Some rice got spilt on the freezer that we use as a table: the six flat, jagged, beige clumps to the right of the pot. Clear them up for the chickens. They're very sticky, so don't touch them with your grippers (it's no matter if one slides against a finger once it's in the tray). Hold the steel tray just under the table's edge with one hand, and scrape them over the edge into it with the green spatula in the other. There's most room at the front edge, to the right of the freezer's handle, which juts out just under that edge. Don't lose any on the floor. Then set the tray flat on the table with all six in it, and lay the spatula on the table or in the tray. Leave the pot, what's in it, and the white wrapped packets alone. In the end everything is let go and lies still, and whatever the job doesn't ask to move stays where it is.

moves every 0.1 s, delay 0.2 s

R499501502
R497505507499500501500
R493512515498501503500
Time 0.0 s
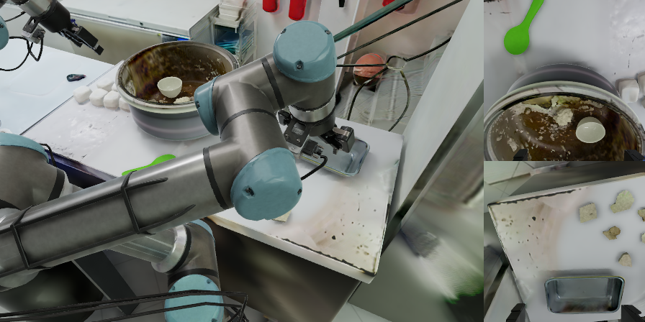C548 R544620368526588539418499557088 L392619468528588539417502555087

R488520524497501504500
R482529535496502505500
R474536545495503506500
R465543554495503505500
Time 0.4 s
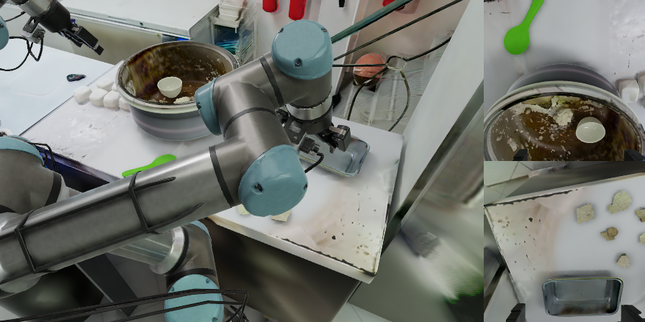C548 R542622371525589538418499557088 L392619468528588539417502555087

R455548562494504505500
R444552567494505503500
R433554569495505501500
R422555569496505500500
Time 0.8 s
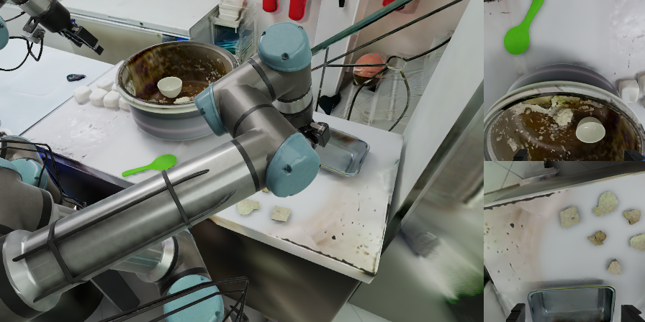C548 R533633385521592533420497560088 L392619468528588539417502555087

R413554566498505498500
R406553560500505497500
R402550553501505496500
R403546544503505495500
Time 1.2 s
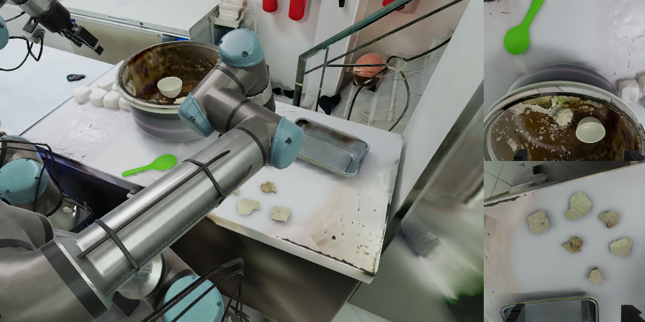C548 R518644400522593529422499563088 L392619468528588539417502555087

R407541534504505495500
R416535525505504496500
R430528518505503497500
R448520511504502498500
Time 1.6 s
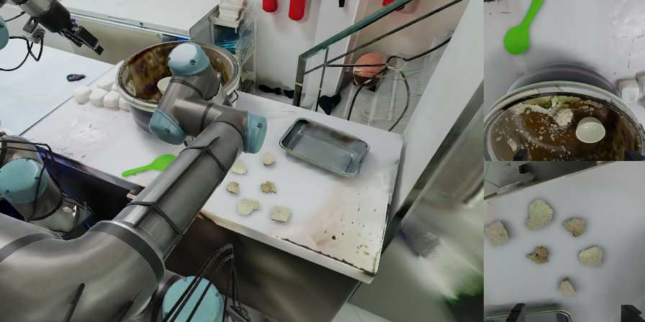C548 R492657412528591530425501567088 L392619468528588539417502555087

R466513506503501499500
R480508503
R490505501
R495503501
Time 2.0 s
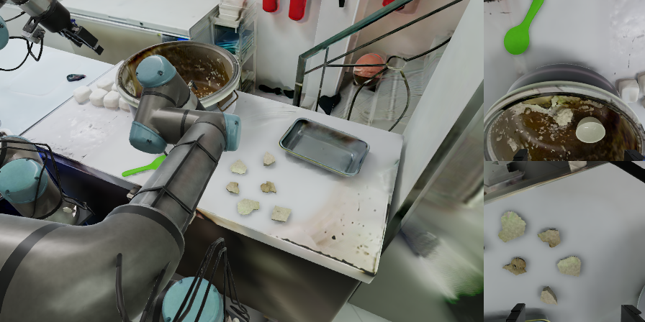C548 R480661414529590532426500568088 L392619468528588539417502555087

R498502500
hold
hold
hold
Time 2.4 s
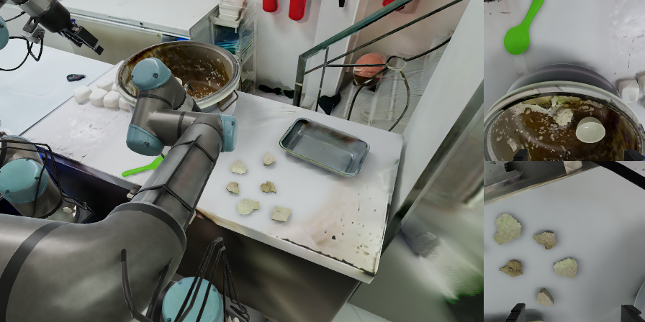C548 R479662414529590533426499568088 L392619468528588539417502555087

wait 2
R499500501499501500500
R496503505499502499500
R490507511498505499500
R482512518497508498500
R472518525496511498500
R463525531496514496500
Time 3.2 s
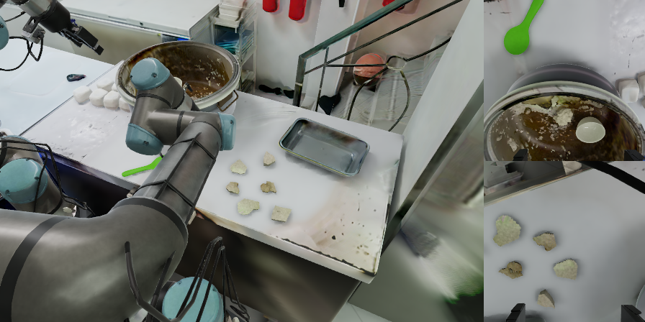C548 R478663416531590531428501570088 L392619468528588539417502555087

R453532536497516494500
R443538539498518492500
R432545540500518489500
R423550540502518487500
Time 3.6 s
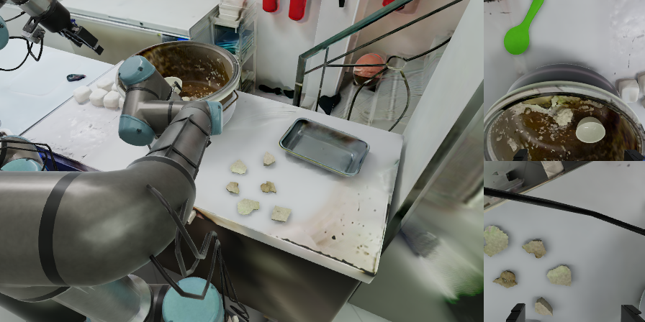C548 R469669423537590524437506578088 L392619468528588539417502555087

R415555537505517485500
R409558533508515484500
R405561528510513484500
R404561521513511484500
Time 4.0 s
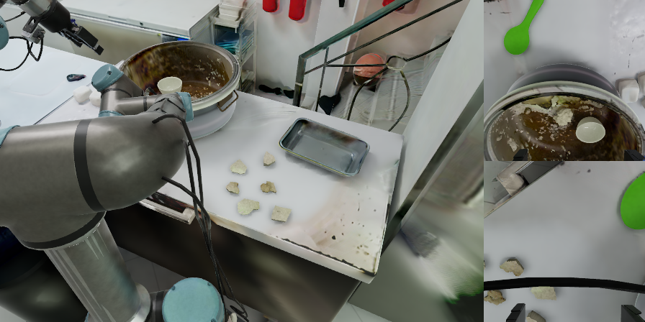C548 R450682433550585518450510586088 L392619468528588539417502555087

R407560515514509485500
R413556509515506486500
R422551504514504488500
R436542501512503490500
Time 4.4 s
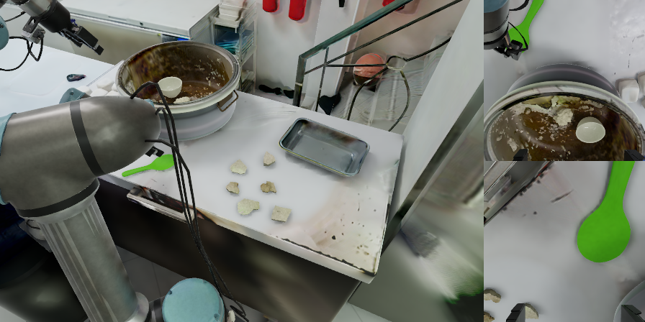C548 R431694437561577521459508591088 L392619468528588539417502555087

R452531499509502493500
R469520499506501496500
R482512499504500498500
R490506500
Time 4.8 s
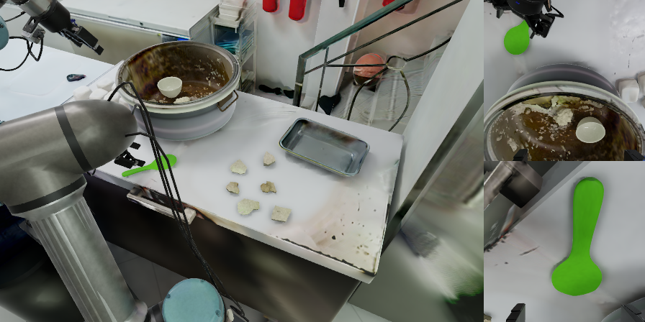C548 R414706438568568527462502593088 L392619468528588539417502555087

R495503500
R497501501
R498500501
hold
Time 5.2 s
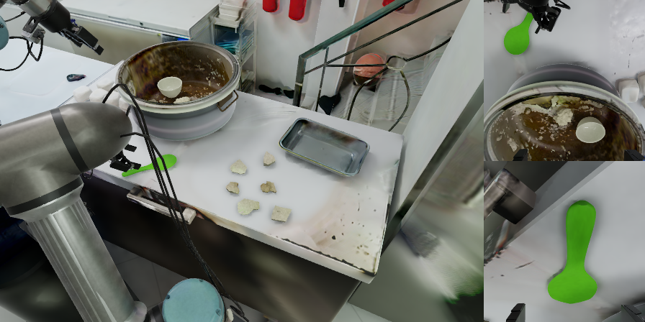C548 R412707437569567528462500593088 L392619468528588539417502555087

hold
hold
hold
hold
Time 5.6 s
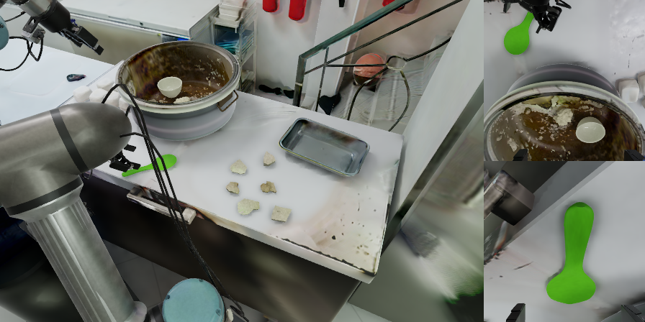C548 R411707438569567528462500593088 L392619468528588539417502555087

hold
R500506500500501500474
R499512501499501500474
R499518501499501501474
R498522501
R498524502499501501489
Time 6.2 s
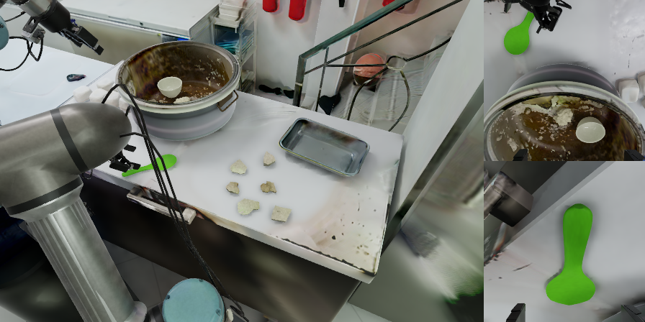C548 R411709438569567528462500593073 L392619468528588539417502555087

R499522502
R500523502
R500523501
R500524501
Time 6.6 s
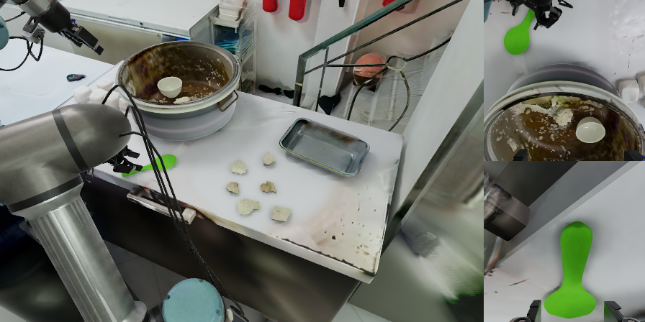C548 R410714438568568527463500593062 L392619468528588539417502555087

R500521500
R501518500
R501514500
R501510499
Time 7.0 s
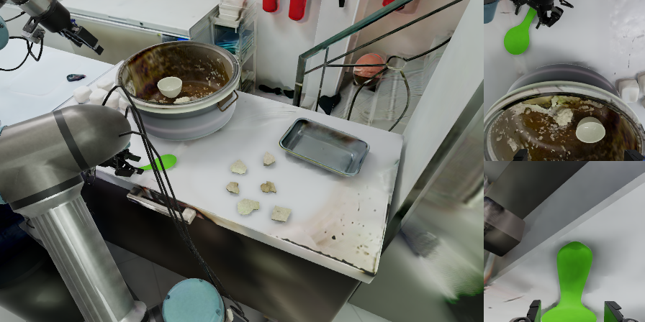C548 R410719439568568527463500593062 L392619468528588539417502555087

R501506499500500501460
R501504499500500501460
R501503499500500501460
R502502499
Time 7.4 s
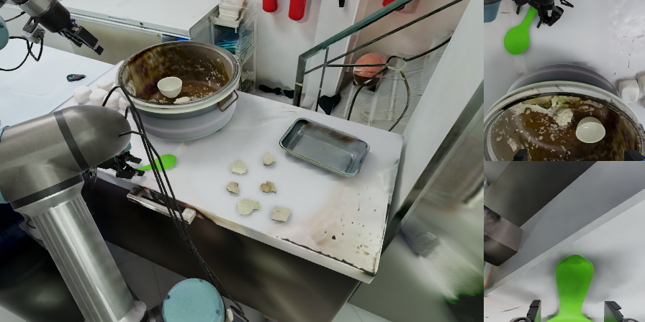C548 R410721439568568527463500593062 L392619468528588539417502555087

R501501500500500500460
R501500500500500500467
R501499499500500500478
R501499499500500500478
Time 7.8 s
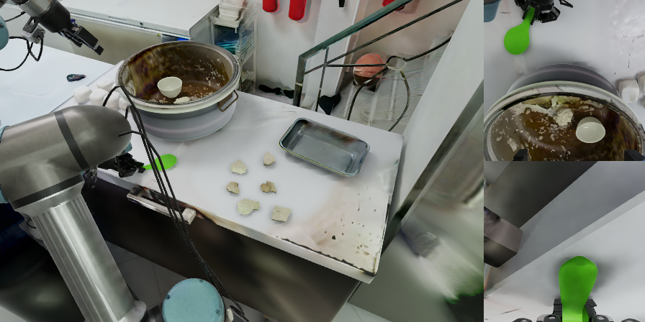C548 R410721439568568527463500593022 L392619468528588539417502555087

R500499499500500500479
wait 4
R500493499
R500487499
R511480496497499503490
R521474493495499507490
R539466487490497512490
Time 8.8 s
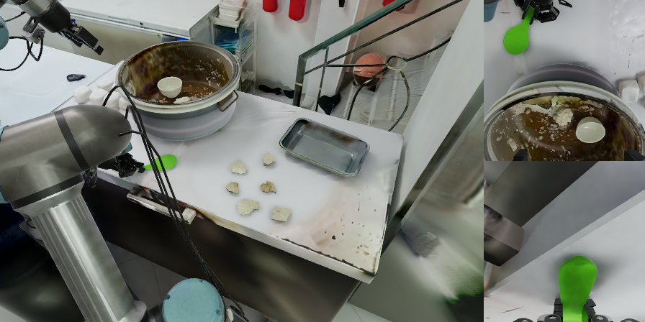C548 R411720438568568527463500593021 L392619468528588539417502555087

R552460483487496517490
R562455479485494520490
R568452477484494522490
R571450475484493523490
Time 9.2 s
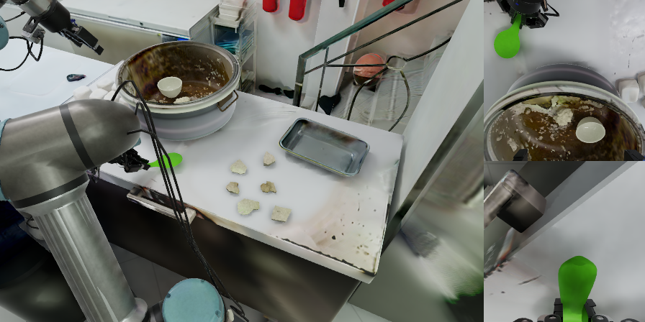C548 R420712435559577522461504592021 L392619468528588539417502555087

R554461481488495518490
R554461480488495518490
R556460479487494519490
R562456477485494521490
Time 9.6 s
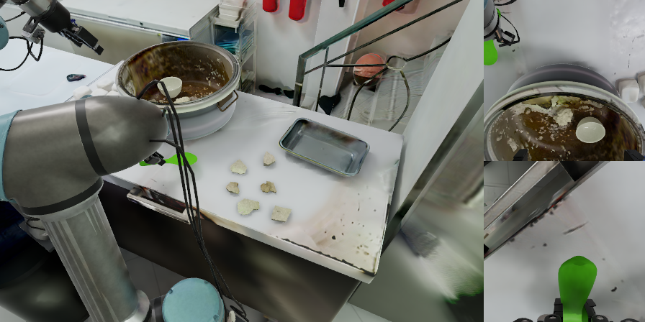C548 R436702430544589514455508589021 L392619468528588539417502555087

R567452476484494522490
R570450474483493523490
R554461480487495518490
R555460479487495518490
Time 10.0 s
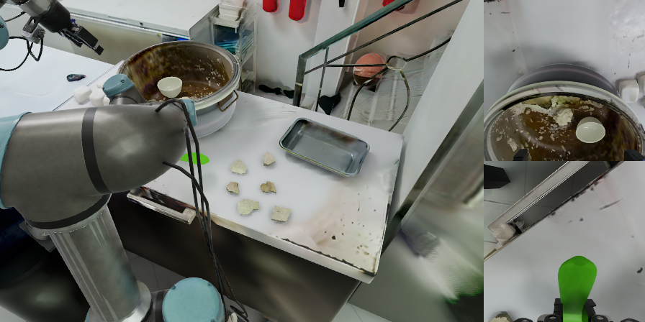C548 R451691425528596503449512585021 L392619468528588539417502555087

R556458480487495519490
R562454478486495521490
R567450476484494523490
R570447475484494524490
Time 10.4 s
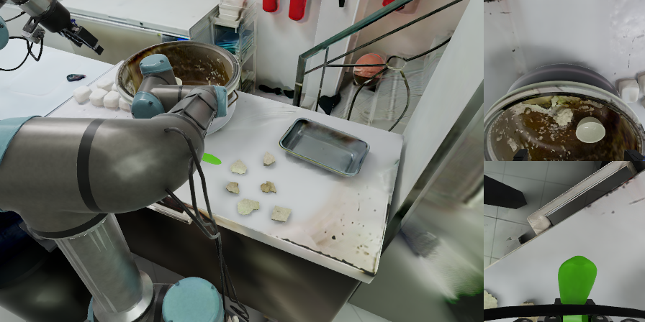C548 R465682420513599493443513581021 L392619468528588539417502555087

R554458480487495518490
R555458480487495518490
R557457479487495519490
R563454477485494521490
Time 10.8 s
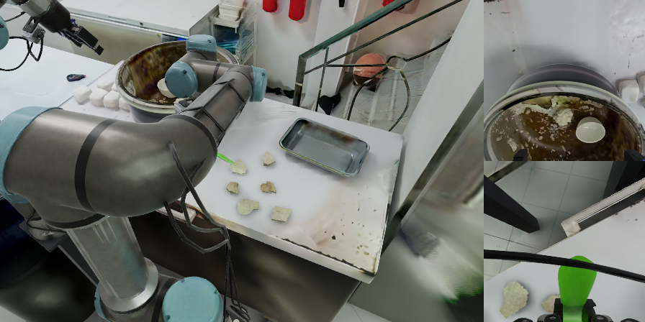C548 R479672415497598481438513577021 L392619468528588539417502555087

R568450476484494522490
R571448474483494523490
R554459480487495518490
R555459479487495519490
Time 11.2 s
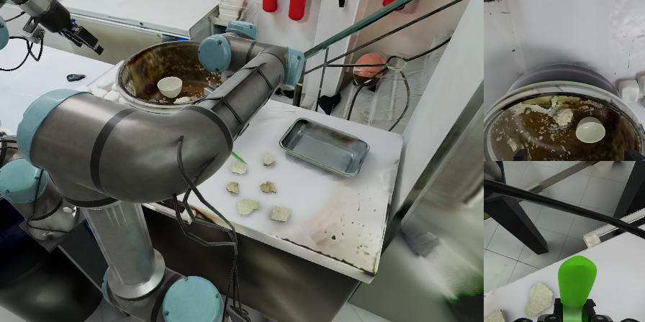C548 R496660410481593467432511572021 L392619468528588539417502555087

R557458479486495519490
R563454477485495521490
R569450475484494522490
R570449475483494523490
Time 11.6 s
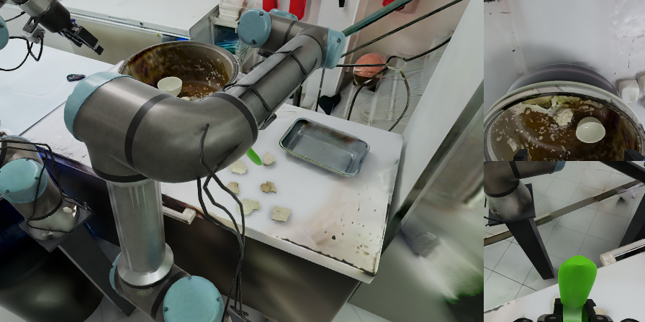C548 R508652406470585457428509569021 L392619468528588539417502555087

R570449475483494523490
R562454478485494520490
R554460480487495518490
R537472486491496512490
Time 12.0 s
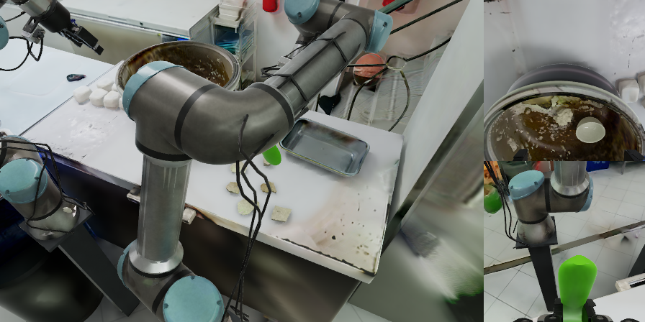C548 R524640400458572445423504564021 L392619468528588539417502555087

R524482490494498508490
R513490494497499504490
R506494497
R503497498
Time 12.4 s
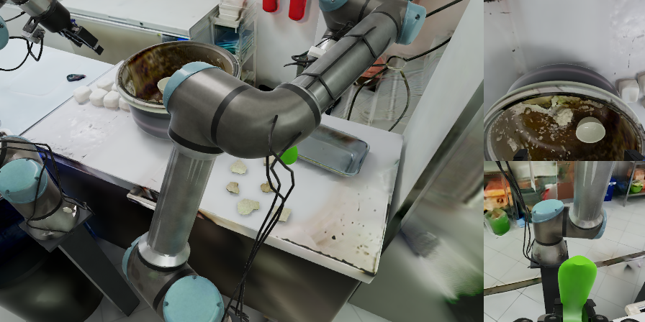C548 R535633397452561438421500561021 L392619468528588539417502555087

R501498499
hold
hold
hold
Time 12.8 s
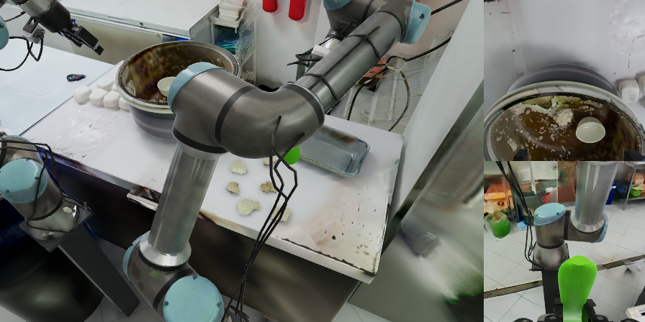C548 R536632396451560437421500561021 L392619468528588539417502555087

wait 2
L503499501
L512498504499500499500
L527496508497501499500
L545493514495501498500
L565493519493502497500
L585494525491503497500
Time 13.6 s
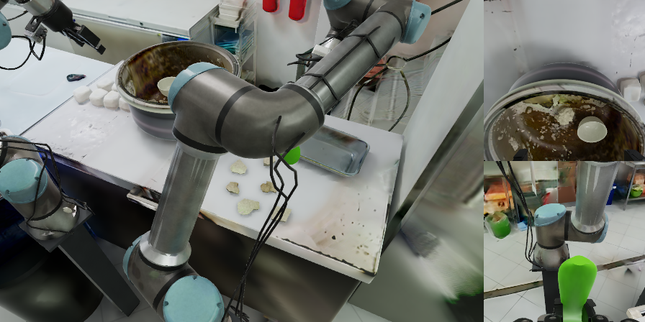C548 R536632396451560437421500561021 L395618469529588538417503556087

L605498529489503496500
L623505532487504496500
L600506525489503497500
L612514526488503497500
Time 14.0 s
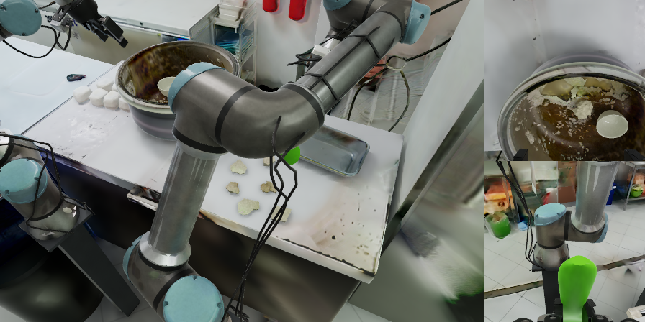C548 R536632396451560437421500561021 L416617475532590530418510557087

L624524526487503497500
L601522521490502497500
L617534521488502497500
L630548520486503497500
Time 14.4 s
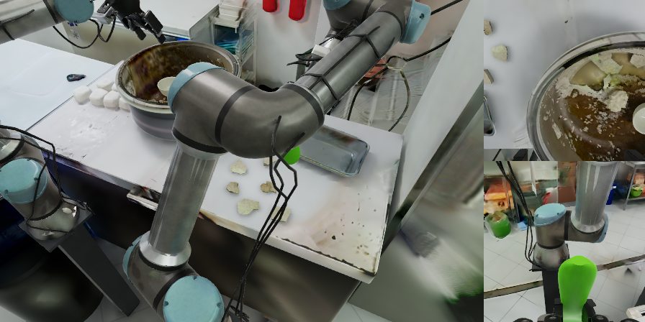C548 R536632396451560437421500561021 L444621482535592520420518558087

L606541515489502498500
L620556513487503498500
L629571510486503498500
L603560507488502498500
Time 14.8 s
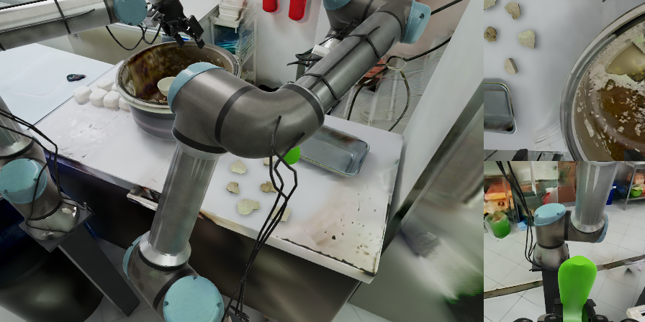C548 R536632396451560437421500561021 L471630486537592510422525557087

L613575504487502499500
L582558501490501499500
L592574498489502499500
L599589493487502500500
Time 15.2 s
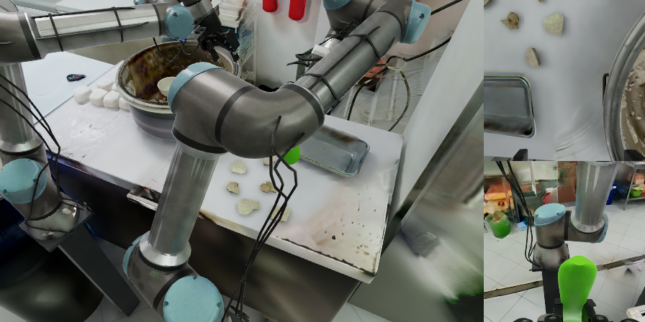C548 R536632396451560437421500561021 L498646488539592499423533555087

L580574493490502500500
L584587489489502500500
L582594485488501500500
L581602482488501500500
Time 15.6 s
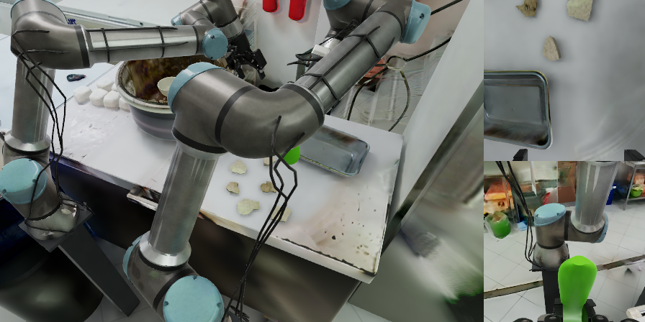C548 R536632396451560437421500561021 L519665487539592490424538553087

L563581485490501500500
L556579483491501501500
L547572483492501501500
L540565484493501501500
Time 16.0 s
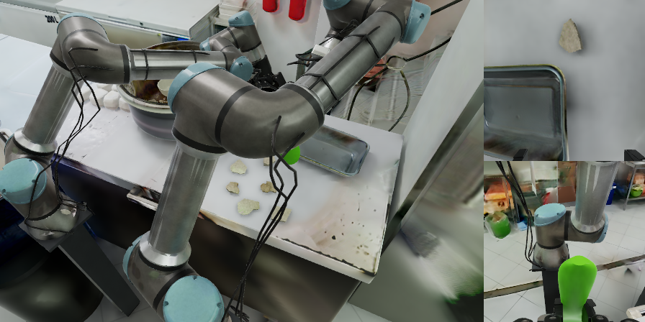C548 R536632396451560437421500561021 L535684484539590482425542551087

L530552487494501500500
L520536491496500500500
L512522495
L506512497
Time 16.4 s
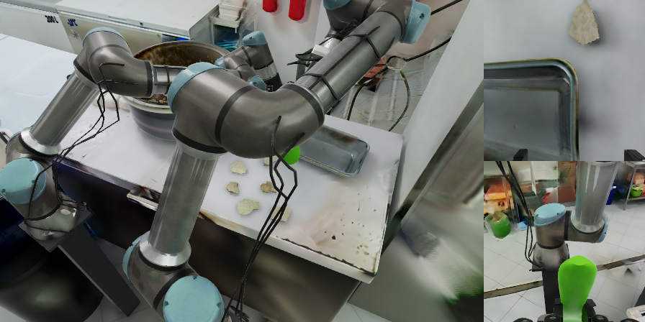C548 R536632396451560437421500561021 L545700480538589476425545549087

L503506499
L502503499
L501502499
hold
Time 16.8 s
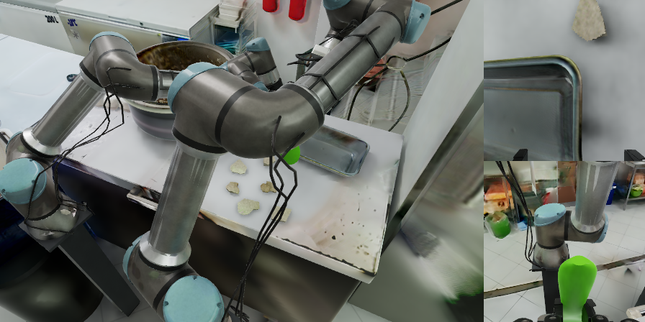C548 R536632396451560437421500561021 L547703480538589475425545548087

hold
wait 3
L500506500500500501460
L500512499501500501460
L501517498501500502460
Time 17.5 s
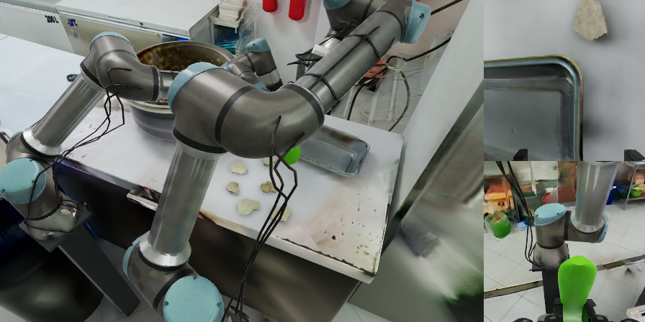C548 R536632396451560437421500561021 L547703479538589475425545548087

L502521497
L501518497501499501465
L503518497501499501480
L505518496500499501493
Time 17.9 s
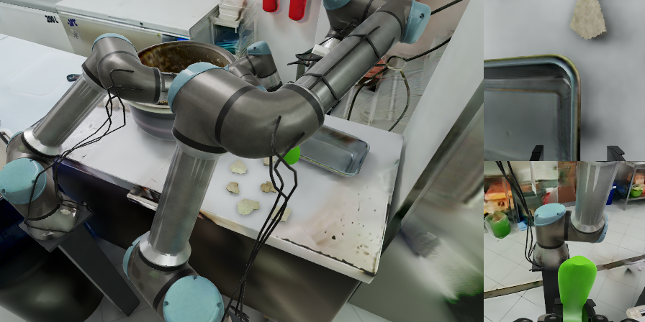C548 R536632396451560437421500561021 L547707479537590476424544548048

L507520495500500500494
L509521494
L510520494
L510520494
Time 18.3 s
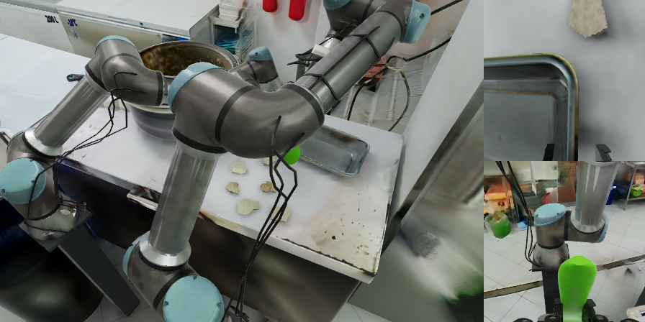C548 R536632396451560437421500561021 L548711478537590476424544548041

L509517495
L507513496
L505509498500500500460
L503505499500500500460
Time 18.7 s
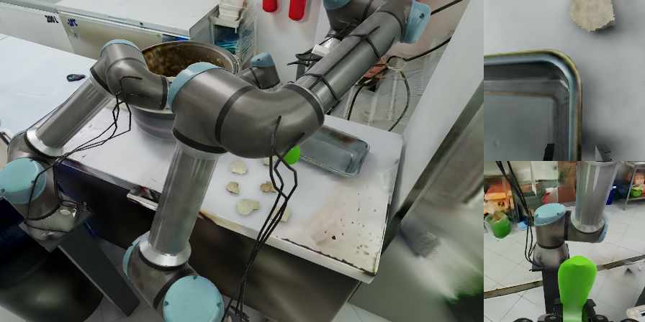C548 R536632396451560437421500561021 L551716476537590476424544548041

L502502500500500500460
hold
L501500500500500500470
L501500500500500500485
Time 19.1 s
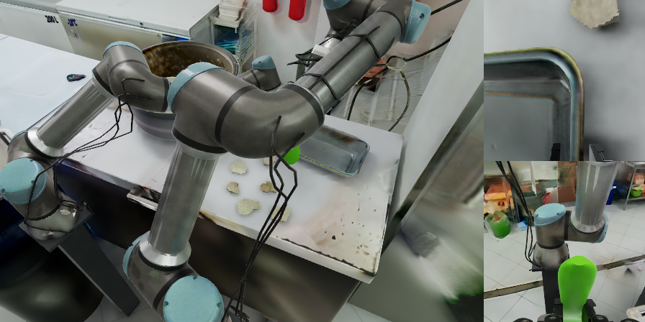C548 R536632396451560437421500561021 L551718476537590476424544548015

L500501500501500501489
L500501500500500501489
L499501500500500501489
hold
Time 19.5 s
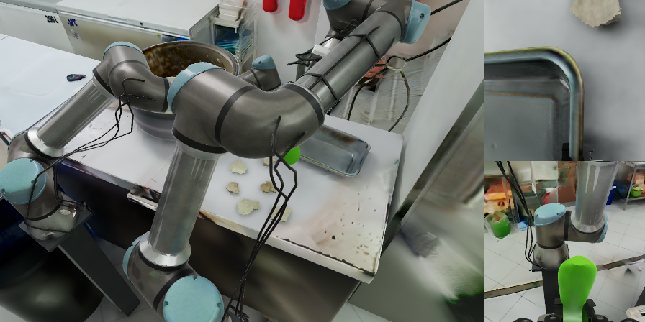C548 R536632396451560437421500561021 L552718476537590476424544548011

hold
hold
hold
L500494500500500498490
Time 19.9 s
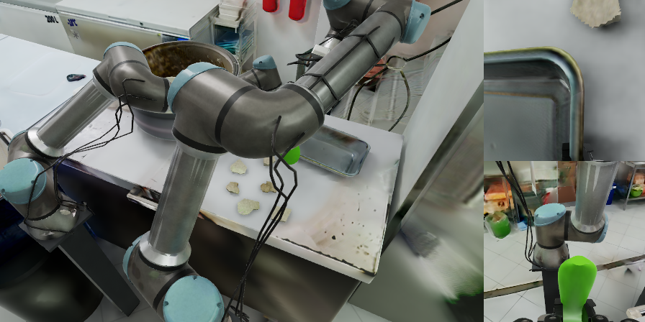C548 R536632396451560437421500561021 L552718476536590476424544548012

L500488500499500497490
L499477498497500494490
L497466496495500492490
L489457488494498490490
L481452479494497489490
L469448467494495489490
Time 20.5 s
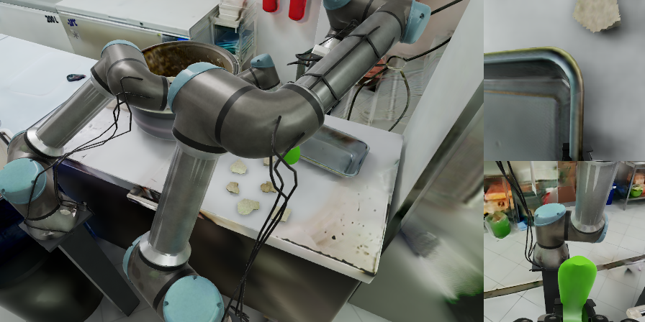C548 R536632396451560437421500561021 L551714475540588474426548547010

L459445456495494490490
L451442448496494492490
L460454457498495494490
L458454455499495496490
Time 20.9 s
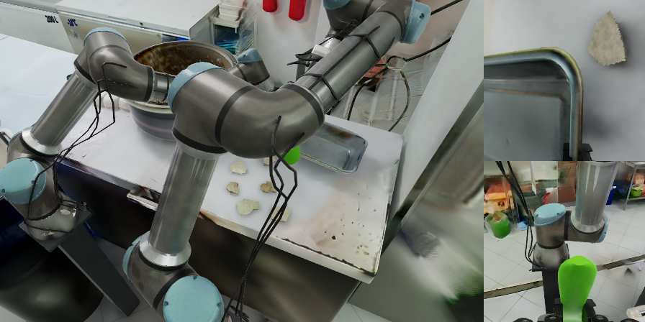C548 R536632396451560437421500561021 L543703467548583472428555541010

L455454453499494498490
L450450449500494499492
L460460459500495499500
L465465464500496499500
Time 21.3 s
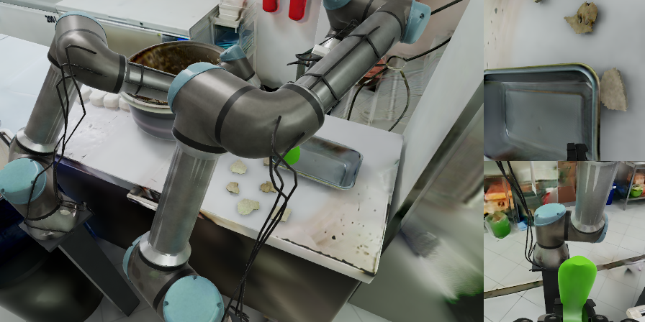C548 R536632396451560437421500561021 L534693457551582473427557538002

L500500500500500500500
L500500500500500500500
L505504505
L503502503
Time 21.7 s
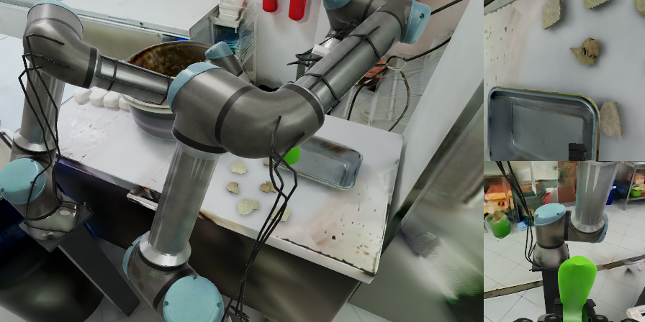C548 R536632396451560437421500561021 L527687450551582475426557535000

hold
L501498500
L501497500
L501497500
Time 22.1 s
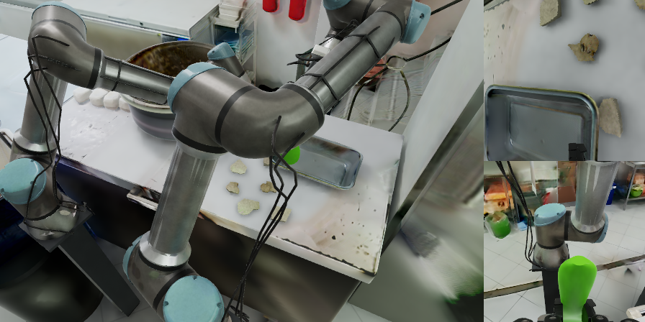C548 R536632396451560437421500561021 L527688451551582474426557536000

L502502504500500500540
L503506508500500500540
L504511511501500501540
L505516513501500501540
L505517515501500501530
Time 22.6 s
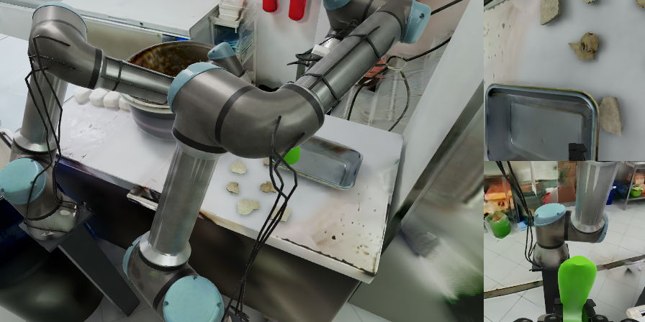C548 R536632396451560437421500561021 L527688451551582474426557536006

L506519516501500502515
L506519516
L506519516501500502500
L504515512
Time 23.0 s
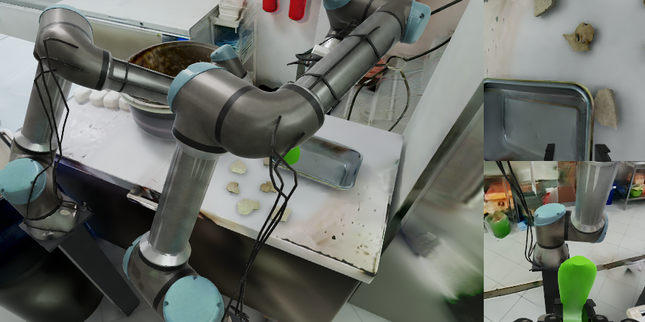C548 R536632396451560437421500561021 L529693455550583475425556536041

L506516510
L508516507501501501500
L510518506
L512519505501501501500
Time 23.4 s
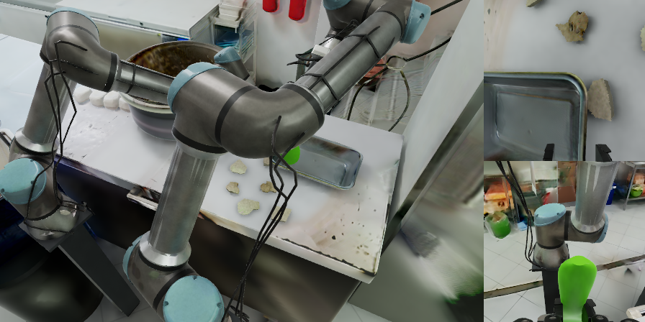C548 R536632396451560437421500561021 L530696458549584475425555536041

L512521505501501502500
L513521505
L513521504501501502500
L513520503
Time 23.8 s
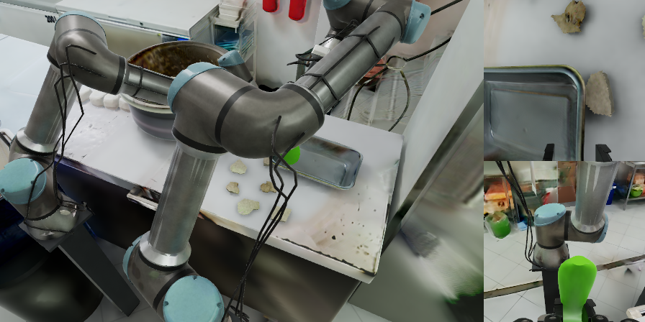C548 R536632396451560437421500561021 L533701459548584476425554537041

L512521501
L511521499
L510522497
L510522496
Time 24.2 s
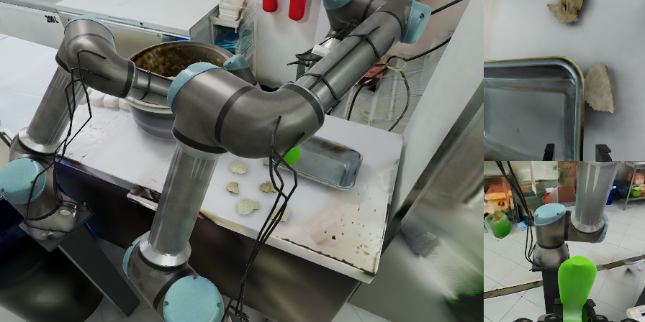C548 R536632396451560437421500561021 L536705460547585476424553538041

L510523495
L510522495
L510522494499501498500
L510522494
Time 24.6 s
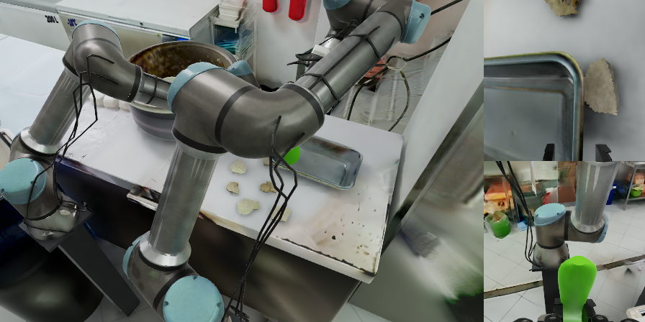C548 R536632396451560437421500561021 L538711459547585476424553538041

L509518494499501497500
L508515495
L505510497499500498460
L503506498499500499460
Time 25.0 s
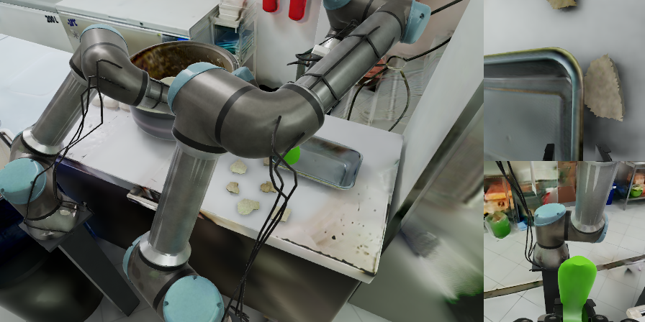C548 R536632396451560437421500561021 L540715458548584475425554539041

L502503498500500499460
L501501499
L501501499500500500470
L500501499500500500485
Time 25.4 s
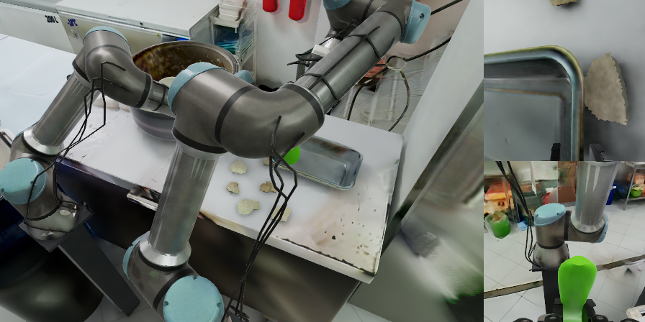C548 R536632396451560437421500561021 L541717458549583475426555538015

L500501499500500500490
L500501499500500500490
L500501500500500500490
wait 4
L500495500
L500489500
L500480500499500499490
L500470500
L496459496498499497490
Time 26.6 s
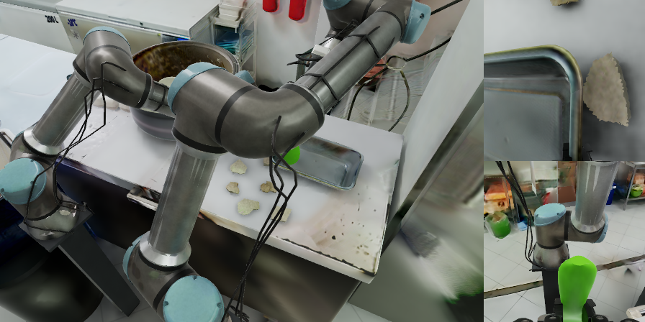C548 R536632396451560437421500561021 L541717457549583474426555538010

L492452492498499496490
L481450482498499496490
L472451474499498497490
L463451464500498498490
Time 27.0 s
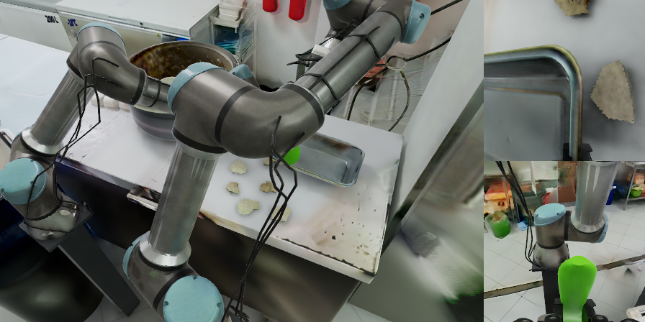C548 R536632396451560437421500561021 L540708456550582474427557537010

L456451457
L451451454500497499490
L448450451
L453455456
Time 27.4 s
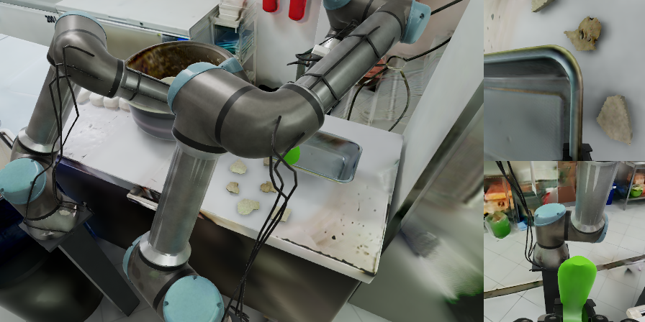C548 R536632396451560437421500561021 L531697447552582474427558536010

L459460461
L471471473
L482481483
L490488491
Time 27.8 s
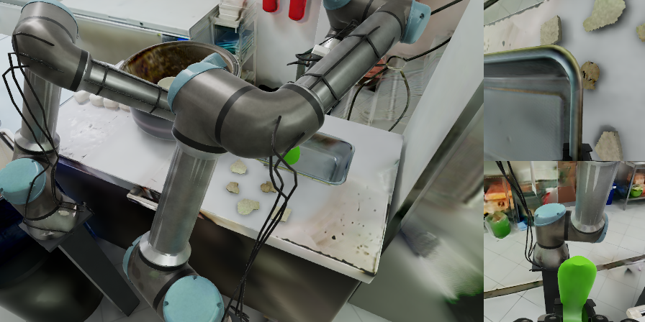C548 R536632396451560437421500561021 L521689438552581475426558535010

L496492496
L499494498
L500495499
L500496500
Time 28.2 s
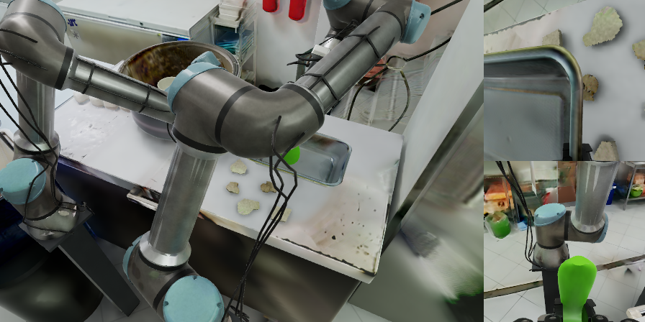C548 R536632396451560437421500561021 L517686435552581475426558534010

L500497500
hold
hold
hold
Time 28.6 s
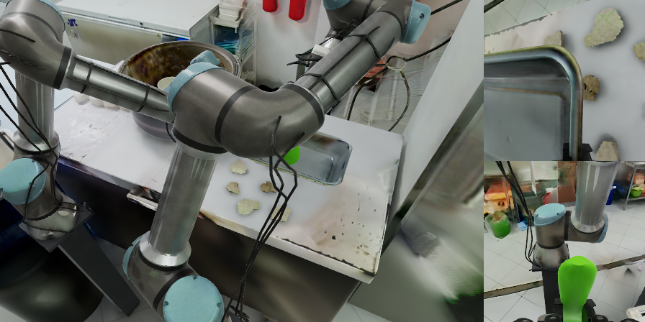C548 R536632396451560437421500561021 L517684434553581475427558534010

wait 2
L499504493
L495512471500499501490
L487523440501500502490
L474535406501500503490
L457544377502500503490
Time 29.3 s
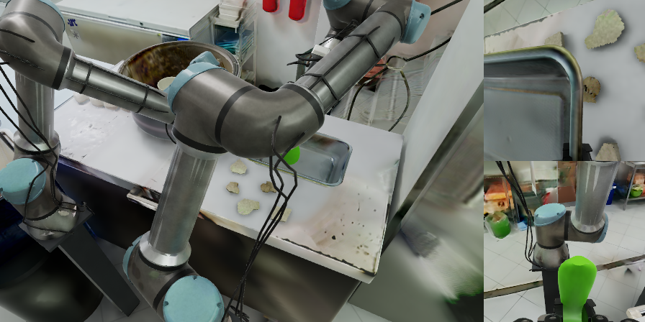C548 R536632396451560437421500561021 L517686431553581475426558534010

L461537398
L444539388
L426540386
L437531409
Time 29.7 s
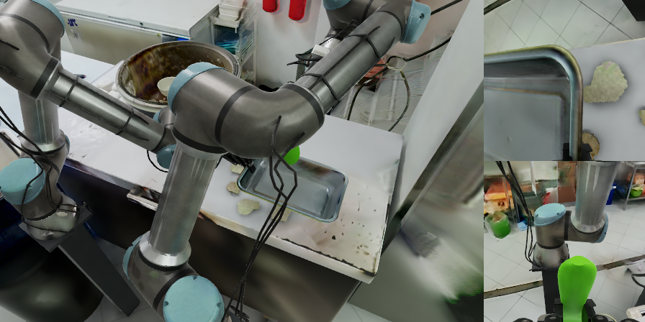C548 R536632396451560437421500561021 L508696404551583476425556535010

L421531408
L410529416
L426522436
L418519443500499498490
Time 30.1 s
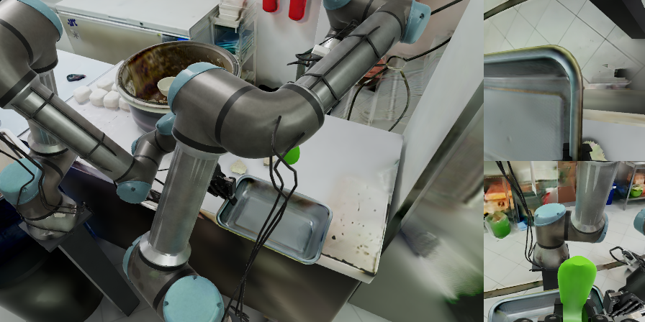C548 R536632396451560437421500561021 L494703383550583476425556535010

L420515455499499497490
L423512464499499497490
L437508475
L457505485
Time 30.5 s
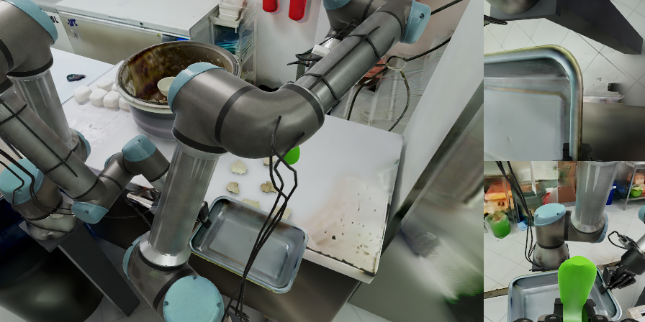C548 R536632396451560437421500561021 L472708366552582476425557535010

L475502492
L487501496
L494500499
L497500500
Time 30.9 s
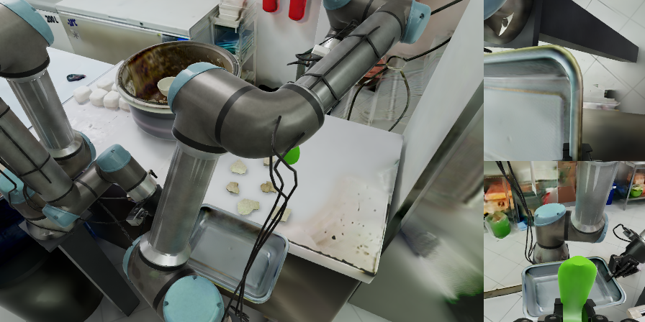C548 R536632396451560437421500561021 L462710362553582476426558534010

hold
hold
hold
hold
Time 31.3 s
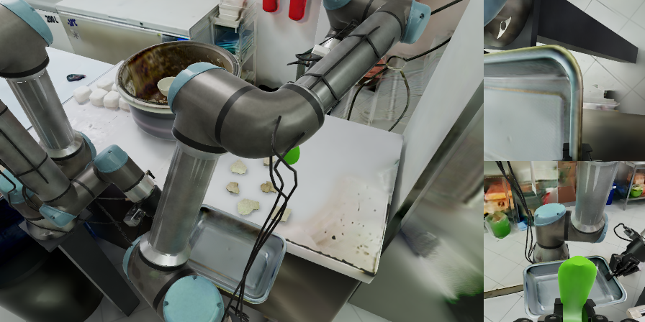C548 R536632396451560437421500561021 L461710362553581476426558534010

hold
R504510502
R512539507
R522578513
R529616514
R525601511
R523615507
R518612503
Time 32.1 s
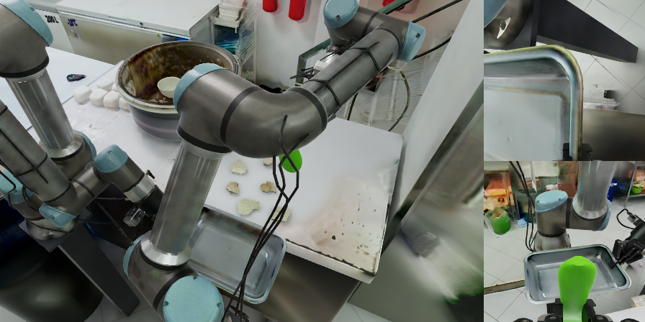C548 R540647399451560437421500561021 L461709362553581476426558534010

R513599500
R508573499
R505546498
R502525498
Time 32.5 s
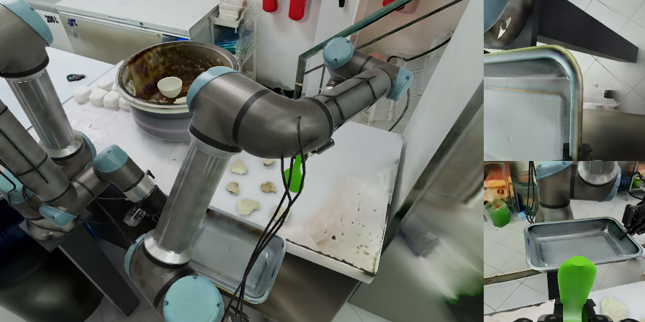C548 R545675400451560437421500561021 L461709362553581476426558534010

R501512499
R501506499
R501503499
hold
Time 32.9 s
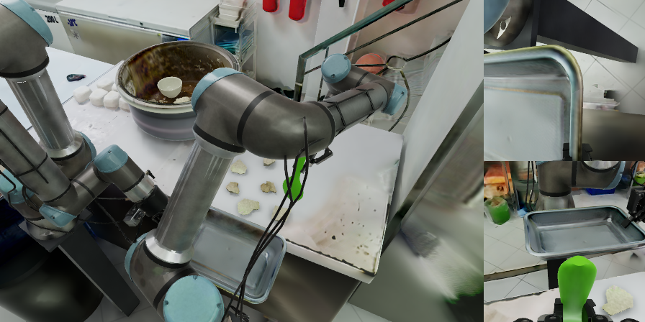C548 R545681400451560437421500561021 L461710362553582476426558534010

hold
hold
hold
hold
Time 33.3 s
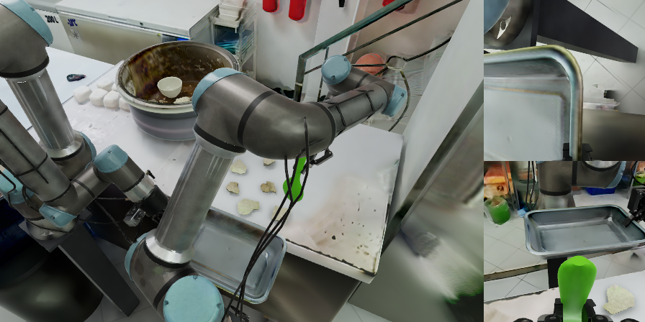C548 R546682400451560437421500561021 L461710362553582476426558534010

L502505500
L504517501
L507533503
L508550505
L507561508499499500490
L503563511
L500553510
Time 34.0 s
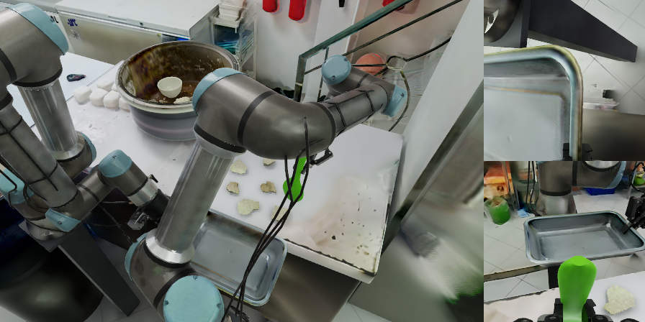C548 R546682400451560437421500561021 L463718363553582476426558534010

L499537508
L499522505
L499512503
L500505501
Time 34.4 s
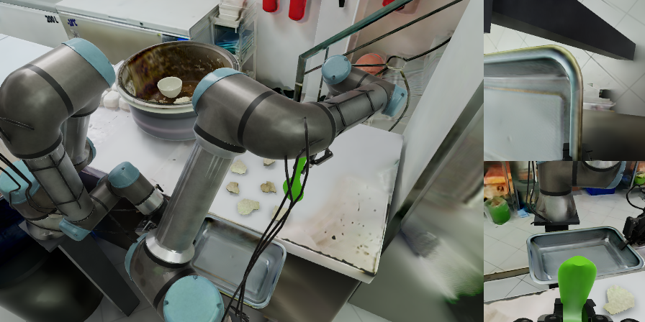C548 R546682400451560437421500561021 L463730365553582476425558533010

L500502501
hold
hold
hold
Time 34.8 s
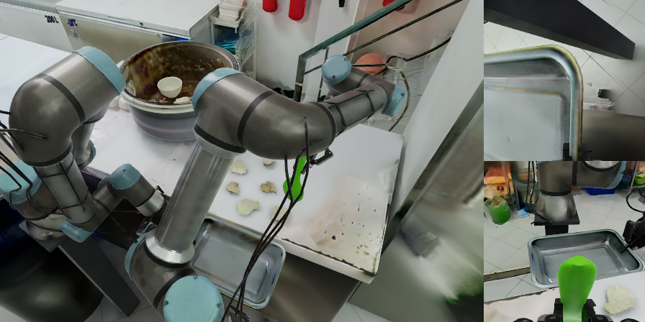C548 R546682400451560437421500561021 L463732366553582476425558533010

hold
R498506501500499500490
R497511502500498500490
R496517502500497500490
R495522502500496500490
R495525502500496501490
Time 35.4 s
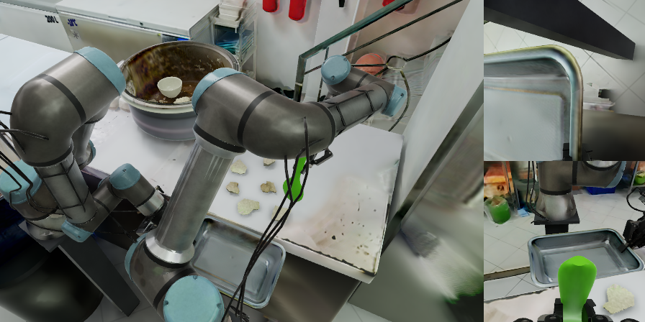C548 R545683400452561437420500561021 L463732366553581476426558533010

R495523502499496501490
R493519496499497501490
R491514491
R491510490
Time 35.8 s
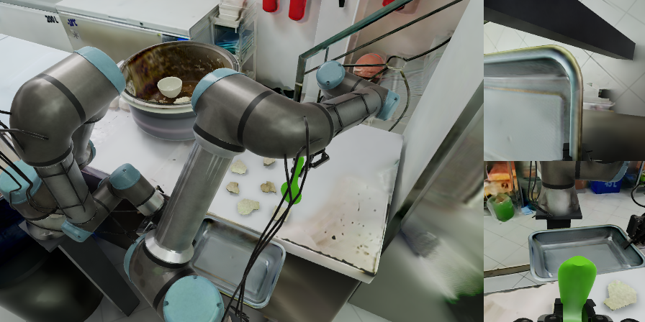C548 R544687401454561435419500558021 L463732366553581476426558533010

R490506486
R489503485
R487502482
R487501481
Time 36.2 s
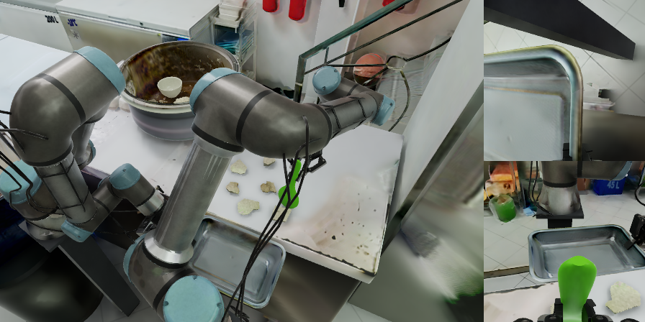C548 R542690398454560434418500557021 L463731366553581476426558533010

R486500479
R486500479
R487500480
R487500480
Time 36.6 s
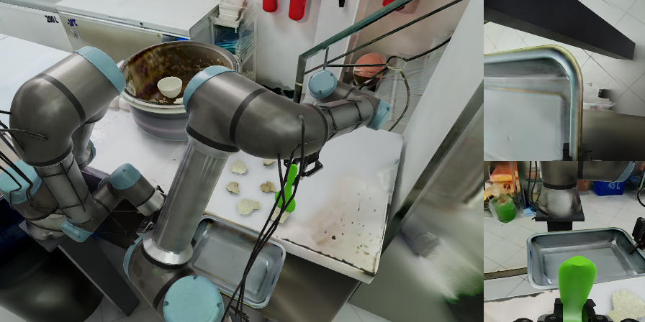C548 R539690394454560434418500557021 L463731366553581476426558533010

R487500480
R486500479
R486500479
R486500479
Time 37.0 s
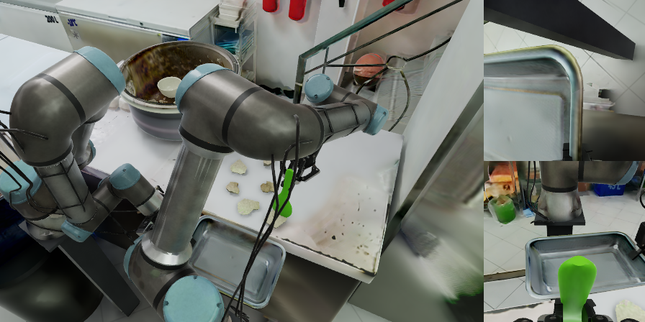C548 R536690390454560434418500557021 L463731366553581476426558533010

R486501479
R487501480
R487501480
R486500479
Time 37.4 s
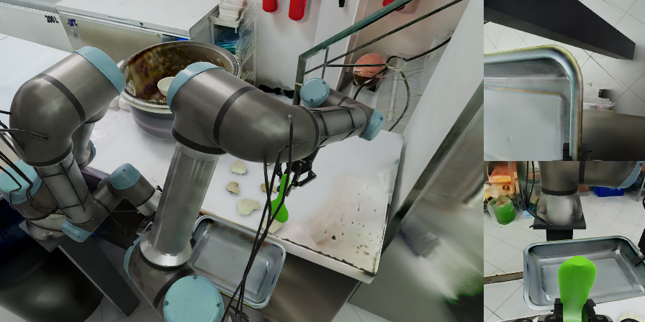C548 R532690384454560434418500557021 L463731366553581476426558533010

R486500479
R486500479
R486500479
R486500479
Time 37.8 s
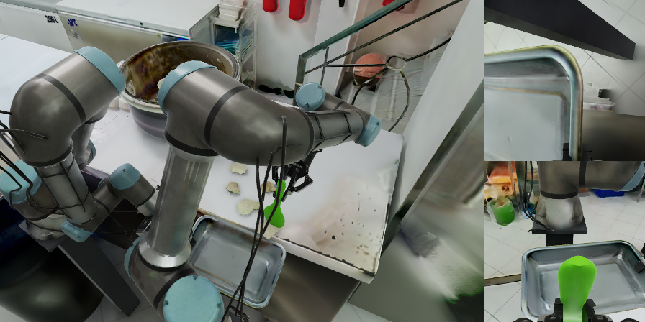C548 R529690380454560434418500557021 L463731366553581476426558533010

R486500480
R486501480
R486503480
R486504480
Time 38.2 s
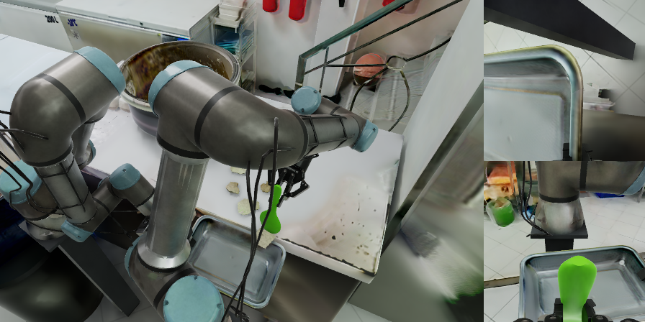C548 R526690375454560434418500557021 L463732366553581476426558533010

R489504482
R489505482
R489506482
R488506482
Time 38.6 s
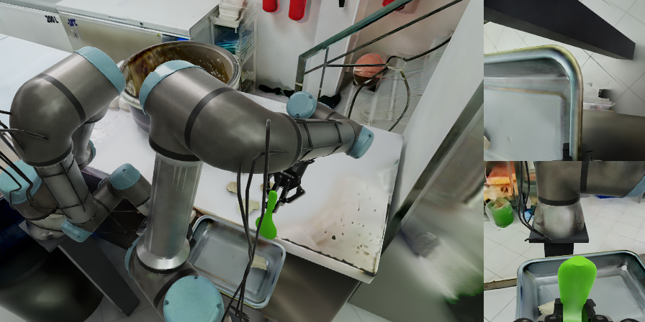C548 R523691371454560434418500557021 L463732366553581476426558533010

R487506481
R487506481
R487506480
R486506480
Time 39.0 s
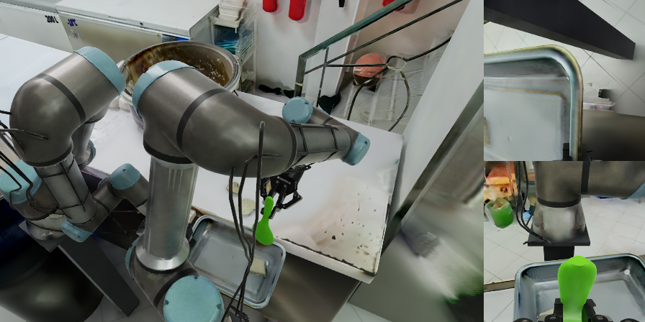C548 R520692367454560434418500557021 L463732366553581476426558533010

R486506480
R489492483
R492477487
R503462503
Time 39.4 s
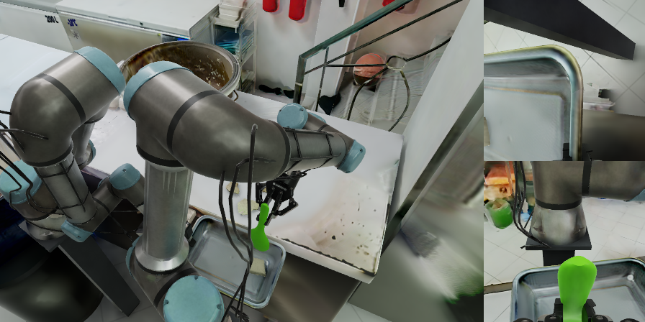C548 R517693362454560434418500557021 L463732366553581476426558533010

R512452517
R514460519
R511471516
R506483510
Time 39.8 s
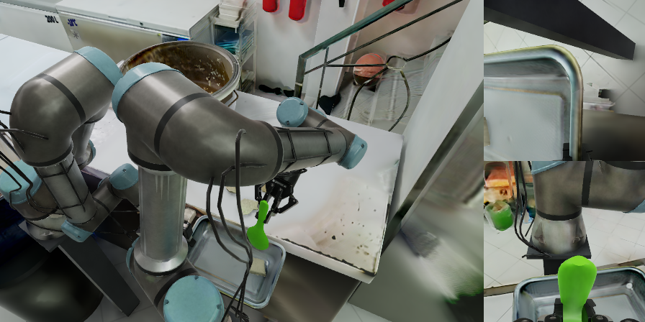C548 R517686362454560434418500557021 L463732366553581476426558533010

R503492505
R501497502
hold
R499503498
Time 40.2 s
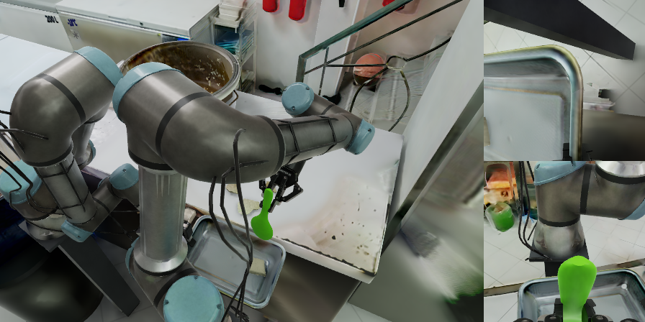C548 R519680365454560434418500557021 L463732366553581476426558533010

R499504498
R499504498
R499503498
R499502498
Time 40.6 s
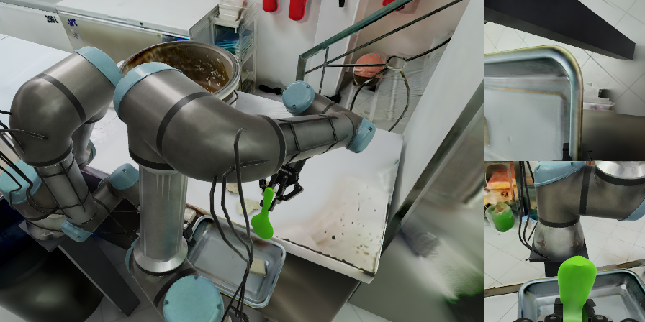C548 R519680365454560434418500557021 L463732366553581476426558533010

hold
hold
hold
R501498501
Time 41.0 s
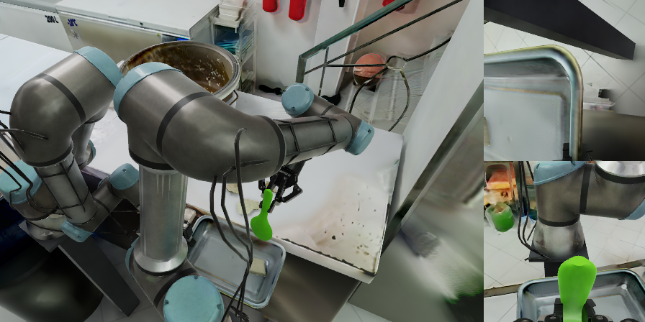C548 R519681365454560434418500557021 L463732366553581476426558533010

hold
hold
hold
hold
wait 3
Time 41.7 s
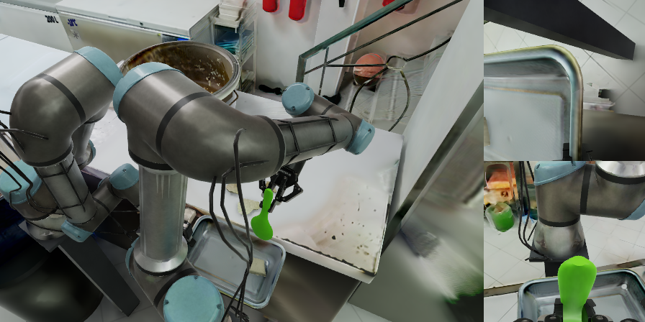C548 R519680365454560434418500557021 L463732366553581476426558533010

hold
R501500503
R506499512500501500490
R513496526
R521494543500503500490
R527493560500503500490
R532493575500504500490
R534494586500505500490
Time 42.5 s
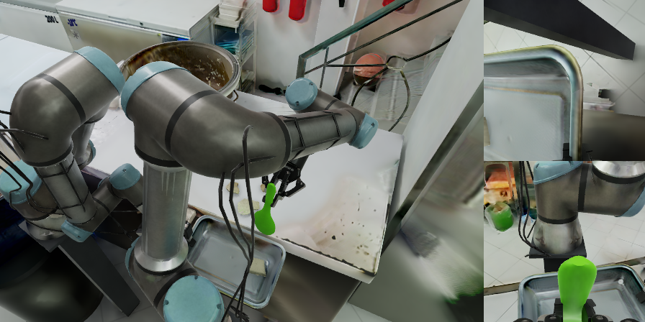C548 R522679370454560435419500558021 L463732366553581476426558533010

R533497594500506500490
R530500597500506500490
R526504596500506500490
R520507592500506500490
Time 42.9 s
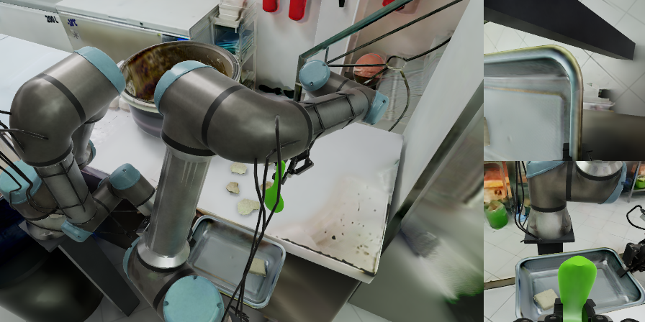C548 R531678393451560437421500562021 L463732366553581476426558533010

R515510584500505500490
R510511573500505500490
R506511559500504500490
R503510543
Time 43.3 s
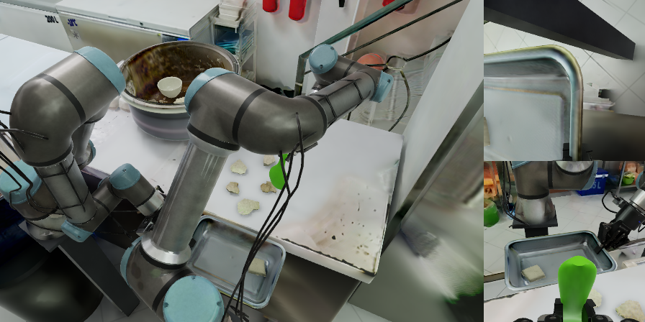C548 R535679415448560439424500565021 L463732366553581476426558533010

R501507528
R500505516
R500503508
R500501504
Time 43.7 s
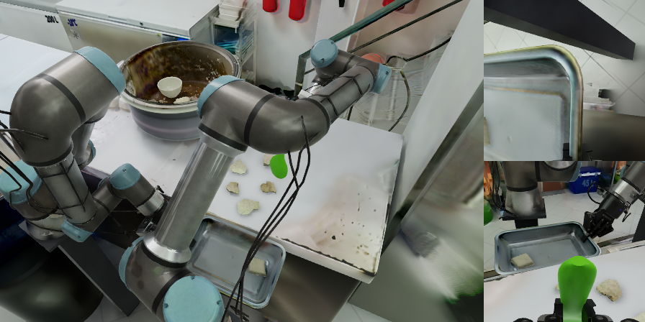C548 R536681425446560441426500567021 L463732366553581476426558533010

hold
hold
hold
hold
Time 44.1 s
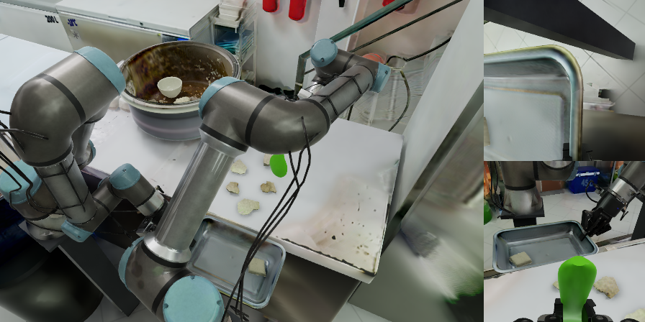C548 R536681426446560441426500567021 L463732366553581476426558533010

hold
R500507499500501500490
R500512499
R501518499500503500490
R501522499500504500490
R502524499500504500490
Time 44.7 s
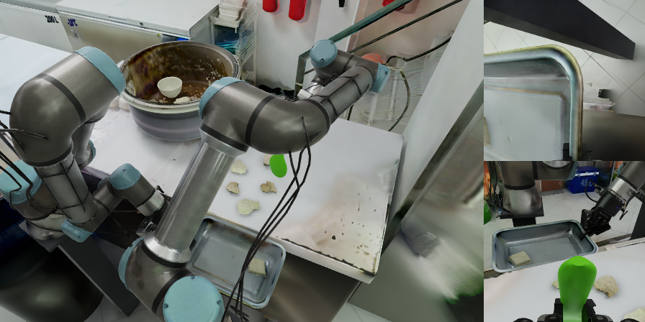C548 R536683426446560441426500567021 L463732366553581476426558533010

R502522499500504500490
R497517494
R493513490
R492508490
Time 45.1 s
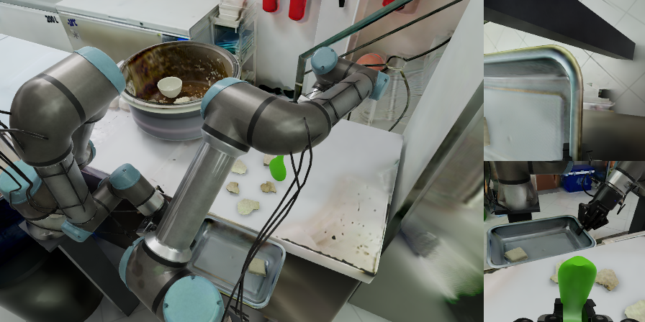C548 R536688426444560443428500570021 L463732366553581476426558533010

R489503488
R487501486
R486500485
R484500483500499499490
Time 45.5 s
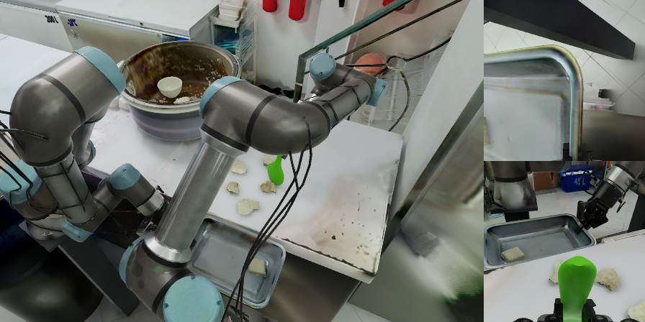C548 R534690423444560443429500570021 L463732366553581476426558533010

R483499483
R482499482
R482499482
R483499482501498500490
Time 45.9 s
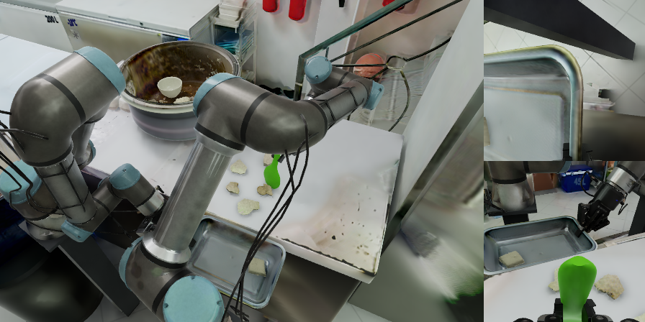C548 R531691420444560443429500570021 L463732366553581476426558533010

R483499482
R483499482
R483499482
R482499482
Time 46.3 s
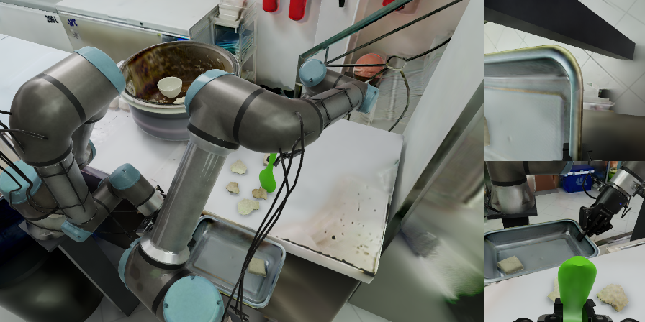C548 R526691415444560442428500569021 L463732366553581476426558533010

R482499481500498500490
R482499482
R483499481
R483499481
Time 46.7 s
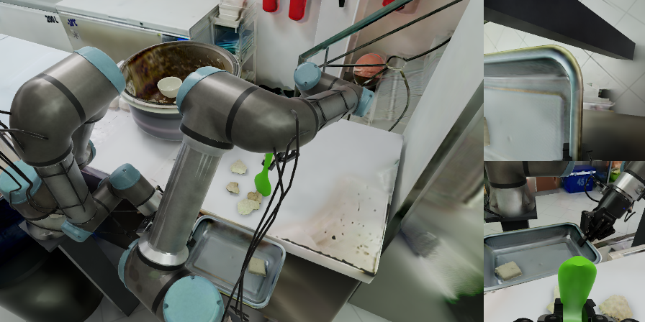C548 R522691411445560442427500569021 L463732366553581476426558533010

R483499481
R483499481
R483499481
R483499481
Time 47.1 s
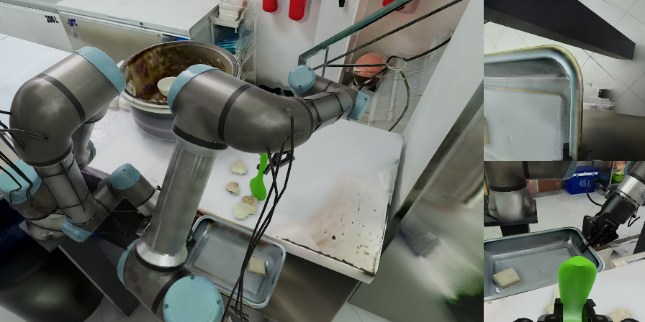C548 R518691406445560441427500568021 L463732366553581476426558533010

R483499482
R483499482
R483500482
R483500481
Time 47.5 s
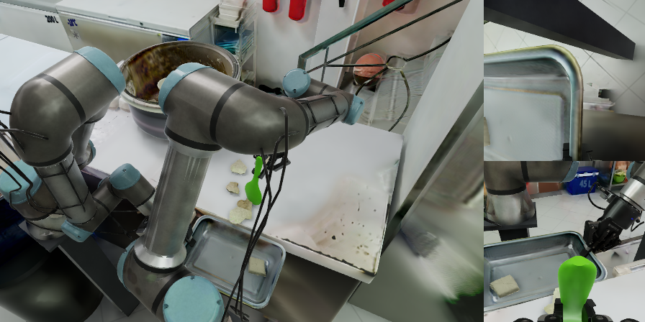C548 R514690402445560441427500568021 L463732366553581476426558533010

R483500481
R483499481
R482499481
R482499482
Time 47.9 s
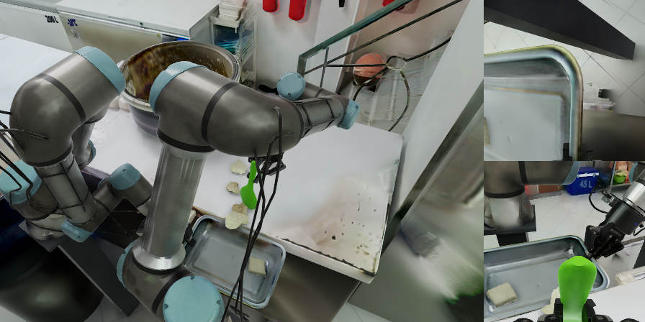C548 R510691398445560441427500568021 L463732366553581476426558533010

R482499482
R483499482
R483500481
R483500481
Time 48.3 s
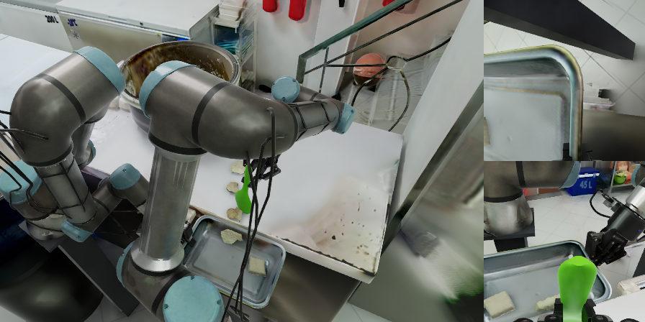C548 R505690393445560441427500568021 L463732366553581476426558533010

R483500481
R483500481
R483499482
R483500482
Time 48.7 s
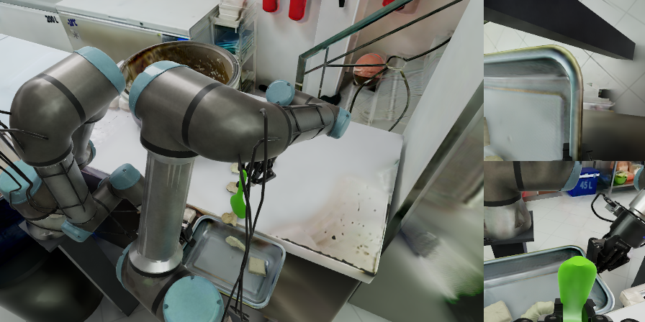C548 R501691389445560441427500568021 L463732366553581476426558533010

R483501482
R483502482
R485503484
R485504484
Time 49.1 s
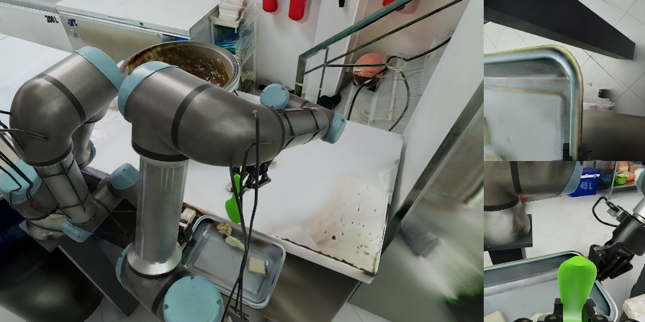C548 R498691385445560441427500568021 L463732366553581476426558533010

R485505484
R485506484
R485506484
R484506483
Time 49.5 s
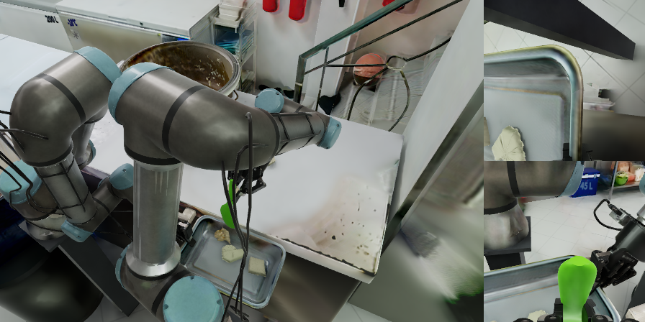C548 R494692381445560441427500568021 L463732366553581476426558533010

R484506483
R483505482
R483505482
R487491485
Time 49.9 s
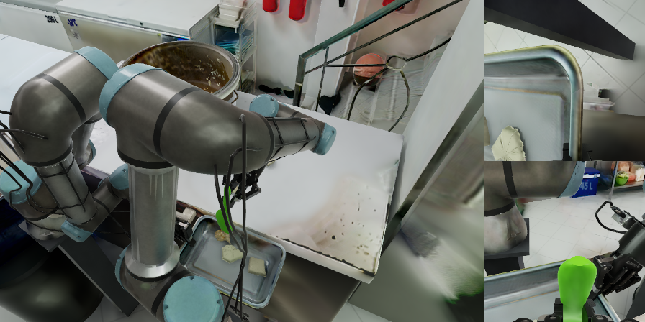C548 R490693377445560441427500568021 L463732366553581476426558533010

R490477489
R503462503
R514451515
R516459517
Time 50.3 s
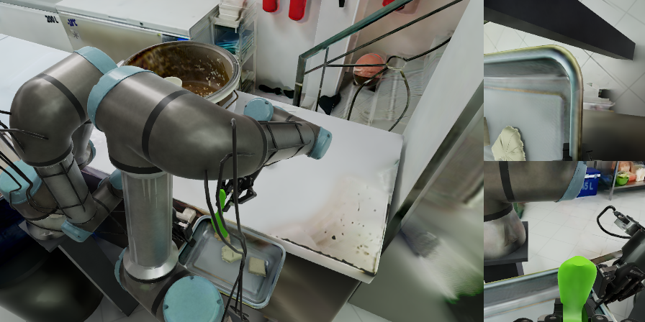C548 R487692374445560441427500568021 L463732366553581476426558533010

R514470514
R509482508
R505491504
R503496501
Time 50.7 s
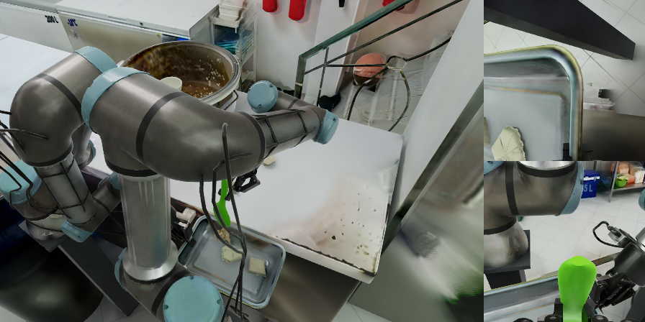C548 R491681378446560441427500568021 L463732366553581476426558533010

R502498500
hold
hold
hold
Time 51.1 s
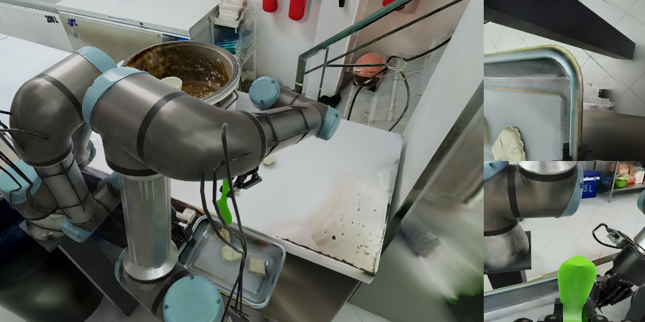C548 R491680378446560441427500568021 L463732366553581476426558533010

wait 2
R502500503
R508499511501498499490
R518497524503496498490
R529495541504493497490
R540493557506491497490
R549493572507488496490
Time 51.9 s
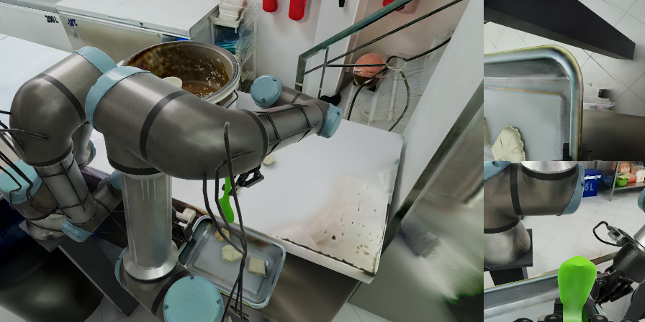C548 R493680380447561441426500567021 L463732366553581476426558533010

R555493584508486496490
R558494594509484495490
R559496601510483495490
R557499605510482494490
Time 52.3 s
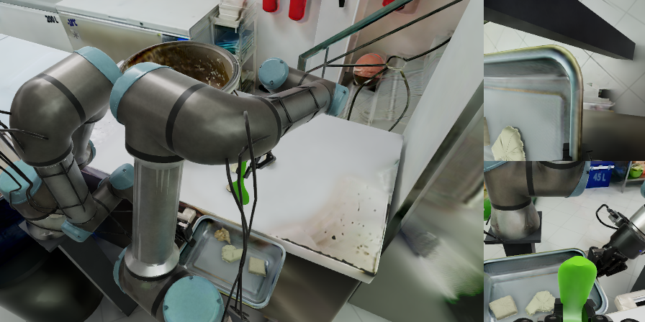C548 R504678396454566441420499560021 L463732366553581476426558533010

R553502605510482494490
R547505602510482494490
R540508597510482494490
R533509589509483495490
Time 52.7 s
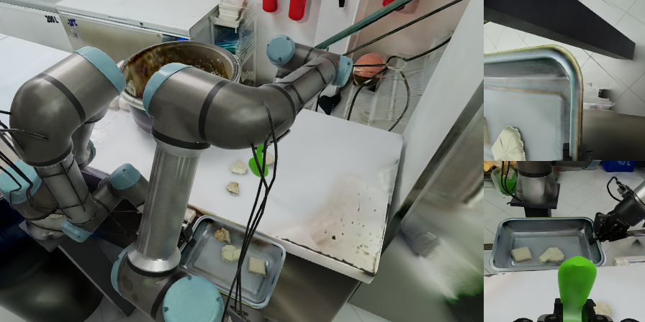C548 R519677421466573441412498548021 L463732366553581476426558533010

R527510579508485495490
R520511567507487496490
R515510553505489497490
R509508538504492498490
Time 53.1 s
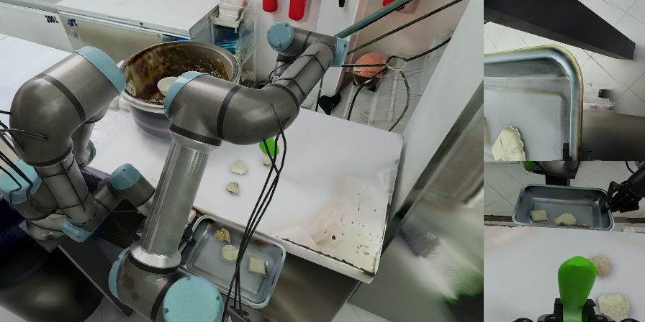C548 R528679445479579443406499534021 L463732366553581476426558533010

R505506525502495498490
R502504514501497499490
R500503508
R499502504
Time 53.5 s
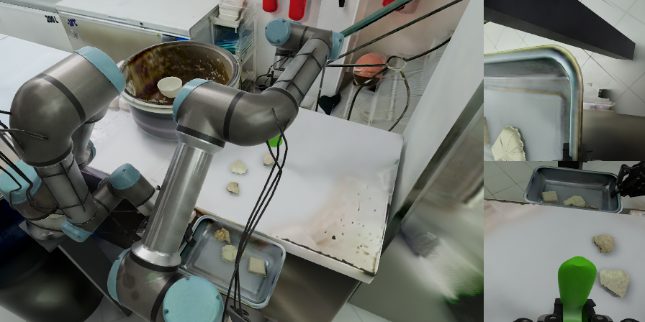C548 R531681454484582444404500528021 L463732366553581476426558533010

R499501502
hold
hold
hold
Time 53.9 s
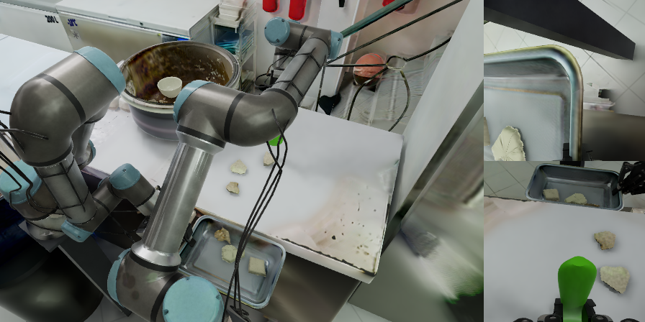C548 R531681454484582444404500527021 L463732366553581476426558533010

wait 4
R501509501
R501526503498500501490
R501534504497500501490
R501531504497500501490
R501522503
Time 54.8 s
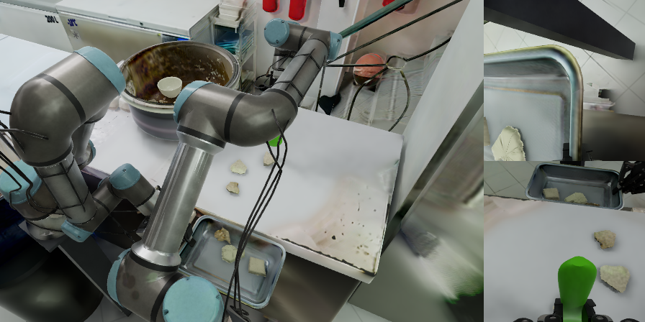C548 R531683455484581444404500527021 L463732366553581476426558533010

R501513502
R501506501
R501503501
hold
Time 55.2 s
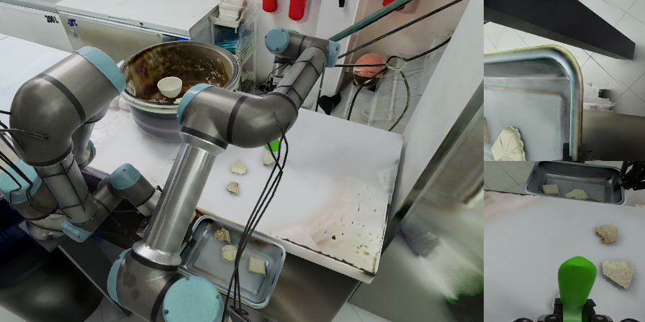C548 R531689455484580442404500527021 L463732366553581476426558533010

hold
R499500496
R497500485498500501490
R492499469495500501490
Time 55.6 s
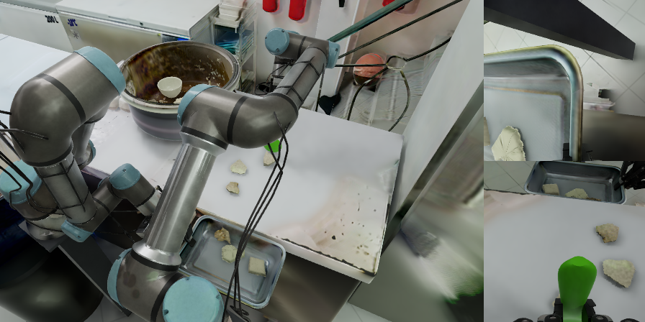C548 R531690456484580442404500527021 L463732366553581476426558533010

R488497451492500502490
R483497435489500503490
R479497423488500503490
R477498418488500504490
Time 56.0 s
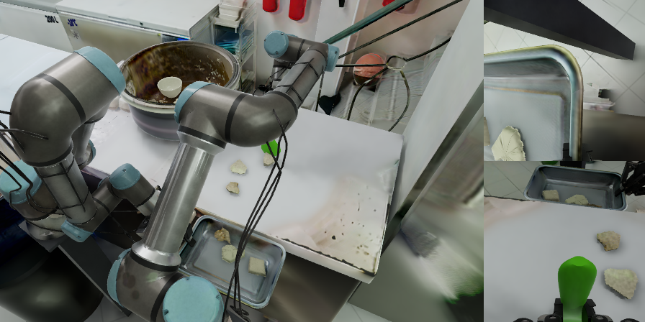C548 R529690448483577438404500527021 L463732366553581476426558533010

R477498422489500503490
R481499437491501503490
R486499456494501502490
R492498474497501501490
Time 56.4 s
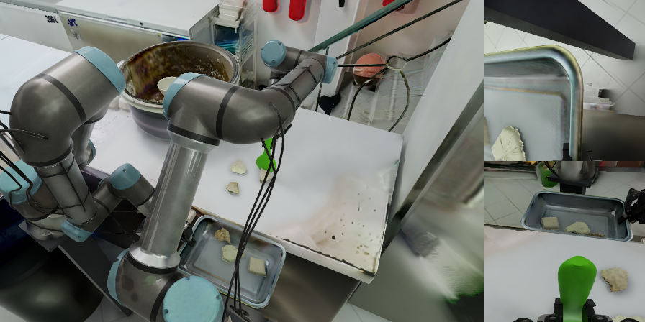C548 R524690432481571432404500527021 L463732366553581476426558533010

R496498486
R498498493
R499498496
R500498497
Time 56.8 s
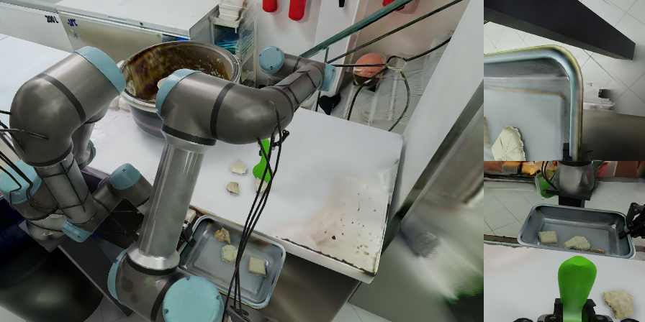C548 R522690424480568429404500527021 L463732366553581476426558533010

R500498498
hold
hold
hold
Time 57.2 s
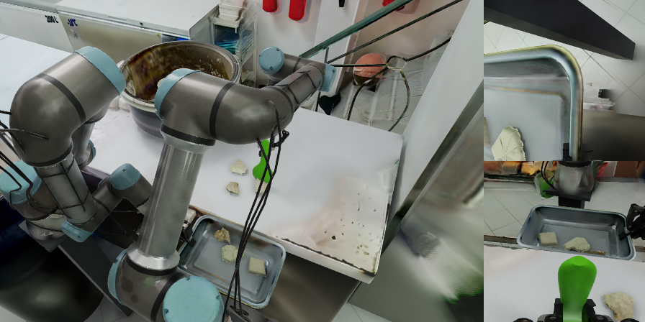C548 R521690423480568429404500527021 L463732366553581476426558533010

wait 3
R500501500494500502490
R500502498489500503490
R499502493489500503490
R497503487492500502490
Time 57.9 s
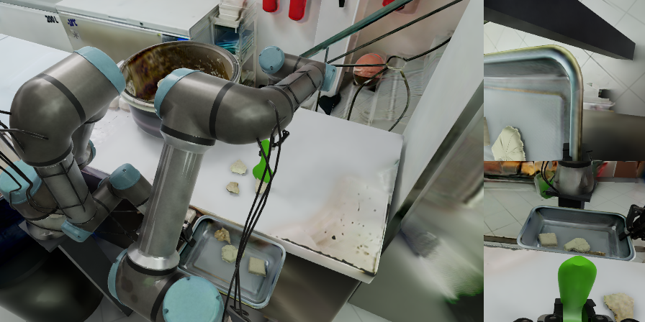C548 R522690423479566428404500528021 L463732366553581476426558533010

R495502482495500501490
R493502479
R493501477
R493500476
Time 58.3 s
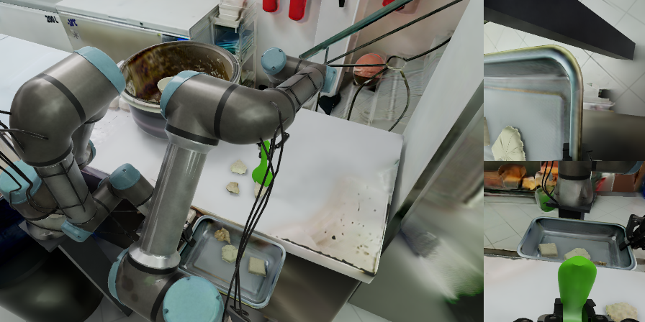C548 R521690420478561424404500528021 L463732366553581476426558533010

R493500476
R494500480
R494500480
R494500479
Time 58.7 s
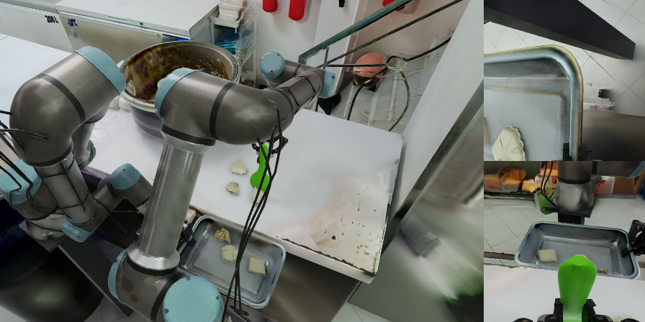C548 R519690414478561423404500528021 L463732366553581476426558533010

R494501478
R493501477
R493501476
R493500476
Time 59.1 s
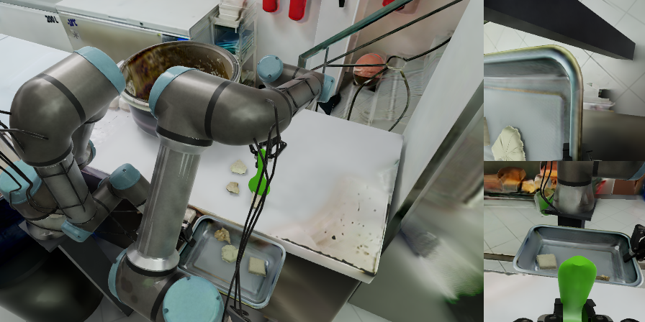C548 R518690410478561423404500528021 L463732366553581476426558533010

R493500476
R494500480
R494500480
R494500479
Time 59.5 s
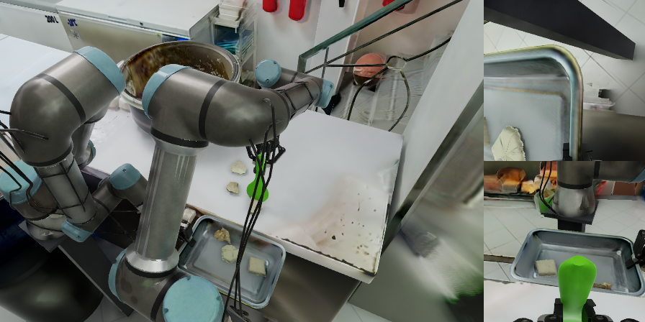C548 R516690403478561423404500528021 L463732366553581476426558533010

R494500478
R494500477
R493500476
R493500476
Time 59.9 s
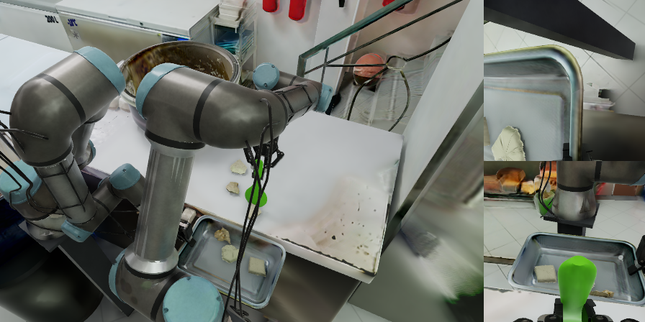C548 R515690399478561423404500528021 L463732366553581476426558533010

R493500475
R494500480
R494501480
R494501479
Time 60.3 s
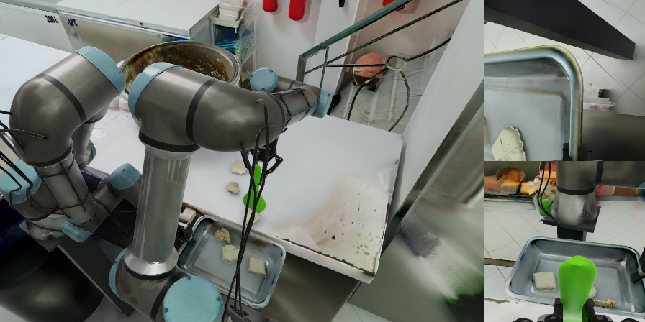C548 R513690393478561424404500528021 L463732366553581476426558533010

R494501478
R493500477
R493500476
R493500476
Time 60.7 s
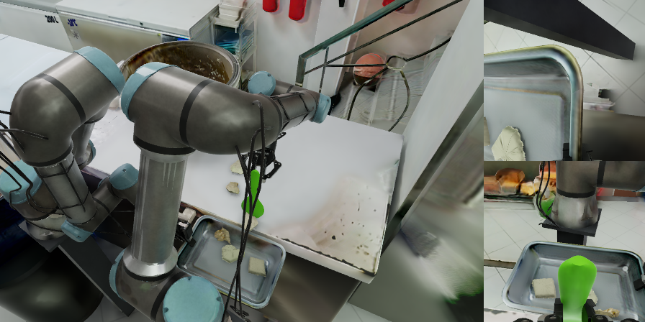C548 R512690389478561424404500528021 L463732366553581476426558533010

R493500476
R494500480
R494501480
R494502479
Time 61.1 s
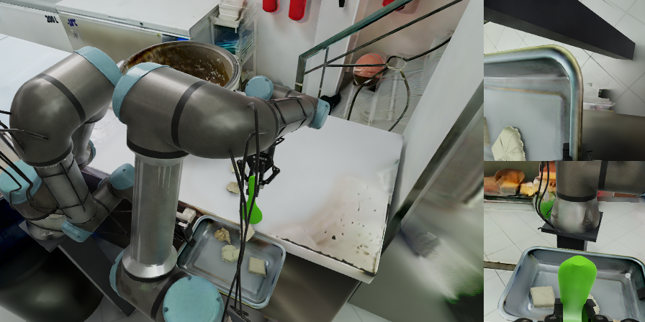C548 R510690382478561424404500528021 L463732366553581476426558533010

R494503478
R495504480
R494505480
R494506480
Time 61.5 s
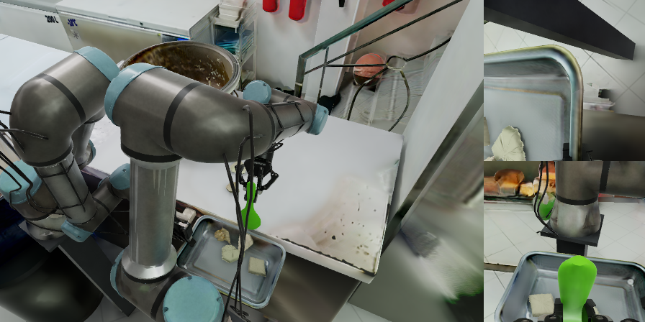C548 R509691378478561424404500528021 L463732366553581476426558533010

R494507480
R494507479
R494506478
R493506477
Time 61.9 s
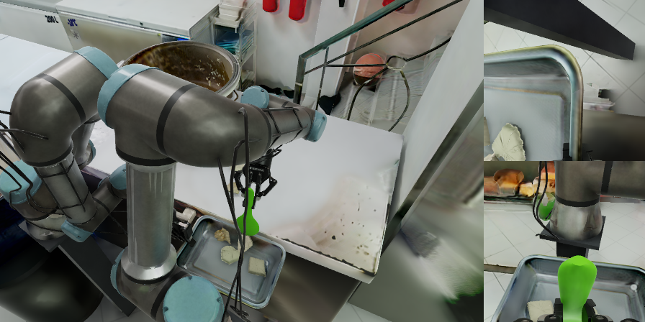C548 R508692374478561424404500528021 L463732366553581476425558533010

R493506477
R493506477
R495492481
R496477486
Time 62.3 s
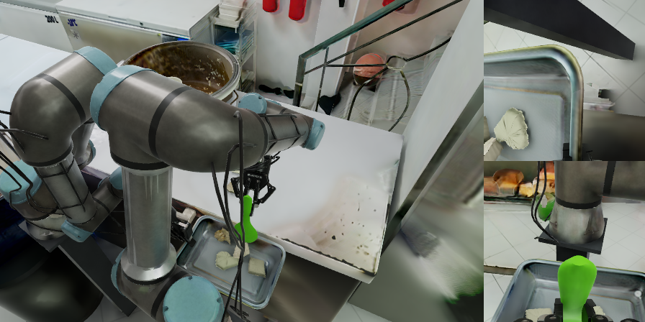C548 R506693368478561424404500528021 L463732366553581476425558533010

R501462504
R506451520
R507459522
R505471519
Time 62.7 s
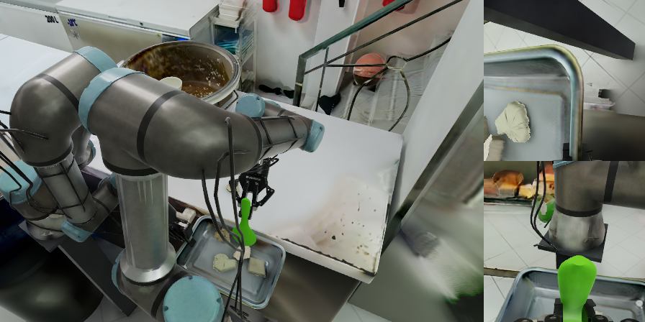C548 R506688366478561423404500528021 L463732366553581476426558533010

R502483512
R501492506
R500497503
hold
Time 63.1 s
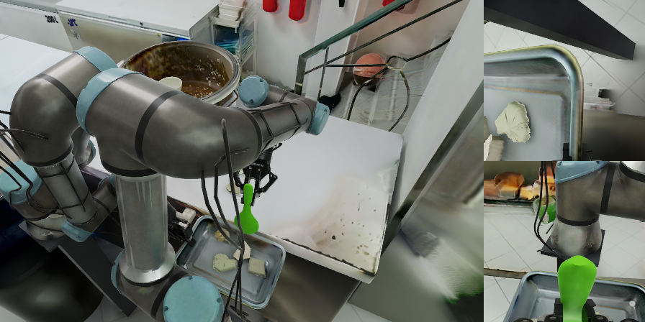C548 R507681370478561424404500528021 L463731366553581476426558533010

hold
hold
hold
hold
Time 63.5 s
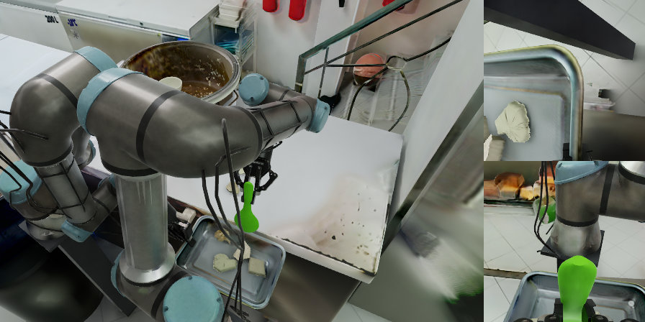C548 R507680371478561423404500528021 L463731366553581476426558533010

hold
R501500503
R503498512
R507496527501500500490
R511492545502501499490
R514490563
R515489579503501499490
R514490592504502498490
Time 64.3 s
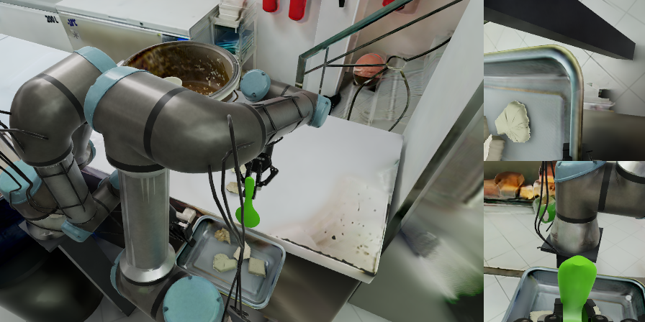C548 R509679378478561424404500528021 L463731366553581476426558533010

R512492602504502498490
R508494608505502498490
R503497611505502498490
R497501610505502499490
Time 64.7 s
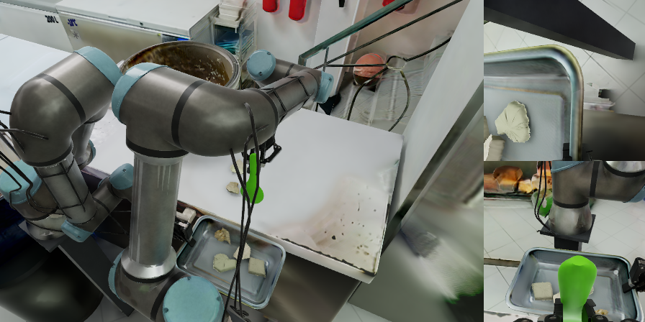C548 R512677400478564426404501529021 L463731366553581476426558533010

R491504606505502499490
R486507598505502499490
R483509589504502499490
R480511577504502499490
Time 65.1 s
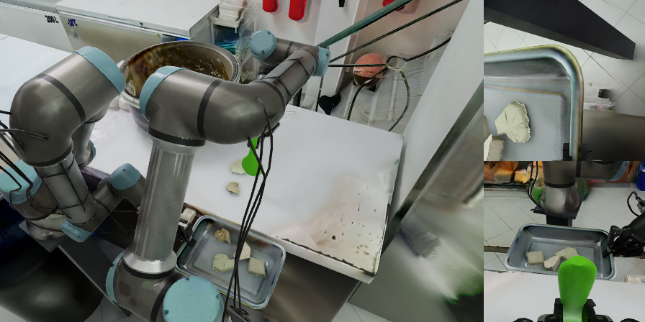C548 R511677427477567429405501531021 L463731366553581476426558533010

R480511564503502499490
R482510551
R486508536
R491505523
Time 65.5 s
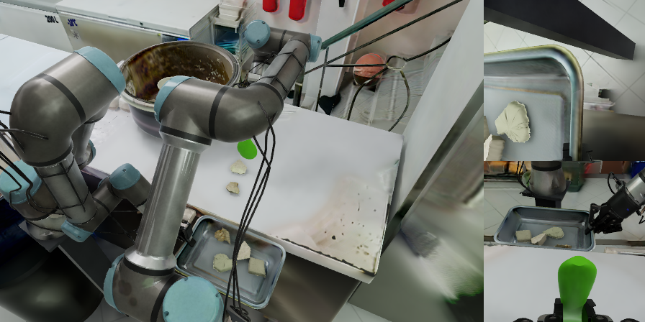C548 R507679443477569432405500532021 L463731366553581476426558533010

R495503513
R497502506
R499501503
hold
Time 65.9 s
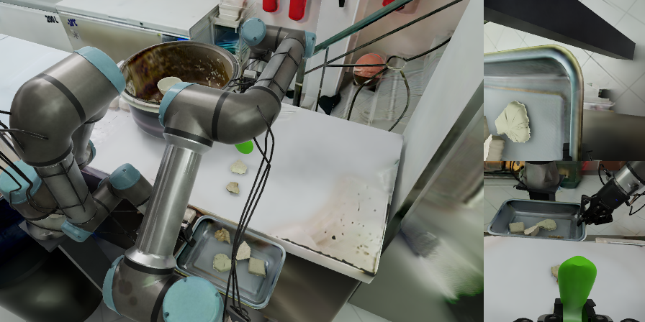C548 R504681450477570432406500533021 L463731366553581476426558533010

hold
hold
hold
hold
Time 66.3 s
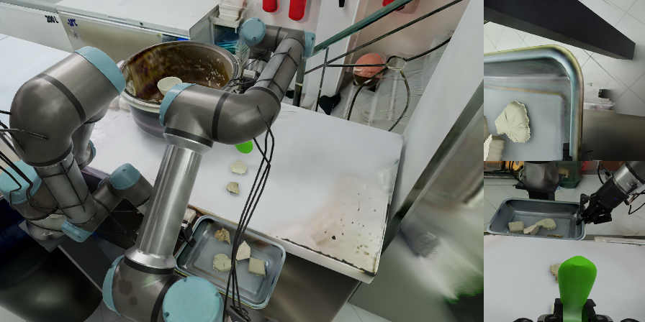C548 R504681450477570432406500533021 L463731366553581476426558533010

R500505500
R501511501499501501490
R501517502
R501522503498502501490
R502524503498502501490
R502522503
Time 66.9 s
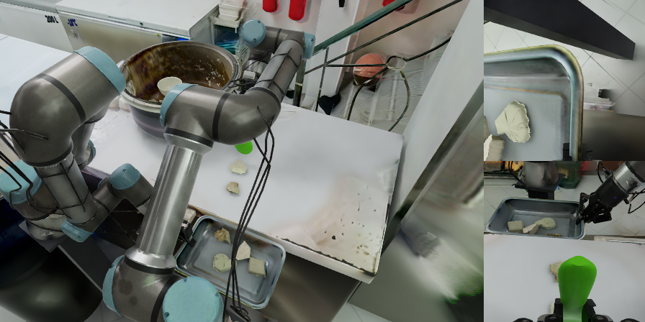C548 R504684451476569432406500533021 L463732366553581476426558533010

R500518498496501501490
R498514494495501502490
R496510488494499502490
R493506483494497502490
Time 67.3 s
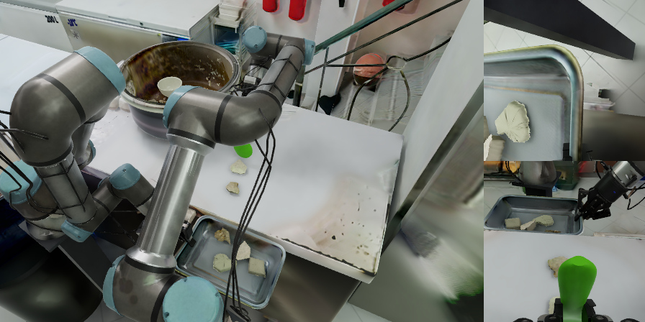C548 R504688451475568431406500535021 L463732366553581476426558533010

R492504480495495502490
R490502478495494502490
R490500477496493502490
R490499478496493502490
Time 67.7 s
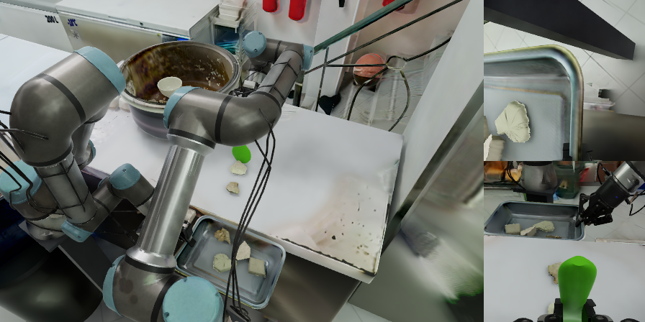C548 R503691447475564427405500532021 L463732366553581476426558533010

R490499477497493501490
R491499477498492500490
R491499477499492500490
R492499477500491500490
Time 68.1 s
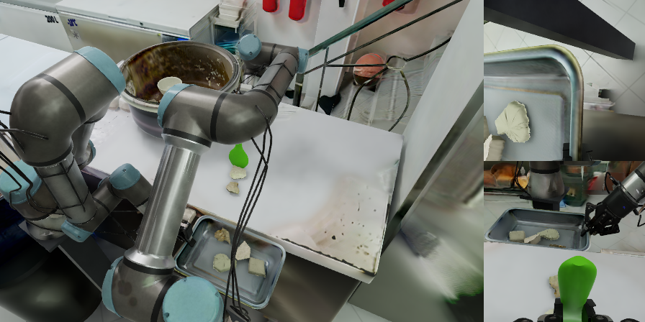C548 R500691442478561424404500527021 L463732366553581476426558533010

R492499477500491500490
R492499476500491500490
R492499476500491500490
R493499480500493500490
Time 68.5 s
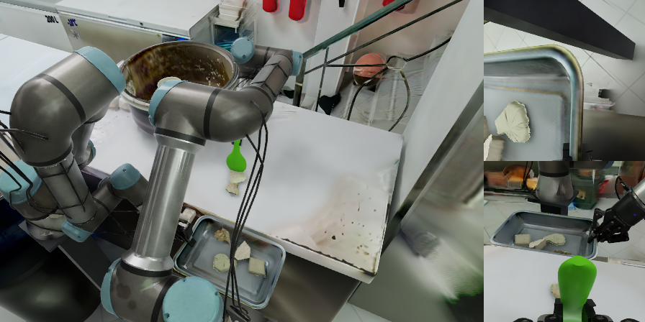C548 R498691437483560422402500521021 L463732366553581476426558533010

R494499480500495500490
R495499479500496500490
R496499478
R497499476
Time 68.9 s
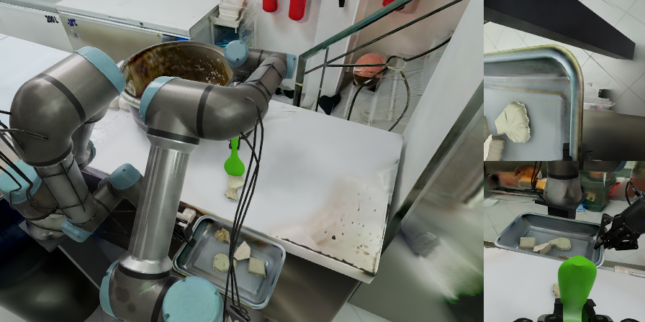C548 R496691431488560421401500515021 L463732366553581476426558533010

R497499476
R497499475
R497499475
R498499480
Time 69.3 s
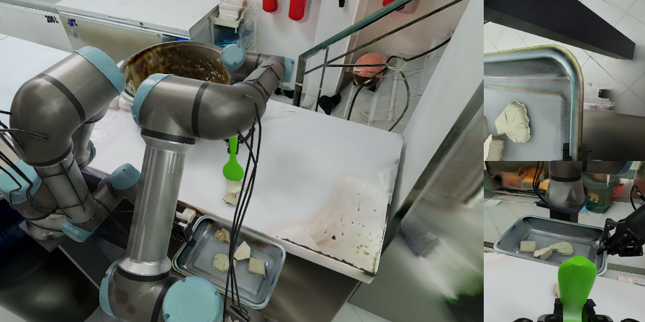C548 R495691426489560421401500513021 L463732366553581476426558533010

R498499480
R498499479
R498499478
R498499476
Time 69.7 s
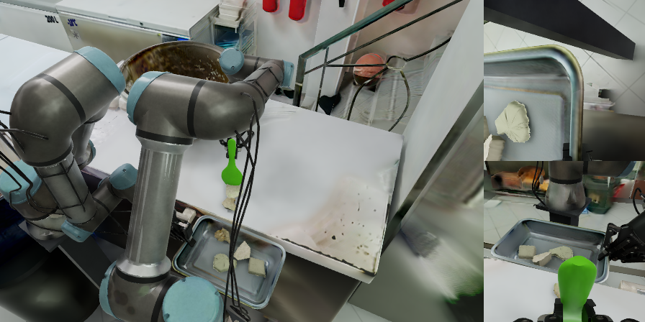C548 R495691421489560421401500513021 L463732366553581476426558533010

R498499475
R498499475
R498499475
R498499480
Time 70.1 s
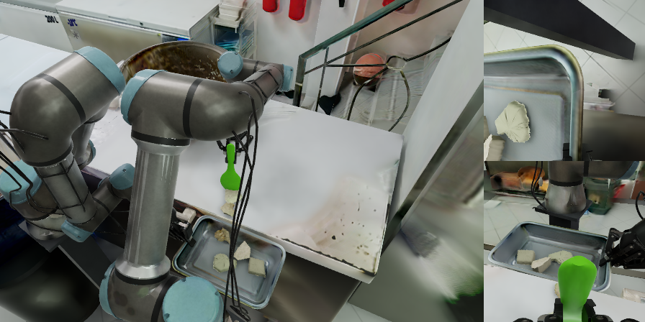C548 R494691415489560421401500513021 L463732366553581476426558533010

R498499479
R498499479
R498499477
R498499476
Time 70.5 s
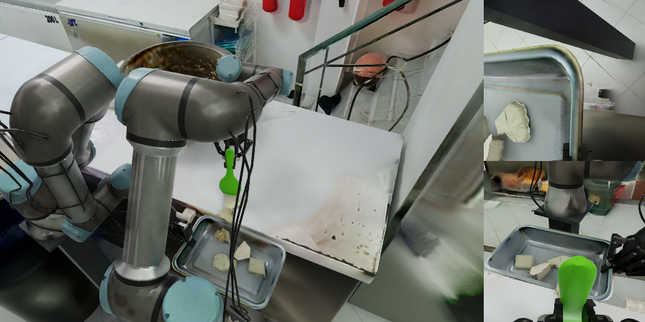C548 R493691410489560421401500513021 L463732366553581476426558533010

R498499475
R498499475
R498499475
R498499480
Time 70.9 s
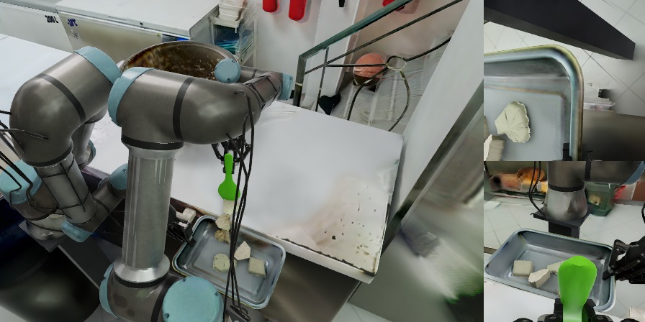C548 R492691404489560421401500513021 L463732366553581476426558533010

R498499480
R498500479
R498500478
R498500476
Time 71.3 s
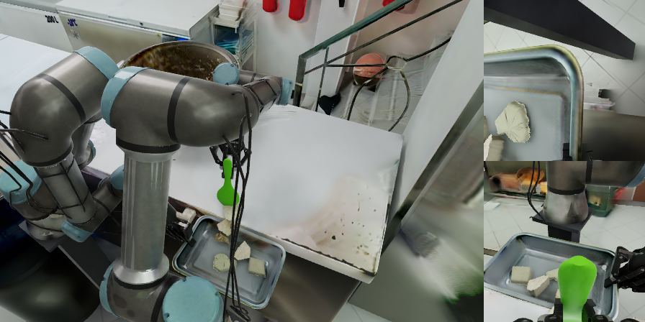C548 R492690400489560421401500513021 L463732366553581476426558533010

R498499475
R498499475
R498499475
R498499480
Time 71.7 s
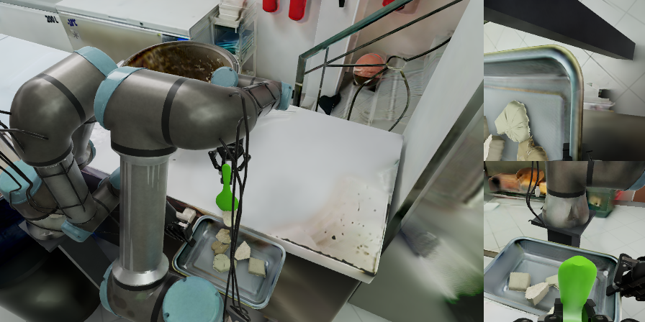C548 R491691394489560421401500513021 L463732366553581476426558533010

R498501480
R498502479
R498503478
R498503480
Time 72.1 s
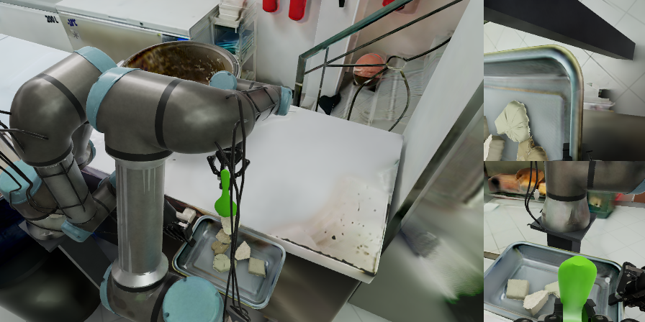C548 R490691389489560421401500513021 L463732366553581476426558533010

R498504479
R498505479
R498505479
R498506478
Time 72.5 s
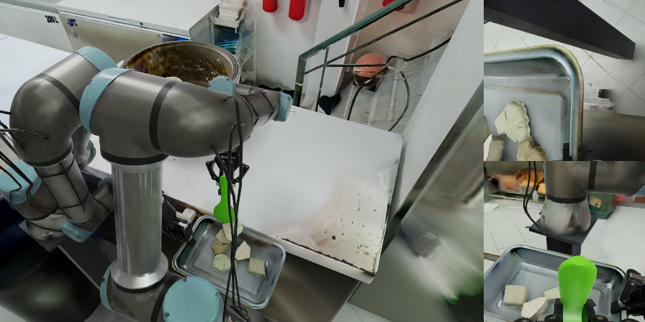C548 R490692384489560421401500513021 L463732366553581476426558533010

R498505477
R498505476
R497505476
R497505476
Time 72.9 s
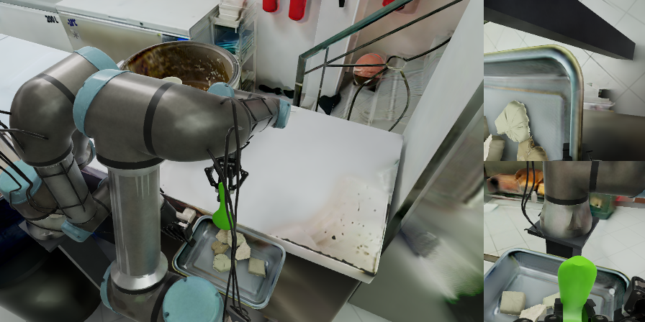C548 R489693379489560421401500513021 L463732366553581476426558533010

R498491481
R499477485
R516460489505501498490
R532448491510501497490
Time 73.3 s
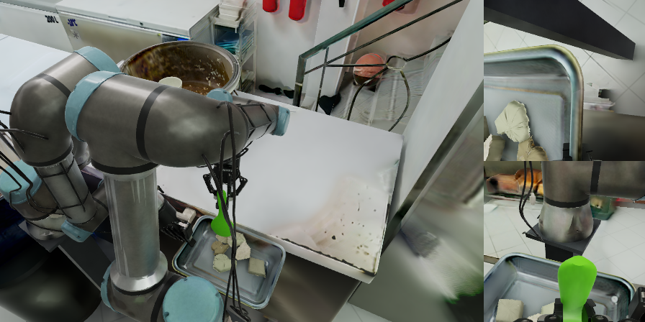C548 R489693374489560421401500513021 L463732366553581476426558533010

R551442493518502495490
R565440493524503493490
R554454494520502494490
R559454494521503493490
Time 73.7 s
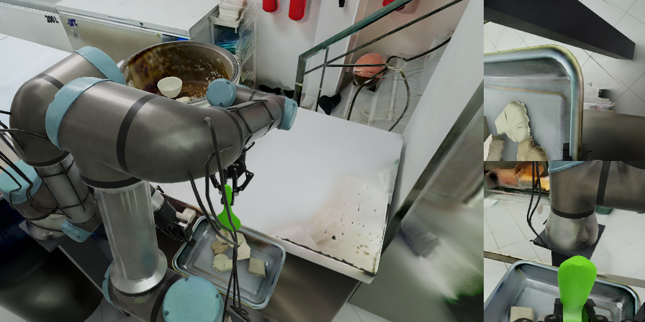C548 R495682372490566426401501514021 L463732366553581476426558533010

R562454494522503493490
R549464495517502494490
R536474496513502496490
R521484497507501497490
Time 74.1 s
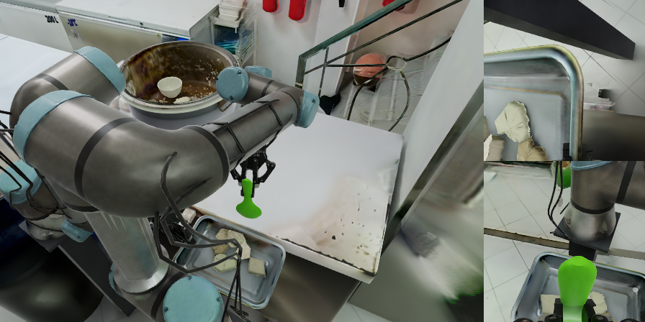C548 R511670371492580441402503517021 L463732366553581476426558533010

R511492498504500498490
R506495499
R503497500
R502499500
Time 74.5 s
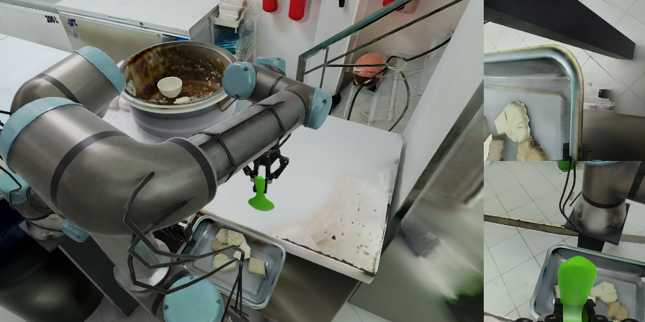C548 R515666370493584445402504518021 L463732366553581476426558533010

hold
hold
hold
hold
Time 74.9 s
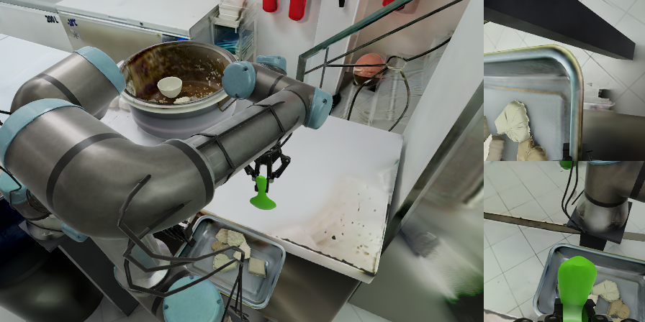C548 R516666370494584446402505518021 L463731366553581476426558533010

hold
R503503501502501500490 L500494499
R508506503504501499490 L499488498
R512508504507501499490 L499483498
R515509505509501498490 L499479498
R516509506510501498490 L499477498
R514508505508501498490 L499481498
R513507505508501498490 L499480499
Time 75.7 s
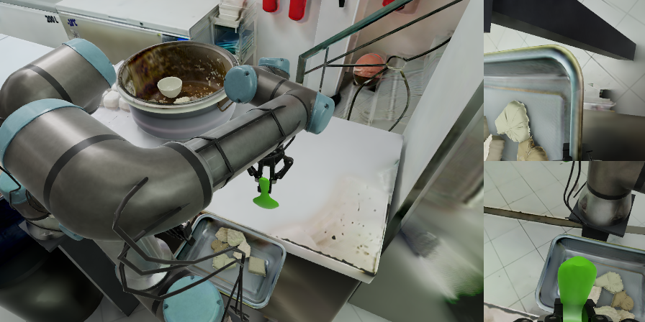C548 R519667371495587450402505519021 L463728365553581476426558533010

R513507505508501498490 L499480499
R513508505508501498490 L499478500
R513508505508501498490 L499477500
R514508505508501498490 L499476500
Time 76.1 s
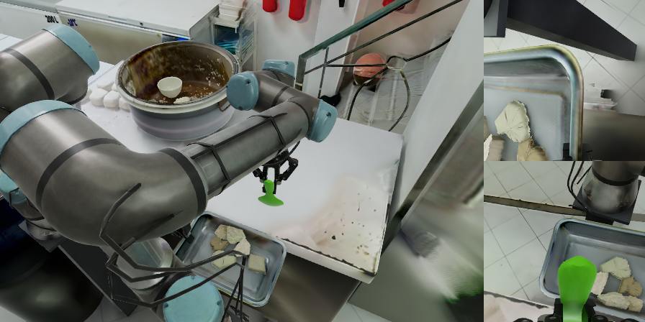C548 R522669372496590456402505520021 L463723365553581476426558533010

R514508505509501498490 L499476501
R512507504507501498490 L499479501
R513508505509501498490 L501483505
R515510505509501497490 L502486510
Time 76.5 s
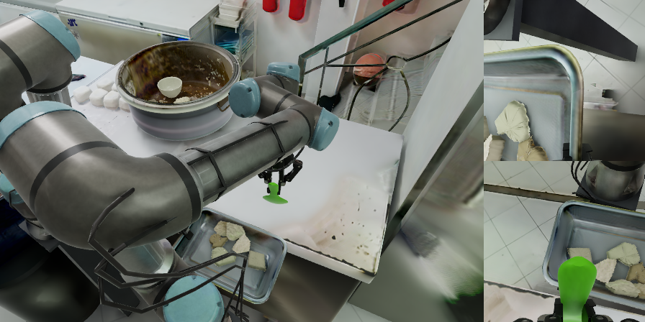C548 R526672373497593463402505521021 L462717365553581476426558533010

R517512506511501497490 L504488514
R519513507512501497490 L505489517
R516511506510501497490 L505491515
R517511506510501497490 L505494517
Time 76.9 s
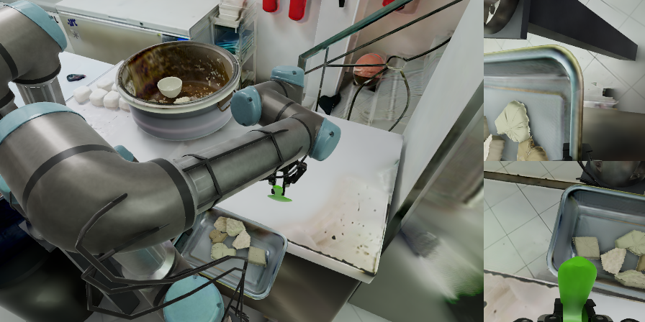C548 R529674375499596471403506522021 L463713367553581476425558533010

R517512506511501497490 L505496518
R518513506511501497490 L506498519
R519514507512501497490 L506499520
R516512506510501497490 L506500518
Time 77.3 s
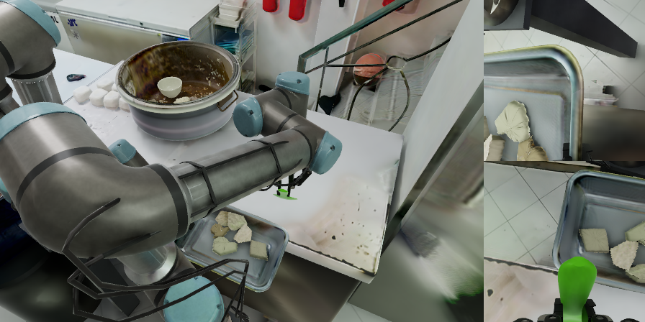C548 R533677376501598478403506524021 L464712371553581476425558533010

R516512506511501497490 L505500518
R516512506511501497490 L505501519
R517513506512501497490 L506501520
R518514507512501497490 L506501521
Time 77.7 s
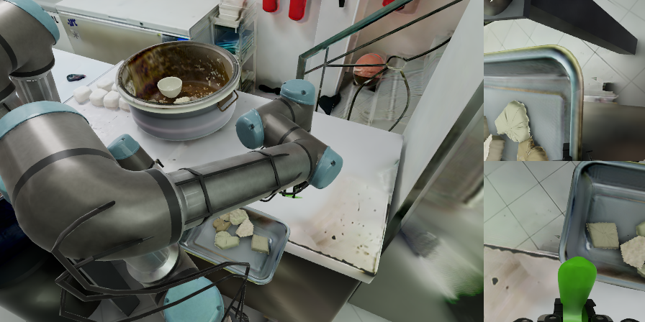C548 R537681378503599488403506525021 L465712376553581476426558533010

R515512506510501497490 L505501518
R515513506510501497490 L505501518
R515513506511501497490 L505501519
R516515506511501497490 L506501520
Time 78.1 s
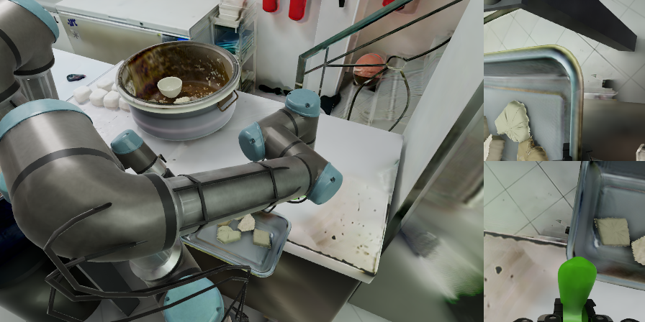C548 R541684379505600497404506527021 L467712381553581476426558533010

R517515506512501497490 L506501521
R515513505510501497490 L506501518
R515514505510501497490 L506501518
R515515505511501497490 L506500518
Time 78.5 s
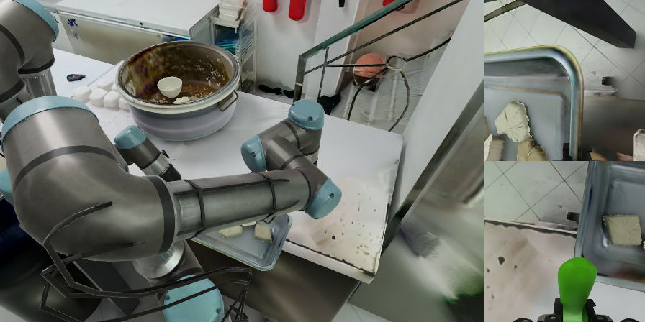C548 R545688380508599506404506528021 L468712385553581476426558533010

R516516506511501497490 L506500520
R516517506512501497490 L506500521
R514514505510501497490 L505501518
R514515505511501497490 L505501518
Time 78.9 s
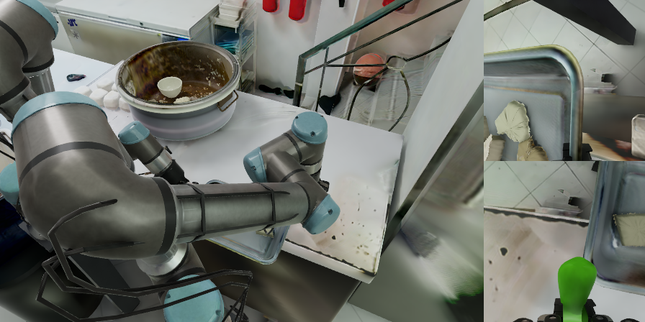C548 R548691382510599514405506529021 L469712389553581476426558533010

R514515505511501497490 L505501519
R515516506511501497490 L506501520
R516517506512501497490 L506501521
R514515505510501497490 L505501518
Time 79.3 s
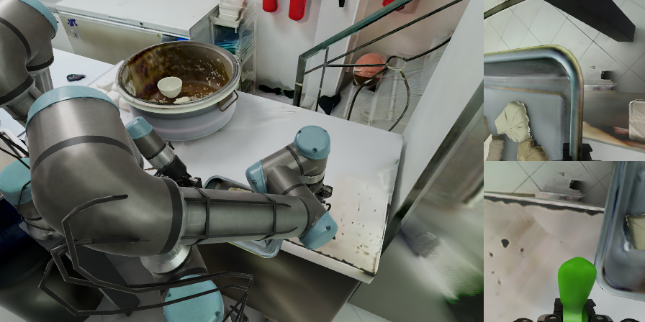C548 R552695383513596524405505531021 L470712394553581476426558533010

R513515505510501497490 L505501518
R513516505511501497490 L505501518500501500490
R514517505511501497490 L506501520
R515518505512501497490 L506501521
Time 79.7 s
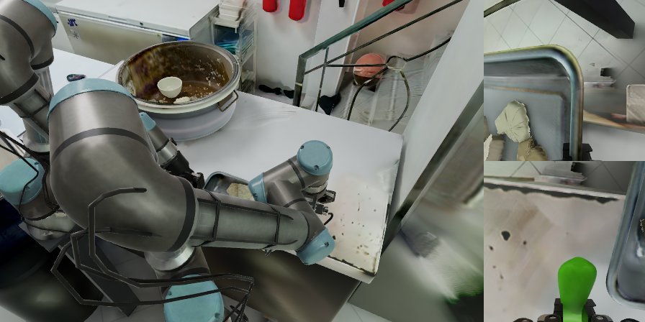C548 R555699384516594532405505532021 L472712399553581476426558533010

R513515505510501498490 L505501518
R513515505510501497490 L505501518
R512516505511501497490 L505500518
R513517505511501497490 L506500520
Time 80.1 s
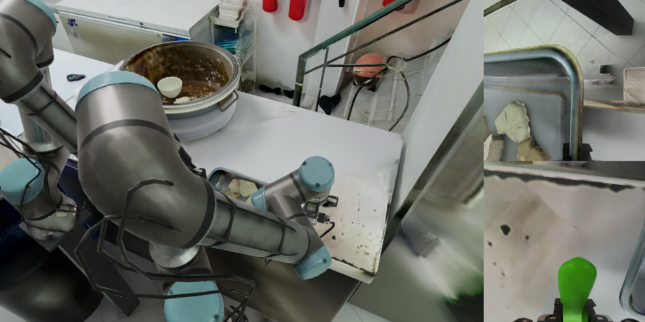C548 R558702385518590539406504533021 L473712403553581476426558534010

R514518505512501497490 L506500521
R512516504510500497490 L506501518
R512516504510501497490 L506501518
R512516504511501497490 L506501518
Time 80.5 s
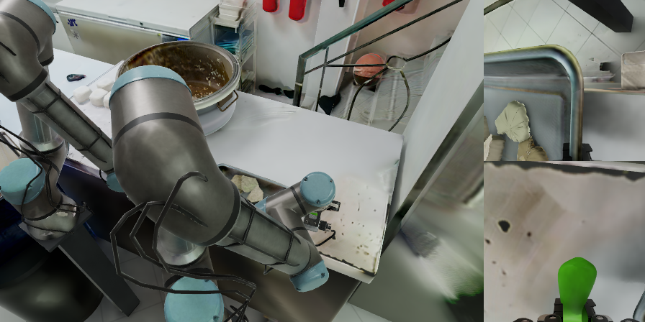C548 R561707387520585548406503534021 L474712408553581476426558534010

R513517505511501497490 L506501520
R514518505512501497490 L506502521
R512515504510501497490 L505502518
R512516504511501497490 L504504517
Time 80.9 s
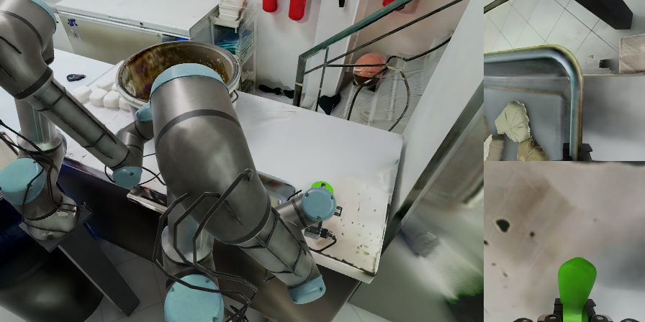C548 R564711388523580555406502535021 L476713413553581476426558534010

R512516504511501497490 L504507515
R513517504511501497490 L504510515
R514518505512501497490 L504512515
R512516504510501497490 L504510513
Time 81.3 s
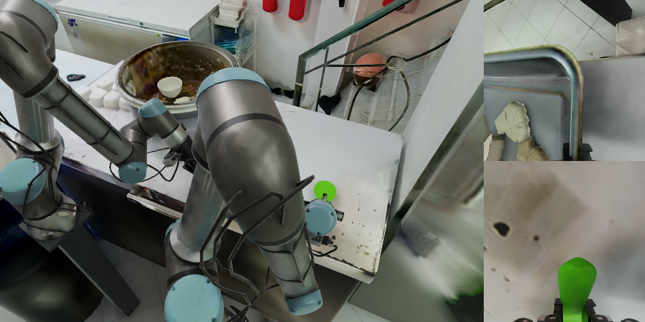C548 R567715389525574562407501536021 L477714417553581476426558534010

R509514503507500498490 L503510509
R505513502505500499490 L502510506
R503509501 L501507503
R502506501 L501505501
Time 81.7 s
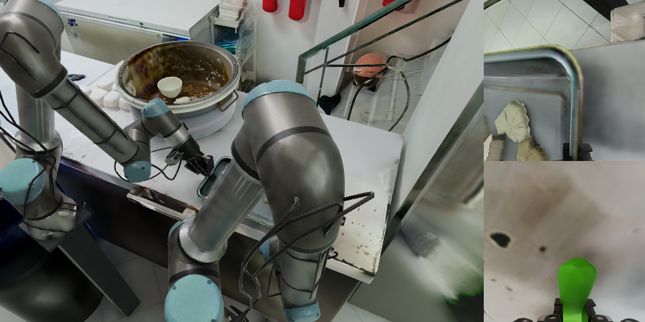C548 R570719390527569567407500537021 L477716420553581476426558534010

R502503500501500500519 L501503501500501500516
R502501500500500500519 L500502500500501500516
R502500500500500500519 L500502500500500501516
R501500500500500500519 L499502500500500501516
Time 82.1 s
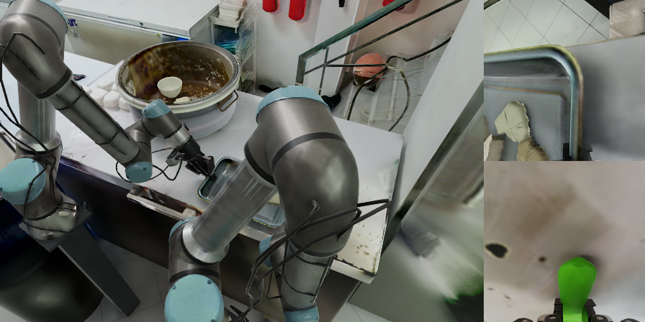C548 R570720390527568568407500537021 L478717420553581476426558534010

R501500500500500500512 L499502500500500501511
hold
hold
hold
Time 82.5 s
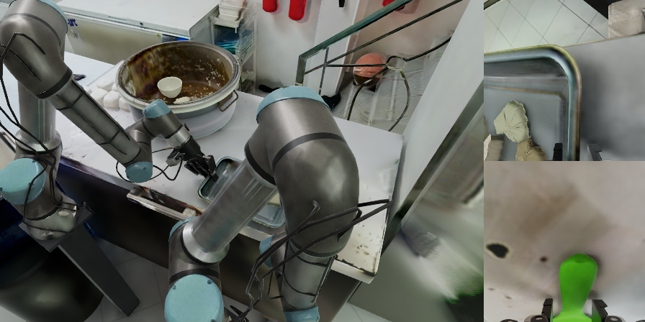C548 R570720390527568568407500537040 L478717420553581476426558534026

hold
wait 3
R500492500500500500540 L495492503
R500484500500500500540 L490483505
R500470500500500500540 L481469509500500500540
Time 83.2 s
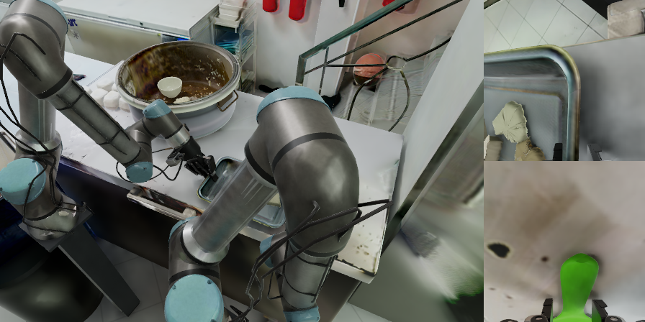C548 R570720390527568568407500537040 L478718420552582475426558534026

R499459500500500500540 L473458513500500500540
R499451500500500500534 L467450515500500500540
R499446500500500500519 L464445516500500500540
R499448500500500500507 L464446516500500500540
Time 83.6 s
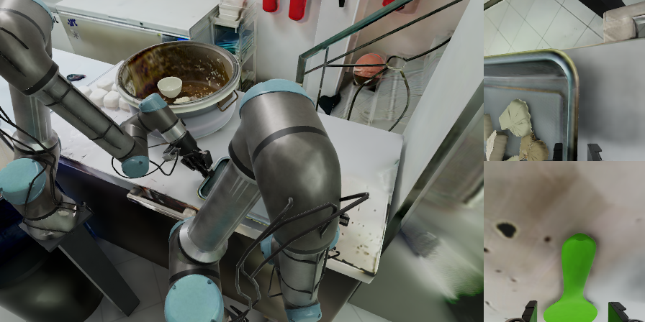C548 R571713390527568568407500537080 L473710423552582476426558534037

R500450500500500499508 L466449515500500500536
R500457500 L471457513500500500522
R500463500 L475463511500500499522
R500474500 L482474507500500499514
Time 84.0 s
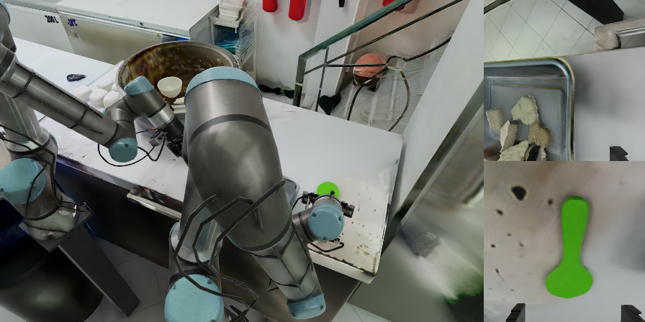C548 R570701390527568568407500537088 L465697426552582476426558534074

R500484500 L489483505
R500491500 L494491502
R500496500 L496495501
R500498500 L498498500
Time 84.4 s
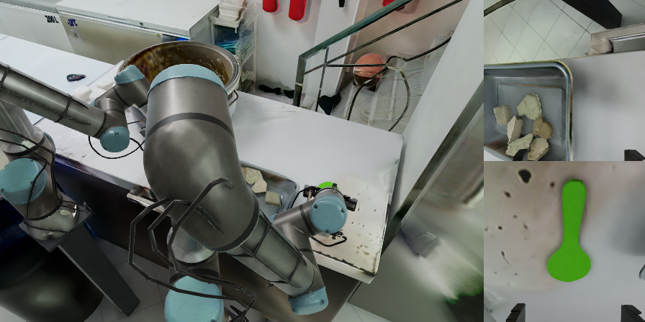C548 R570695390527568568407500537088 L461692428553581476426558534087

hold
hold
hold
hold
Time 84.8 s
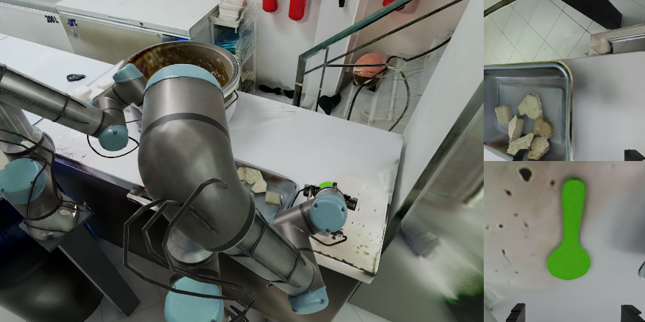C548 R570695390527568568407500537088 L461691428553581476426558534087

hold
hold
hold
hold
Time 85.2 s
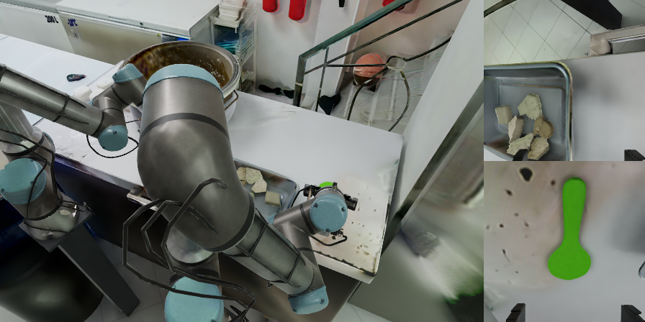C548 R570694390527568568407500537088 L460691428553581476426558534087

hold
hold
hold
hold
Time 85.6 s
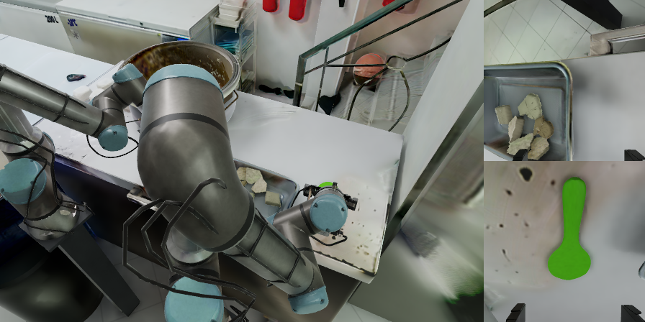C548 R570694390527568568407500537088 L460691428553581476426558534087

hold
hold
hold
hold
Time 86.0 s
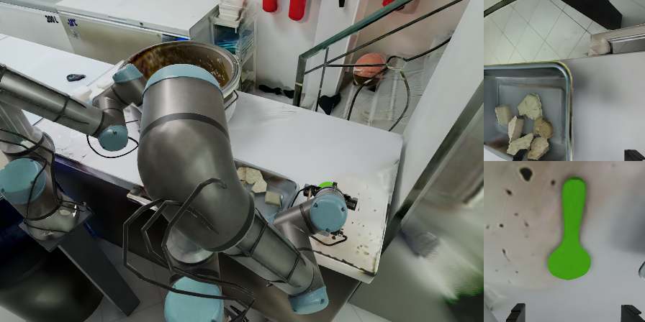C548 R570694390527568568407500537088 L460691428553581476426558534087

done
